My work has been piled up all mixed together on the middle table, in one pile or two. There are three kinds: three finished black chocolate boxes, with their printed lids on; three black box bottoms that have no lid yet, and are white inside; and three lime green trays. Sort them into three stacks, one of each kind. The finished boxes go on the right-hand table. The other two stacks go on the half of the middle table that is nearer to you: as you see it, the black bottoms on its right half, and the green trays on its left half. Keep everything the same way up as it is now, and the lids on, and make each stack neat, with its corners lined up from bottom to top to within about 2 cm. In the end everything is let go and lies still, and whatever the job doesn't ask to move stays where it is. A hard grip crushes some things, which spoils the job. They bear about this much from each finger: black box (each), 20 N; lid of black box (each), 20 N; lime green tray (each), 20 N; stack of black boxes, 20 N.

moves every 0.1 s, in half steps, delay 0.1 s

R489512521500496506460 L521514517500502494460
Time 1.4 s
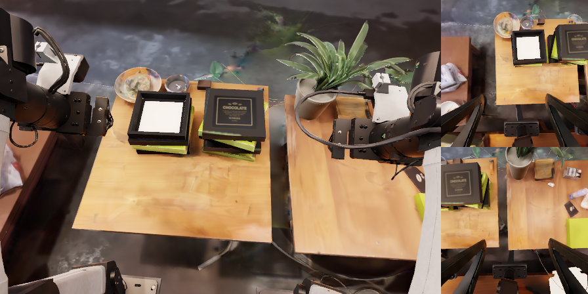C559 R567609317503589545600502491098 L436606328505588547600499492098

R478526543503492512460 L542526534499506488460
R476528547503492512460 L544530536499506488460
R466534556503490516460 L552534546499506484460
R463530562507490518460 L558532551501504480460
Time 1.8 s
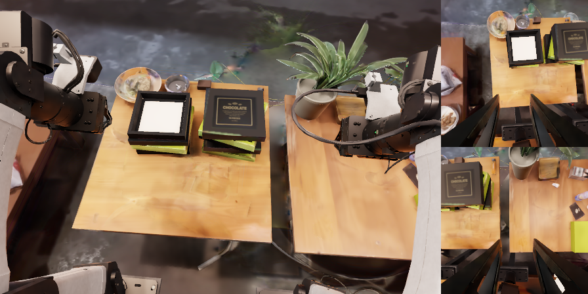C559 R565613321499590544600504493040 L440610332509588546599496489039

R459532568507488522476 L569534557503506476477
R466524554507490518491 L552526544501504480492
R465524558507490520500 L552524544503504480500
R461526560507490520500 L558524549503506480500
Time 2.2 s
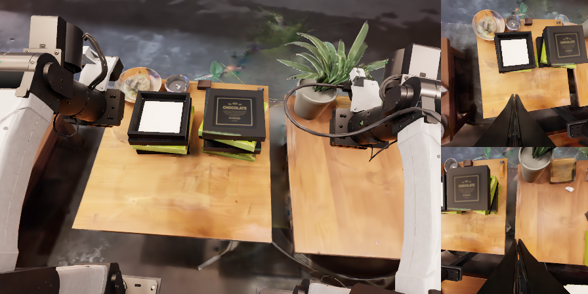C559 R561618329491589544599512497003 L448616339516588545598489486003

R455532570507488522500 L570534555501508476500
R462528554505490518500 L556528544499506480500
R462528554505490520500 L556528544501504480500
R461526558507488522500 L560526545503506480500
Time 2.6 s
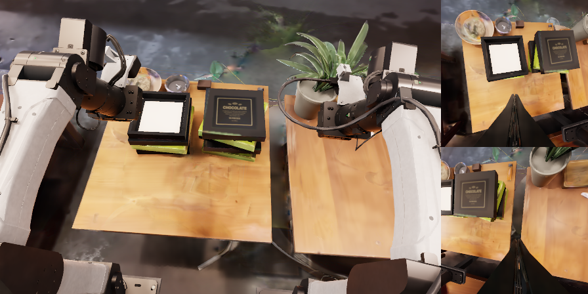C559 R557623338482588545598519502003 L456621346524586544597481483002

R453532568507486524500 L572532553501508476500
R460528554505488520500 L556528542499506480500
R458526554505488520500 L556528542499506480500
R458524556507488522500 L560526543501506478500
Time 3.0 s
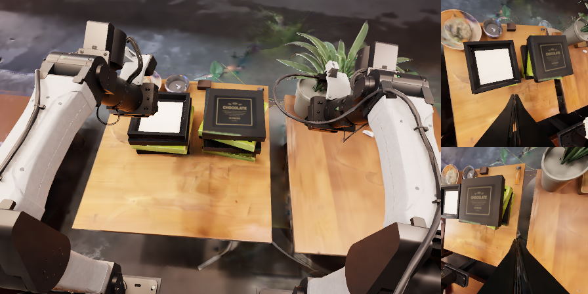C559 R553628346473585545596526507003 L464626352532584543595474480002

R453530566507486524500 L572532553501510476500
R460522554505488520500 L558528539499508480500
R458516556507488520500 L558528539499508480500
R459506558511488520500 L560522541501508480500
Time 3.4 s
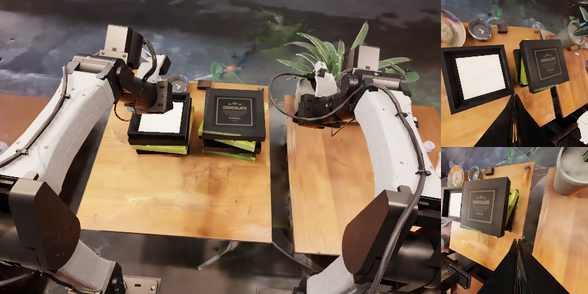C559 R549635353465583543593534510003 L472632359540582541592467477002

R457504562513488519500 L564524543501508478500
R460506556511488518500 L560522541501508480500
R464506548509490518500 L552510536503506482500
R468500541507490516500 L543500532505506482500
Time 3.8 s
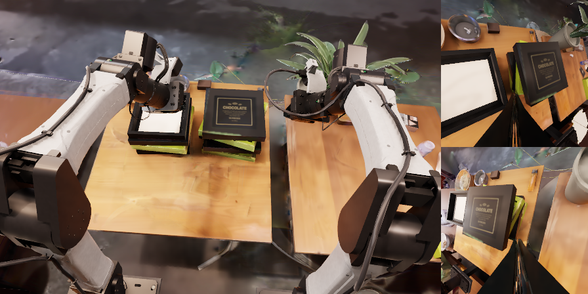C559 R545639360458580543591540515003 L479638364546580539589461475002

R472496535507492514500 L541496528505506484500
R473496531507492512500 L535494526503504486500
R475496525507492512500 L533494523503504488500
R475498523505494512500 L531492521503504488500
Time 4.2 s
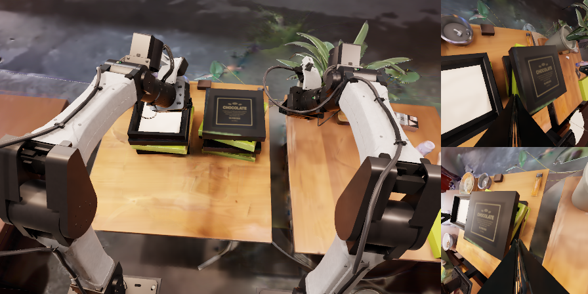C559 R543640364454577543589543518003 L482640368550577539586457474002

R475498523505494512500 L529492519503504488500
R475498523504494510500 L529492519502506490500
R477496521504494510500 L527492517502506490500
R481494517504494508500 L525490513502504492500
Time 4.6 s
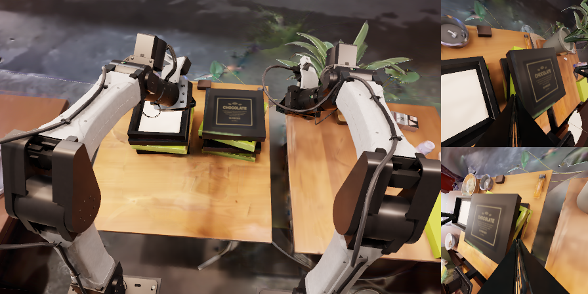C559 R541641367452576543587545519003 L485641370552576538585455473002

R483492513504494508500 L520490507502504492500
R484492509504494508500 L518490505502504492500
R484492509502496508500 L516490505502504494500
R484492509502496506500 L514490505502502494500
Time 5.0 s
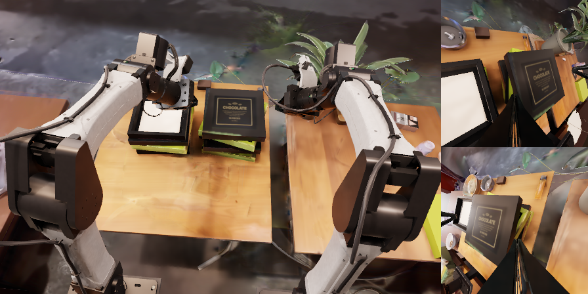C559 R541641367450575543587546520003 L486641370553575538585455472002

R488494507502496506500 L514492505502502494500
R490496502 L512492505502502494500
R494498500 L508494504
L504496502
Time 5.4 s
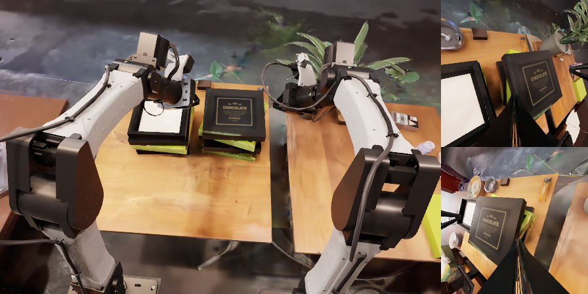C559 R539640368448573543585548522003 L487641371555574538583453471002

hold
hold
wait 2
R498518500 L502516496
R494536502 L504534490
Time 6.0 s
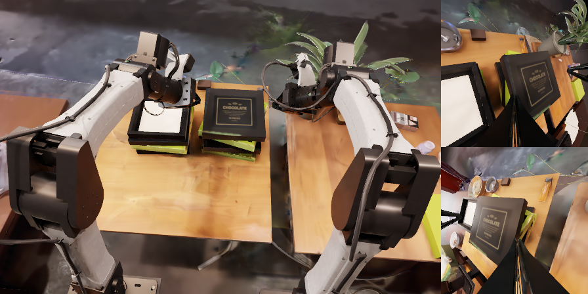C559 R539640369447573543585548522003 L487640371556573539583452471002

R492554500 L501552486498502502500
R494568496 L499566482
R498566496 L498558490
R502560498 L498556496
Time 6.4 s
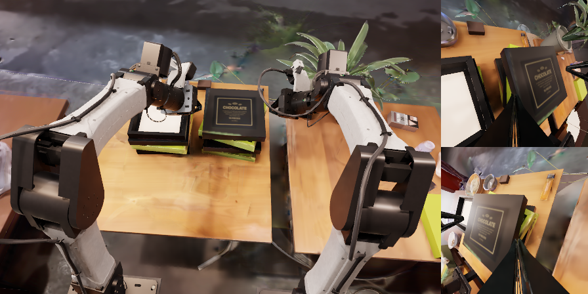C559 R537647369447573543584549523003 L488647370556574538583452471002

R502542500 L498542498
R502526500 L498530496
R502514498 L498520494
R504512494 L496516492
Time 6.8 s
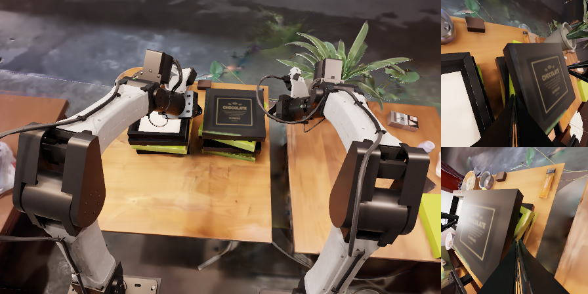C559 R537651369447572544585548523003 L488650370556573539582452470002

R502514492 L496518490
R502512492 L495520488
R492508494 L506516490
R482504499 L518510493
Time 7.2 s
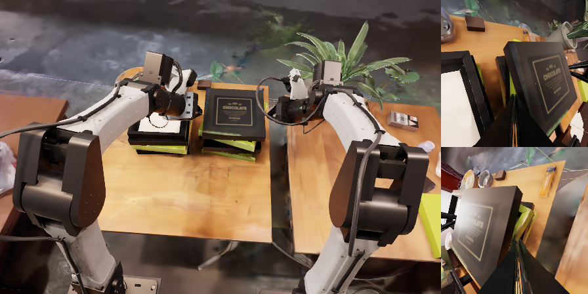C559 R537653369447573543584549522003 L488652370556573538582452470002

R476500499 L524502497
R478496501 L522502501
R486494501 L514502501
R486492499 L512502501
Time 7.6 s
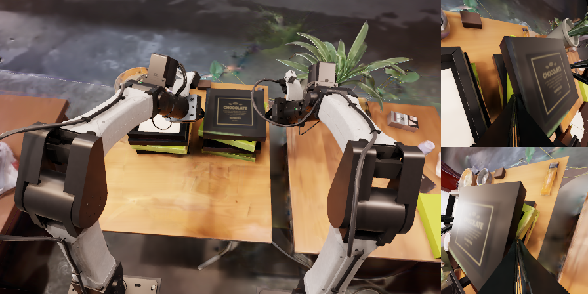C559 R535654369448574543585548521003 L490653369556574538583453470002

R486490499 L512500499
R486488497 L512500499
R486488497 L512500499
R486488497 L512500499
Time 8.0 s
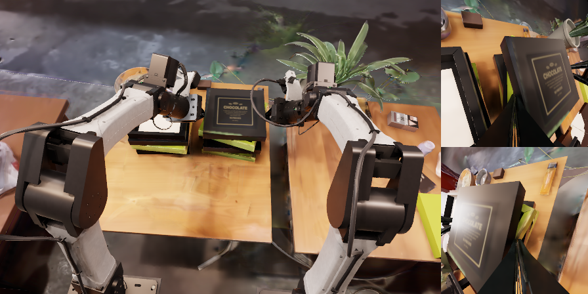C559 R535654369449574543586548520003 L490653369555574538583453471002

R486480497 L512490499
R488470497 L512480499
R488448497 L512458499
R488426497 L512436499
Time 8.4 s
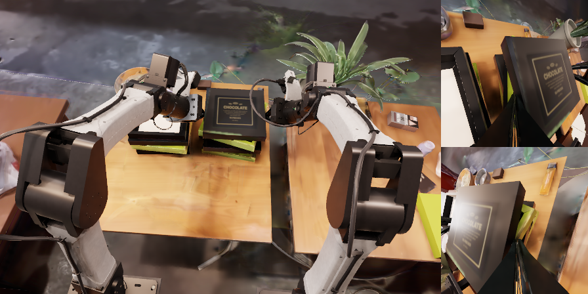C559 R535654369449575543586547520003 L490652369554575538584454472002

R488428499 L512440497
R488442497504496504500 L512456495502504496500
R488462491 L512474489500504496500
R488472491 L512478489500504494500
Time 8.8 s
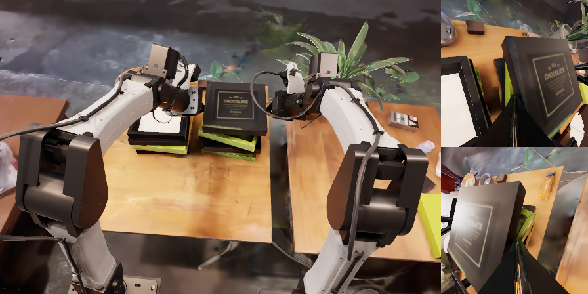C559 R535649370450575544586546520003 L490648370553575539584454472002

R488472495 L512476491502504494500
R488472497502496504500 L512474493502504494500
R488472499504496504500 L512474493504504494500
R490474500504496504500 L512474495504504494500
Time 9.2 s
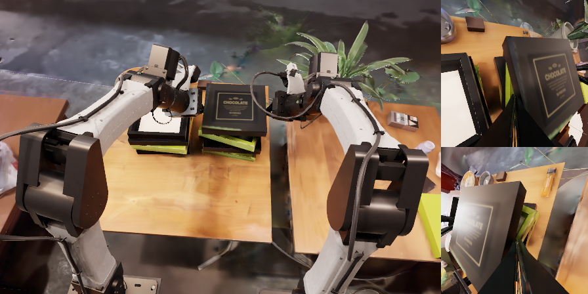C559 R535648369450575543586547519003 L490648369553576538585454473002

R490482500504496504500 L512474497504504494500
R490492500 L512474497504504496500
R490498500 L512478497504504496500
R490500500 L512484495504504496500
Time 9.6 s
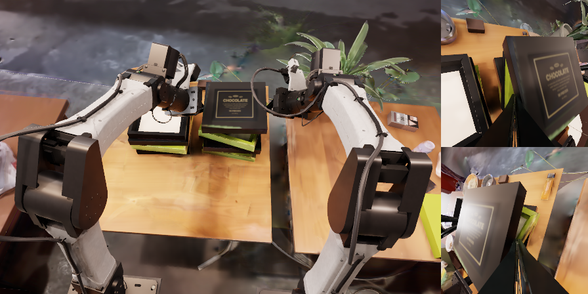C559 R535645369450575544586546520003 L490647370553575538585454473002

R490502498 L512490495502504496500
R490500500 L512494495502504496500
R490500500 L512496495502506496500
R490500500 L512496497502506496500
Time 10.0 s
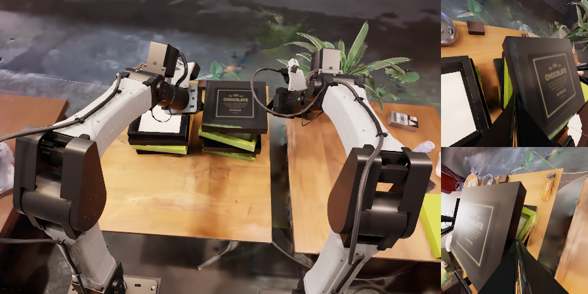C559 R535645369450575544586546520003 L490645370553575539584454473002

R513492485500500502500 L527486487502506496500
R535482470500504502500 L545474478502508498500
R556484453 L571474467502510496500
R567494441498504504500 L584478458502510496500
R561510437494500506500 L584488458502508498500
R553522434490498508500 L578496462504506498500
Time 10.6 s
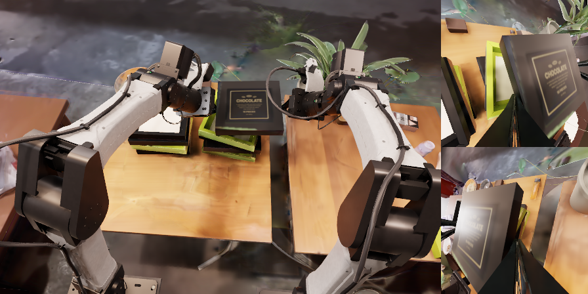C559 R546640364454574549588544516003 L501642364557574536582453468002

R549526430490496510500 L575502467
R545524426491496512500 L573504471504502498500
R545520424491496514500 L573504473506500498500
R545516426491496514500 L573502477508500498500
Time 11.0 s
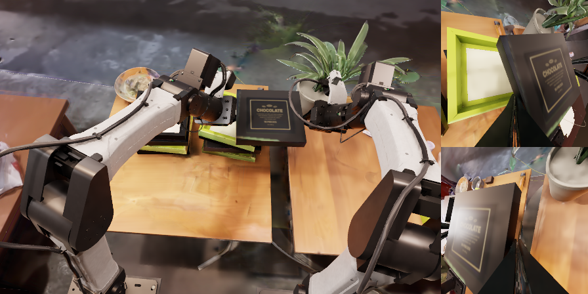C559 R558642356457576550590543512002 L513641356559574532580452465002

R543516426491496516500 L573504479508500498500
R541518422491496516500 L575504479510500498500
R540520418489498519500 L575504483510498498500
R536522416489498519500 L573504487510498498500
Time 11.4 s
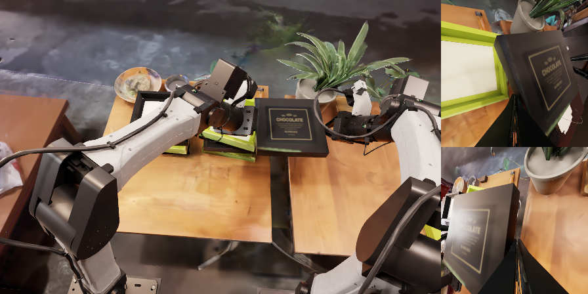C559 R570641348459575551590542510002 L525641348560574530579452461002

R536522416487498519500 L576506493510496496500
R536524414487498521500 L580506496512496495500
R534526414487498521500 L580508504512494495500
R532536414485500523500 L580522506512494497500
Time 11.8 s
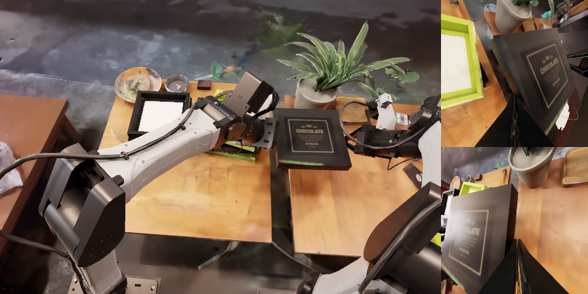C559 R582642340460575553590542508002 L536640340562574527577451458002

R528546417485500523500 L580532508512494495500
R524554419483502525500 L577538511512494495500
R519572421481502529500 L575546511512494495500
R517588421479502531500 L575546513514494493500
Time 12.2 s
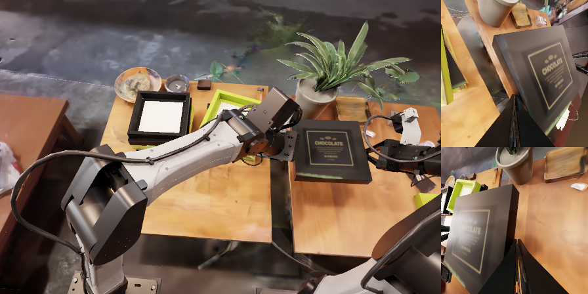C559 R593643332464575555592540507002 L547645334562574525576452456002

R513592423479502531500 L573544517514494493500
R513594423481502531500 L571548519516494491500
R511594425481502529500 L571550521516492491500
R513594427483502527500 L569552523518492491500
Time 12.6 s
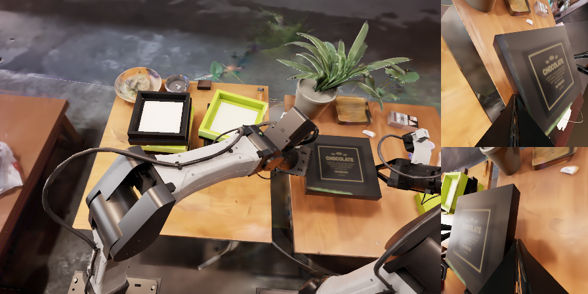C559 R601652325463575555591542504002 L556653329562575522575452455002

R509596440485502523500 L559562521516490493500
R504594450489500521500 L547562522514488495500
R498588458489498521500 L535558524512488495500
R492580462489500521500 L527554527512488497500
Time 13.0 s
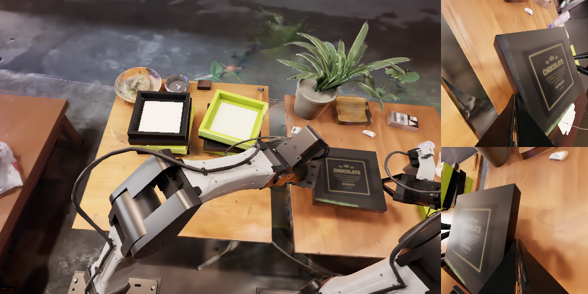C559 R608661321464575555591541504002 L563662325562575522575452454002

R484570465489500521500 L517554529510488498500
R477562467489502521500 L509554530510488500500
R473560467489502523500 L503552532510488502500
R470560465487502525500 L499552532510488502500
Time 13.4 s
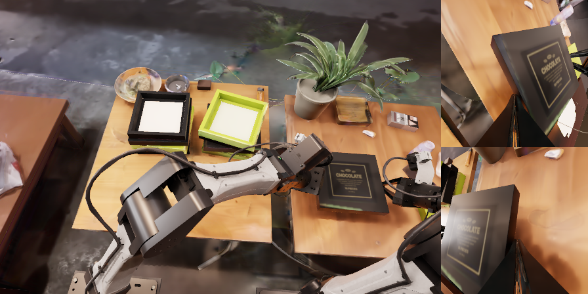C559 R611666321466575557593537506002 L566666323562575522574452454002

R468560465485502527500 L497552532510488502500
R468558463485504527500 L495554532510488504500
R466558463485504527500 L495554532508488504500
R466558463485504527500 L493556532508488504500
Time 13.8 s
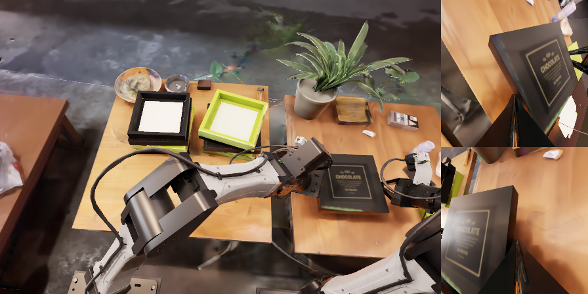C559 R612668322466574558593536508002 L567668323562575521574452454002

R466556461483504527500 L491550532508488504500
R464552460483504527500 L492544534510488504500
R464550458481504527500 L492538536510488504500
R464548458481504527500 L492536536510488504500
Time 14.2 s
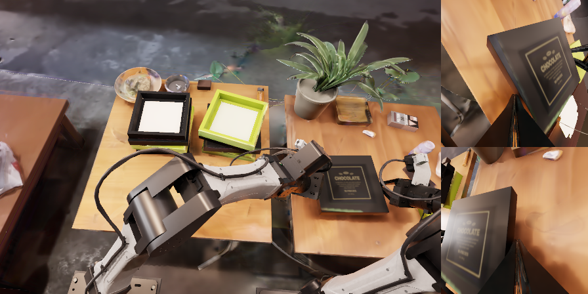C559 R612670323467573559593536508002 L567670322562576521574452454002

R464548458481504527500 L492536538510488504500
R464548458481504527500 L492536538510488504500
R464542460481504525500 L492530534510488502500
R469526469485502521500 L495512530508492498500
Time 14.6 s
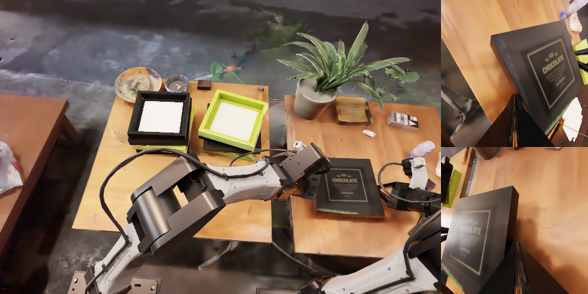C559 R611673321464573558591540506002 L566675323559577523577454455002

R477508479489500515500 L501492526508494494500
R485502487492500508500 L509484518506498494500
R492500490494500504500 L508488504
R496500496 L510492492
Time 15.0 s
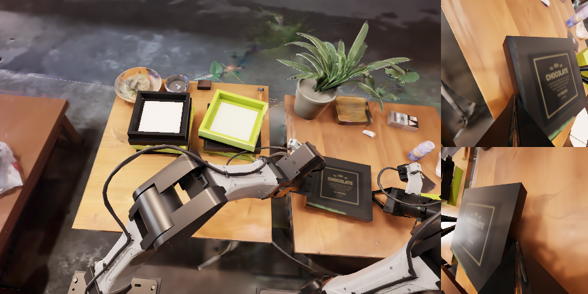C559 R608675318460573555589546504002 L564676328558576529579456457002

L510494490
L510494490
R500510502498496500500 L510502492500500498500
R502520508500494500500 L508510496500494500500
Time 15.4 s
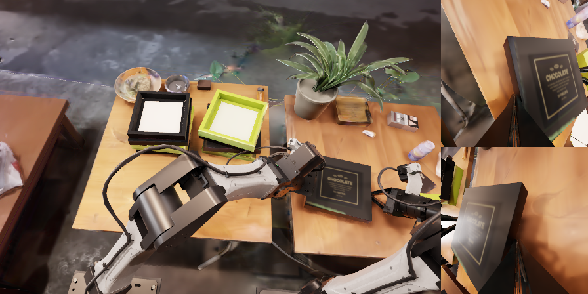C559 R608675318459573555588547503002 L564676328558576529579456457002

R504526508 L508518494
R504526508 L508524490
R504514508504496494500 L509518486
R508506510504496492500 L511510481
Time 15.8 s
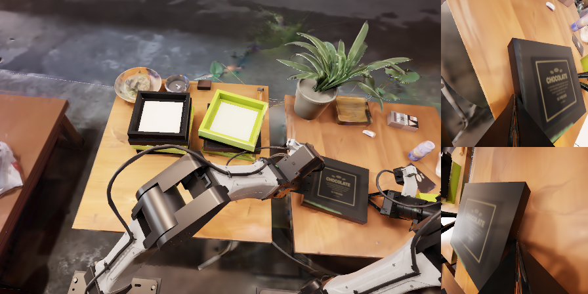C559 R607679317456573553587550504002 L564678330557576533581457459002

R506502510504496494500 L509506480
R506502510504496494500 L509506480496504500500
R532504507503498486500 L479510489494500506500
R560504503505500480500 L452514500495496514500
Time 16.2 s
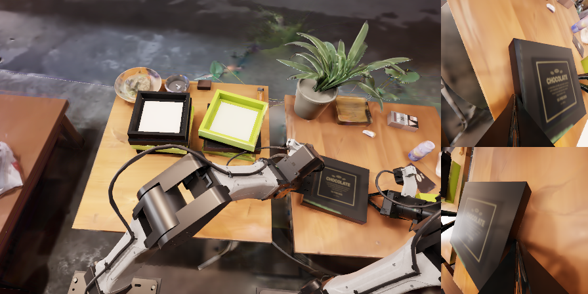C559 R608680318456573553587549504002 L564678330557575534581457459002

R572504501505500476500 L438516505495494516500
R574498501505502476500 L436510505493494516500
R572494503505502474500 L438500505495494516500
R562472501505502476500 L446476504495494516500
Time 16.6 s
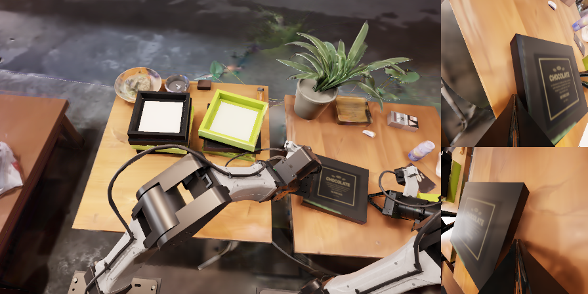C559 R609680317455572553586550505002 L563680330557575533580457459002

R552454502505500478500 L456454500495496514500
R546420500505500480500 L462420496495498512500
R544390500505500480500 L468392493494500510500
R548364500507500480500 L466372496496502508500
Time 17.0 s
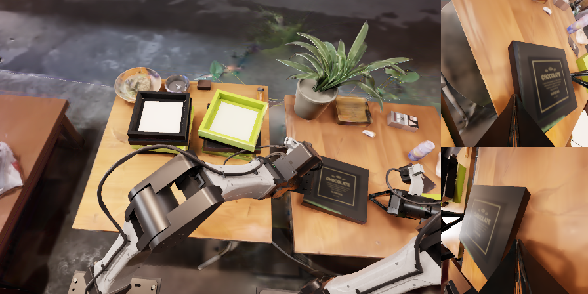C559 R609675317452571551585553505002 L563673329558574533580455459002

R550350500507500482500 L458368496496502508500
R544368498507502484500 L450396494493502512500
R536390494505502486500 L444424494491500516500
R526430491503502486500 L442470497491498520500
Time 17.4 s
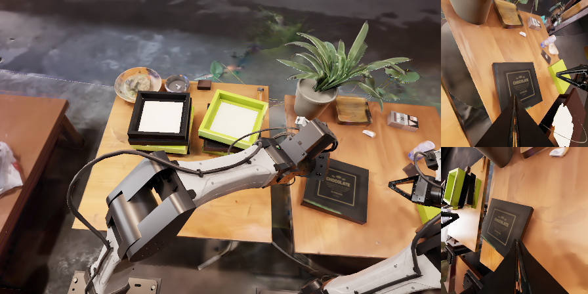C559 R613656318452570552584553506002 L566650329565568533574450456002

R530454493503500482500 L438500497491496522500
R534472495505502478500 L442512499491496522500
R540478498507502474500 L444510500493496520500
R544480502509502472500 L446508502493496520500
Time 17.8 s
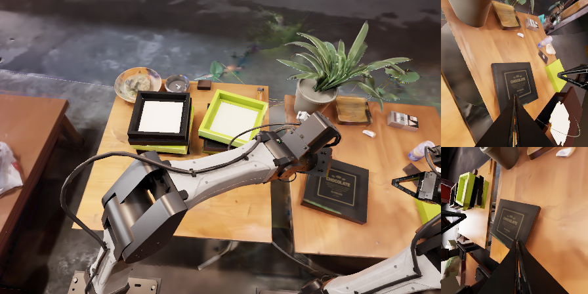C559 R611651317448569550582558505002 L565647329565570531575450456002

R544482502509502472500 L448506502495496518500
R544482502509502472500 L452506502495496518500
R536486504507500476500 L464506496495498514500
R526496503503498482500 L476514491495498512500
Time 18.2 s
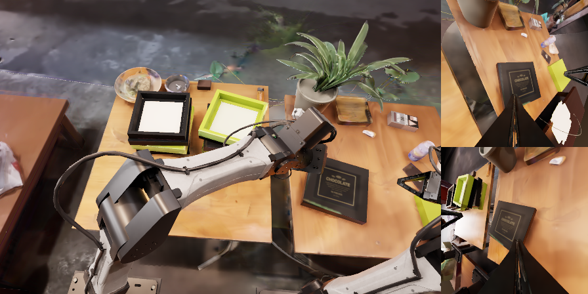C559 R614649317453570553585553505002 L561646330562572531577452457002

R514506503500498490500 L484518491494500510500
R506510500 L490516494496498508500
R502508500 L494512498498498506500
R498506500 L498506500
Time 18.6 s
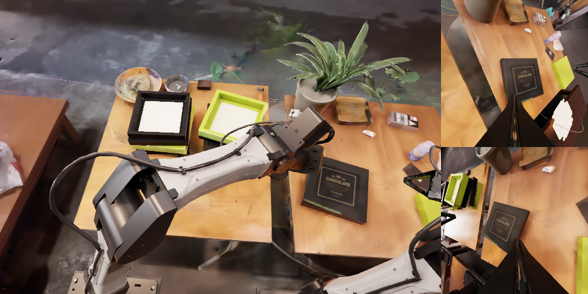C559 R617648317458573554588546507002 L559647329559575530579455458002

R496504500
R496504500 L504500502
R498504500 L504500502
R498504500 L504500502
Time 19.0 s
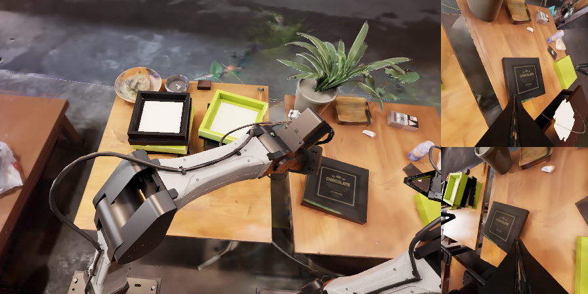C559 R617648317458573553589546507002 L558648329558576530580456458002

R498504500 L504500502
R498504500 L504500500
R498504500
R498504500 L502504500
R498504500 L502504502
R498504500
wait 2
L477504519500498504540
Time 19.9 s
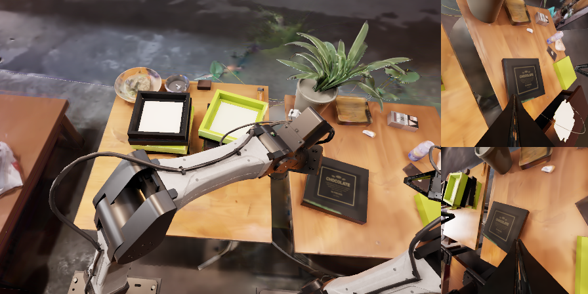C559 R617648317458573553588546507002 L558647329558576530579456458002

L452504536500494510540
L446504538501494512521
L430504545501494516500
L424500543501496518500
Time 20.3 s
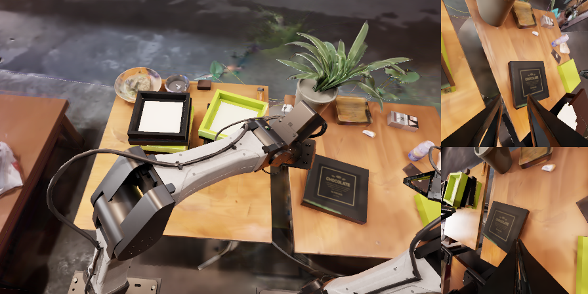C559 R617649317457573553588547506002 L553648334555577532582458461042

L416494546501496520500
L431488533503496516500
L431486533503496516500
L427484533503498518500
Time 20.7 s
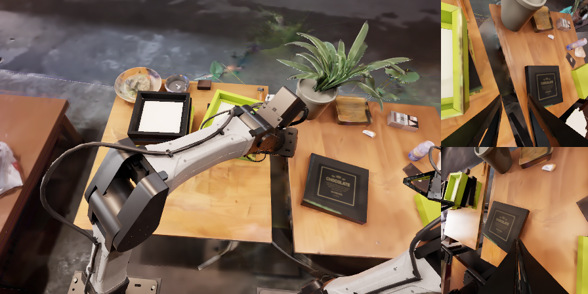C559 R617649317457573553588547506002 L543650342547581535587465465042

L420482540503496518500
L429480535503496516500
L427486533503496516500
L425488531503498518500
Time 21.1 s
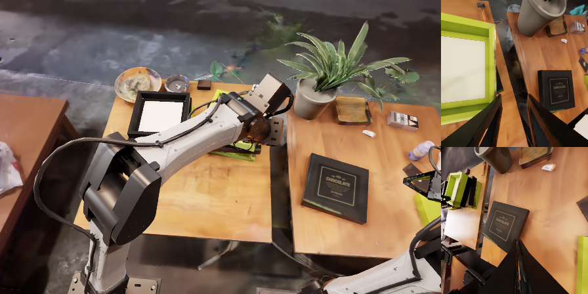C559 R617649317457573553588547506002 L534649350540584537590471468042

L418488538501498520500
L429488531501496516500
L429490533501496518500
L427500529499498520500
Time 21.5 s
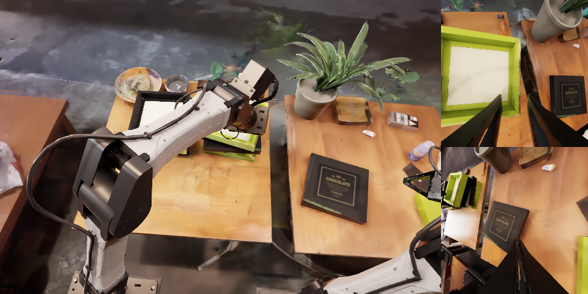C559 R617649317457573553588547506002 L524647357533585540593477471042

L417504536499496522500
L429510529497496520500
L427518531495496522500
L431522529493498522500
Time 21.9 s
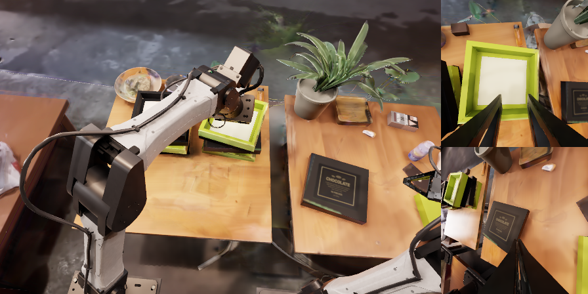C559 R617649317457573553588547506002 L514644364527586544595483475042

L429526531493498522500
L429526527493496522500
L437524521493498520500
L451522514493498518500
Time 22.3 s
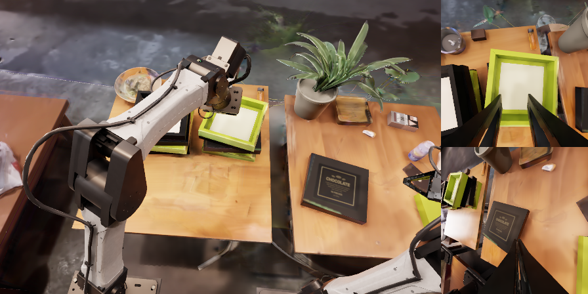C559 R617649317457573553588547506002 L505645370519587545597490478042

L458520510493500516500
L462522506493500514500
L466522504493500512500
L468522501492500510500
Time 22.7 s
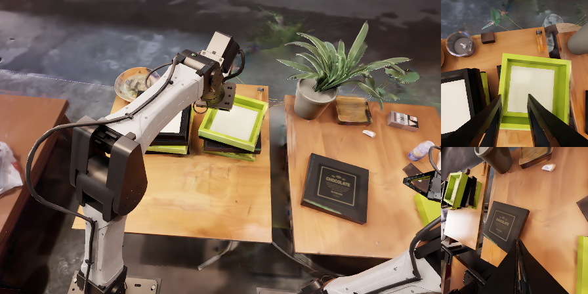C559 R617649317457573553588547506002 L501644373515588546598495479042

L470522503492500510500
L472520503492500510500
L472520503492500510500
L478520499492500510500
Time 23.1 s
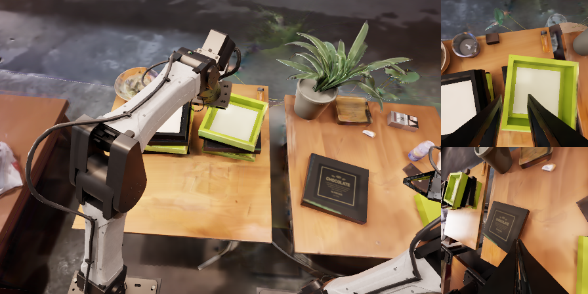C559 R617649317457573553588547506002 L498644375513588546598497479042

L482522495490500508500
L486522493490500508500
L486522493492500506500
L486522491492500506500
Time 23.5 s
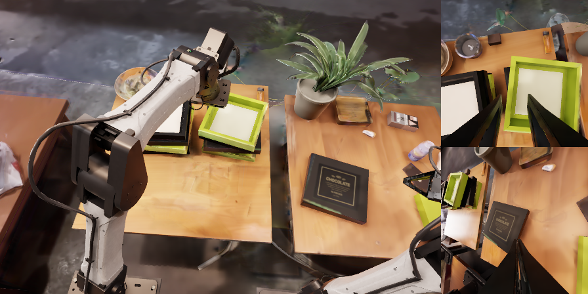C559 R617649317457573553588547506002 L497644376512588546598498480042

L486522491492500506500
L486522491492500506500
L490520492492500504500
L494518494494500504500
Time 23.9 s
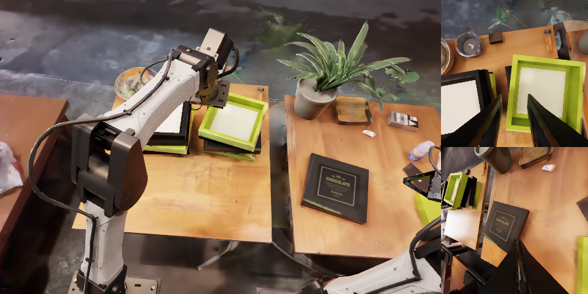C559 R617649317457573553588547506002 L496645376510589545598499480042

L496512494
L500506496
hold
hold
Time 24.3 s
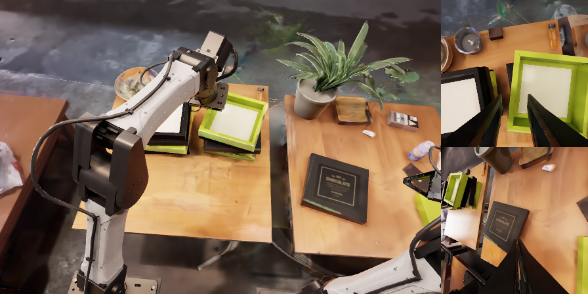C559 R617649317457573553588547506002 L495647375509590542598500480042

hold
L502512506500512498500
L503526512500522498500
L503540514502524498500
L507544518504520496500
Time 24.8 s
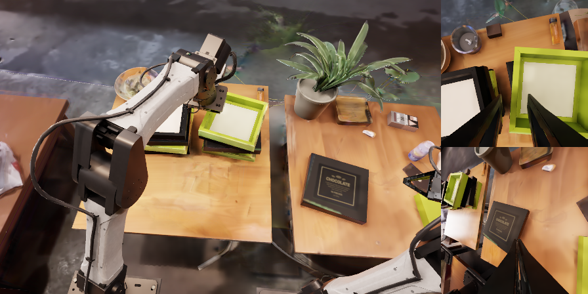C559 R617649317457573553588547506002 L494650375509591541597502475042

L513546515504514494500
L519538517506510492500
L519522517506508492500
L517508517506504492500
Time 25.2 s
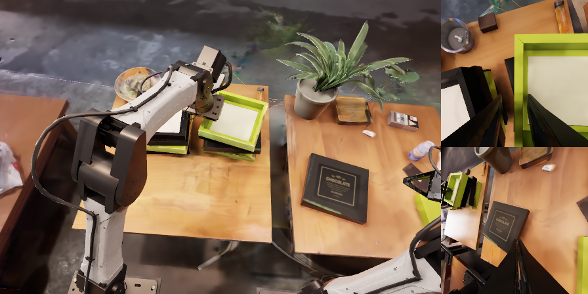C559 R616649317457573553588547506002 L493659375510592539595503470042

L515498515506504492500
L513494513506502492482
L512496509504502492482
L510496508504502492490
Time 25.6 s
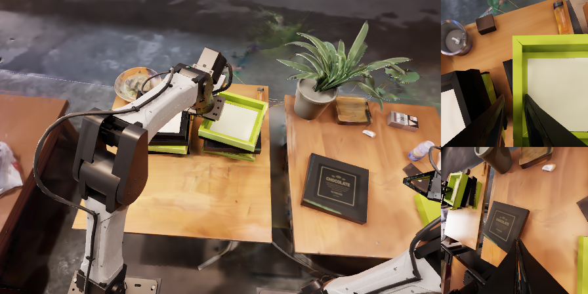C559 R616649317457573553588547506002 L494659376511591540595503469029

L510496508502502492500
L508496506502502494500
L506494506
L504496504502500498485
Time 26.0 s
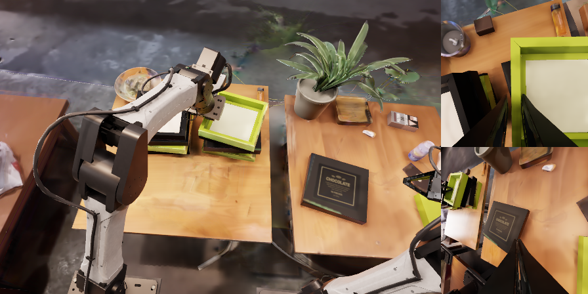C559 R616649317457573553588547506002 L495660376513590540595500468024

L502496504502500498485
L502496502502500500493
hold
hold
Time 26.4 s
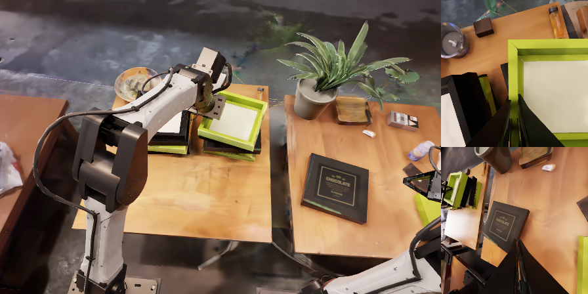C559 R616649317457573553588547506002 L495659377514590541595500468011

hold
L500484500
L500470500
L500456500
L500446500
L500458498
L498474494
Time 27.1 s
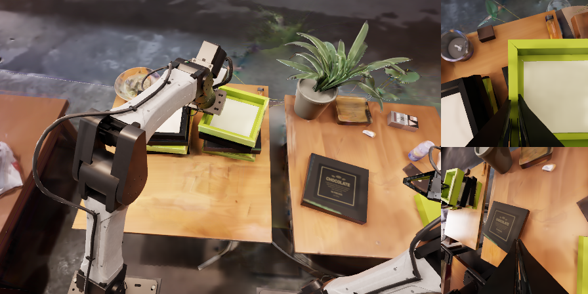C559 R616649317457573553588547506002 L496655378515589542595499468011

L496488490
L496490492
L498488494
L498488496
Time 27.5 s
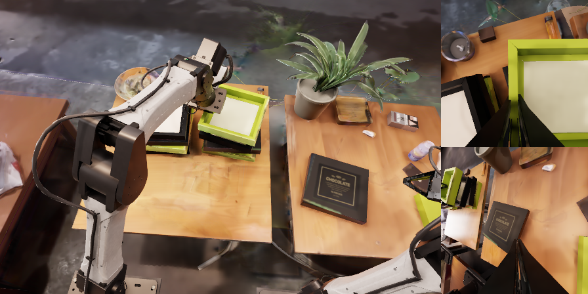C559 R616649317457573553588547506002 L496654377514590541595500468011

L500488498
L500488500
L500490500
L500494500
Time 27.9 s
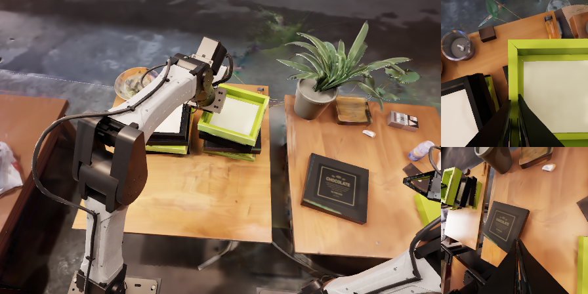C559 R616649317457573553588547506002 L495653377514590541595500468011

L500494500
L500494500
L502494500
L502494500
L500494500
L502494500
L502494500
L500494500
L500496500
L500494500
L500494500
L500496500
L500496500
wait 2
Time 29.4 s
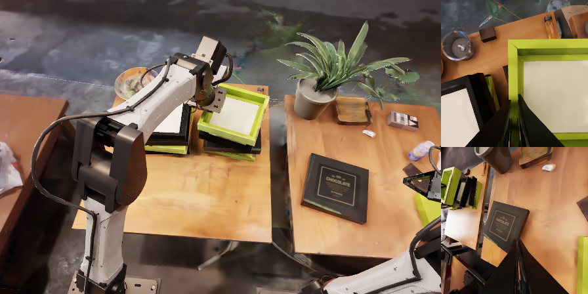C559 R616649317457573553588547506002 L495652377514590541595500468011

hold
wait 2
L492478496498496500500
L486454491498494500500
L463448474498492500500
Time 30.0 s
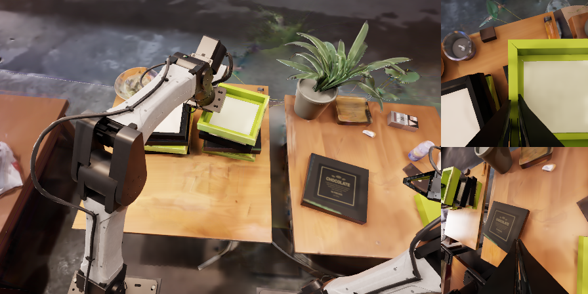C559 R616649317457573553588547506002 L495651377514590541595500468011

L440454459500488500500
L419472444496486500500
L436496459494488502500
L440512465494490502500
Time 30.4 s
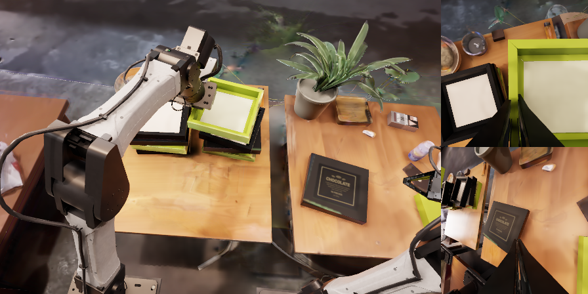C559 R616649317457573553588547506002 L487641371514589544596499471011

L440524459492492502500
L428528447492490502500
L442514467496492500500
L447504470502494498500
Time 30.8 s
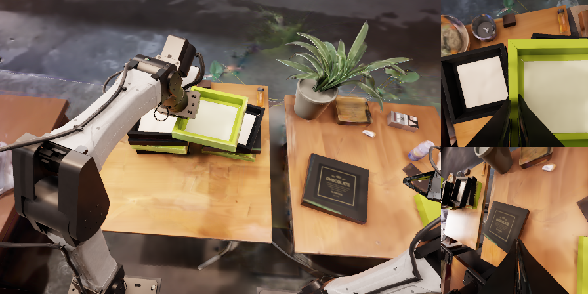C559 R616649317457573553588547506002 L477643363510591541597500477011

L447508468502494498500
L432516453498494500500
L448512466
L451510468498496498500
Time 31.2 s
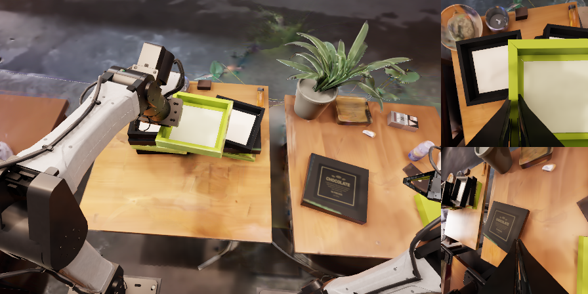C559 R616649317457573553588547506002 L467642357508590543598501481011

L450514464
L436520451494496498500
L452516462
L454514464496498498500
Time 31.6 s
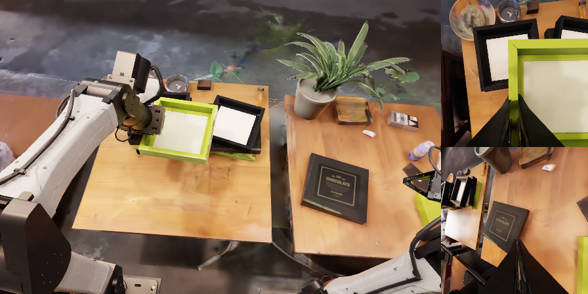C559 R616649317457573553588547506002 L457641351506590544599501485011

L452520458494498498500
L435524445492496498500
L450520458494498498500
L454518458494498496500
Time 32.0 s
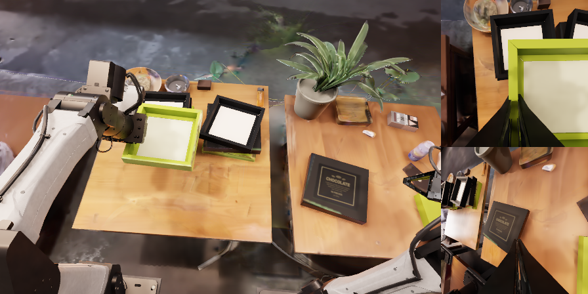C559 R616649317457573553588547506002 L448641344504589545599501489011

L452522452492500496500
L439526443490498496500
L458522454490500496500
L462528454490502496500
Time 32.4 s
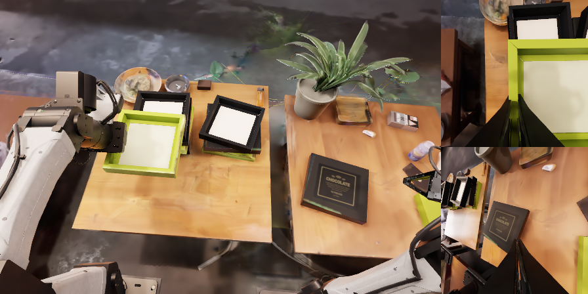C559 R616649317457573553588547506002 L437640338502589546600501494011

L458540452490500494500
L443548440488498495500
L462538456490500494500
L477552467492506494500
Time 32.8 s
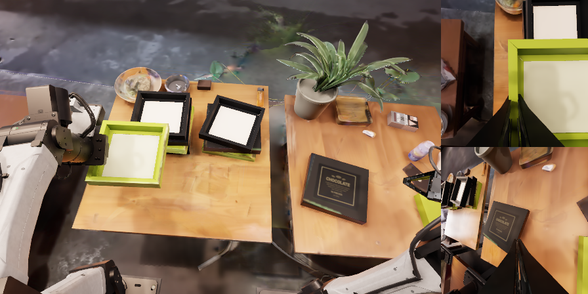C559 R616649317457573553588547506002 L428643331500589545600501498011

L485572473494508494500
L479592469494506494500
L483568483498506494500
L486562495502506496500
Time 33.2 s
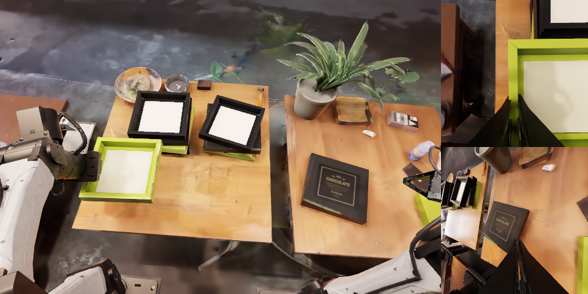C559 R616649317457573553588547506002 L423653324501591541600500498011

L488566503506506496500
L486588495502506496500
L490572494500504494500
L492572500502506494500
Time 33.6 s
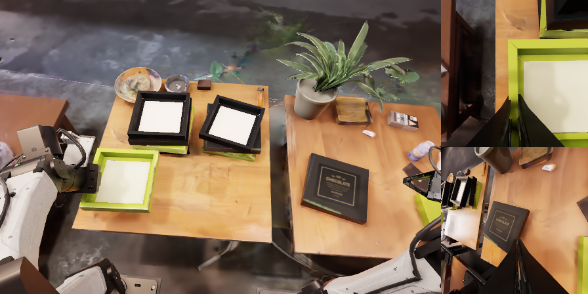C559 R616649317457573553588547506002 L420663322501591541600501497011

L492574504504506496500
L498576502502504494500
L502568502500504494500
L504548508502504494500
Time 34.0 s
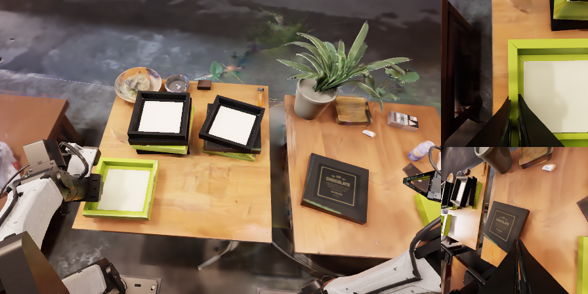C559 R616649317457573553588547506002 L419673321501591541600501496011

L504540508
L506532502500502494500
L508528498498500494500
L510524494498500492500
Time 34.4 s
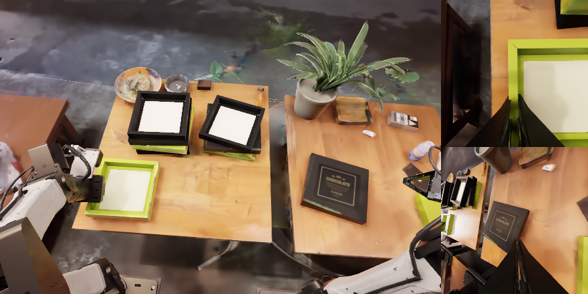C559 R616649317457573553588547506002 L418676323500590544600502495011

L510524492496500492500
L512524489494502492531
L512522489494502490531
L510520490494500492517
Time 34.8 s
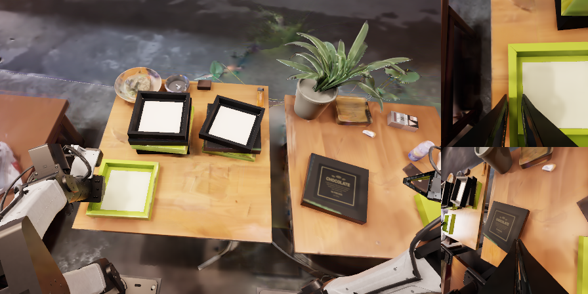C559 R616649317457573553588547506002 L418676323501590544600502495033

L508514492496500494500
L504508496
hold
L500470500
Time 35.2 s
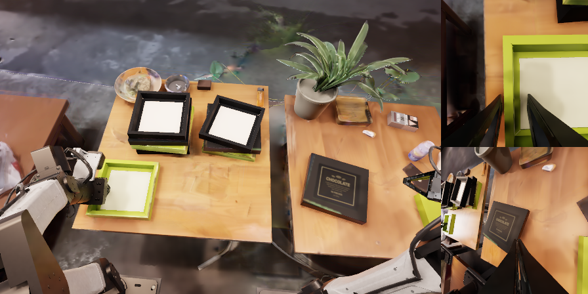C559 R616649317457573553588547506002 L419679322504591542600499495041

L500438500
L498406502
L496386506
L502422498
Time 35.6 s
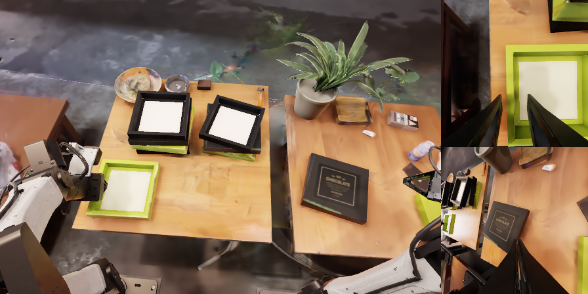C559 R616649317457573553588547506002 L419670323503590544600499495041

L507464484494500496500
L509494480490500496500
L505496486494500498500
L502492494
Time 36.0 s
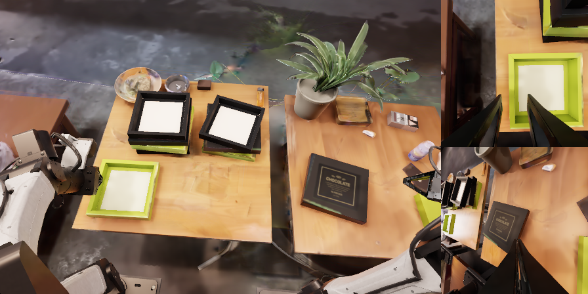C559 R616649317457573553588547506002 L419664323504590543600498495041

L500490496
L500490498
L498488502
L496488504
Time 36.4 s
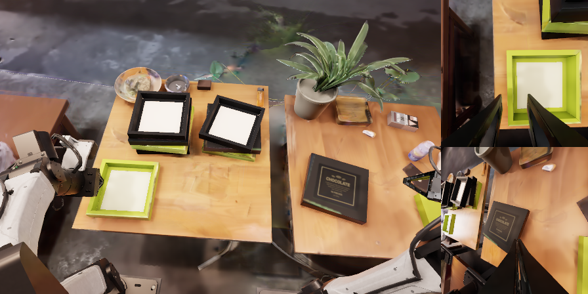C559 R616649317457573553588547506002 L420664322504591541600497495041

L496492504
L498496502
hold
hold
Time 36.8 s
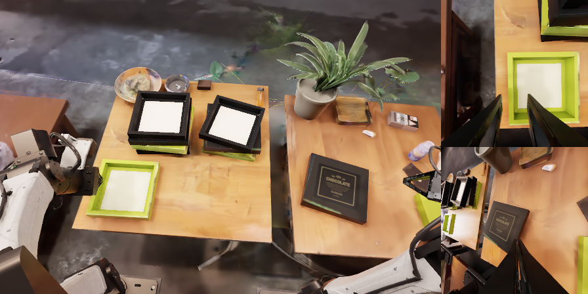C559 R616649317457573553588547506002 L419663322504590542600498495041

hold
R472498511502500498540
R445498522502502494540
R431492531504502490521
R432472543507502482500
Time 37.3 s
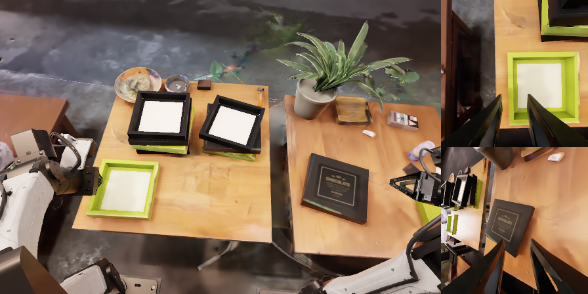C559 R610652317454573551586551504041 L419663322504591542600498495041

R440468549511504477500
R440476547511506479500
R462482538509506482500
R464484540509506482500
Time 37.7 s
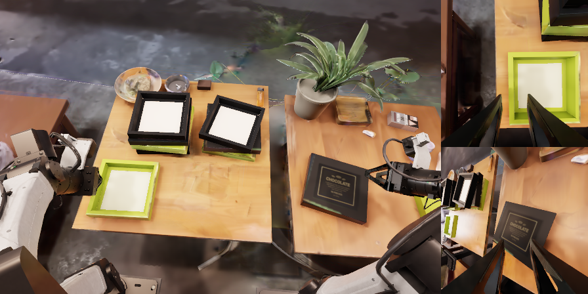C559 R596650322457574552588547506041 L419663322503591542600499495041

R460484542507508480500
R442484545507506480500
R460480538507506480500
R466480540509508480500
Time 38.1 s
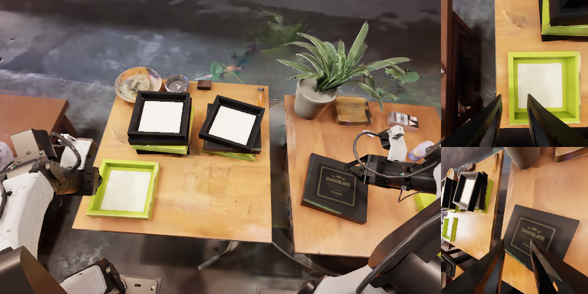C559 R584650327459575552590544506041 L419663322503591542600499495041

R464484542507510480500
R448488544507510480500
R462482540509508480500
R468480541511510479500
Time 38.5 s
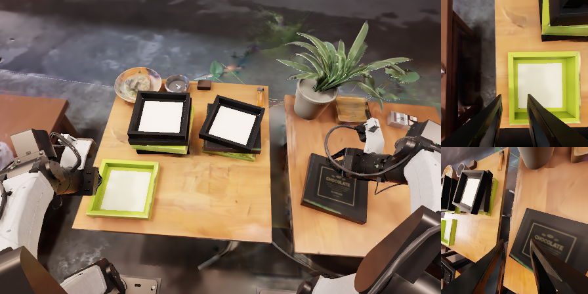C559 R573650331462577551591541506041 L419663322503591542600499495041

R466480546511512479500
R450480550511512479500
R462478544511510481500
R468474545513512479500
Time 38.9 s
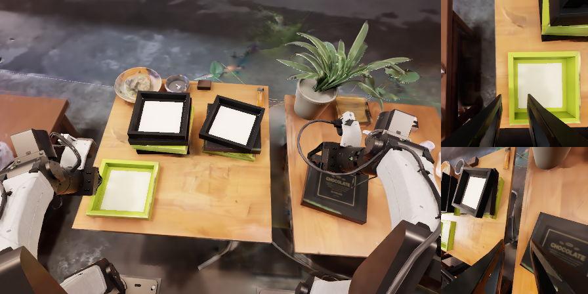C559 R563651335465579551593537506042 L419663322503591542600499495041

R466474550515514479500
R450476554515512479500
R462474548517510483500
R468472549517514483500
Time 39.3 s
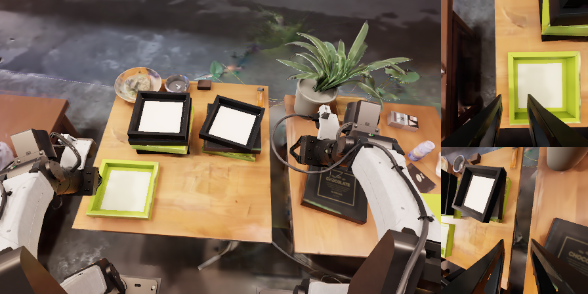C559 R552651339470581550595532506042 L419663322503591542600499495041

R462472552517516481500
R447470558519514481500
R460470554519512485500
R467468560519514485500
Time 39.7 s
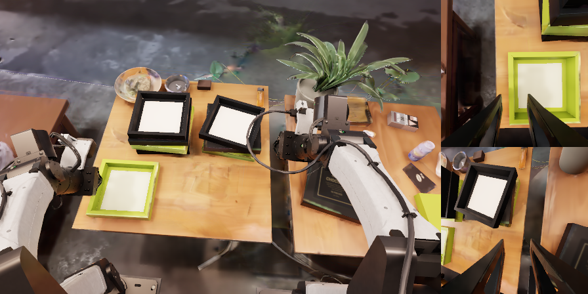C559 R541651342474582550596527506042 L419663322503591542600499495041

R461466568519516485500
R445462574521514483500
R455460568523510487500
R459460568523514487500
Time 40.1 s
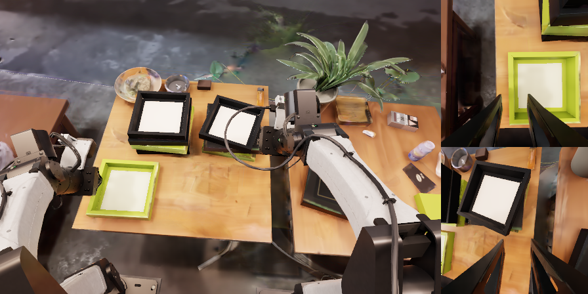C559 R531652346479584550597522505042 L419663322503591542600499495041

R455460568521514487500
R441458575523514487500
R451460562522512489500
R455462560522514489500
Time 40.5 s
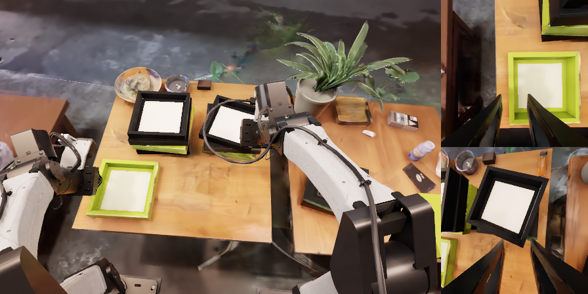C559 R521652351483584552598517505042 L419663322503591542600499495041

R451462564520514489500
R437462569520512489500
R448466554518510491500
R452468550518512489500
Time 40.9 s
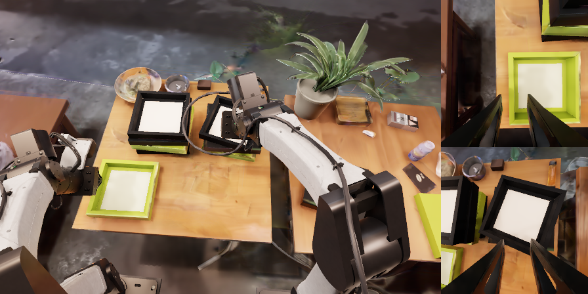C559 R510651357487583554599513504042 L419663322503591542600499495041

R450470552518514489500
R433468561517512487500
R448470550518512491500
R452470546516512489500
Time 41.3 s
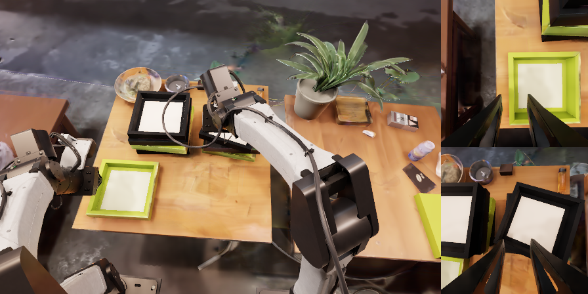C559 R500651363490583555600509503042 L419663322503591542600499495041

R452470548516514489500
R442468555516512489500
R446472544516510489500
R460478536514510489500
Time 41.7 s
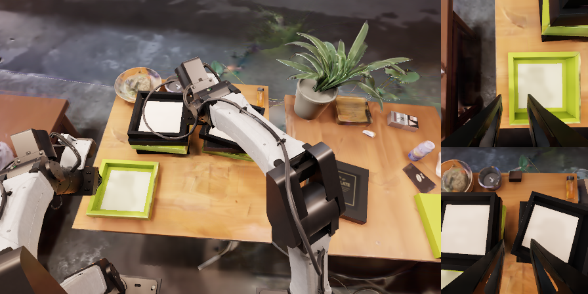C559 R489650368494582557600506502042 L419663322503591542600499495041

R473476533514512489500
R478476535514512491500
R479476531514510493500
R483476527514508493500
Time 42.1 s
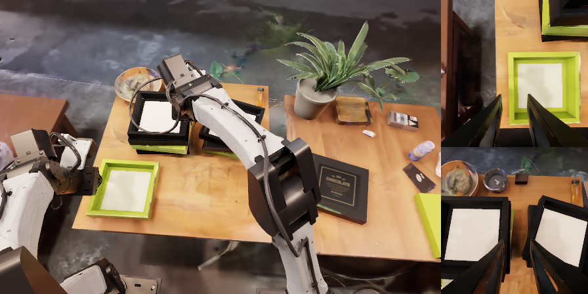C559 R483650371497582557600503501042 L419663322503591542600499495041

R485476525514508493500
R485476527514508495500
R485476527514508495500
R485478525514506495500
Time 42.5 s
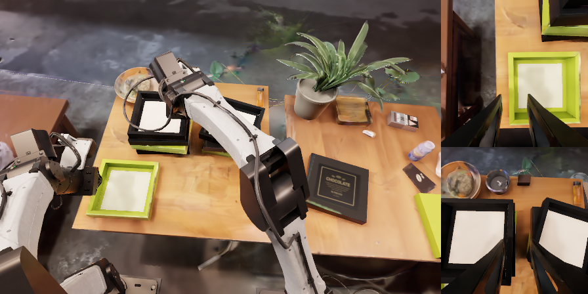C559 R480650372499582557600501500042 L419663322503591542600499495041

R489478523514506495500
R493478520516506495500
R497478520516506495500
R499476522516506497500
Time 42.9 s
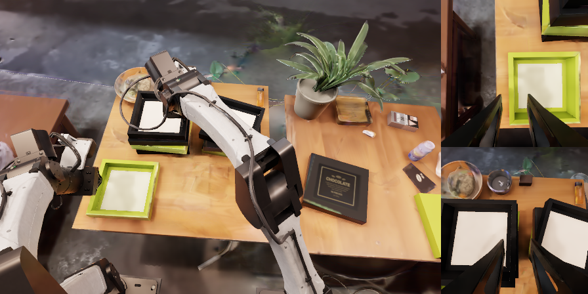C559 R479650372500583556600500500042 L419663322503591542600499495041

R499476522516506497500
R499478522516506497500
R497478520514506499500
R495482516512504499500
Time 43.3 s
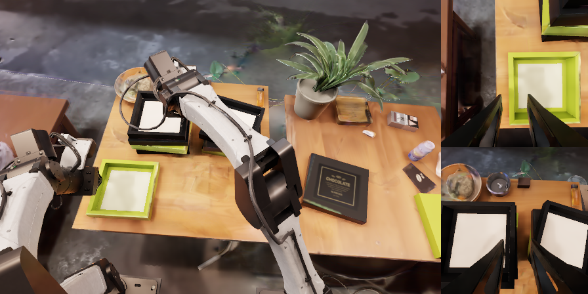C559 R479649373502581558600499499042 L419663322503591542600499495041

R497488512508502502500
R498494508
hold
hold
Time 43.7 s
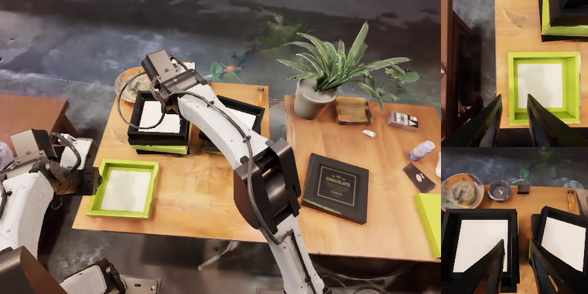C559 R479647375502578562600499498042 L419663322503591542600499495041

hold
hold
R500518498
R498534498498502500500
R500550498
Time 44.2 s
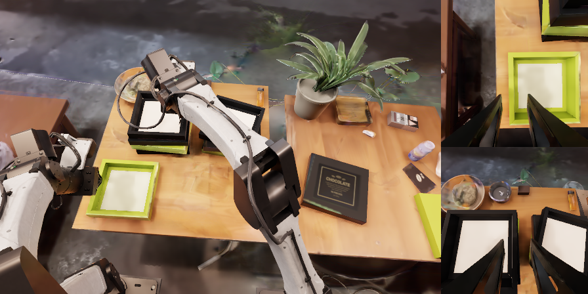C559 R478647375502578563600499497042 L419663322503591542600499495041

R500558496
R500560496
R500556496
R498536498
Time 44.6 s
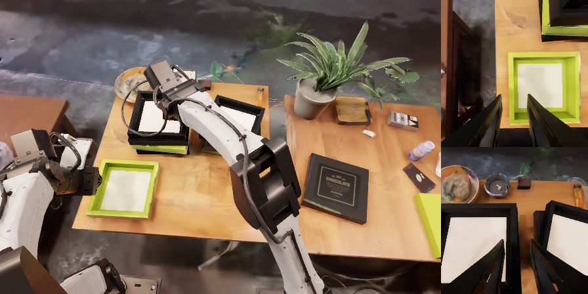C559 R479655375503579561600499497042 L419663322503591542600499495041

R498520500
R498506500
R500508496500500500482
R502510494498500498482
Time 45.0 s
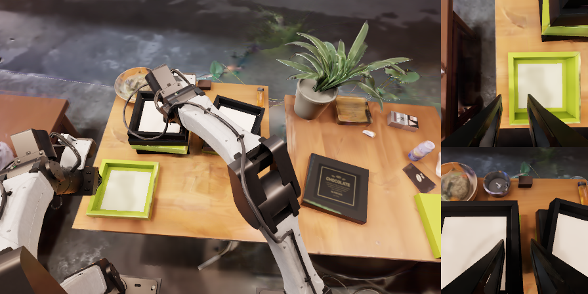C559 R478657376502578562600500497038 L419663322503591542600499495041

R502510494498500498490
R502508494
R502508494
R500504496
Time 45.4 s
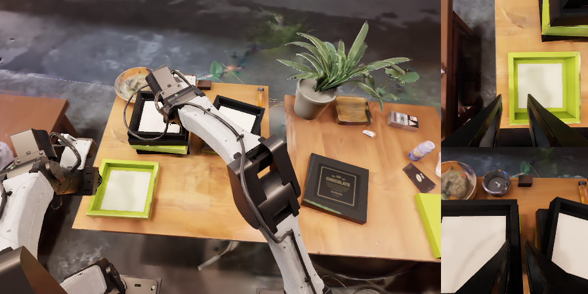C559 R478659375503578562600499496025 L419663322503591542600499495041

R500500498500500500485
R498496500500500500485
R500496500500500500492
hold
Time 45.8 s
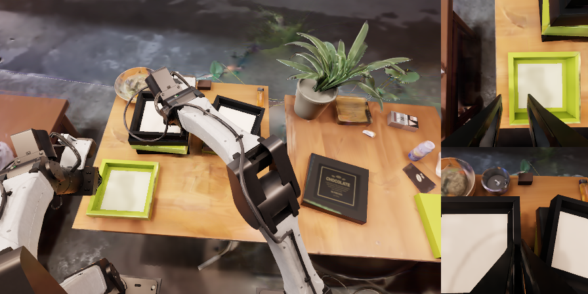C559 R478659375503579562600499497011 L419663322503591542600499495041

hold
R500496500
R500482500
R500468500
R500454500
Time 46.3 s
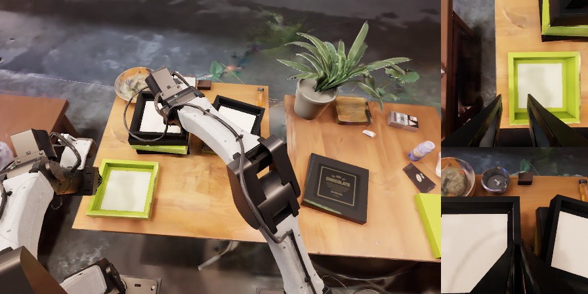C559 R478659375503579561600499496011 L419663322503591542600499495041

R500448502
R500464500
R502482498
R504496496
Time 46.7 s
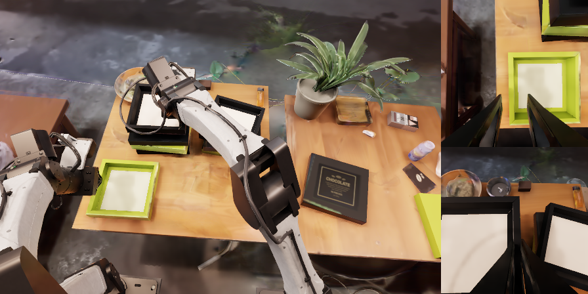C559 R478652375503578562600500496011 L419663322503591542600499495041

hold
hold
hold
R498496502
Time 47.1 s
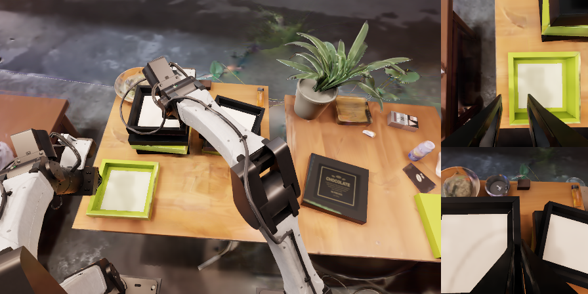C559 R479652375503579561600498496011 L419663322503591542600499495041

R498496504
hold
hold
hold
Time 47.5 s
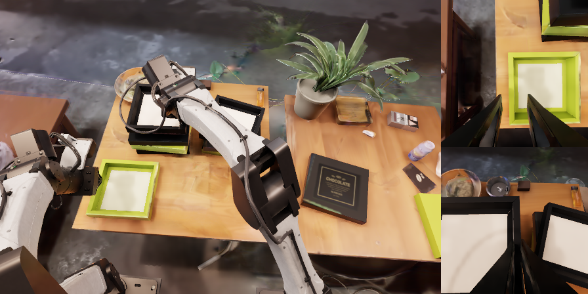C559 R478651375503579562600499496011 L419663322503591542600499495041

R500504500
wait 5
R519496479
R536492458
R555488437
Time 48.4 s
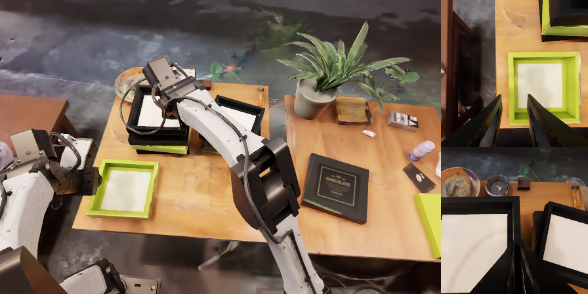C559 R479654373504580560600497496011 L419663322503591542600499495041

R559456437506502506500
R557442439510502510500
R536446462512500509500
R538458464510500510500
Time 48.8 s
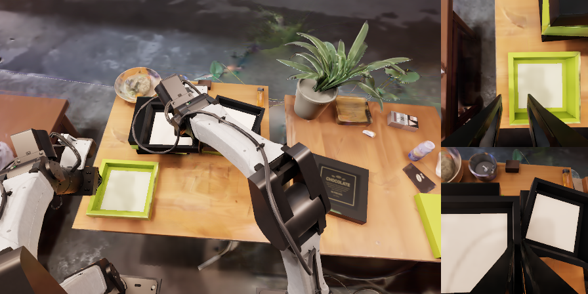C559 R488655361506582557600495496011 L419663322503591542600499495041

R544468460510500508500
R559474441506500506500
R544468458508500508500
R540462462510500510500
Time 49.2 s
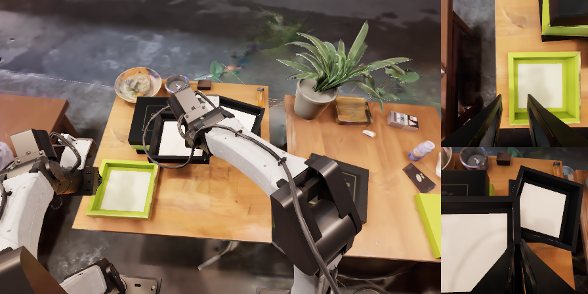C559 R496655353507582557600495496011 L419663322503591542600499495041

R542468458510500510500
R557478439506500508500
R544478456504500506500
R542474458506500508500
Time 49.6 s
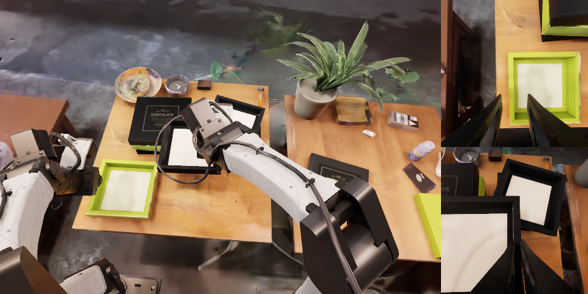C559 R504653345507581558600496495011 L419663322503591542600499495041

R544480452504498508500
R557490433502498506500
R544486450502498506500
R540484452504498506500
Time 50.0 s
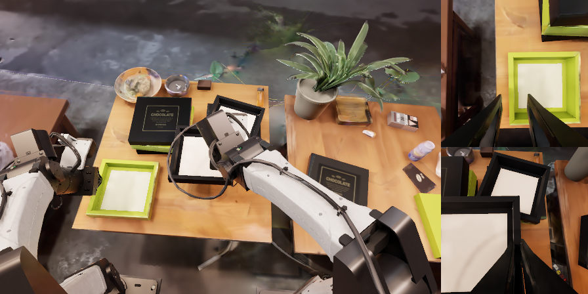C559 R511652337507580559600497494011 L419663322503591542600499495041

R544492446502498506500
R559500429
R544494448
R540508450
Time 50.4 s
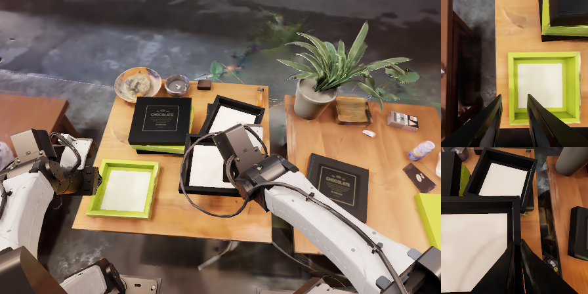C559 R519651329506580560600498493011 L419663322503591542600499495041

R540528448
R547544440
R532556457
R513562479504498506500
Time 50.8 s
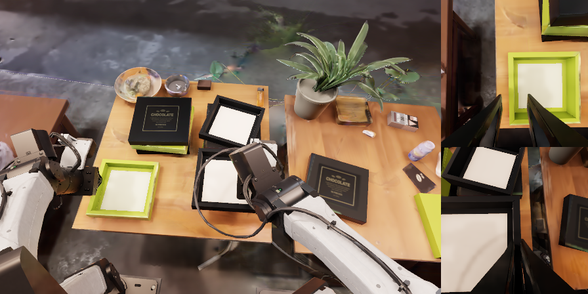C559 R526656320507581558600496493011 L419663322503591542600499495041

R502576492504496508500
R496552500504496508500
R494548506506498508500
R490548510510498510500
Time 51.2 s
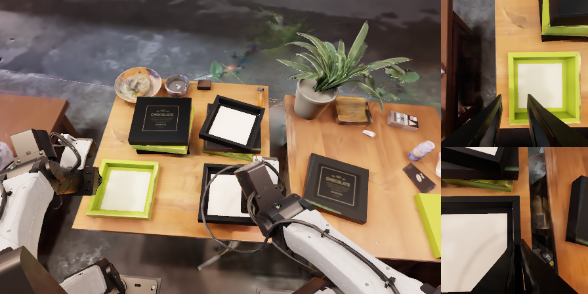C559 R529668317508582556600495493011 L419663322503591542600499495041

R494554506508498508500
R496548502506498508500
R492526510508498508500
R491516512510498510500
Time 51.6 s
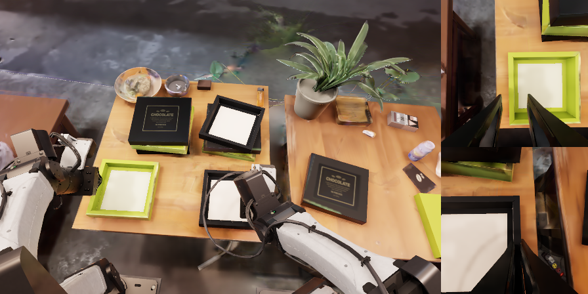C559 R529677316508582557600496493011 L419663322503591542600499495041

R492510508508498508500
R496506502504498506500
R498502500502498506500
hold
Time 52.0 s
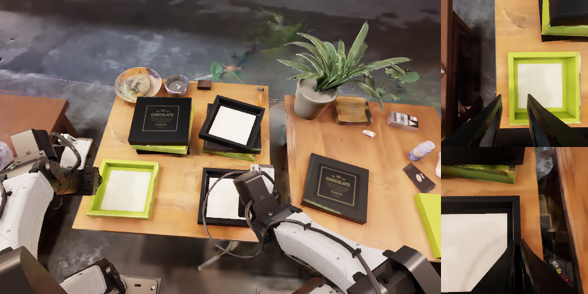C559 R528678318506580559600498493011 L419663322503591542600499495041

R500502496502498504531
R500502496502498504531
R500502494500498502518
hold
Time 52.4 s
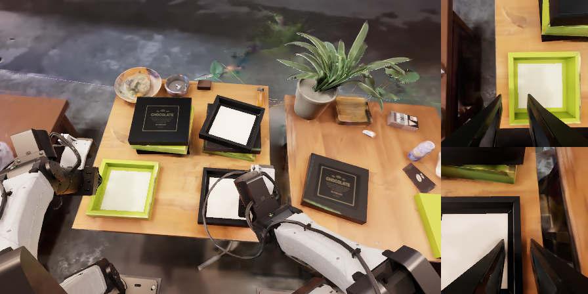C559 R528679318505580559600498493041 L419663322503591542600499495041

hold
hold
R502480498
R502464498
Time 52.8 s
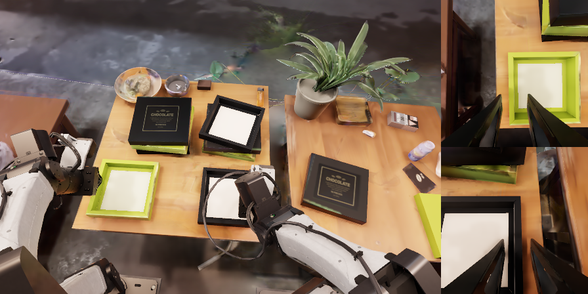C559 R528678318504580560600500494041 L419663322503591542600499495041

R524442497
R544426500
R566422497
R574430489494496496500
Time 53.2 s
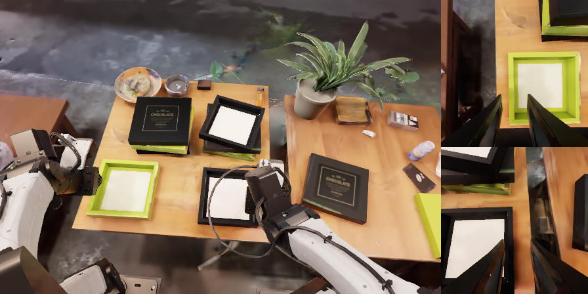C559 R533668319504578562600502491041 L419663322503591542600499495041

R551444484490492496500
R527450485488490497500
R503470488488488497500
R496484490490490498500
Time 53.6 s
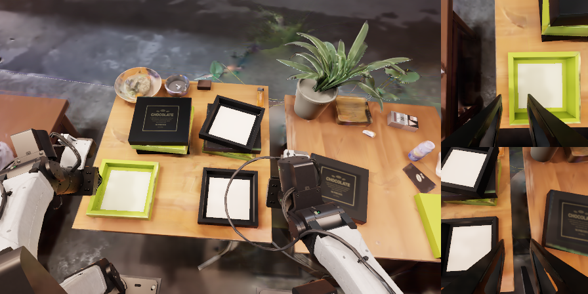C559 R542658319505578562599501490041 L419663322503591542600499495041

R498498490492494498500
R498496494494496498500
R498492498
R498490500
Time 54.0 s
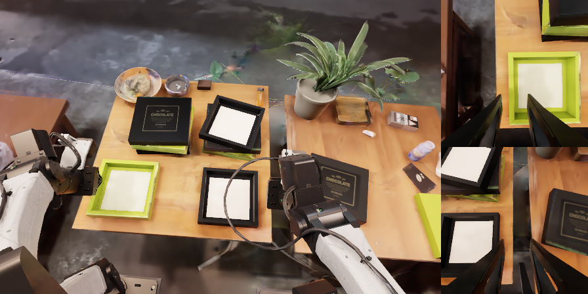C559 R542658317504580560600500494041 L419663322503591542600499495041

R498490504
R498492504
hold
hold
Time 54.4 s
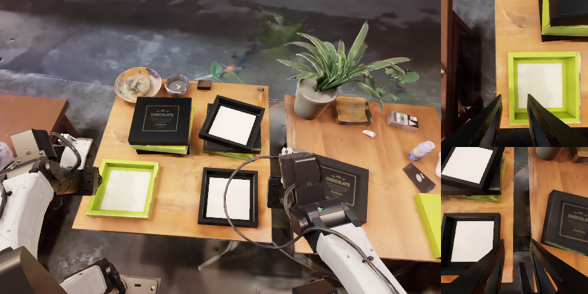C559 R541657317504580560600500494041 L419663322503591542600499495041

hold
hold
hold
hold
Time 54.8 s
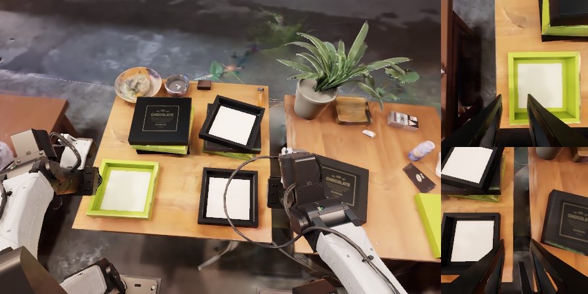C559 R541657317504581559600500494041 L419663322503591542600499495041

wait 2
R493498530498506502500
R487496559496510502500
R487494561496510502500
R489492569498514502500
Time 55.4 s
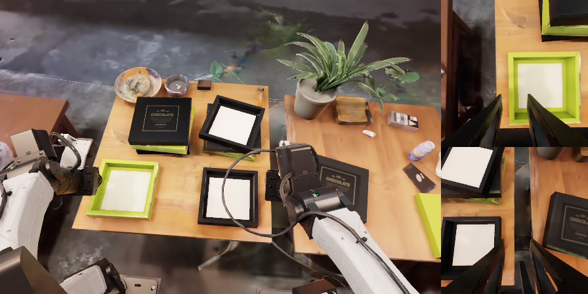C559 R540658322504583556600499493041 L419663322503591542600499495041

R489486573500516502500
R488486587498518502500
R491494562498514500500
R492496556496516500500
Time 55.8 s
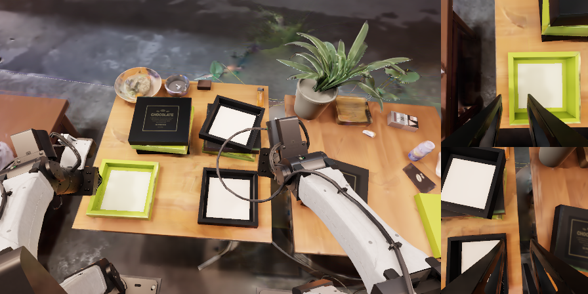C559 R538656335506584554599501487041 L419663322503591542600499495041

R493498558494516498500
R487498575492518498500
R492504552492514498500
R492506546490514498500
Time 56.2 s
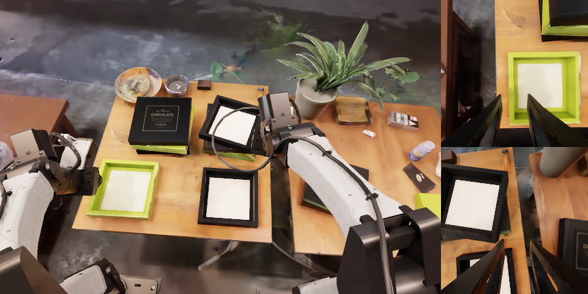C559 R535654348508585552598502481041 L419663322503591542600499495041

R494506544488516499500
R490504556488516499500
R492508548488516497500
R499514518490512496500
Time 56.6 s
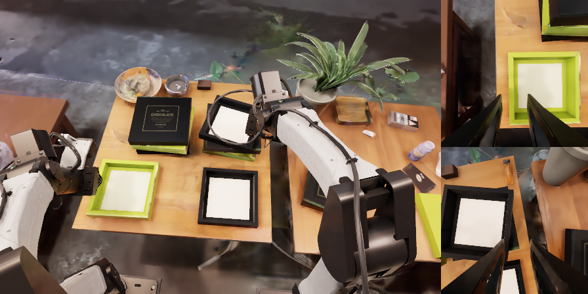C559 R533653359510587549597503476041 L419663322503591542600499495041

R502514508490510494500
R502514506490510494500
R499512516490508496500
R499512516492508496500
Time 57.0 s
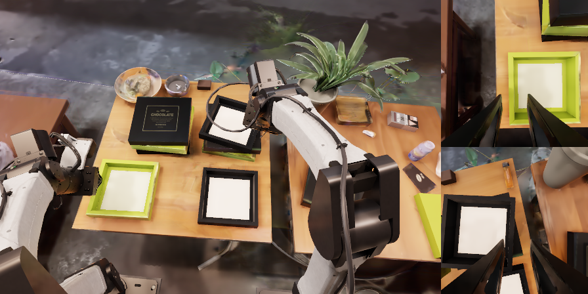C559 R532653363511588547596502472041 L419663322503591542600499495041

R500516508492508496500
R500514504492508496500
R500514506492508496500
R500514508492506494500
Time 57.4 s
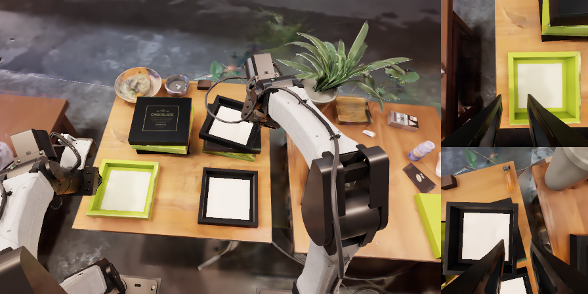C559 R532653367512588545596502470041 L419663322503591542600499495041

R500514504492506494500
R502516496492506494500
R504516492494504494500
R504516490494504494500
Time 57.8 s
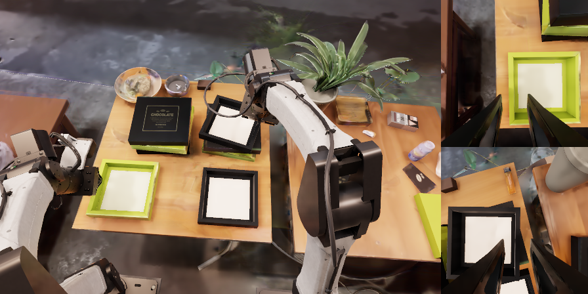C559 R531652369512589544595502469041 L419663322503591542600499495041

R504516492496504494500
R504514492496504494500
R504514492496504496500
R502514492496502496500
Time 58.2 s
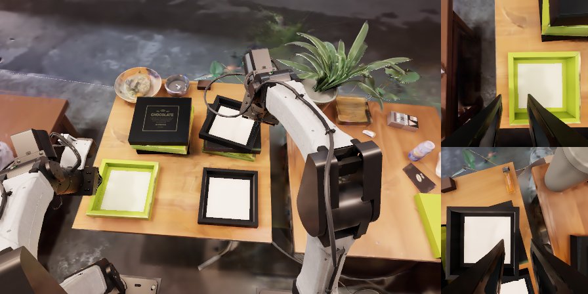C559 R531653369513589543595501469041 L419663322503591542600499495041

R502514494
R502512494
R502510494
R502506496
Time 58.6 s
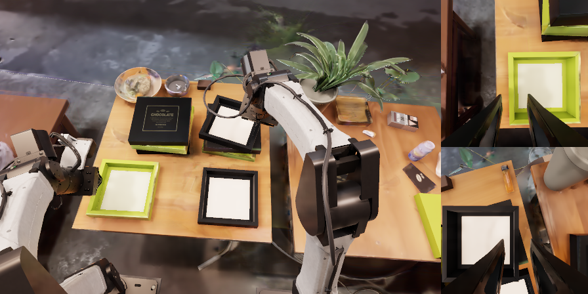C559 R531654368515589543595500468041 L419663322503591542600499495041

R502506496
hold
hold
hold
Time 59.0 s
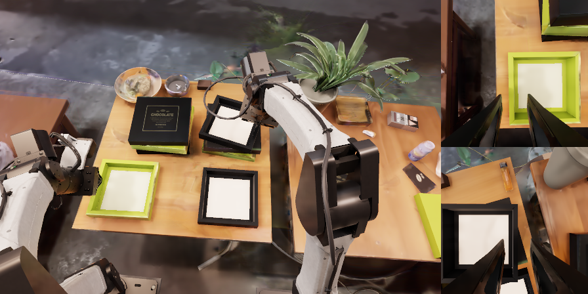C559 R532655368515590541595499468041 L419663322503591542600499495041

hold
hold
R500514496
R502530492500502500500
R502542492
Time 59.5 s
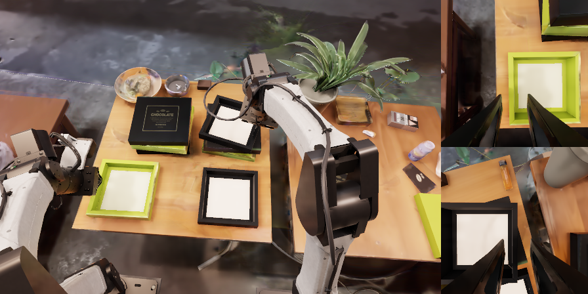C559 R532657367515590540595498468041 L419663322503591542600499495041

R498536502506502502500
R496530510510502502500
R495528514510502502500
R495514516510502502500
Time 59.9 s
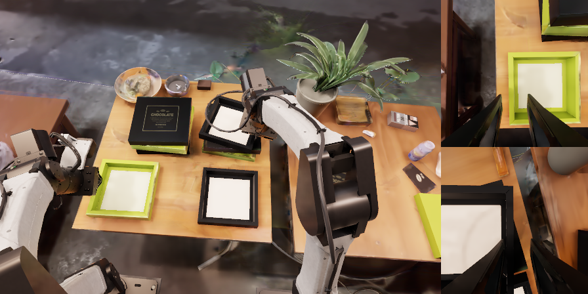C559 R533665364516591538594497467041 L419663322503591542600499495041

R495504518508500502500
R495498514506500502500
R496500510504500502483
R496500508504500502483
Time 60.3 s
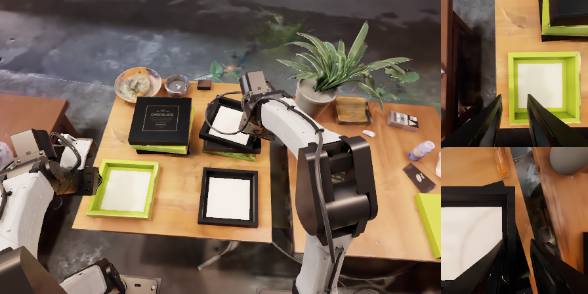C559 R532666365516590540594498467038 L419663322503591542600499495041

R496500508504500500490
R498500506
hold
hold
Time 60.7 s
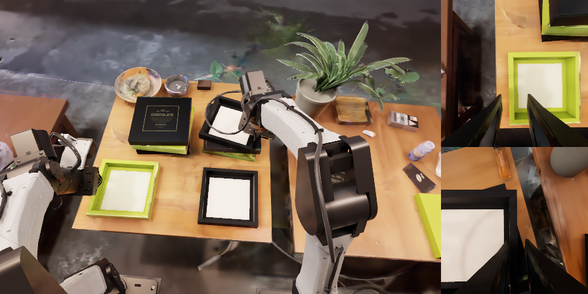C559 R532666366515590542594499467025 L419663322503591542600499495041

R500500500500500500484
R500500500500500500484
R500500498500500500492
hold
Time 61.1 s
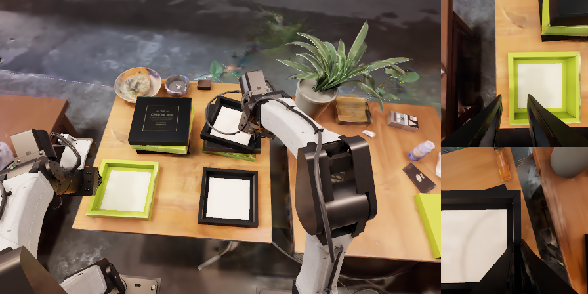C559 R532666366516589542594499467011 L419663322503591542600499495041

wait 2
R500486498
R500472498
R500458498
R500446500
R500448502
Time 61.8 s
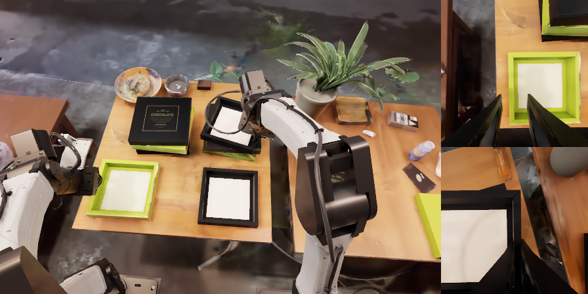C559 R532666366516590541594498467011 L419663322503591542600499495041

R500456504
R500466502
R500468502
R498466506
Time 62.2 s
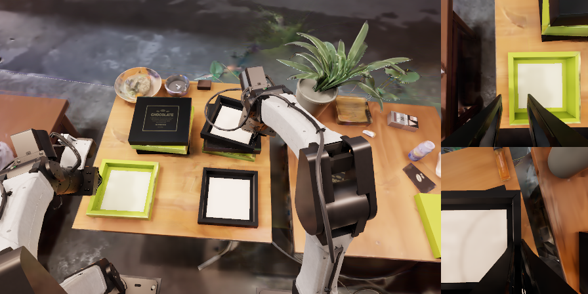C559 R532664365516590539594498467011 L419663322503591542600499495041

R498466506
R498466506
R498472506
R500478502
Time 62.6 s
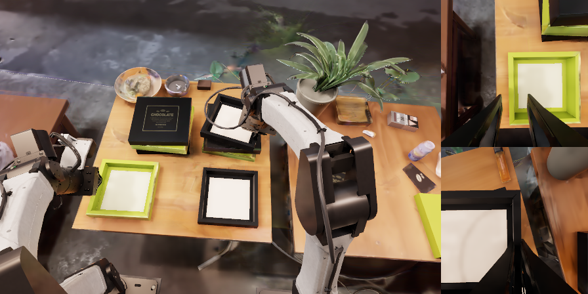C559 R532662366516590540594498467011 L419663322503591542600499495041

R500484502
R500492502
hold
hold
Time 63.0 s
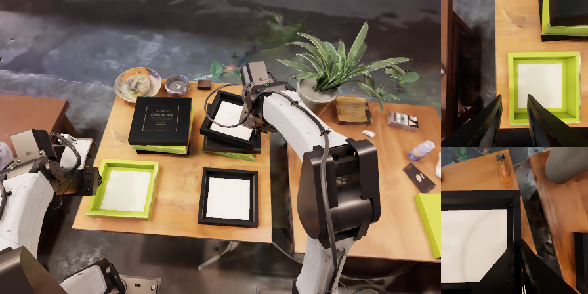C559 R532659366516590542594499467011 L419663322503591542600499495041

hold
R497502472498496500500
R496502444498490500500
R494504416498486500500
R490504408498482500500
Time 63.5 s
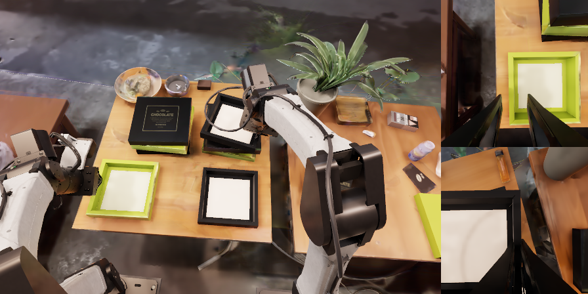C559 R532659361515590541595498468011 L419663322503591542600499495041

R486506417500482502500
R484512419500480504500
R484516417498480504500
R484516417496480504500
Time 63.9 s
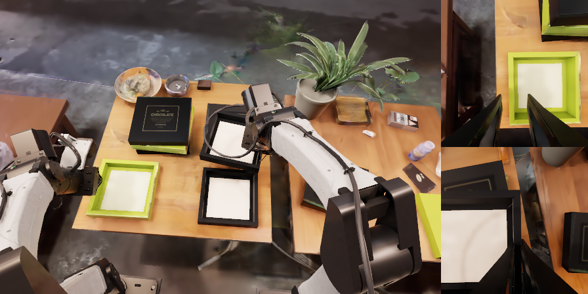C559 R532657346513590542597498476011 L419663322503591542600499495041

R484514417498480504500
R484516415498480504500
R486520413496482502500
R486536419496484502500
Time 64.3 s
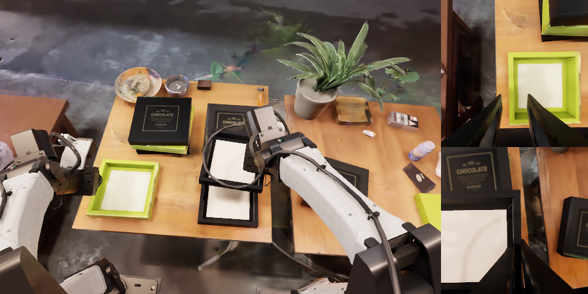C559 R530657332508590544599498484011 L419663322503591542600499495041

R488552420494486502500
R491560432492488502500
R492564454494492502500
R491564476
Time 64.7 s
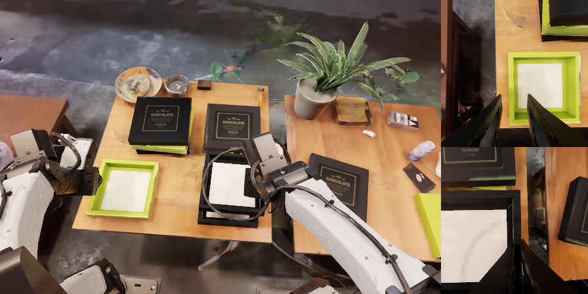C559 R530662319506590543600498491011 L419663322503591542600499495041

R489562488
R492554496
R490546502
R492546500
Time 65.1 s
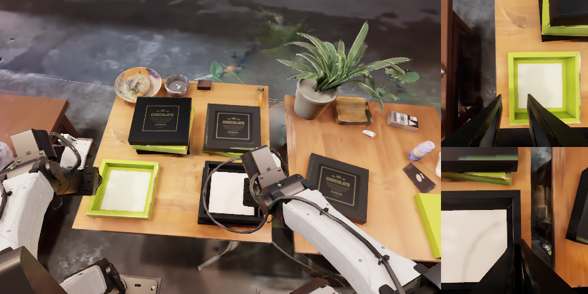C559 R529668317505590543600498493011 L419663322503591542600499495041

R496542496
R496534494
R496528494
R498528492494500502500
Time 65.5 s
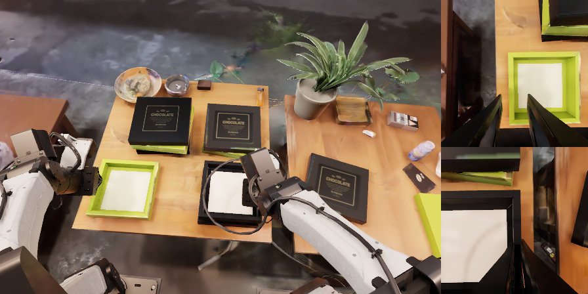C559 R529670318505589545600499492011 L419663322503591542600499495041

R498528490492500500532
R497530488492500500532
R499526488492500500518
R500516490
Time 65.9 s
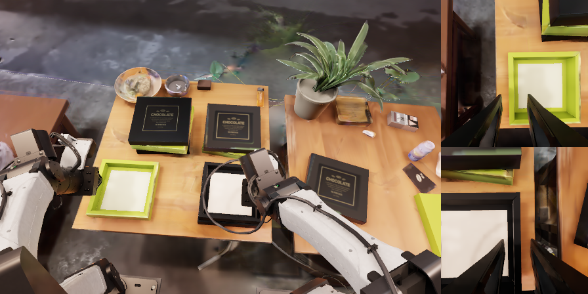C559 R529672318505590543600499492041 L419663322503591542600499495041

R498506496
hold
R500482498
R500464498
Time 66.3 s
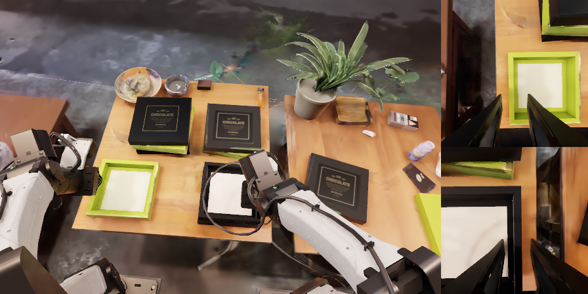C559 R529673317504591542600499492041 L419663322503591542600499495041

R522438497
R544412500
R566404499
R584412492
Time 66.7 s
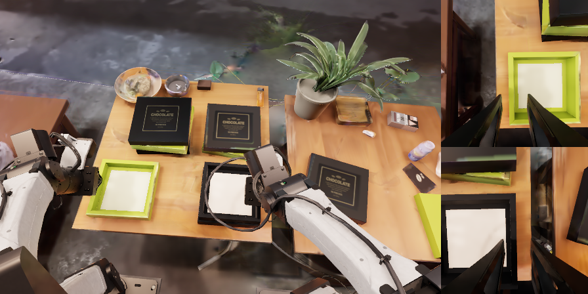C559 R532666318503590543600501491041 L419663322503591542600499495041

R561428485496492496500
R537436482494490496500
R513454483494488496500
R505470488496490498500
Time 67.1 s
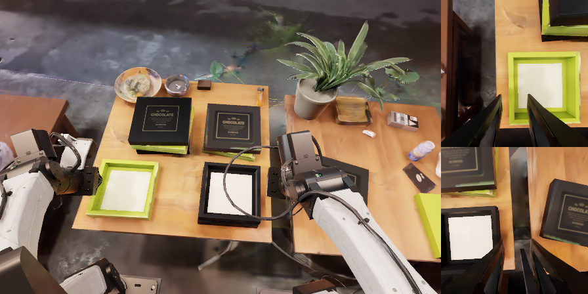C559 R541655318504590543599500489041 L419663322503591542600499495041

R505484488498494498500
R506484492
R506482496
R506482498
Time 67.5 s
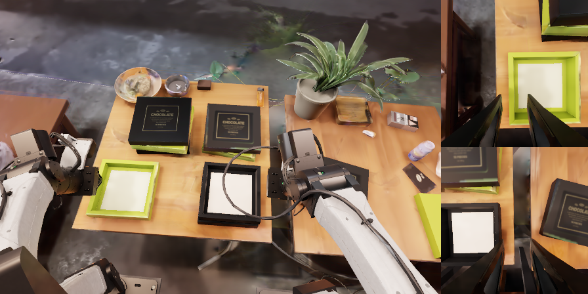C559 R541654316503591541600500492041 L419663322503591542600499495041

R506484500
R504488502
R502494502
hold
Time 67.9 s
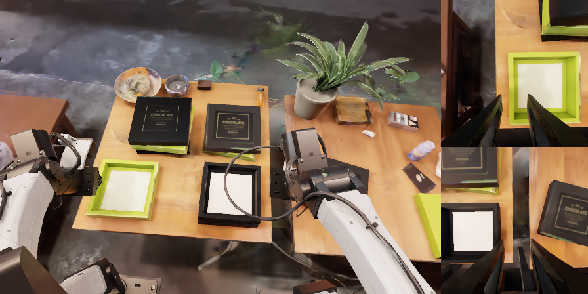C559 R542652316503591542600500493041 L419663322503591542600499495041

hold
hold
R477498523500496506464 L505494518500502494465
R456498544503494512464 L509486534501504488465
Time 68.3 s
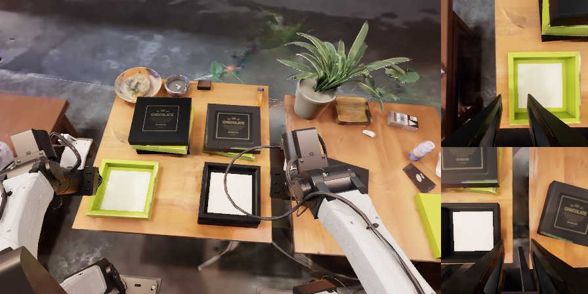C559 R542652316503591542600500493032 L419663322503591542600499495032

R450502550503492512483 L510482542501504488483
R438506557503492516500 L516476551503506484500
R431506561505490518500 L522474551503508482500
R423502571505490520500 L524476555501508480500
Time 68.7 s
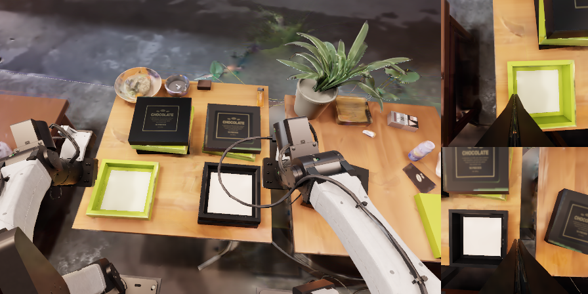C559 R536652323497591542600504497002 L419661328508590543600494493002

R438502557507492518500 L522480541501506482500
R438500557507494518500 L524480545501506480500
R434502557505492520500 L526480549501506478500
R421502570505490522500 L529476561501508476500
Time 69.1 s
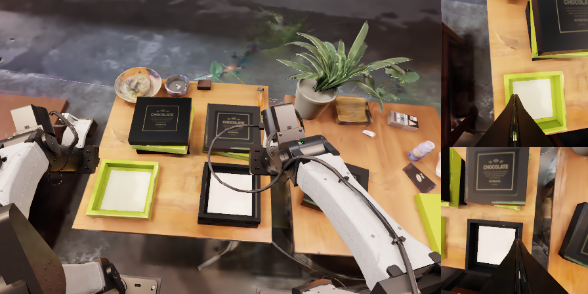C559 R527652331489590543599512502002 L421659335516589543599488489002

R434504557505492518500 L526480547501506480500
R434504553505492520500 L528482547501506478500
R430504557505492520500 L530484549499508476500
R421504568505490522500 L531484561499508474500
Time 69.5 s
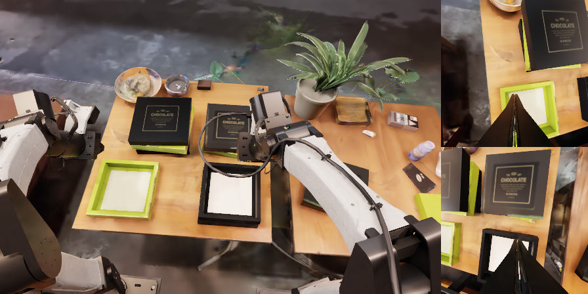C559 R519652340480588544598519507002 L423656343524587544597480486002

R432506555503492518500 L526486549499508478500
R432506551503490518500 L528488547499508478500
R428504553503490520500 L530488549499508476500
R419506564505488522500 L533488561499508474500
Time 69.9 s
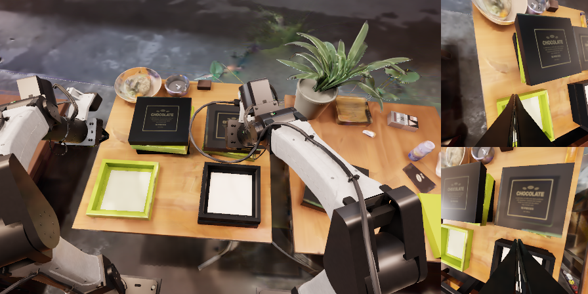C559 R510651349471585544596527511002 L425654352533584543594472482002

R432510551503490518500 L530490547499506478500
R432510549503490520500 L530492543499506478500
R430508551503490520500 L530492541499508478500
R424508557503490520500 L528492547499508478500
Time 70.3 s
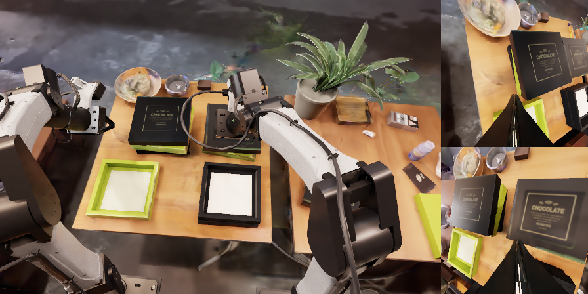C559 R502652357463582544593534516002 L428653360541581543591465479002

R428510549501490518500 L526494543497508480500
R438512539501490516500 L525496533497506482500
R447512530501492514500 L523496527497506482500
R455512524501494512500 L523498521497504484500
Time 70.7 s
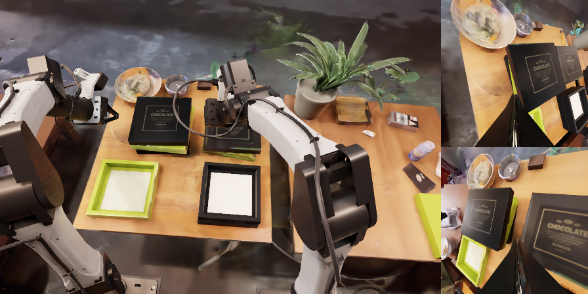C559 R494651365455578543589540521002 L430652367547577542588460475002

R459514520499494512500 L521498519497504486500
R461514518498494510500 L521498515495504486500
R463516516498496508500 L519498515495504488500
R465516516498496508500 L517500513495504488500
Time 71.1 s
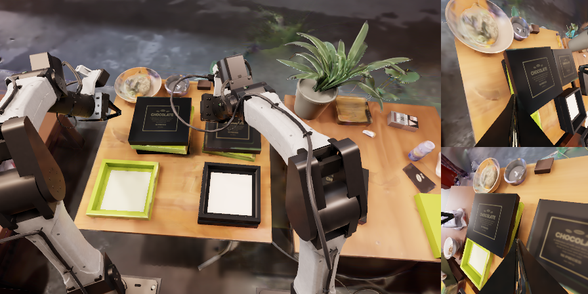C559 R490651369451576543587543523002 L431652369550576542586457474002

R467518513498496508500 L517502511495504488500
R467518513498496508500 L517502511497502488500
R470520509498496506500 L516502509498502490500
R474518505498496506500 L514502507498502492500
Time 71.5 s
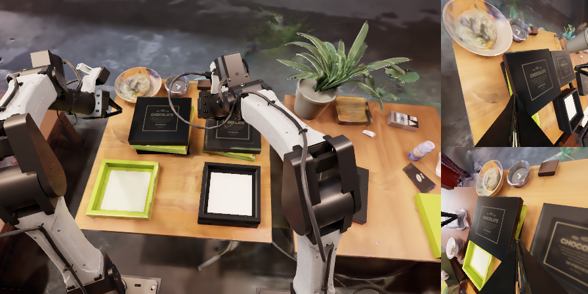C559 R488651371449575543586545524002 L431652371552575541585455474002

R478518503 L514502507498502492500
R478518503 L512502507498502492500
R480518503 L512502507498502492500
R480518503 L512502507498502492500
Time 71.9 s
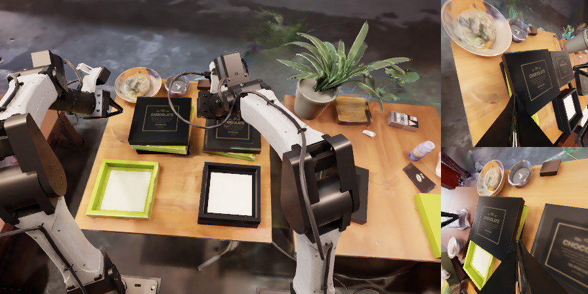C559 R488651371448574542586546524002 L432652371553574541585454474002

R484516503 L510502504498502494500
R488510501 L508500500
R494502500
hold
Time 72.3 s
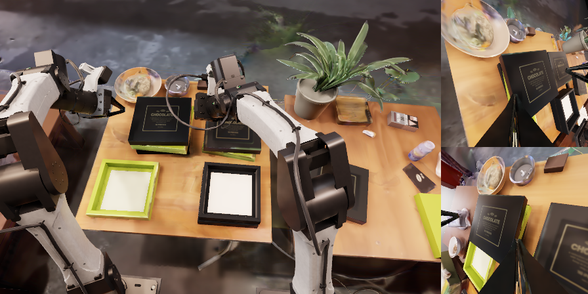C559 R485653371447574541585547525002 L433652372555573540583452474002

hold
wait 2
R498518504 L500522500
R494536508 L502542500
R492554508 L504562500
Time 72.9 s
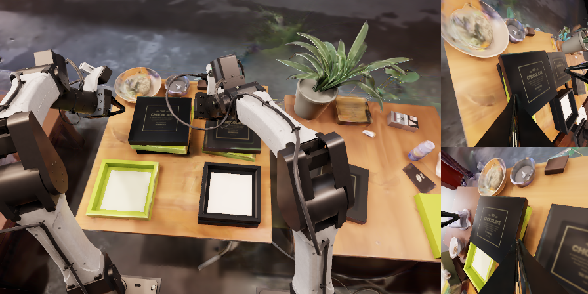C559 R485653372446573542584547525002 L433652372555573540583451473002

R494568504 L504576498
R498570498 L502572500
R502568498 L498564504
R502546500 L498540506
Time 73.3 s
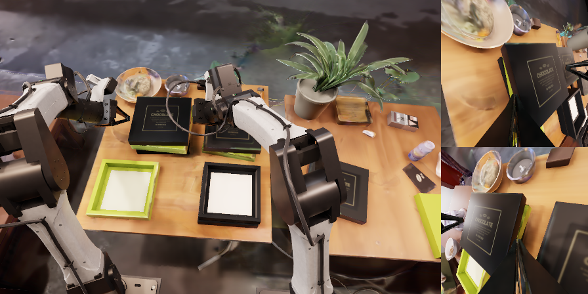C559 R484661373446573541584548525002 L434662371556573538583450474002

R502528500 L498524504
R502514498 L498512502
R504512496 L498510500
R504514494 L500510496
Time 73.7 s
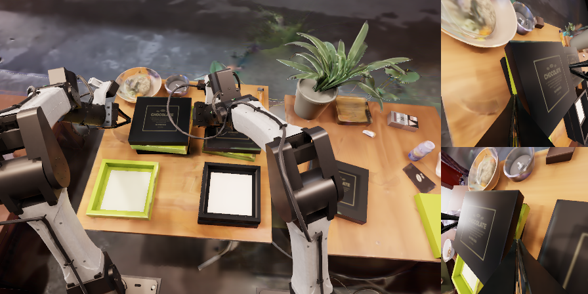C559 R483664373446573542584548525002 L434665372556573540583451473002

R504514494 L500512494
R494510496 L512510495
R480506497 L522504497
R476506499 L524498501
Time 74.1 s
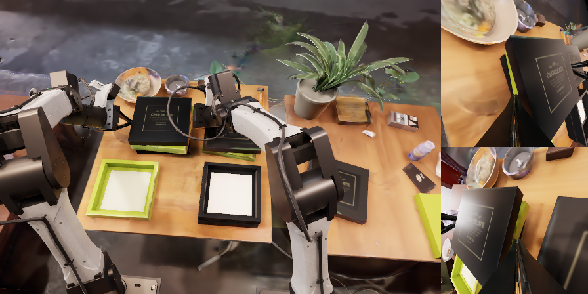C559 R483665373446573541584548525002 L435667371556573539583451474002

R478504501 L520492503
R484496507 L512486503504500502505
R484492507 L510484502502502502505
R484490507 L510484500
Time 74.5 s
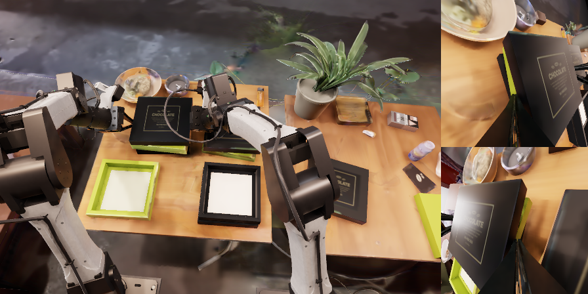C559 R482667372448575541585547523002 L437668371556573539583450475002

R484490505 L510484500
R484488505 L510484500
R484488505 L510484500
R484480503 L510474500
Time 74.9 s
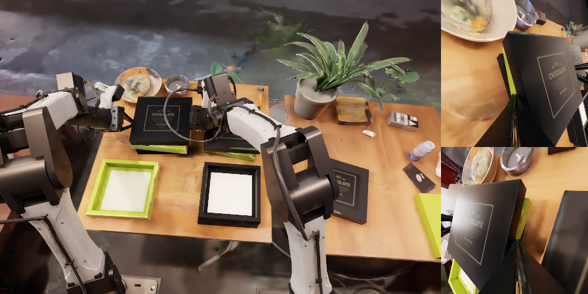C559 R482667372448575541585547523002 L437669371555573539583451475002

R484470501 L510464500
R486448499 L508442502
R486432497 L508422502
R486440495502496504500 L510432500
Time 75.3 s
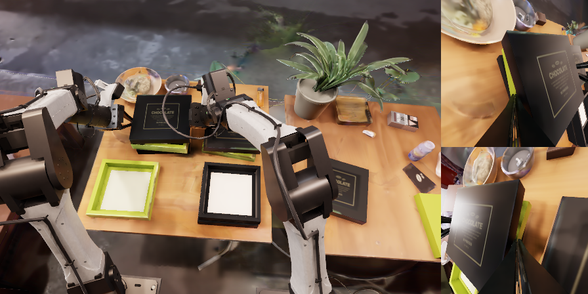C559 R482665374449575542586546522002 L437666372554574539584452475002

R488452493502496504500 L510452496
R489464488502496504500 L512476491
R489466488502496504500 L512488493
R488464493504494504500 L510486498
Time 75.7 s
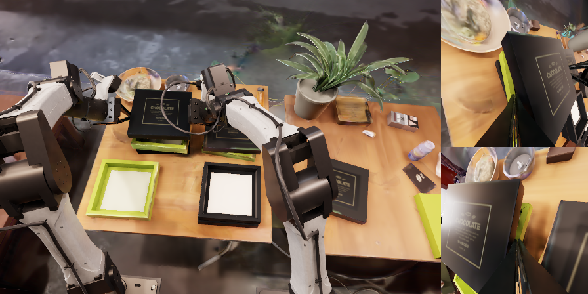C559 R482663374450576541586545521002 L437660372554574540584452474002

R486462495506494506500 L510486500
R486462497506494506500 L508486502
R486464497506496506500 L508486502
R488466497506496506500 L508488502
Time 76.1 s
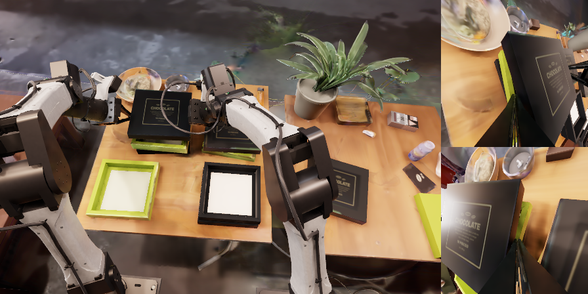C559 R482662373450577540587545521002 L437660372554574539584452475002

R488472499506496506500 L508490502
R488484499504496504500 L508494500
R488496499 L508498500
R488502499 L508500498
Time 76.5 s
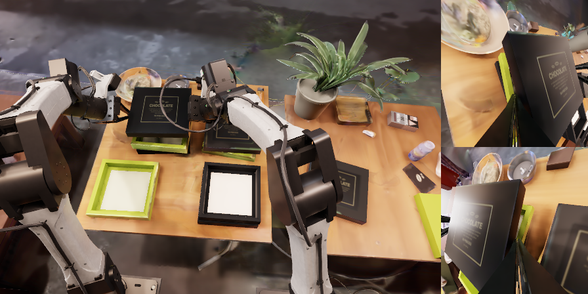C559 R482658373449575542586546522002 L437659372554574540584453474002

R488504499 L508500498
R513502485 L538498488502504496500
R539502474500498504500 L565496481502506496500
R551504468 L579498474500508496500
R561502469502500506500 L593500474500510494500
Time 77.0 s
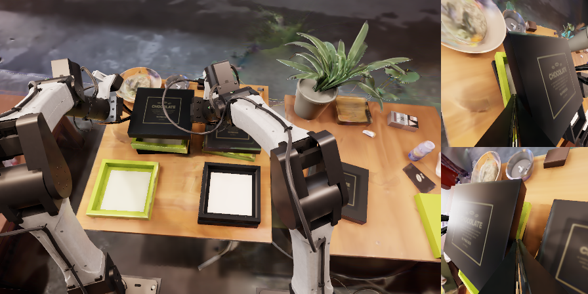C559 R486657370450576542587545521002 L441657370554574540584453473002

R557506469502498508500 L593504476500508494500
R554510464502496510500 L593508472500508492500
R556508463502494510500 L593508472500508492500
R556504463503494512500 L593504476502506494500
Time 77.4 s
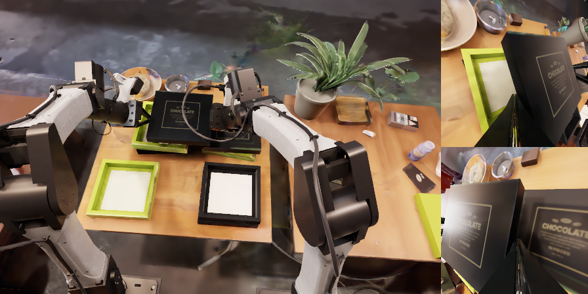C559 R499657365454577545589543516002 L454656366556574538582453468002

R554502462503494512500 L591504478502506494500
R554504460501494514500 L591502480502506494500
R554506460501492514500 L591504480502506494500
R554508458501492514500 L589504480504506494500
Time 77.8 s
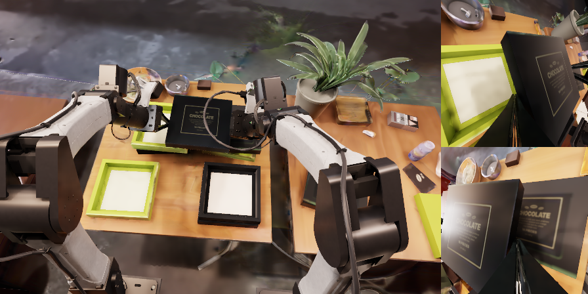C559 R513656360456577547589543513002 L468656362558573536581453465002

R554510456499492514500 L591504478504506494500
R554510454499492514500 L591502480504504494500
R552510452497492514500 L591500482504504494500
R552514446495492514500 L593498484506504494500
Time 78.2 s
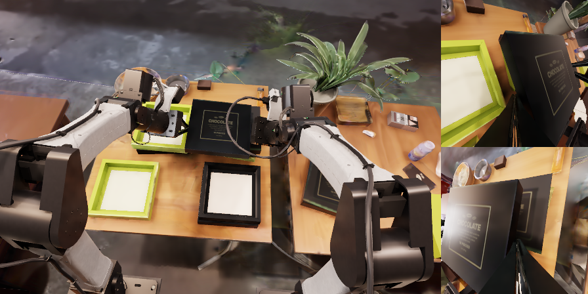C559 R526656355458576550590543510002 L481655358559573534580453462002

R551518440493492514500 L593498484506504494500
R547524436489492517500 L593494484508506494500
R547526432487492517500 L595492486508506492500
R545530430485492519500 L596488490510504490500
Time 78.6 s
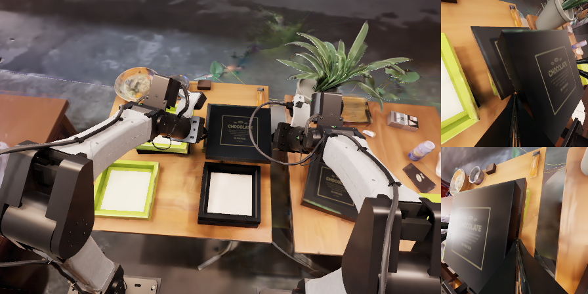C559 R540654350461575554590542508002 L495656353560574531579453460002

R543532426485490521500 L596486492510504490500
R541534424483492521500 L598486494512504489500
R539534420481492523500 L598484498512504489500
R536534418481492523500 L598482506513502487500
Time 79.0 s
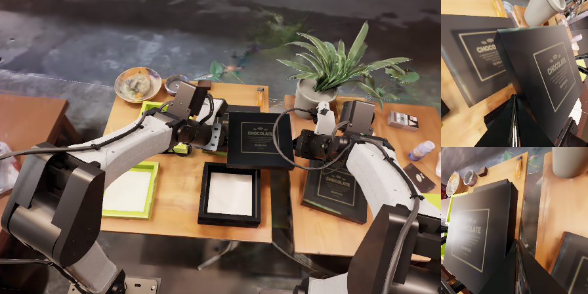C559 R553654345463574556591542505002 L508656347561574527577453457002

R534534416481492525500 L603480513515502487500
R532534414479494527500 L605480519515500487500
R528532417479494527500 L605482521515500487500
R526532419479496529500 L607482519517500485500
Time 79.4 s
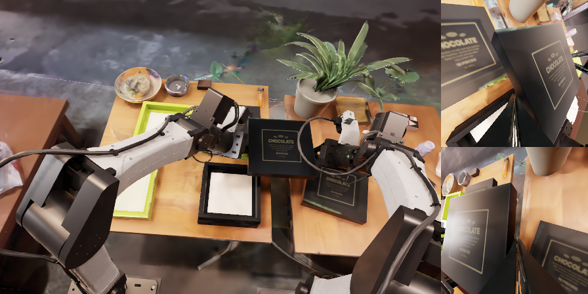C559 R566654339464575556591541503002 L521655341563574524575452454002

R527528423481496531500 L609484517517500485500
R525530425481496533500 L611484517517500485500
R525538425480498535500 L613486517515500485500
R521544423480498537500 L613488517515500483500
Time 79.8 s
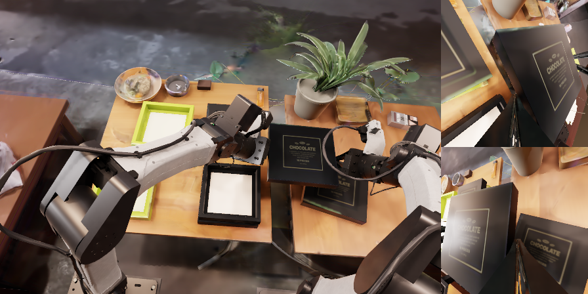C559 R580653333468575558592539500002 L534655337564574522573452451002

R517546423480498539500 L611490515515500483500
R517548423480498541500 L611494515515498483500
R519548425480500541500 L613498515515498485500
R515548425482502541500 L609498519515496485500
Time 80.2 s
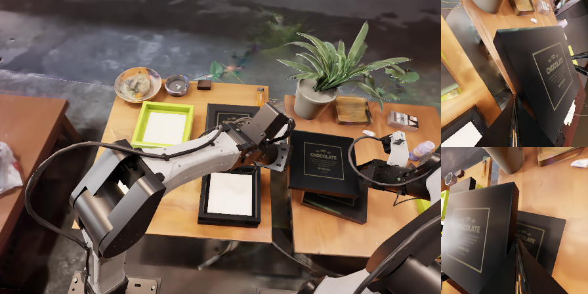C559 R593656327469575558592539498002 L548656333564574520571452449002

R515550429484502537500 L601512518513496487500
R509552438486502537500 L587524516512496491500
R502552446488502537500 L573530517512496493500
R494550450488502537500 L561530521510494494500
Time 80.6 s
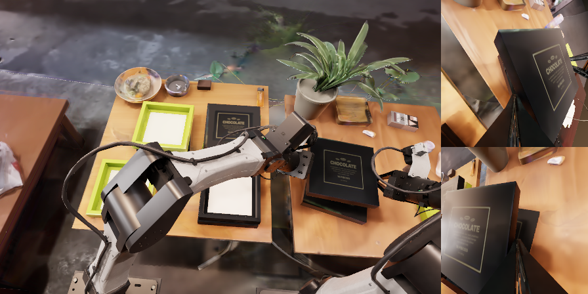C559 R605659322471576558592538496002 L560659330565574518570452447002

R480550457488502535500 L543532526510492494500
R470552463488500535500 L531530531510492494500
R464552466488502535500 L524530535510490494500
R465554468488502535500 L524526537512492493500
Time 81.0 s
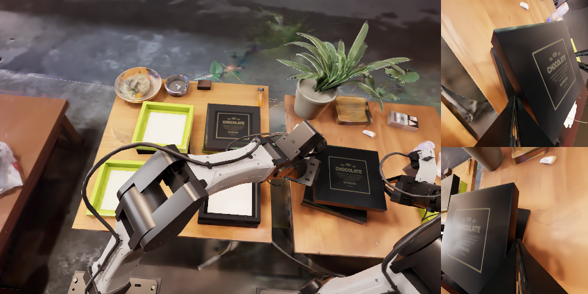C559 R609661321471575559593537497002 L564663327564575516570452447002

R467552467487504533500 L524526535512492491500
R468554465487504533500 L524526537512492491500
R468556463485504533500 L522526537512490491500
R468558461485504533500 L520528537512490493500
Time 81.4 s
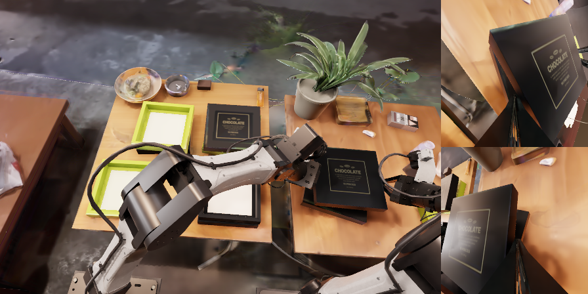C559 R610663322471575560593536499002 L564666327563576515570453447002

R466556459483506533500 L518526537512490493500
R464550460483506533500 L516522539514490493500
R462548460484506535500 L514518541514490491500
R460550458484506535500 L514518543514490491500
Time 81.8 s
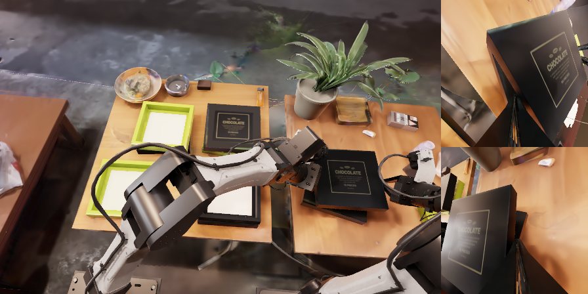C559 R611664322472574561594535500002 L565667326563576515570452447002

R458550456484506535500 L512518544514490493500
R458550456482506537500 L512520544512490493500
R458544460483504533500 L510516538512490493500
R461526472485502527500 L509502534510492492500
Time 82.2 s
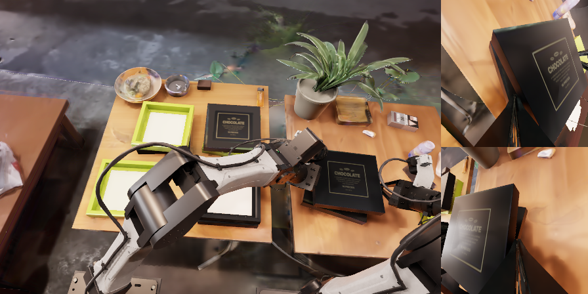C559 R610668320469574560592540497002 L565670327562577517572454447002

R465508482491500520500 L511486526510496490500
R475498489495500514500 L515478517507500488500
R482498491496500510500 L516484505504502490500
R486498495498500508500 L514490493500504494500
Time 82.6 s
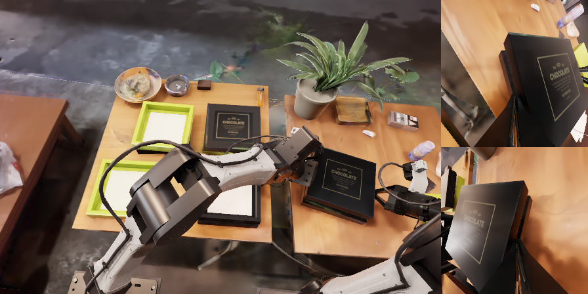C559 R607670317465574557588547494002 L565671332562575523573455449002

R488498499 L513492487500506496500
R488498501 L511496485498506498500
R488498501 L511494485498506496500
R490498500 L511494485498506496500
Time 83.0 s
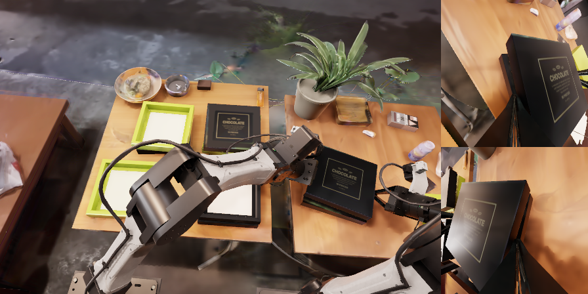C559 R607670317464574557588547494002 L565670333563574524573455449002

R494508508500488502500 L505502482498492498500
R501518516500476500500 L497510478500476500500
R503516516500478500500 L497508476500480500500
R505506514502484494500 L501498478500486500500
R500502508502490494500 L506488490500494498500
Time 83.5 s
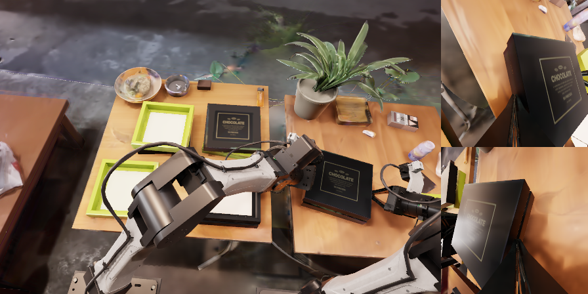C559 R607673318458573553587550499002 L564674331560575529578456455002

R500510506502492494500 L504492492
R500510506502494494500 L504494490
R500508508500494494500 L503494488
R502508506500496494500 L505494488
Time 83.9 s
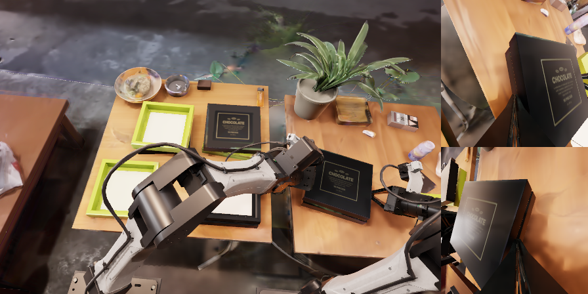C559 R607673318457573553587550501002 L564674332559574531578455457002

R502508506500496494500 L503494488
R526510503499498488500 L476496501500496506500
R552512498499498482500 L449500514501492512500
R564512495499500478500 L437502521501490514500
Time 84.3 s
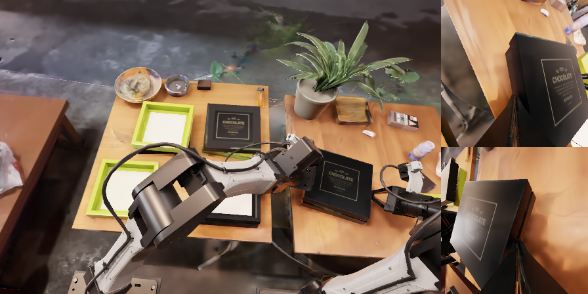C559 R607673318457573553587550502002 L564675332559574531578455457002

R568504495499500478500 L437492523501490514500
R568494495501500476500 L445482524501490512500
R560480491499502478500 L455464524500492510500
R548468490497502482500 L459456520500496508500
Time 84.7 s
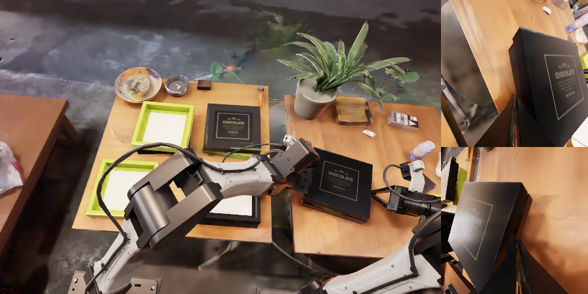C559 R609673318456573553587549504002 L562675331559574531579456457002

R538444488497502488500 L462436512500498506500
R536422488498500490500 L468416507500500504500
R538418488500500490500 L466414511500500504500
R537424484500500490500 L465420516498502502500
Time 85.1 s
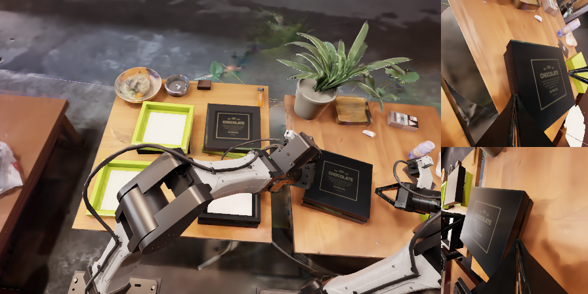C559 R610667318454572552585552504002 L562666330562572531577453456002

R531450483499502488500 L461450516498500506500
R529470485499502486500 L457480518497496512500
R529482487499502484500 L457496516497494514500
R534484491499502482500 L461496516499494514500
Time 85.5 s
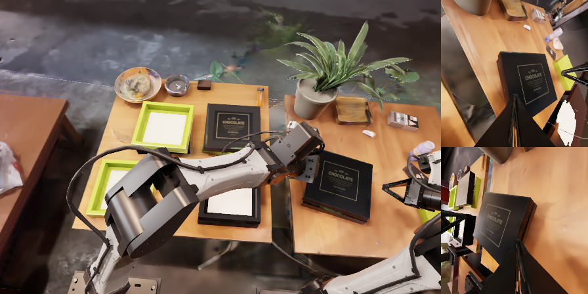C559 R610660317451570552583555504002 L562659330565570529574451454002

R538486492501502480500 L463494518499494512500
R540486492501502478500 L463494518499494512500
R538488492501502480500 L467492517498494510500
R530492495499500480500 L474492511500496508500
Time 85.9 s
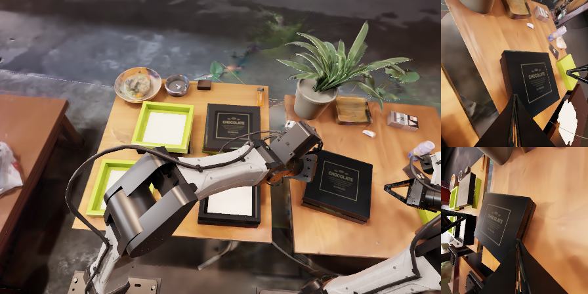C559 R611659317452570552584554504002 L560659331563572529575452455002

R520496497499498486500 L484496503500498506500
R510500500500498490500 L490504498
R506504500 L494510498
L498508500
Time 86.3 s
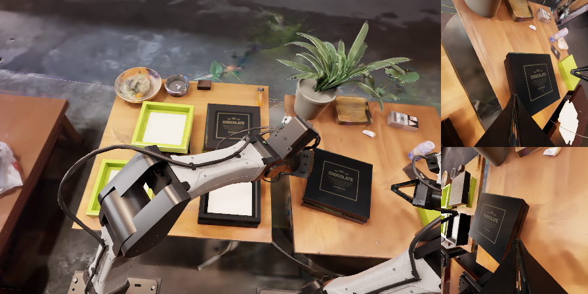C559 R614658316457573553588548504002 L558657332561573530577454456002

L500506500
L500504500
L502504500
R496500500 L502504500
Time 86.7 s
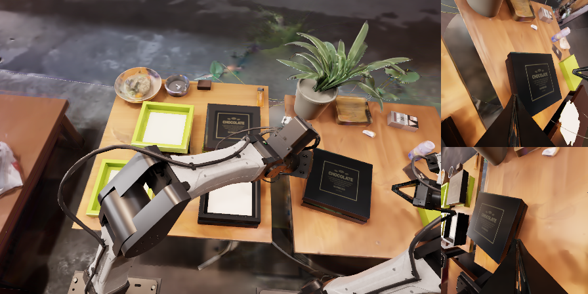C559 R615659316458574552588547504002 L557657332561574530577454456002

L502504500
L502504500
L502504498
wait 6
L472504511498498504540
L443506521498494508540
L429506523498494510520
L413500526498492510500
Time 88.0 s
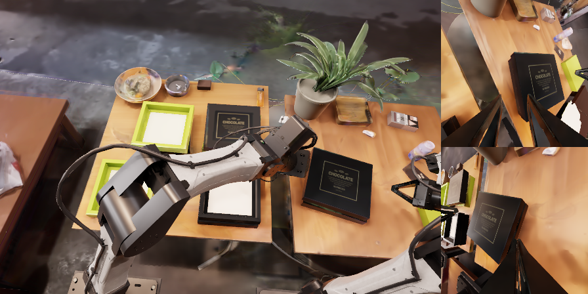C559 R615659316458574552588547504002 L554659334559575531579455457042

L411492526500492510500
L407492522501494512500
L431496513498496510500
L429500513499496512500
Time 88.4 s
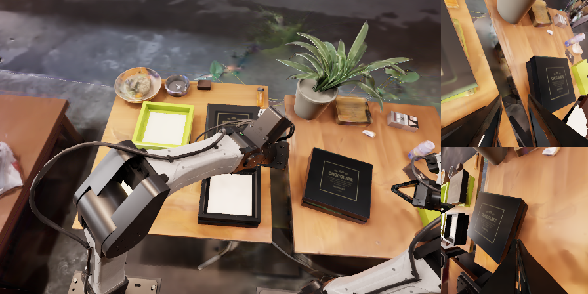C559 R615659316458574552588547504002 L542658340554577535583459462042

L423504513497496512500
L405506516497494514500
L423502513497496512500
L426500511497496512500
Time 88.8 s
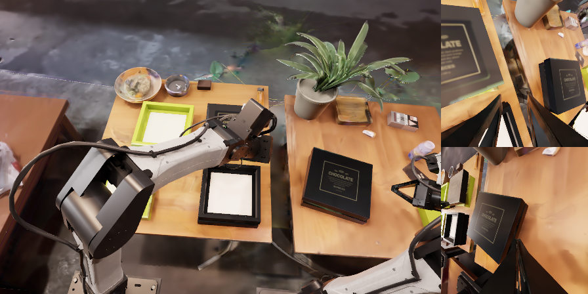C559 R615659316458574552588547504002 L531658344549579537586463465042

L424502509497498512500
L410504512497496514500
L424504507497496512500
L426504507497496512500
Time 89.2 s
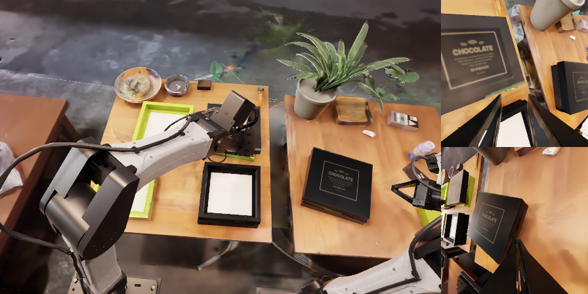C559 R615659316458574552588547504002 L520658348544581539589467469042

L424504505495496512500
L410506510495496514500
L424504507495496512500
L424504505495496512500
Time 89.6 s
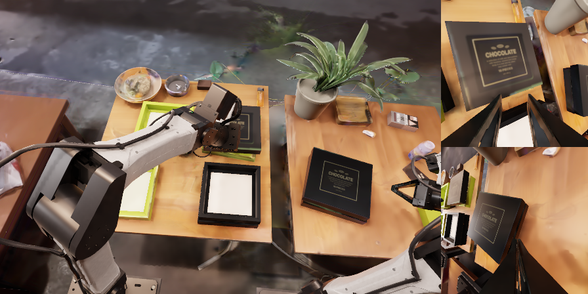C559 R615659316458574552588548504002 L509658353538583541592471473042

L424506503495498512500
L412508508495496514500
L426506503494496510500
L428506503494496510500
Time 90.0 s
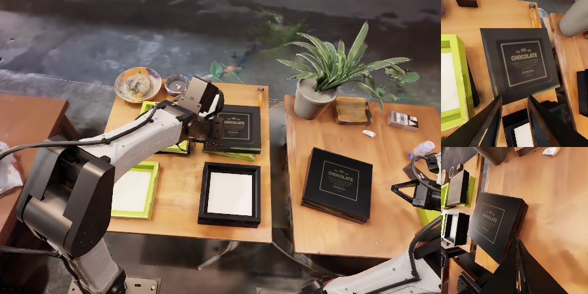C559 R615659316457574552588548504002 L497658357533584543594475476042

L426506503495496512500
L414506508495496514500
L426504503495496512500
L428502505495496512500
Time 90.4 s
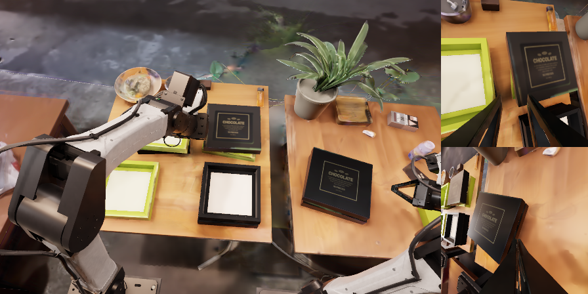C559 R615659316457574552588548504002 L486659360527586543596480480042

L428500507495496512500
L417498514497496512500
L431496513496496510500
L433494515496496510500
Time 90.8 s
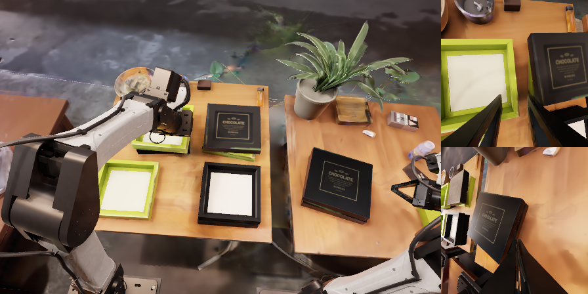C559 R615659316457574552588548504002 L474660363521587544598484484042

L433496517496496510500
L421502522495496512500
L433508513494496510500
L433516513492496510500
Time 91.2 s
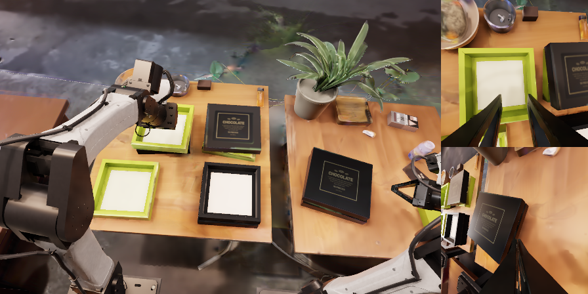C559 R615659316457574552588548504002 L464657367516587547599489488042

L434520511490496510500
L431518515490496510500
L433516515490494510500
L444514508490496508500
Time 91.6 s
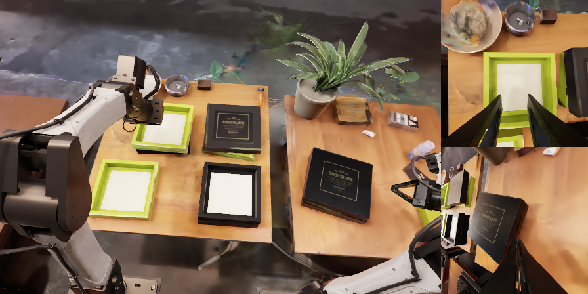C559 R615659316457574552588548504002 L453658371510588547599493492042

L458514506490498508500
L464516502490500506500
L466516502490500504500
L470516499492498504500
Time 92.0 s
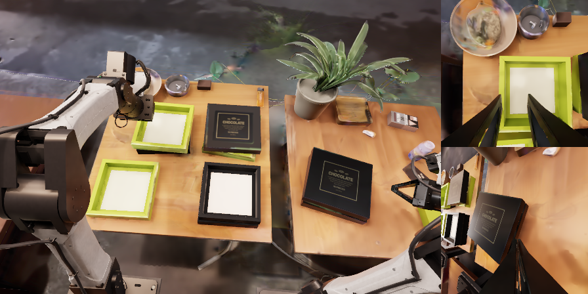C559 R615659316457574552588548504002 L447658373506588547600497493042

L474516499492498504500
L478514499492498502500
L478514501492498502500
L476514501492498502500
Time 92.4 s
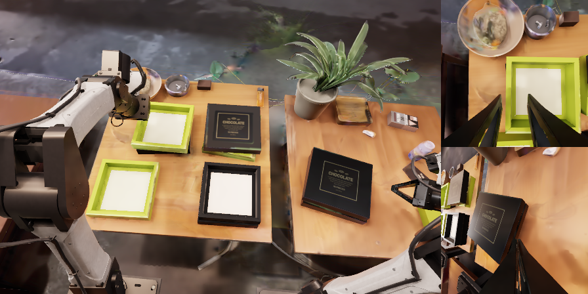C559 R615659316457574552588548504002 L443658374504588547600498494042

L482514497492500502500
L488516495490500500500
L492516492490500500500
L494516492492500500500
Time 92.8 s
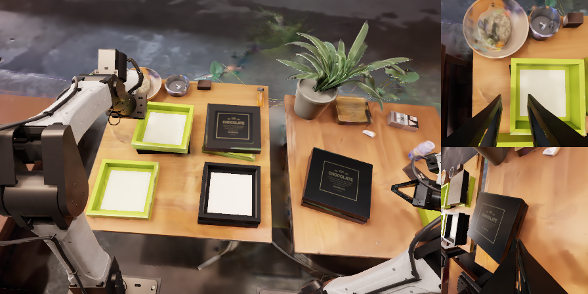C559 R615659316457574552588548504002 L441658375503588547600499495042

L494516492492500500500
L494516492492500500500
L496514492492500500500
L498510494
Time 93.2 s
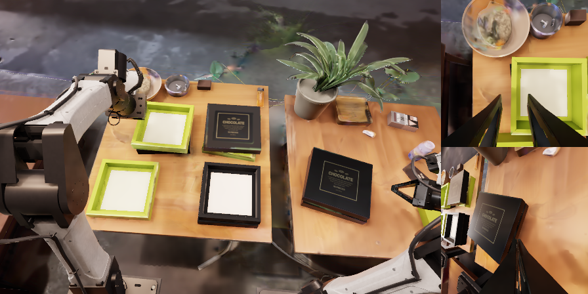C559 R615659316457574552588548504002 L441659375503589545600499495042

hold
hold
hold
hold
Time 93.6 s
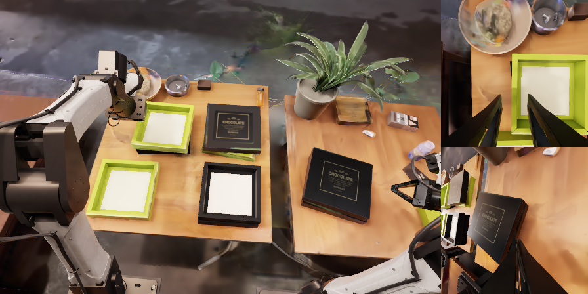C559 R615659316457574552588548504002 L441660374503590543600499495042

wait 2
L500516502500504500500
L500534502500508500500
L500548502500506500500
L500560500
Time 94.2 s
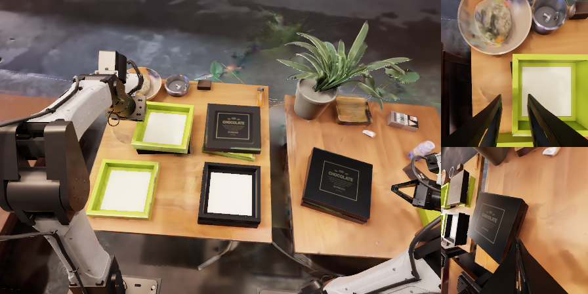C559 R615659316457574552588548504002 L440662375503590543600500493042

L504562498
L504558500
L504538502
L504522502
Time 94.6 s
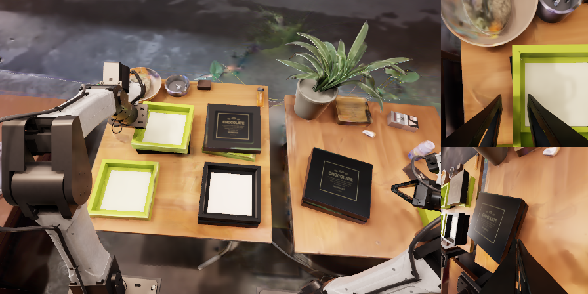C559 R615659316457574552588548504002 L440670374503591542600500493042

L504512502
L504510500504502498482
L504512496502502498482
L506512494500502496490
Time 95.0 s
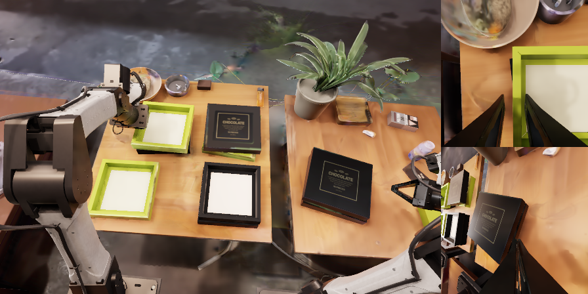C559 R615659316457574552588548504002 L440671375503590544600501492029

L504508494
L504502500
hold
L504500500500502500485
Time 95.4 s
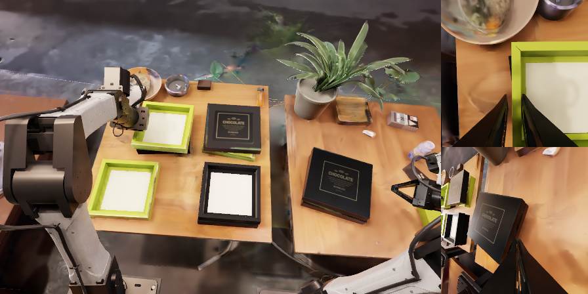C559 R615659316457574552588548504002 L440672374504590543600500492024

L502500500500500500485
L502500498500500500492
hold
hold
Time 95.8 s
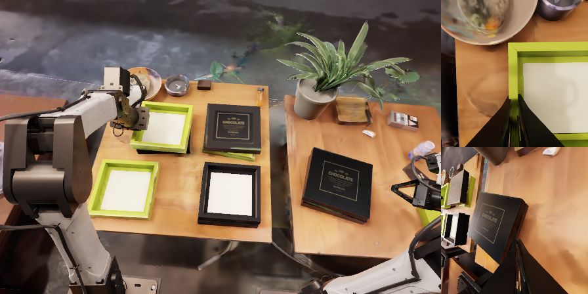C559 R615659316457574552588548504002 L440672374504590544600499492011

hold
L502486498
L502472498
L502458498
L502444498
L500446500
L500448504
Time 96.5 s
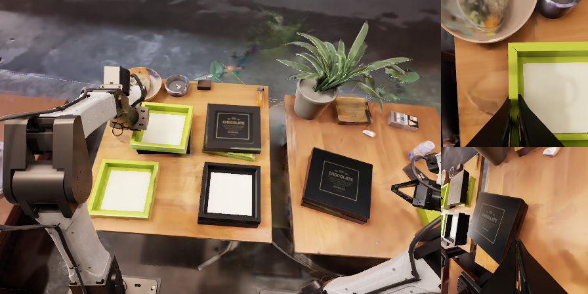C559 R615659316457574552588548504002 L440671373504591541600499492011

L500454508
L500456508506500500500
L500456510508500500500
L501456512508500500500
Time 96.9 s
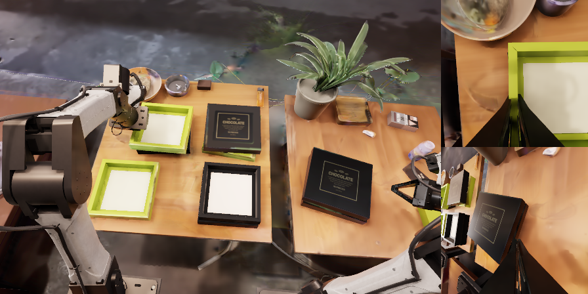C559 R615659316457574552588548504002 L440671373504592540600499492011

L501460512508500500500
L500472510506500500500
L500492502
L502504496
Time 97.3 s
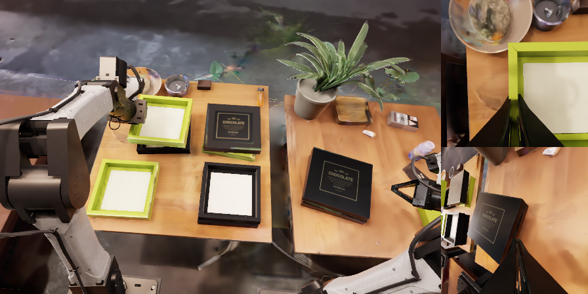C559 R615659316457574552588548504002 L440665375504590544600499492011

L502508496
L502506498
L500506498
L500506498
L500506498
L500506498
L500506498
L500506498
L500506498
L500506498
L500506498
L500506498
L500504500
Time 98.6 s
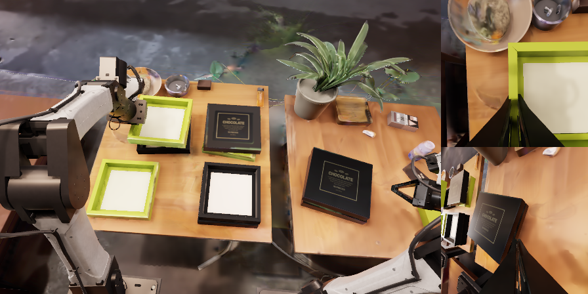C559 R615659316457574552588548504002 L440665374504590543600499492011

hold
hold
L489502474
L478502447
L467496423
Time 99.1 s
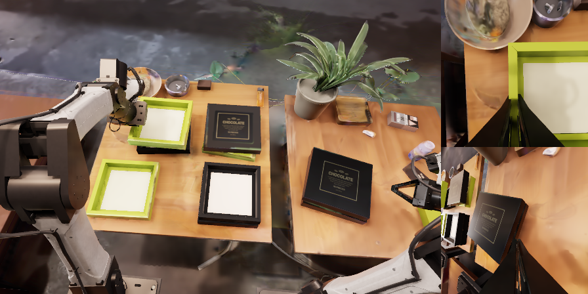C559 R615659316457574552588548504002 L440667372505591542600499492011

L459476426
L461468438510500502500
L465474437508500502500
L467482433506502502500
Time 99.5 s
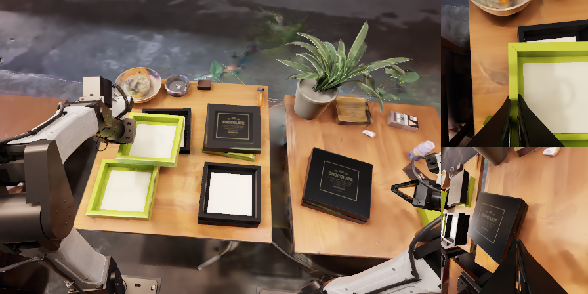C559 R615659316457574552588548504002 L434667358504591541600498494011

L469488429
L467486429504502500500
L467486429
L469488429
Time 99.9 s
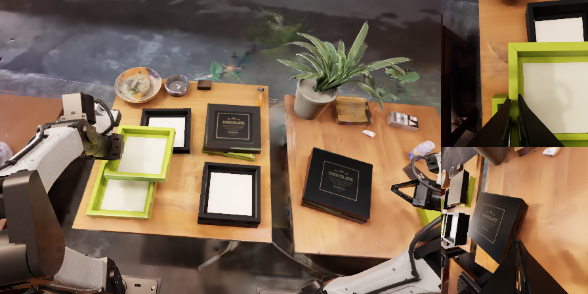C559 R615659316457574552588548504002 L428666345503591541600498495011

L470492421
L472496417
L474498419498504498500
L481512427
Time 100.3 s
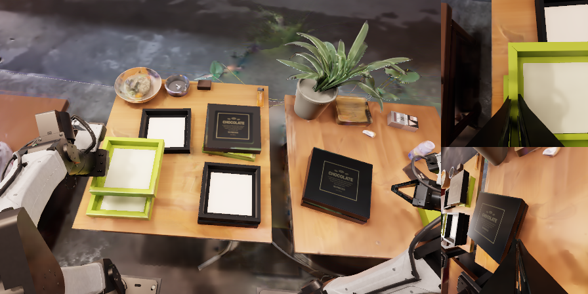C559 R615659316457574552588548504002 L422664333502590544600499497011

L485528437496506498500
L496536458496506498500
L501532478498506498500
L502520500504506500500
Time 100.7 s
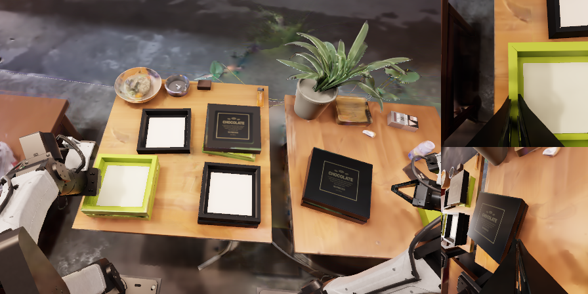C559 R615659316457574552588548504002 L419669323503591540600498497011

L498516508506504502500
L498512506
L498508506
L500504504
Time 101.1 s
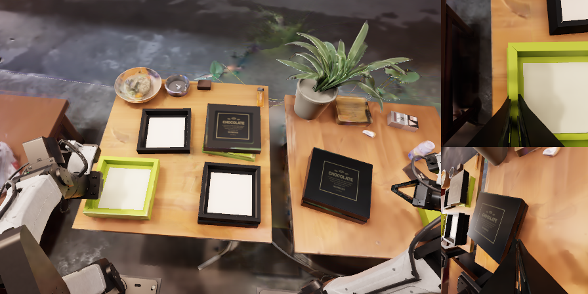C559 R615659316457574552588548504002 L419671323503590542600499495011

L500504502
L502504500498502498531
L502506500498502498531
L502504500498502498518
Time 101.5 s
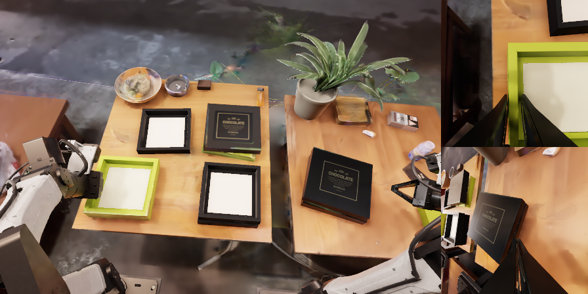C559 R615659316457574552588548504002 L419672323503590543600499495032

hold
hold
hold
L498468500
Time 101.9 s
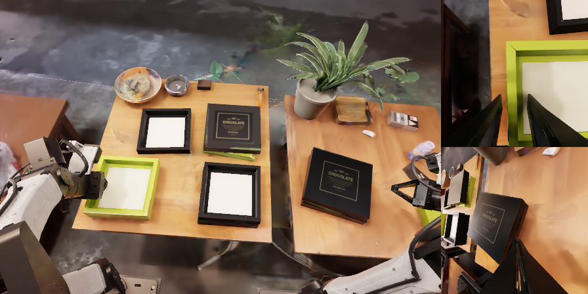C559 R615659316457574552588548504002 L419672323504591542600498494042

L498436500
L498406502
L500392500
L504428490
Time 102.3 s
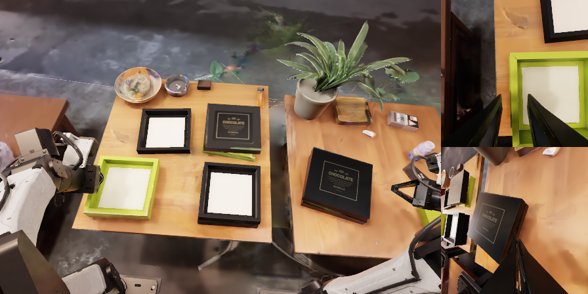C559 R615659316457574552588548504002 L418663325503590544600499494042

L509468482494498496500
L511496477492498494500
L507498482494498496500
L504494490
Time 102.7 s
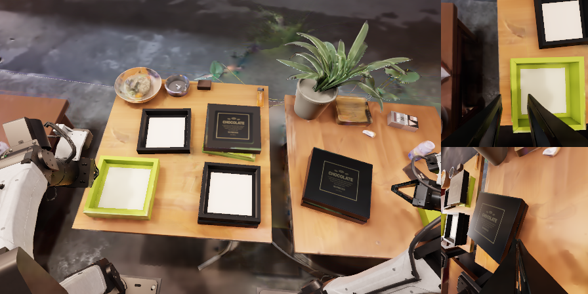C559 R615659316457574552588548504002 L419657325504590543600498494042

L502494492
L500492496
L498492500
L498494502
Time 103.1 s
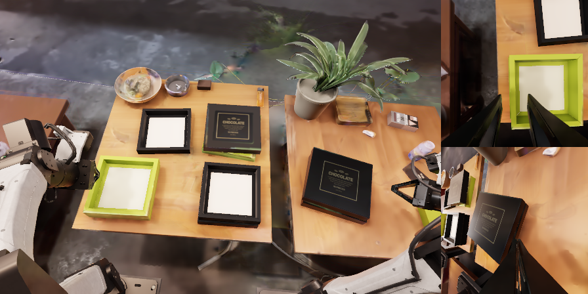C559 R615659316457574552588548504002 L419657323505591541600498494042

L498496502
L498494504
L498496504
L498496502
hold
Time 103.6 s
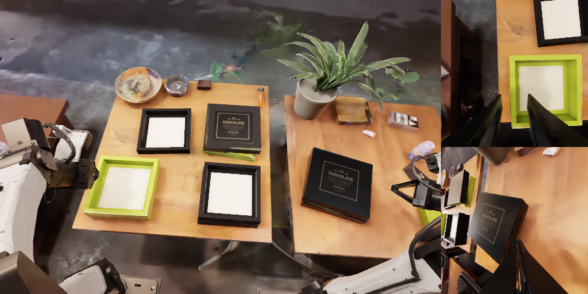C559 R615659316457574552588548504002 L419657323504591542600498494042

hold
R475500517 L523502517502502496464
R452500536500498500500 L544502534502506492464
R452500536 L546502536502506492484
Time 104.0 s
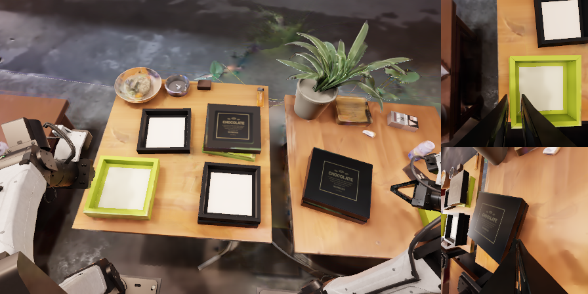C559 R613659316457574552587549503002 L420656324505591542600497495012

R448494550504496496500 L552504546501506488500
R450494554504498496500 L554508548501504486500
R445496559504498498500 L562508553501506486500
R437496565506496498500 L569506557503506484500
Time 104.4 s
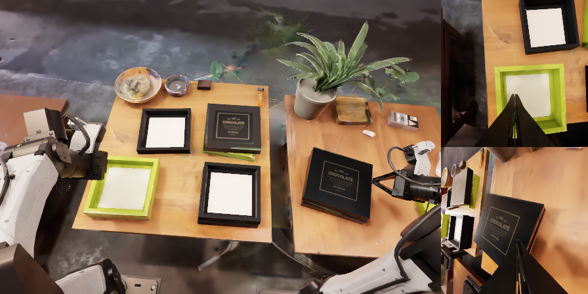C559 R602659322455574549587549505002 L428657330512590542599492490002

R437496565506498498500 L569506559503506484500
R441496563506498496500 L569506561503506484500
R441496565508500496500 L571506561503506484500
R441496567508500496500 L571506561503506484500
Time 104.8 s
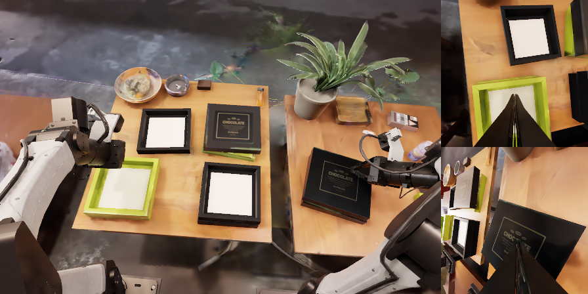C559 R590660331452574547586550509002 L439657337520589541598484486002

R441496567508500498500 L571506559503506484500
R443494569508500496500 L573508559503506484500
R441494569508500496500 L575508559503506484500
R441494567508500496500 L575508559503508484500
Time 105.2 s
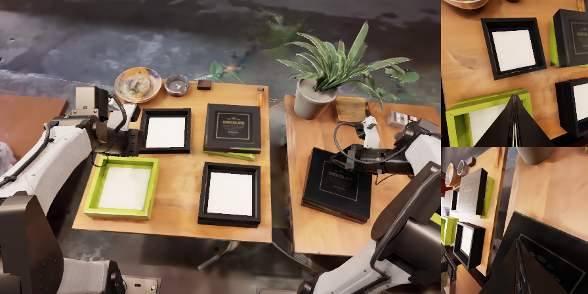C559 R578660339451574546586550511002 L449657346528587541596477483002

R443494567508500496500 L575508559503508482500
R443496567506500494500 L575508559503508482500
R445498567506500494500 L575508557501508484500
R445500568506502494500 L579508557501508484500
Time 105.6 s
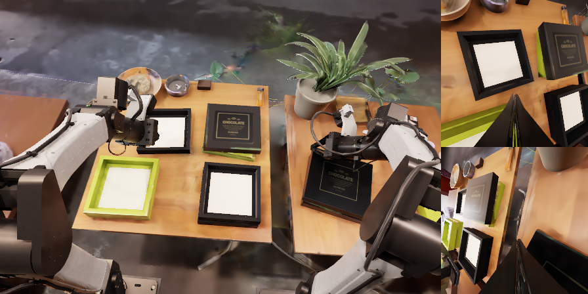C559 R566659347448573544585551514002 L460658354536584541593470479002

R447502574508502492500 L579510557501508484500
R449502578508502492500 L578512555501508482500
R450506582508502492500 L576514553501508484500
R453508580508502494500 L574514551501508484500
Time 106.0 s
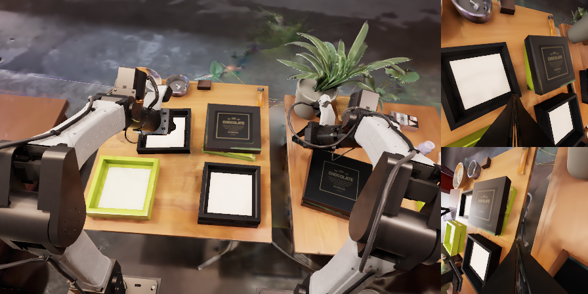C559 R554659355447573543584551517002 L471658362544581539590463476002

R459510574506502494500 L568512545501510486500
R469508565506502494500 L558512537501508488500
R477506559508504492500 L549514530502506490500
R482506553508504492500 L543516524502506492500
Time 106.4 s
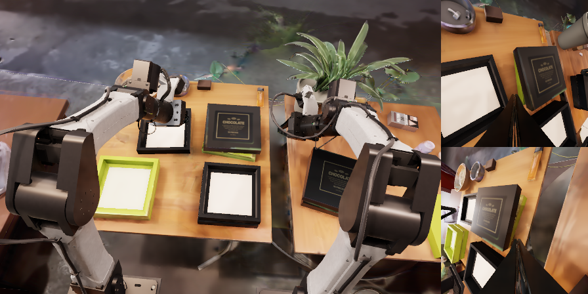C559 R545659362446573542584551518002 L479658369550577539586457473002

R486508549508502494500 L541516520502506492500
R490508548508502494500 L537516518500506494500
R492508544508502494500 L533516517500506494500
R492508542508502494500 L531516515500506496500
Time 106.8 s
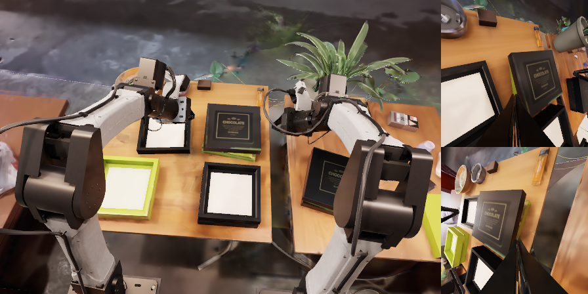C559 R541659365446573542584551518002 L483658372553575538584454472002

R492506540508502494500 L529520513500506496500
R492508542510500492500 L531520513500506496500
R494508540510500492500 L529520511500506496500
R498508536510502494500 L524518509
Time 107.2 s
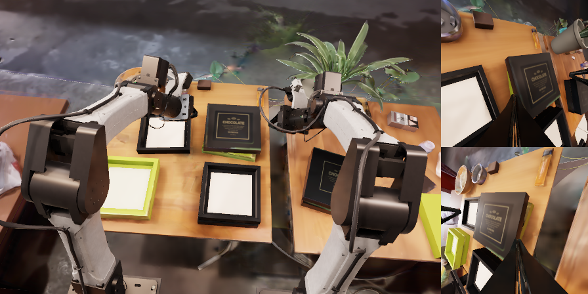C559 R539659366446573541584551518002 L485658374555574538583453471002

R504508534508502494500 L520518505
R505508532508502494500 L518518505
R505508530508502494500 L518520503
R505508528508502494500 L518520503
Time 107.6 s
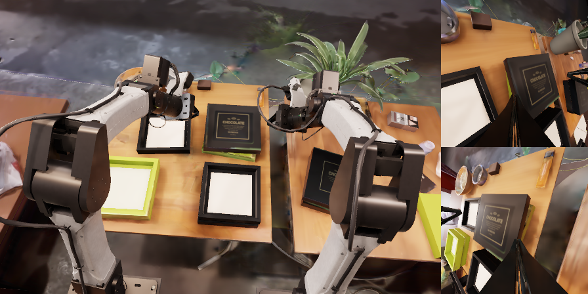C559 R539659368446573542584551519002 L486658374556574538583452471002

R505506524508502494500 L514518501
R503502518506500496500 L508510502
R503498512
R500496506
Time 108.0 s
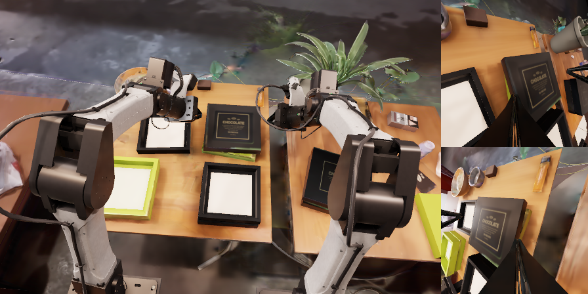C559 R539661370448574544585548519002 L488660374557574537582452469002

hold
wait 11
R496518492 L502516490
R491536488 L503532480
R491552486 L503550476
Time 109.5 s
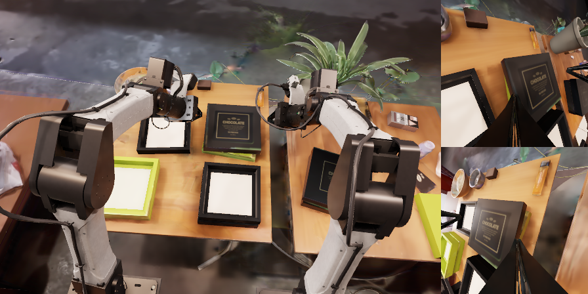C559 R539661371449573544586548520002 L488661374557573537582452469002

R494558490 L503558476
R498552502 L504550490
R500552508 L502548500
R502536508 L500534502
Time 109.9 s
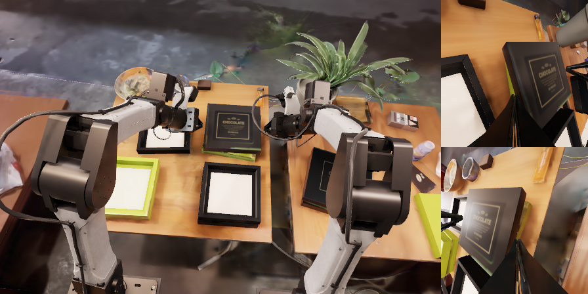C559 R538669368448574543585548520002 L488669371557574535582452469002

R502522506 L500520500
R502510504 L500506500
R502506504
R500508500 L500506496
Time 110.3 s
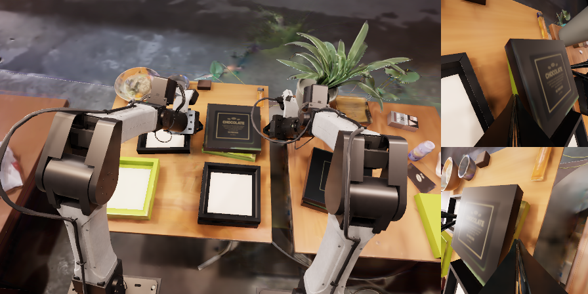C559 R538672369448573544585548520002 L488672371557573536582452468002

R500508498 L500506494
R490508498 L510506494
R478506501 L520504495
R474504503 L524500499
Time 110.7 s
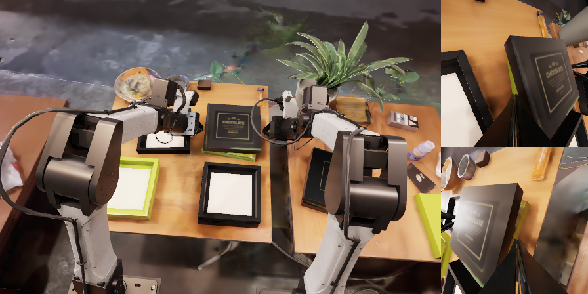C559 R537673369448573544585548521002 L489673371558573536582451469002

R476502503 L520500501
R484500501 L514500501
R486500499 L512500501
R484498499 L512498501
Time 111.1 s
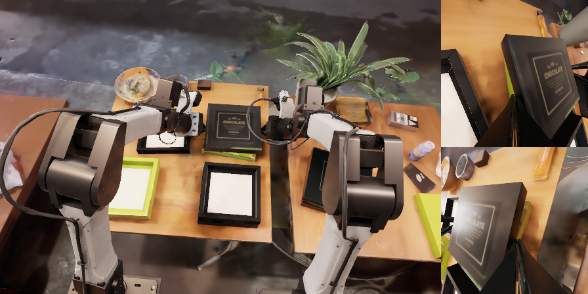C559 R536673370450574545586547519002 L491673371556574537582452470002

R484498499 L512498499
R484498497 L512498499
R484498497 L512498499
R486488497 L512488499
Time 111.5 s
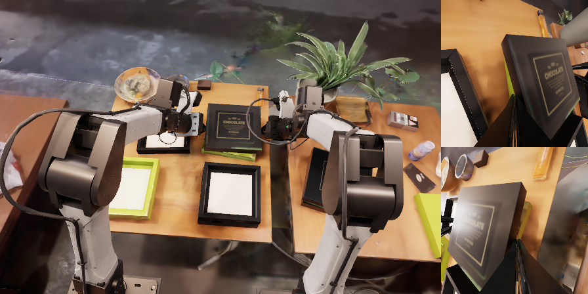C559 R536673370450574545587547519002 L491673371556574537583452471002

R486476497 L512478499
R486454497 L512456499
R486432497 L512434499
R486434497 L512436499
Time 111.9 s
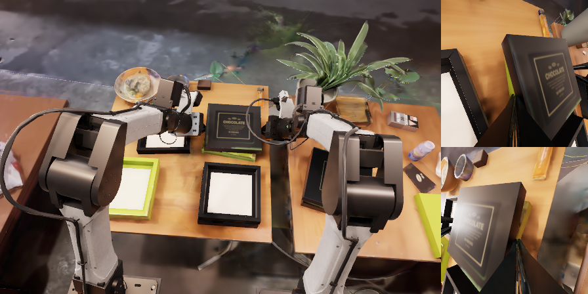C559 R536673370451575544587547518002 L491673371555575537584453471002

R486438501504496504500 L512438501504506496500
R488444501506496504500 L512446499506506496500
R488452503506496504500 L512448499508506496500
R488452505506496504500 L514450501508506494500
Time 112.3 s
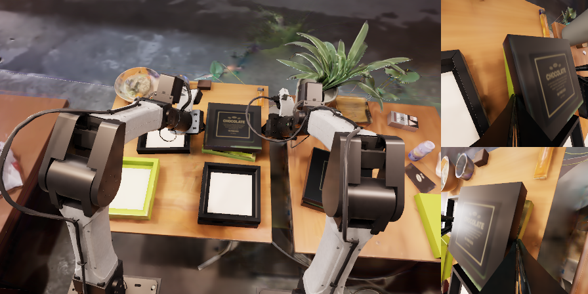C559 R535671369451576543587547517002 L490671370554577535584453473002

R488450507508496504500 L514448503510506494500
R488454507508496504500 L514450503510506494500
R488466505506496504500 L514462503508506494500
R488486501 L512482499504504496500
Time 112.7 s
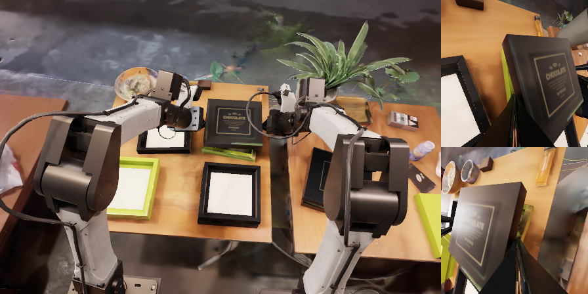C559 R536666370451575545587546518002 L491666371554575537584453471002

R488500497498496504500 L512496497
R488502495498496506500 L512500495
R488502495498496506500 L512498495
R488502497500496504500 L510500496
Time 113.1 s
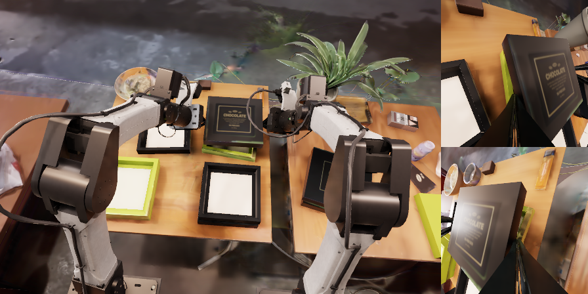C559 R536665370451575545587546518002 L491665371555575538584454471002

R488502497500496504500 L510500496
R497480484500498506500 L528476489500508496500
R509460474500500506500 L543456482500512494500
R530454457498502508500 L569448469502514494500
R546460446500502508500 L588446458504516492500
R547476438498500510500 L594458452502516492500
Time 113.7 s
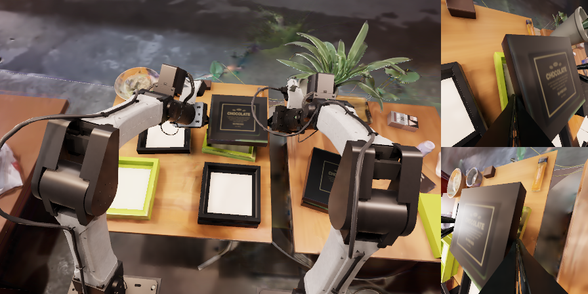C559 R540659368453574548588545516002 L495661370556574536582454468002

R545496432494498510500 L590474452500512494500
R539504428495496512500 L586486454498510496500
R535504428495494514500 L582486458500508496500
R537500428497494514500 L584484458502508494500
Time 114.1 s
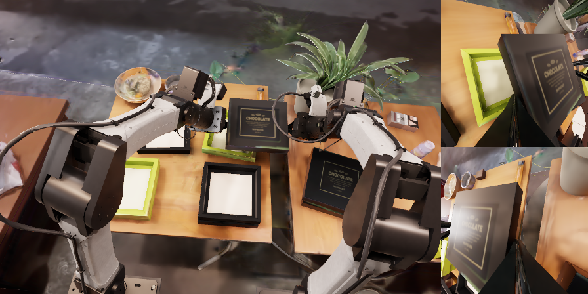C559 R553658360458576550589544509002 L508658362559574532580453462002

R535496428497494516500 L586480460504506494500
R533498428497494516500 L585478464504506492500
R533498428497494516500 L587478466506506492500
R533500426497494518500 L589474472508504490500
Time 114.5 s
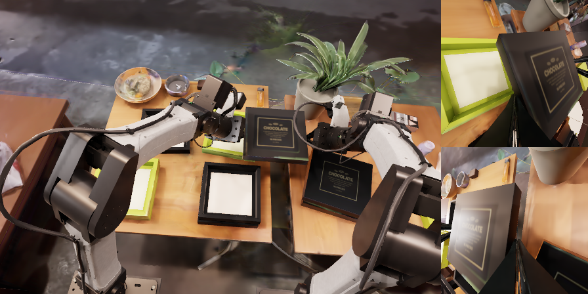C559 R565657352460576551590544506002 L520658354559575528578453459002

R531502425497496518500 L587472478510504490500
R531504421495496518500 L591470482510504490500
R528506419493496518500 L591470484510502490500
R524506419491496520500 L590478488510502490500
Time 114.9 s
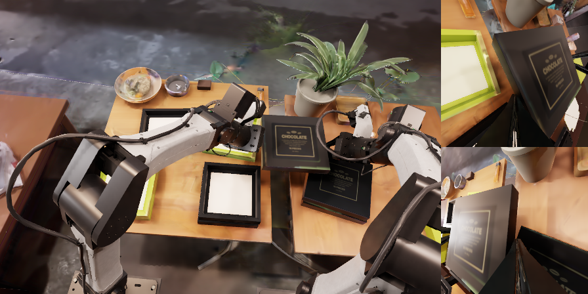C559 R577656344462575554590543504002 L531655347562575525576453455002

R522506417491498522500 L589492484508502492500
R522502417491498524500 L589504482506502494500
R521500423493498524500 L587512482
R523498425493498524500 L585514482504500496500
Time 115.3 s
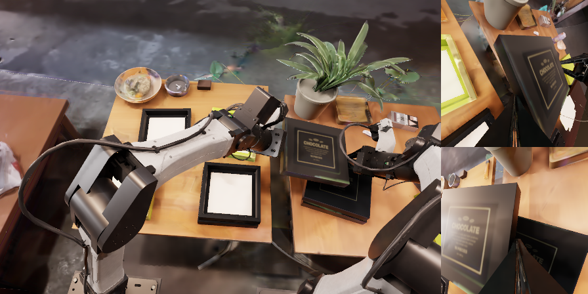C559 R588656335465576555590543499002 L544651341564572525573452451002

R523500427493500524500 L583514482
R521506427493500526500 L581514484502500498500
R521516431493500526500 L575524485500498500500
R517522439493500524500 L565534485500498504500
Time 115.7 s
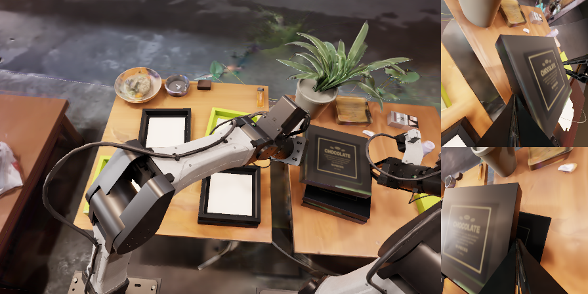C559 R600654327469576557591540497002 L556650335566571523570452448002

R510522448493498524500 L552544488498496506500
R502522452493498522500 L540546492498494506500
R490518460493498524500 L526542501498494506500
R481524467493498524500 L516548507498492506500
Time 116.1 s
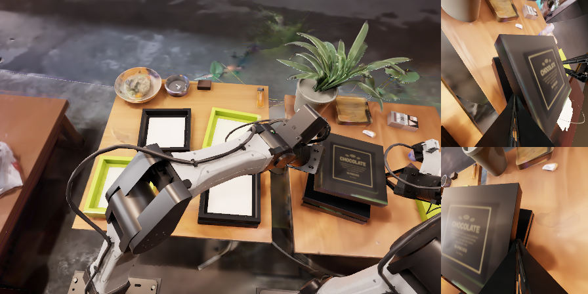C559 R608655322470576558592539497002 L564651330566572521570452447002

R477530473493498524500 L509550514500492506500
R475536475493500524500 L507554516500490506500
R479538477493500522500 L507554514500492504500
R481538477493502520500 L509554512500492504500
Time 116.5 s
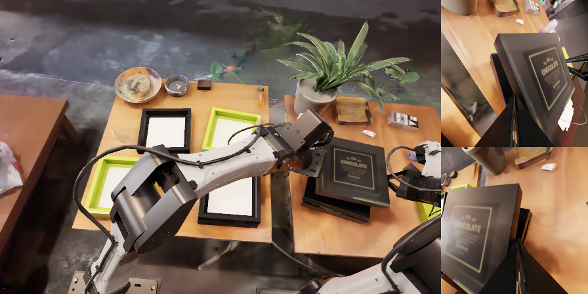C559 R609656321470575559592538498002 L565654329565574520571453448002

R481542475491502520500 L507556514502492504500
R481544473491502522500 L505558516502492504500
R479544471491502522500 L505556518502492504500
R477542469489502523500 L503550520502490504500
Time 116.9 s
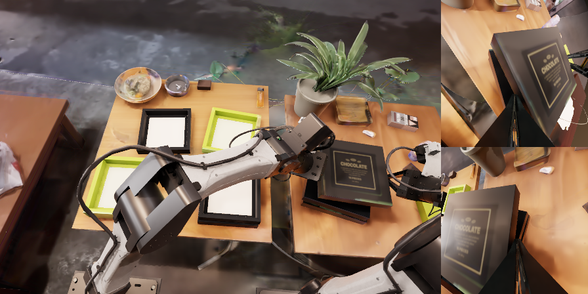C559 R610657322471574560593537500002 L565656328564575519571453448002

R475538469489502523500 L501544524504490502500
R473536469489502523500 L501540524504490502500
R473536469487502525500 L501538526504490502500
R473536467487502525500 L501538526504490502500
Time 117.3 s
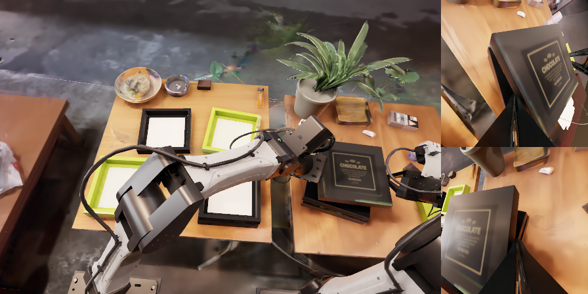C559 R610658322471574561593537500002 L565658328563575519571453448002

R473530471487502523500 L501532522504492502500
R473518475489502519500 L501520518504494500500
R479504485493500512500 L503500514
R486500493496500508500 L504488510504500494500
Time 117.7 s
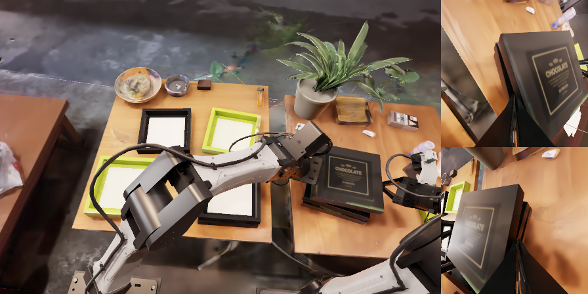C559 R609662319466574558590543497002 L565664329560577522575456451002

R488500495496500506500 L506486508502502494500
R488500495498500506500 L504488504
R488500497 L504486504
R490500496 L506486504
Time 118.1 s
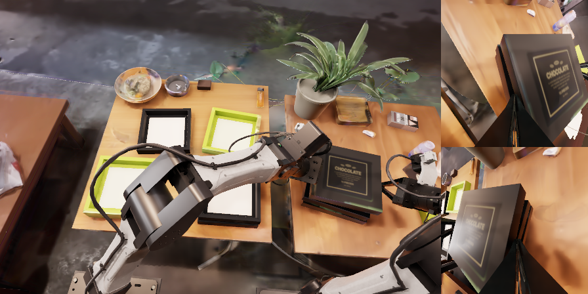C559 R608662319465574558590544497002 L565664330560576523575456451002

R490498496 L506486502
R490498498 L506486502
R492506498500504502500 L504498504500506498500
R492516500500508498500 L502510506500508500500
R494512502500508498500 L502508506500508500500
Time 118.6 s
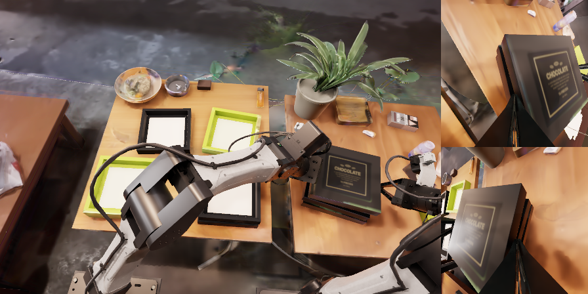C559 R608664318465574558589545497002 L564664331560577523575456451002

R500496506502506496500 L506502502500510498500
R504490508502504496500 L510498498500510496500
R504498508504502494500 L510506496500508496500
R504496508502502494500 L508506496498508496500
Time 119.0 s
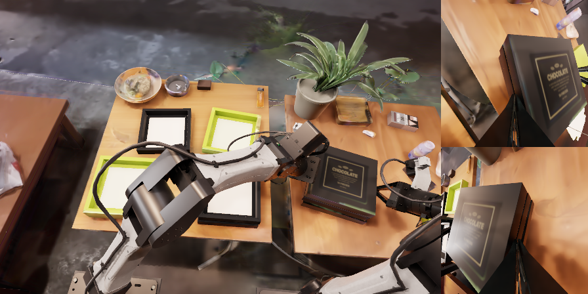C559 R607666318465574558589546494002 L564666332559577523575457450002

R502496506 L508504496498508496500
R502494506 L508504494498508498500
R500494504 L506504494498508498500
R528494499501502488500 L478508507496502504500
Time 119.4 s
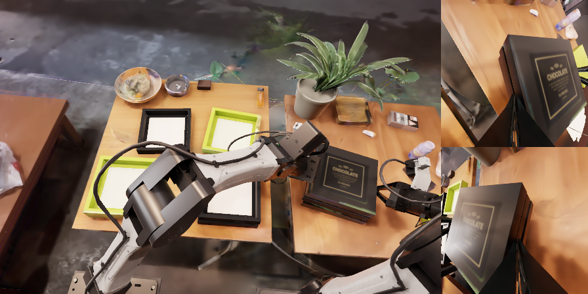C559 R607667318466574559589546494002 L564666332560577524575457450002

R554496494501504482500 L451512520496498510500
R566496491499504478500 L441514527497496512500
R566492493499504478500 L439508525497494514500
R568490493499504476500 L439496525499494514500
R558474493499504480500 L449474520498496510500
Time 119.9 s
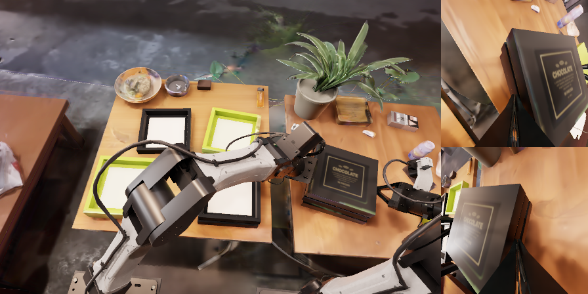C559 R608666318465573559588547494002 L563668332560577522575457449002

R550462494499502482500 L455458514498498508500
R544440494497502486500 L460428508498500504500
R538426492497500488500 L464400506500500502500
R540426488497500488500 L464392510500502500500
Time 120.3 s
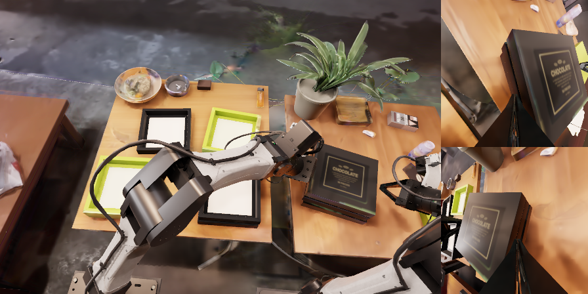C559 R609660318464572559588548495002 L562665332561577520573456449002

R539434486498500490500 L461398514502502500500
R535460484497502488500 L455430514
R535482486495502486500 L451464514498496510500
R533500487495502486500 L451480516497494512500
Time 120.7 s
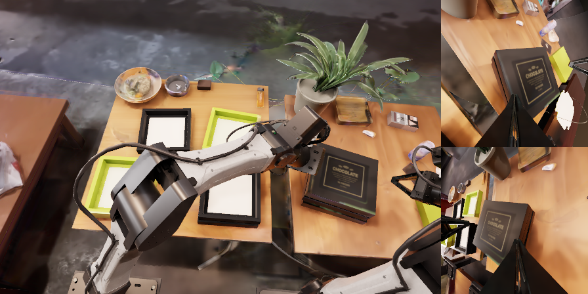C559 R610650318461570560586551497002 L564653331566573520569452445002

R538502490495502482500 L453482516497494512500
R542502492497502480500 L455480518498494510500
R546502494497504478500 L457478520498494510500
R542504494497502480500 L461478516500494508500
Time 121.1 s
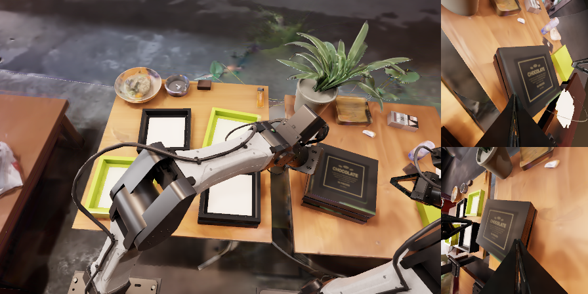C559 R610650317460570560586552496002 L562654332564574519570453446002

R534506495495502482500 L472482507500496506500
R522506495495500488500 L482496497498498506500
R512506497496500492500 L490510494498500506500
R506504498 L494518496498500506500
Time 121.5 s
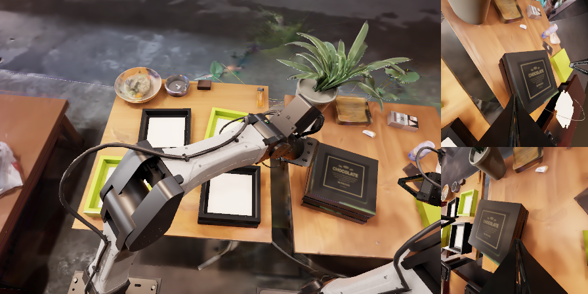C559 R614650317466573559589545495002 L559649334564575520571454447002

L496514498
L498512500
L500510500
L500510500
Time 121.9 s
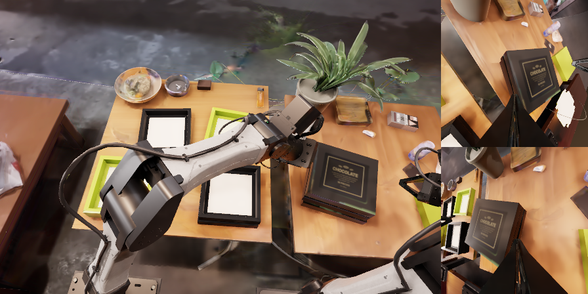C559 R615650317467574558590544495002 L558650333562576520572455447002

L500510500
L502510500
L502508500
L502508500
L500508500
L502508500
L502508498
L502508500
L500508500
L500508500
L477514517500494506540
L451520534501490512540
L446520538501488512520
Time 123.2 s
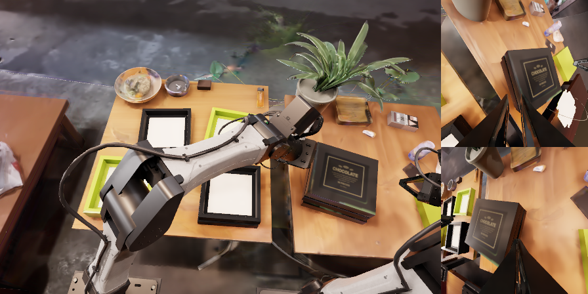C559 R615650317467574558590544495002 L557651334561576521573456448031

L430518547501486516500
L424518545501486518500
L418516546503486520500
L433510533503490516500
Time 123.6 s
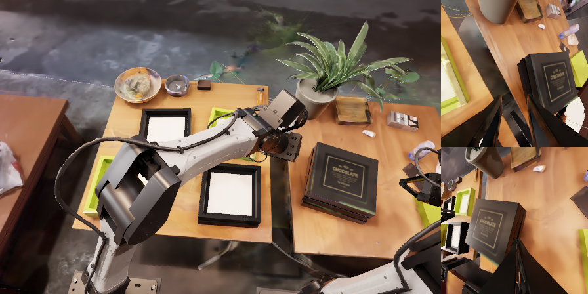C559 R615650317467574558590544495002 L548655342555580526579461453041

L431508533503488516500
L429504535503488516500
L418504542503486518500
L431498533503488514500
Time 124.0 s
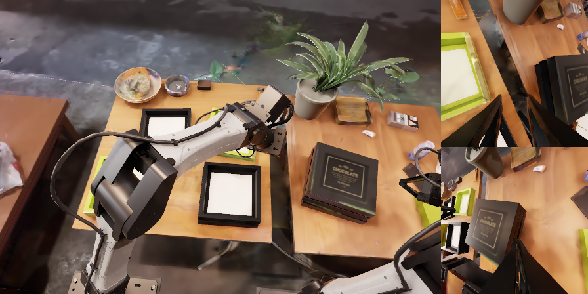C559 R615650317467574558590544495002 L539658348547583530585468457041

L429500533503488516500
L427502533503488516500
L420504542503486518500
L431504533503488514500
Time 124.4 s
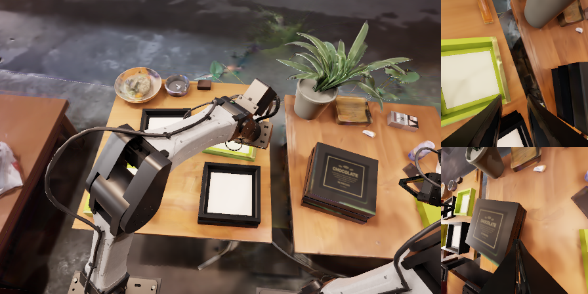C559 R615650317467574559590544495002 L529660354539586534589474462041

L429506533501488516500
L427512533501488518500
L418516540501486520500
L431514533501488516500
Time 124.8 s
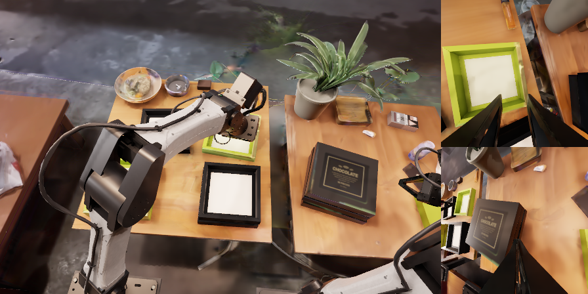C559 R615650317467574559590544495002 L519661361531587538593481468041

L431518533499488518500
L433520533499488518500
L431520535499488518500
L434512537501488516500
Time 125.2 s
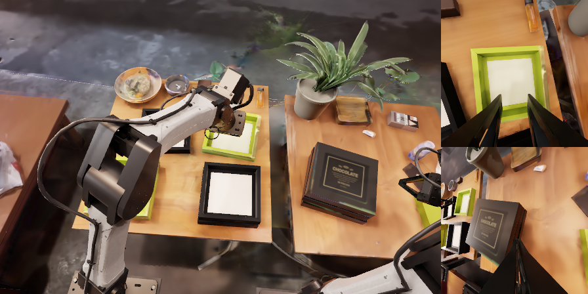C559 R615650317467574559590544495002 L510665367522589540596488474041

L443502535501490514500
L457496530503492512500
L465494526502492510500
L469496517500494510500
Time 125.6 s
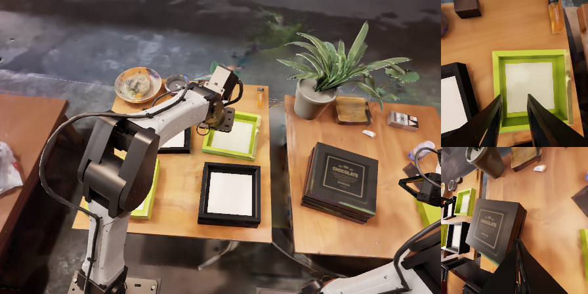C559 R615650317467574559590544495002 L502667372515590542597494478041

L471496515500494508500
L473494515500494508500
L475494515500494506500
L475496515500494506500
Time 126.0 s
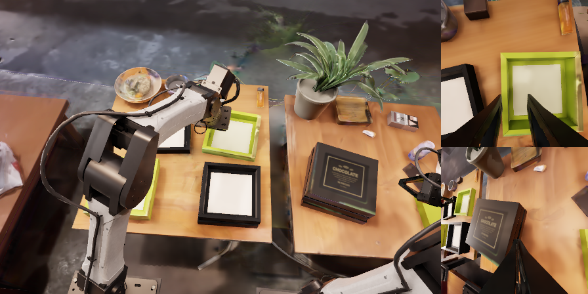C559 R615650317467574559590544495002 L499668373511590543598497480041

L475496515500494506500
L481494513500496504500
L486492509
L490490506
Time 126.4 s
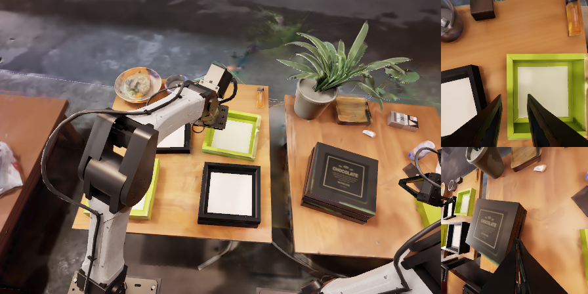C559 R615650317467574559590544495002 L497668375509590543598499482041

L492490506
L492490506
L492490506
L492492504
L492496502
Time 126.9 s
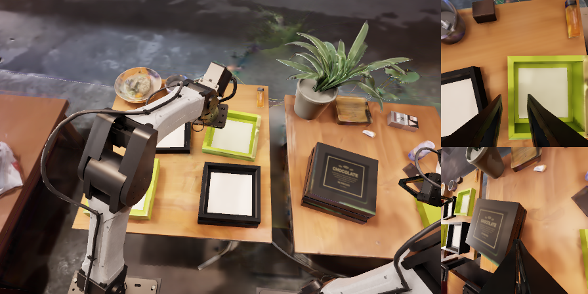C559 R615650317467574559590544495002 L496667375509589544598499482041

L496500498
hold
hold
hold
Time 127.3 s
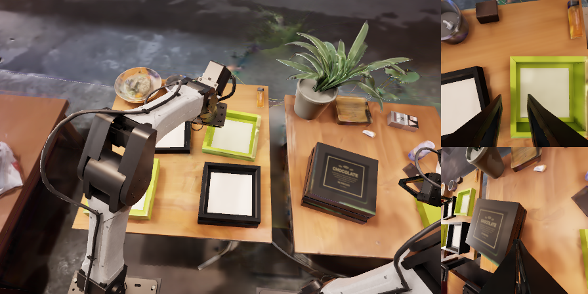C559 R615650317467574559590544495002 L495667376508590543598499482041

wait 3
L498516496
L494532492500502500500
L494546492
L494556492
L498554498
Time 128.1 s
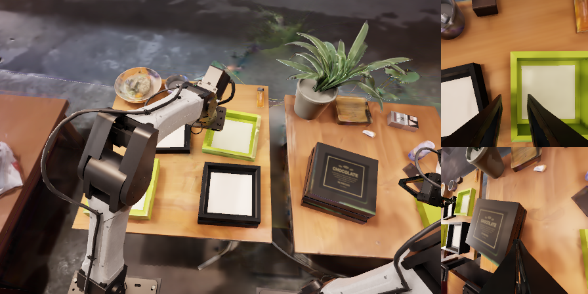C559 R615650317467574559590544495002 L495671374508590542598500482041

L498554502
L498538502
L498524502
L498510502
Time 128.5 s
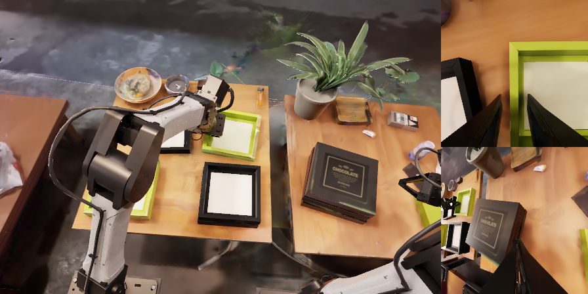C559 R615650317467574559590544495002 L495678374507590542598500482041

L498508500502502498482
L498510496500502500482
L496510494500500500491
L498508494
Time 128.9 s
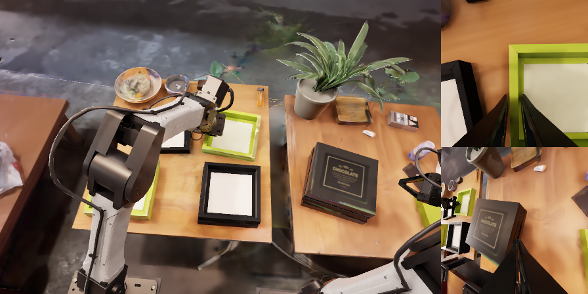C559 R615650317467574559590544495002 L495678375508590543598500482024

L498504498
L500496502
L502494502500500498485
L502496500500500498485
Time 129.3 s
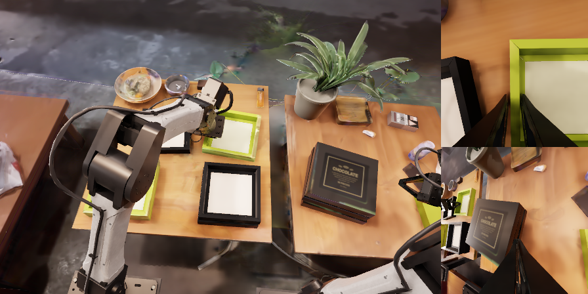C559 R615650317467574559590544495002 L494679374508590543598500482020

L502496500500500498493
hold
hold
hold
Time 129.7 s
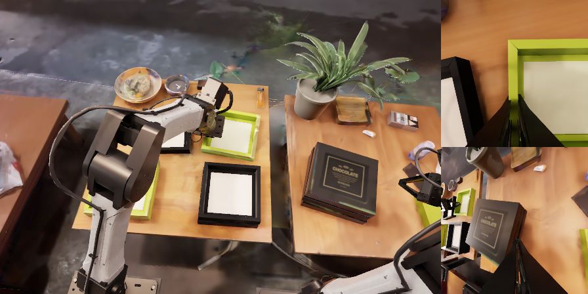C559 R615650317467574559590544495002 L494679374508590543598500482011

L502482500
L502468500
L500456500
L500442500
L502444502
L504448504
L506454506
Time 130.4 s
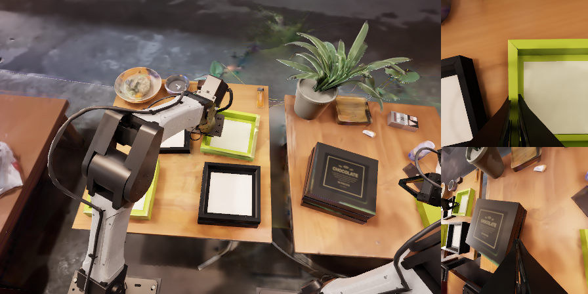C559 R615650317467574559590544495002 L494677373507591541598501482011

L506458506506502498500
L506460508506502498500
L506460508506500498500
L506462508506500496500
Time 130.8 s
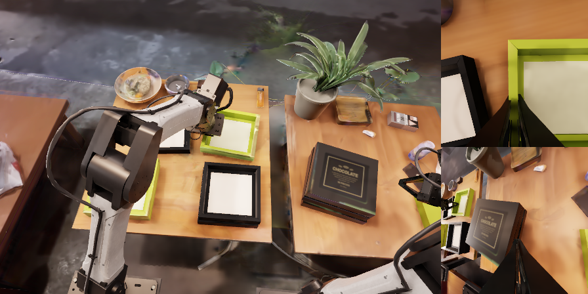C559 R615650317467574559590544495002 L494676373507591540598501482011

L504474506
L502490502
L502504498
L500508496
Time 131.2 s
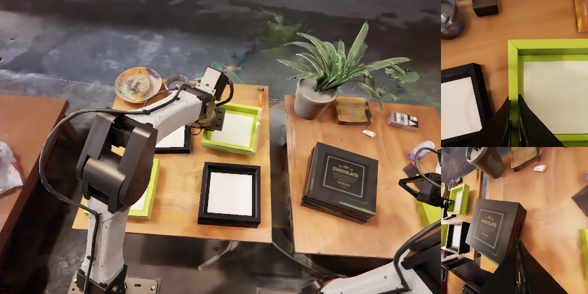C559 R615650317467574559590544495002 L494671375508590543598500482011

L500508498
L500508498
L500508500
L500508500
L500508500
L500506500
L500506500
L500506500
L500506500
L500506500
L500506500
L500506500
L500506500
L500506500
L492480494
L483454487
L461444472500496502500
L440430461
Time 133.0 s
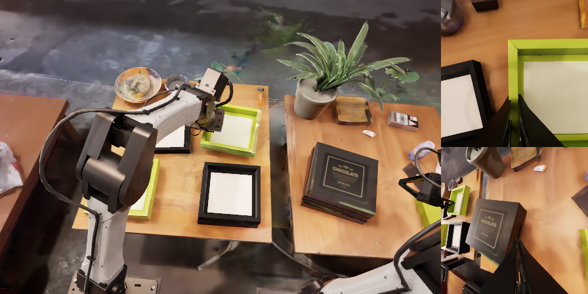C559 R615650317467574559590544495002 L493671373508591541598500482011

L428422453504494498500
L444442462
L444466458
L440488449
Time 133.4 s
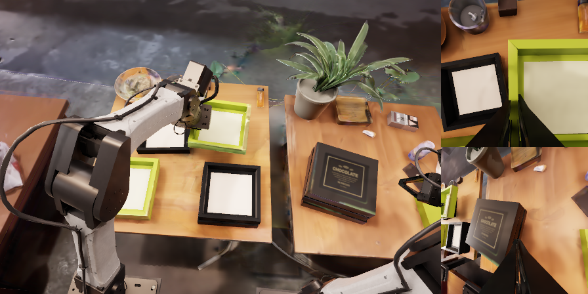C559 R615650317467574559590544495002 L484662369507590543599499486011

L427494437498500502500
L444480460
L449470468510500498500
L446472466510500498500
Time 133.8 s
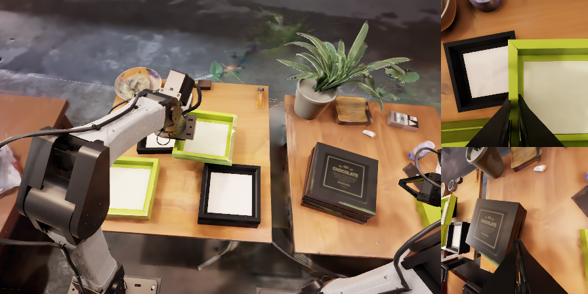C559 R615650317467574559590544495002 L474663360505592539599500487011

L432478451506500498500
L446480464506500498500
L450480464508502498500
L448482460506504498500
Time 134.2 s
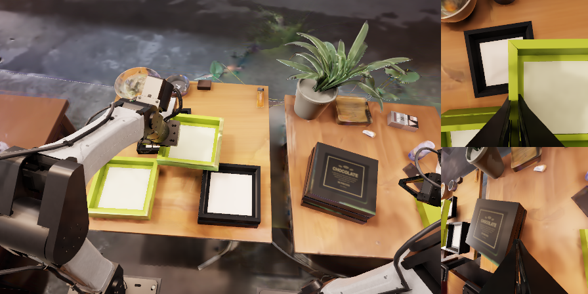C559 R615650317467574559590544495002 L464662354504591540599500490011

L436486449506502500500
L448484462
L452484460506502500500
L448488458
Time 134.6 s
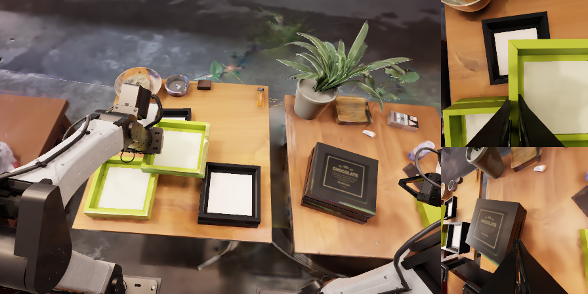C559 R615650317467574559590544495002 L454660348504591541600500491011

L434490447502502498500
L450490458
L456492454
L454498446500506500500
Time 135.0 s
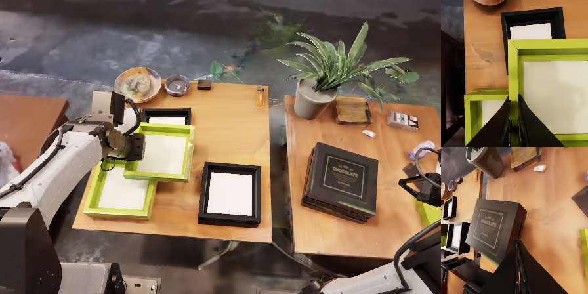C559 R615650317467574559590544495002 L444659343503590543600499494011

L439500435
L454498448
L458496450500506498500
L456500446498506498500
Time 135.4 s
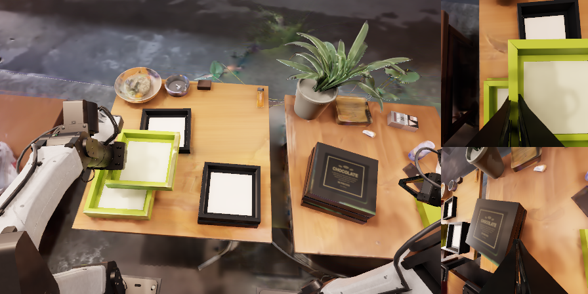C559 R615650317467574559590544495002 L434658336502590543600500496011

L443502434
L462500448498506498500
L468512449498508498500
L466524447498508496500
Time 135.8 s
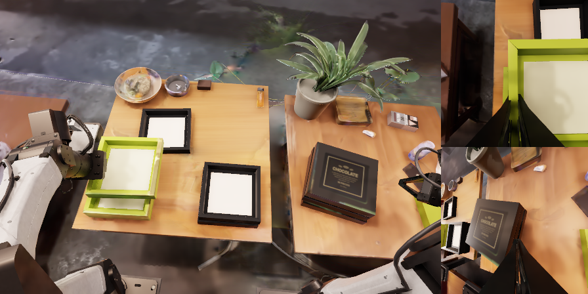C559 R615650317467574559590544495002 L423658329501590543600500498011

L472524453498508496500
L489526468500508498500
L509526486504512498500
L516530491504510498500
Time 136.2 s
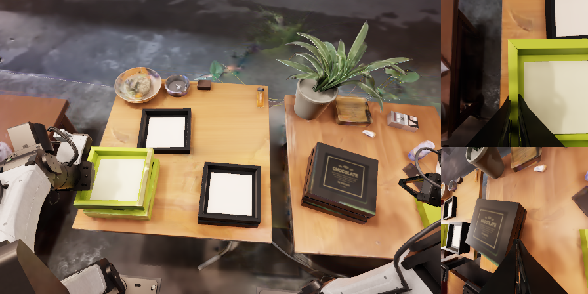C559 R615650317467574559590544495002 L417662323501591541600499499011

L512526497506508498500
L508514504506504500500
L506508504506504500500
L508506500
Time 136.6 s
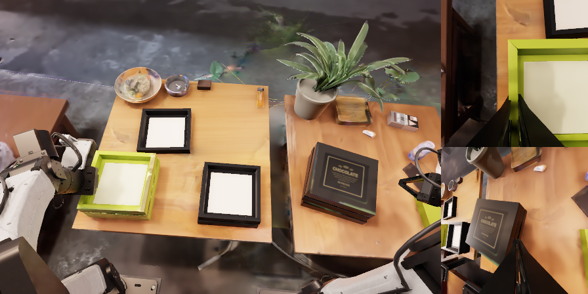C559 R615650317467574559590544495002 L418665323502591542600499496011

L508506498
L510506496500504498531
L510506496500504496531
L510506496500502496517
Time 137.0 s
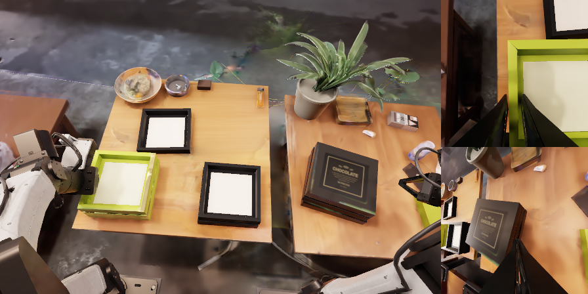C559 R615650317467574559590544495002 L418665323502591542600499496033

L508504496
L504502498
hold
L500466500
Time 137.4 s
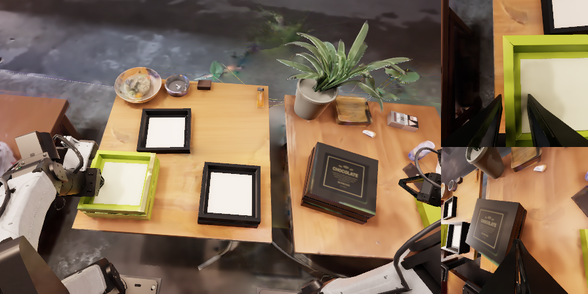C559 R615650317467574559590544495002 L419666323504591542600498495041

L500436500
L498406502
L498388504
L502424494
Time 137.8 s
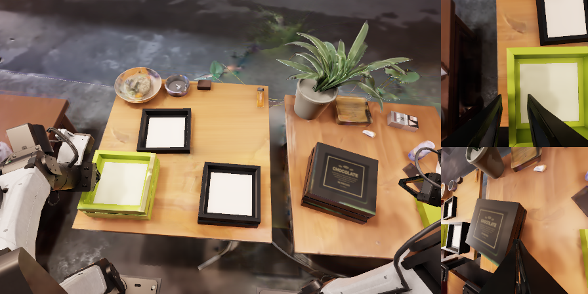C559 R615650317467574559590544495002 L418657324503590544600499495041

L507466484494500498500
L509496480492500496500
L505498486494500498500
L504496490
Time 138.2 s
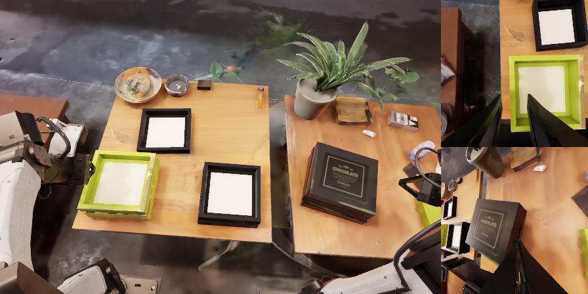C559 R615650317467574559590544495002 L419651324504590544600499495041

L502494494
L500494496
L498494498
L498492502
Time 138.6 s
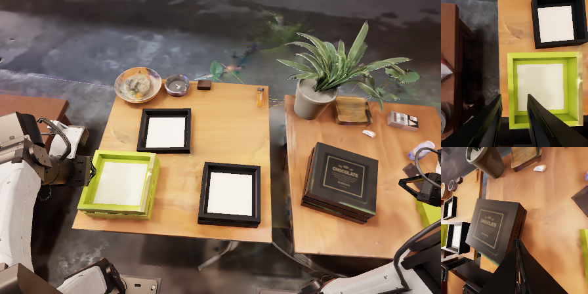C559 R615650317467574559590544495002 L419651323504591542600498495041

L498492502
L496494504
L496496504
L496498502
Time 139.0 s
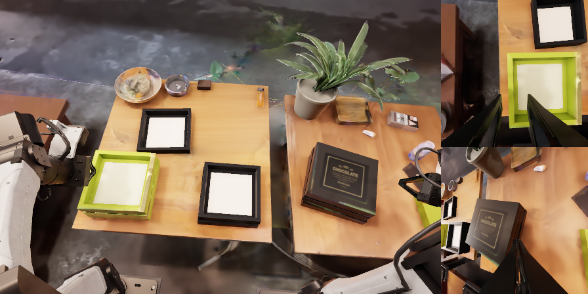C559 R615650317467574559590544495002 L419651323504590542600498495041

hold
hold
R473500513500500498540
R445502524500500496540
R443500525500500494522
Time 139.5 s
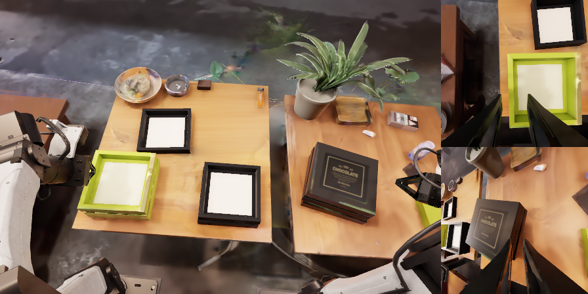C559 R613651317467574558589545494030 L419650323504590543600498495041

R440496537502498490500
R448500538501500486500
R438506539499502486500
R455506532499502488500
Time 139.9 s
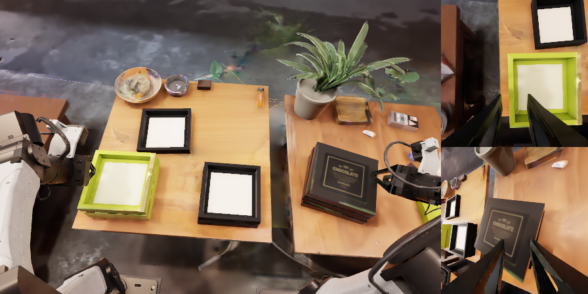C559 R599651321466574558590543497042 L419651323504590542600498495041

R461502534499504486500
R460504538499506484500
R444510541499504484500
R458504536499504486500
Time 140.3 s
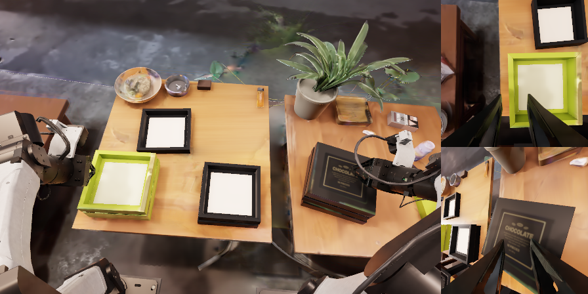C559 R588651325468576556591541498042 L419651323504590542600498495041

R464502538501506486500
R462504542501508484500
R446508542501506484500
R458502538501506486500
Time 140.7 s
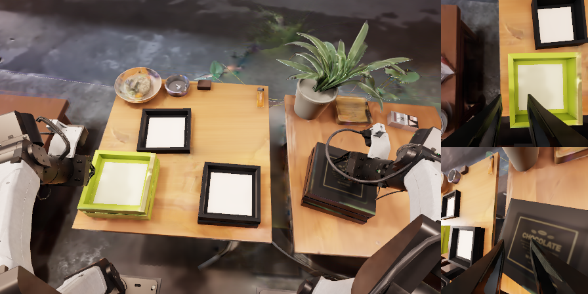C559 R577652330469578555593537499042 L419650323504590543600498495041

R466500542503508486500
R464502544503510484500
R446504548503508484500
R460500542505508486500
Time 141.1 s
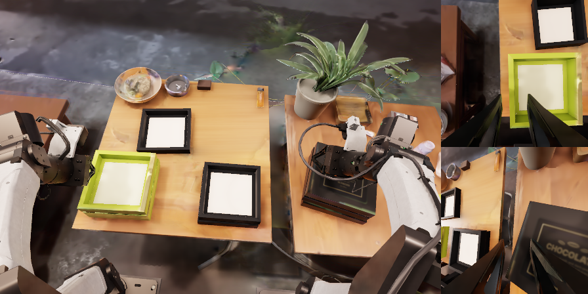C559 R566653334471580553594534500042 L419650323504590543600498495041

R466498544507510484500
R462500548507510484500
R448504552507508484500
R460502546507508486500
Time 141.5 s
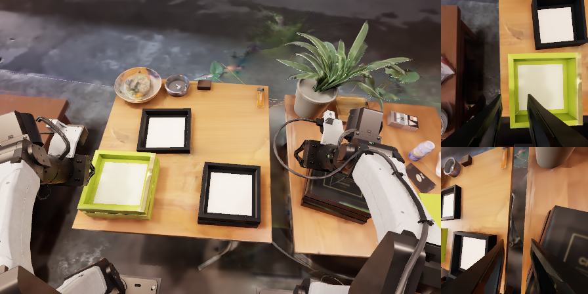C559 R555654338474581552595530500042 L419650323504590543600498495041

R464508548507510486500
R460514550505512486500
R442518557505508484500
R458514550505508488500
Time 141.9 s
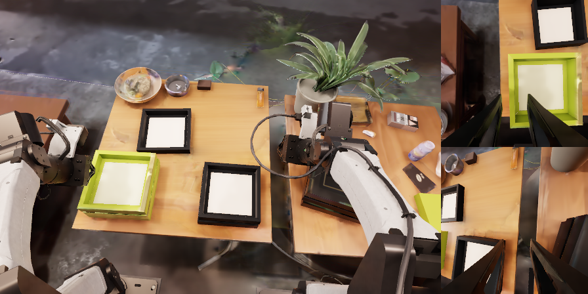C559 R545655342477582552597526502042 L419650323504590543600498495041

R463504558509510486500
R459496568511512485500
R443494575513510485500
R453494564513508487500
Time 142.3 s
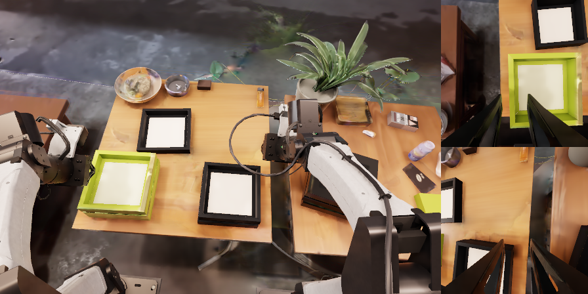C559 R535659345481585549598521502042 L419650323504590543600498495041

R455498562513510487500
R453498564513510487500
R437502571511508487500
R447498562512506489500
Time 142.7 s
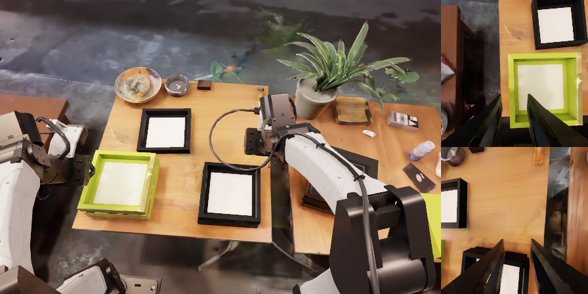C559 R524661350484585549598517502042 L419650323504590543600498495041

R451500560512508489500
R449502560511510487500
R433506563511508487500
R446508552509508488500
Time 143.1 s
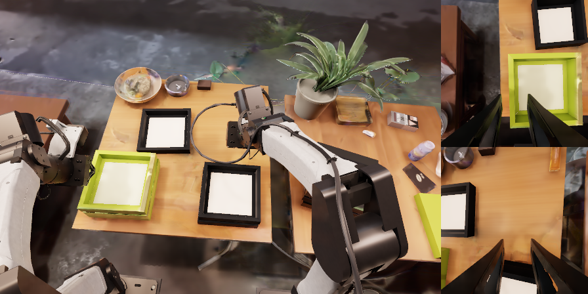C559 R514662357486585551599514503042 L419650323504590543600498495041

R450510548507508488500
R450510550507508486500
R434512557507508486500
R446512544505506488500
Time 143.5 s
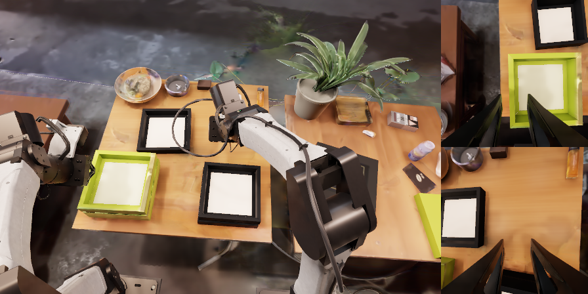C559 R503663362489585551599511504042 L419650323504590543600498495041

R448516542505506488500
R452516542505508486500
R444516549505508486500
R446518540505506486500
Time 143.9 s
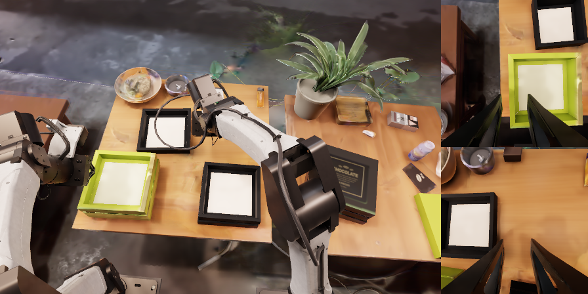C559 R492664367491585551600508505042 L419650323504590543600498495041

R457520532503506486500
R473518529503508486500
R479518529505508488500
R483518527506508490500
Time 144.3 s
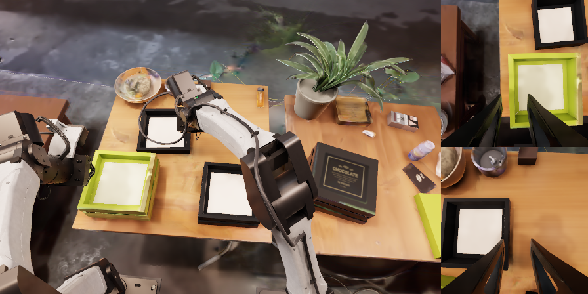C559 R484665371493586551600505505042 L419650323504590543600498495041

R487518523506506490500
R487516523506506490500
R487514523506504490500
R485514523506504490500
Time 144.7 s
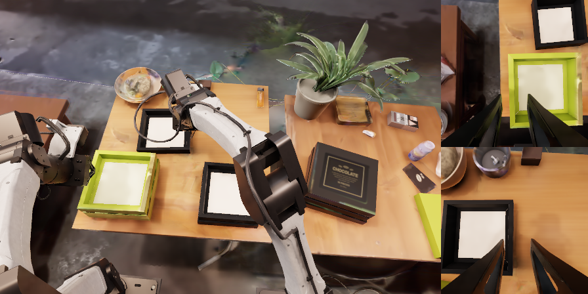C559 R481666373495586551600503505042 L419650323504590543600498495041

R485514521506504492500
R489516517506506492500
R495516514506506492500
R499516516508506492500
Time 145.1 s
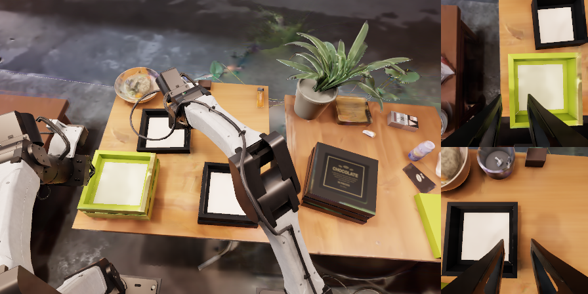C559 R479666373495586550600503505042 L419650323504590543600498495041

R501514518508504492500
R501514518508504492500
R501514518508504494500
R501512514506504494500
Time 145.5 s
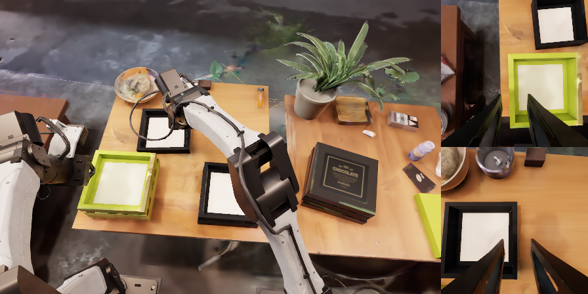C559 R479667374497586551600501504042 L419650323504590543600498495041

R499504512506502498500
R496496510506502500500
R496490508
R496492506
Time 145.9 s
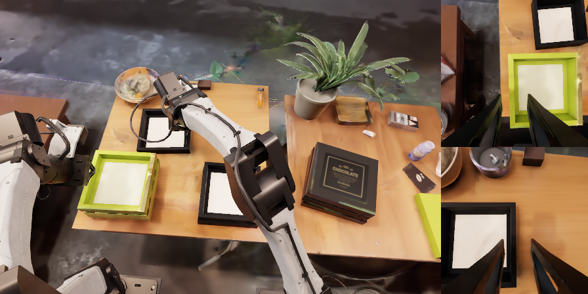C559 R479669375500585552600498503042 L419650323504590543600498495041

R496496502
hold
hold
R500504498
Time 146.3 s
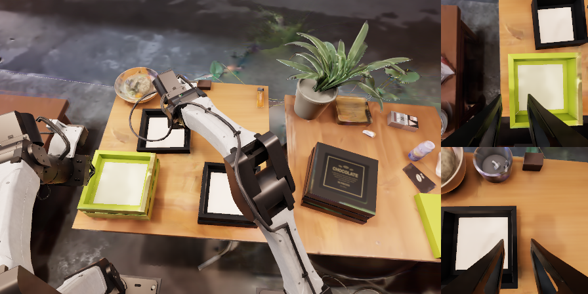C559 R479668376499584554600499503042 L419650323504590543600498495041

hold
R502504498
R502504498
R502504498
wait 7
R500524498
R500544498
R500560498
R498562500
R496546504
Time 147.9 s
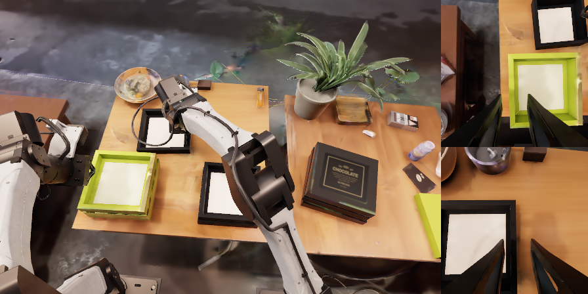C559 R479674375500585552600498503042 L419650323504590543600498495041

R494522506
R494504508
R494496506504500504482
R496498504502500502482
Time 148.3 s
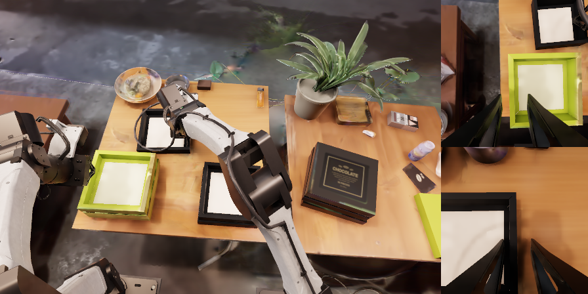C559 R479679375500585553600498503038 L419650323504590543600498495041

R498500502500500502490
hold
hold
hold
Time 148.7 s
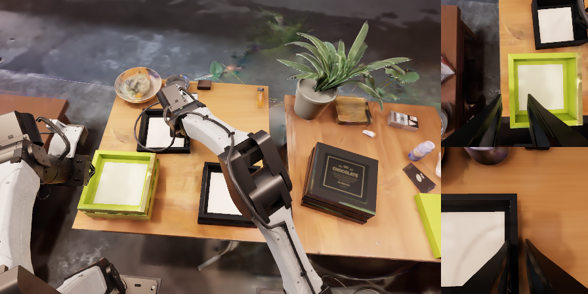C559 R479679375500585553600499503025 L419650323504590543600498495041

R500500500500500500484
R500500500500500500484
R500500500500500500493
hold
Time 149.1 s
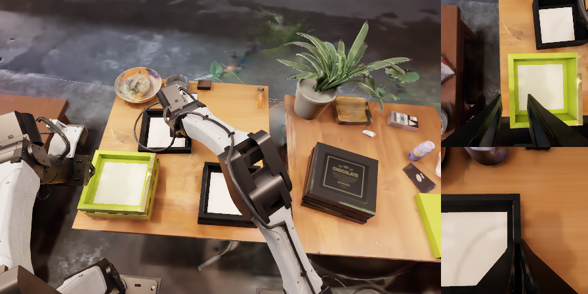C559 R479679375499585553600499503011 L419650323504590543600498495041

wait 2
R500486500
R500472500
R500458500
R500446500
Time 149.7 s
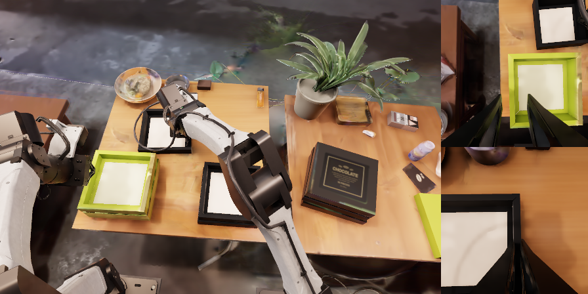C559 R479678375500585553600499503011 L419650323504590543600498495041

R500450502
R500460502
R500466500
R498466502
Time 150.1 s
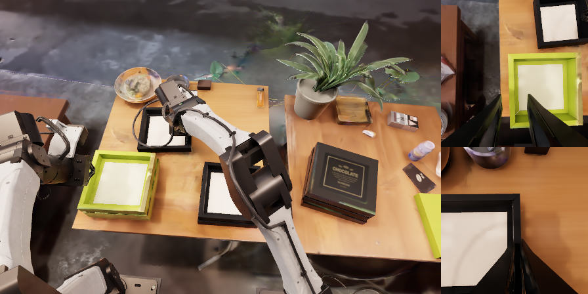C559 R479676375500586552600498503011 L419650323504590543600498495041

R498464504
R498464506506500504500
R496466506506500504500
R498470504
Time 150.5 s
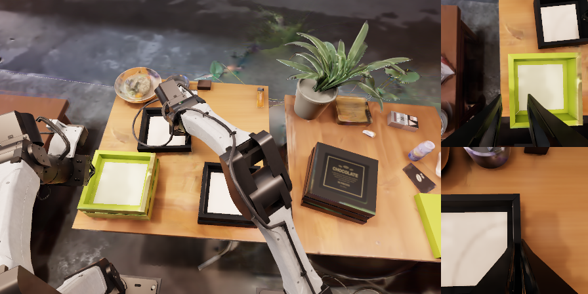C559 R479676375501586551600498503011 L419650323504590543600498495041

R498472504
R498472504
R498480502
R498492500
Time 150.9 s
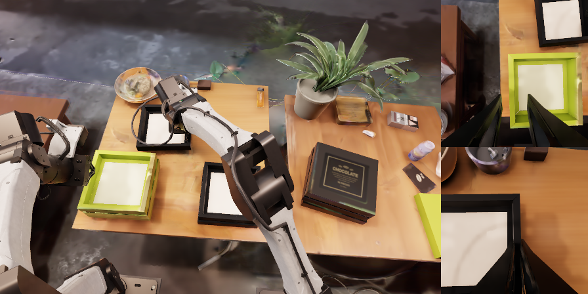C559 R479672375499585553600499503011 L419650323504590543600498495041

hold
R500508500
R500508500
R500508500
R502508500
R502508500
R500506500
R500506500
R500506500
R500506500
R502506500
R500506500
R500506500
R508478492
R515450483498502498500
R534414462
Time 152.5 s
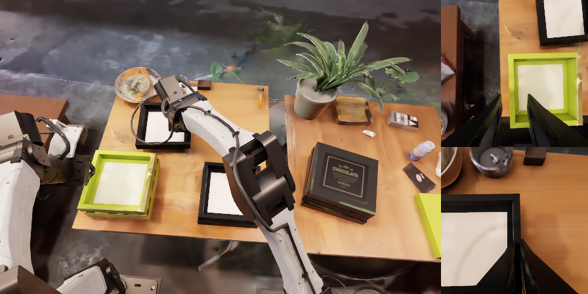C559 R479671375499585553600499503011 L419650323504590543600498495041

R550376444498506500500
R561382431500506502500
R567414425500506502500
R571462421496506498500
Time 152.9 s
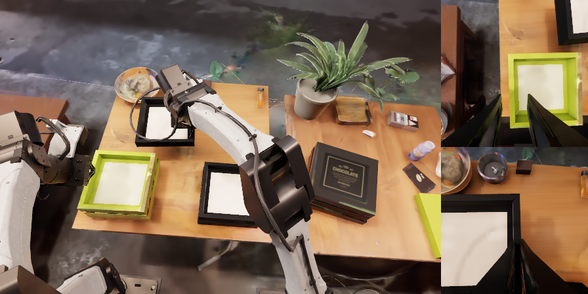C559 R484656368499584554600500502011 L419650323504590543600498495041

R554496444494506496500
R552504452496506498500
R554498450
R565494437502506502500
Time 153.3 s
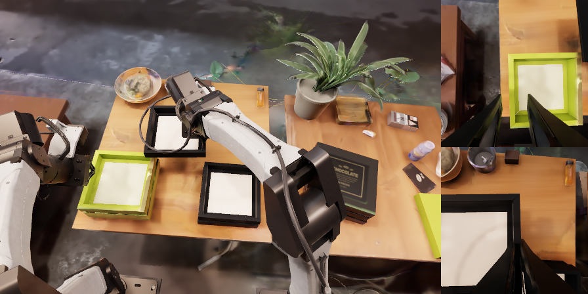C559 R493655357501586551600498501011 L419650323504590543600498495041

R548482456504506504500
R542480462506504506500
R544492458506504504500
R559506439
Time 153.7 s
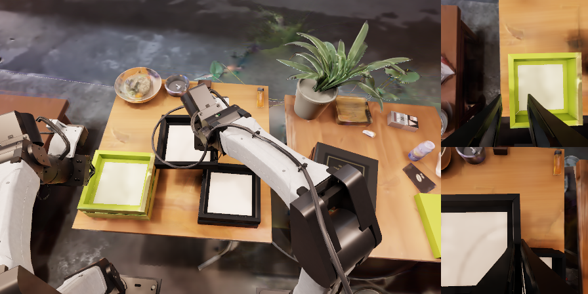C559 R501654348502586551600498499011 L419650323504590543600498495041

R548502452502504502500
R546496458504504504500
R546500456504504504500
R557508439
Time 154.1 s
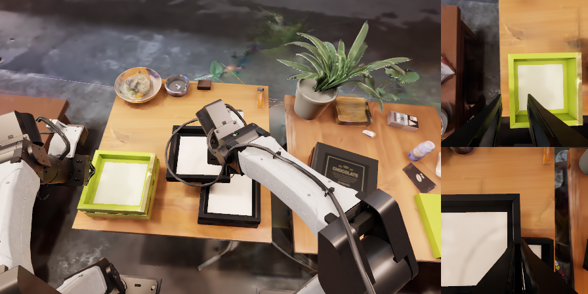C559 R509655339503586551600498497011 L419650323504590543600498495041

R544506452
R542506452500502502500
R544508450
R557516435498502502500
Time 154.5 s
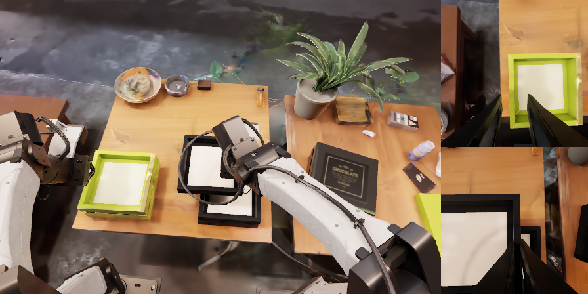C559 R517656331504586552600499494011 L419650323504590543600498495041

R546512448
R540520452
R540534450
R534536454496498500500
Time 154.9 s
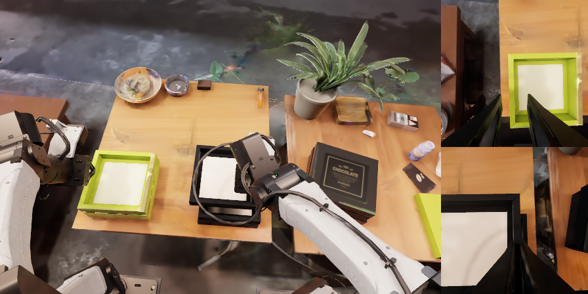C559 R525658322504585552600500492011 L419650323504590543600498495041

R519534473
R502532492
R500536498
R500536496
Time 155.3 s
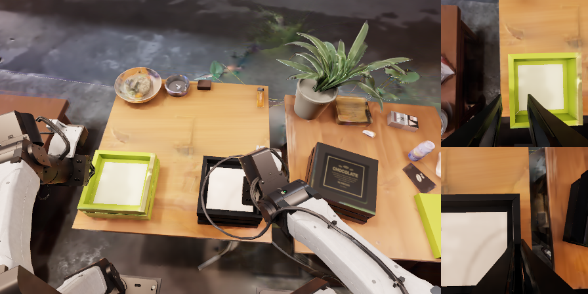C559 R528663318504586551600500492011 L419650323504590543600498495041

R498526500
R498518500
R500514498
R502512496
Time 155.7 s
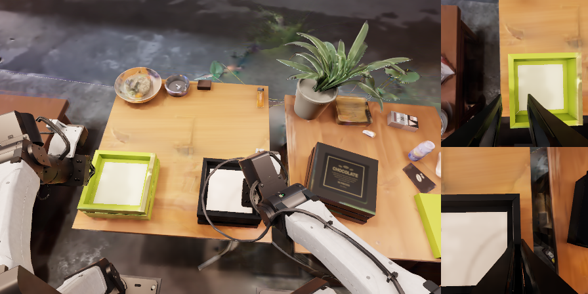C559 R528665318504585552600500492011 L419650323504590543600498495041

R502514494496498498532
R502514492494498498532
R502514492494498498517
R502512492
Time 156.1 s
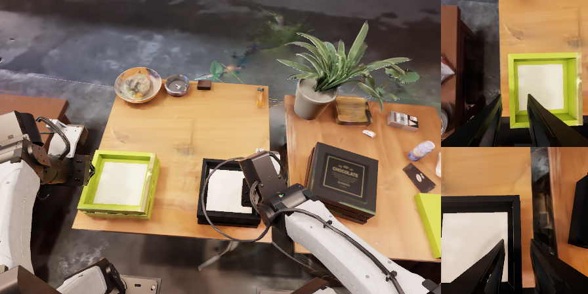C559 R528666318504585552600500493041 L419650323504590543600498495041

R504508494
R502504496
R502480498
R500458498
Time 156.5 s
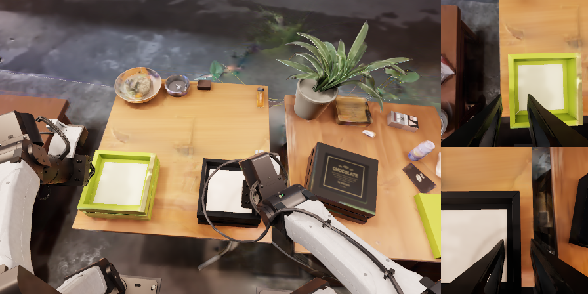C559 R528667318504586551600500493042 L419650323504590543600498495041

R500420500
R498384506
R500366502504502502513
R504368492500502500513
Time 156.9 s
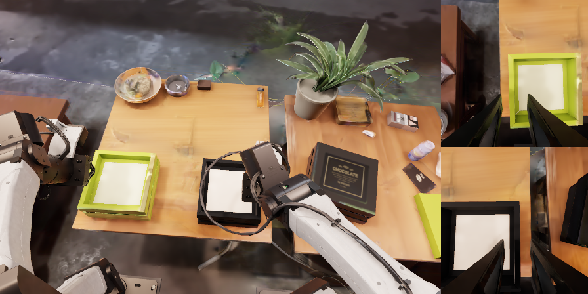C559 R527656319503586552600500493044 L419650323504590543600498495041

R509396484496502496513
R511416479494502496506
R511452477492502496500
R511476479494502496500
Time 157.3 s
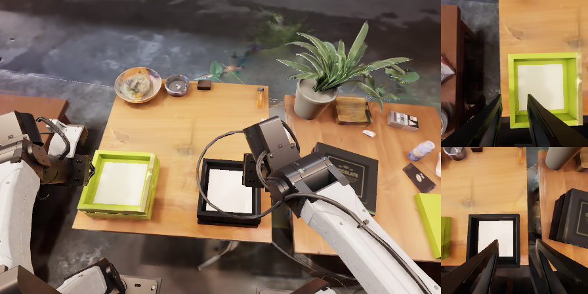C559 R527639320502585553600501493059 L419650323504590543600498495041

R507490484496502496500
R506492490
R504488494
R504486498
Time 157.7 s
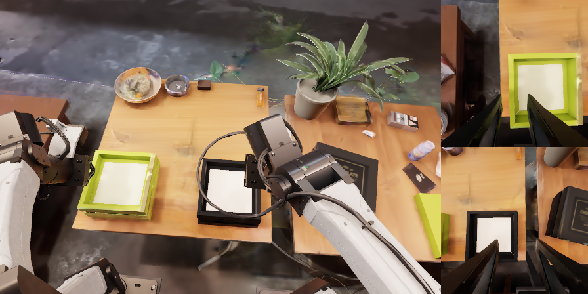C559 R528638318504586550600499493059 L419650323504590543600498495041

R504486500
R502486502
R502488502
R502492502
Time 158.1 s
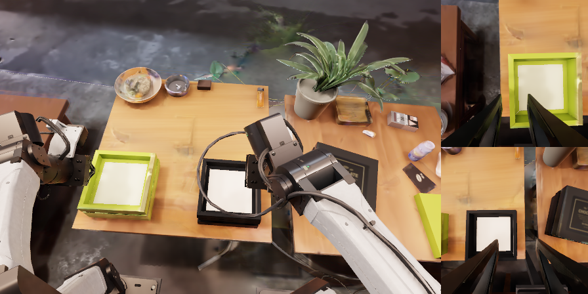C559 R528638318504587550600499493059 L419650323504590543600498495041

R500494502
hold
hold
hold
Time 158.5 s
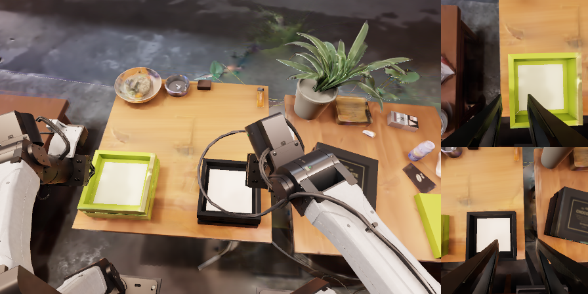C559 R529637318505586551600499492059 L419650323504590543600498495041

hold
hold
hold
hold
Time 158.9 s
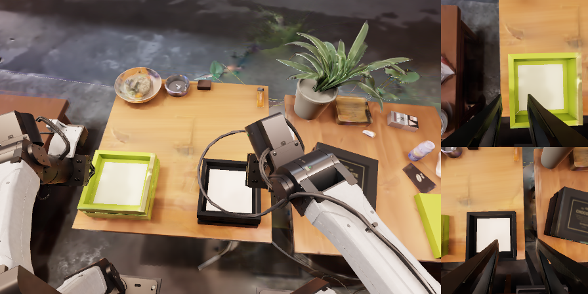C559 R529637318505586551600499492059 L419650323504590543600498495041

hold
hold
hold
hold
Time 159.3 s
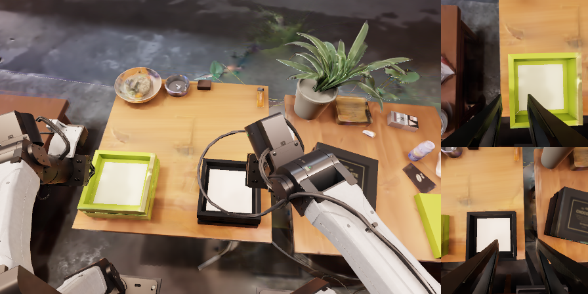C559 R529637318505586551600499492059 L419650323504590543600498495041

hold
hold
hold
hold
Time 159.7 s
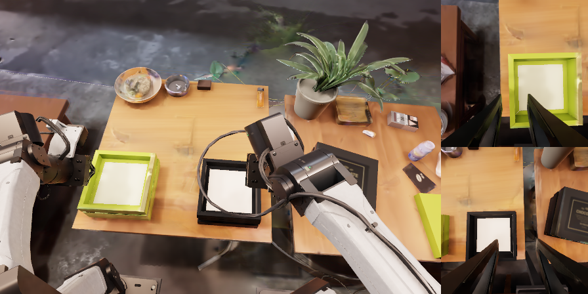C559 R529637318505586551600499492059 L419650323504590543600498495041

done
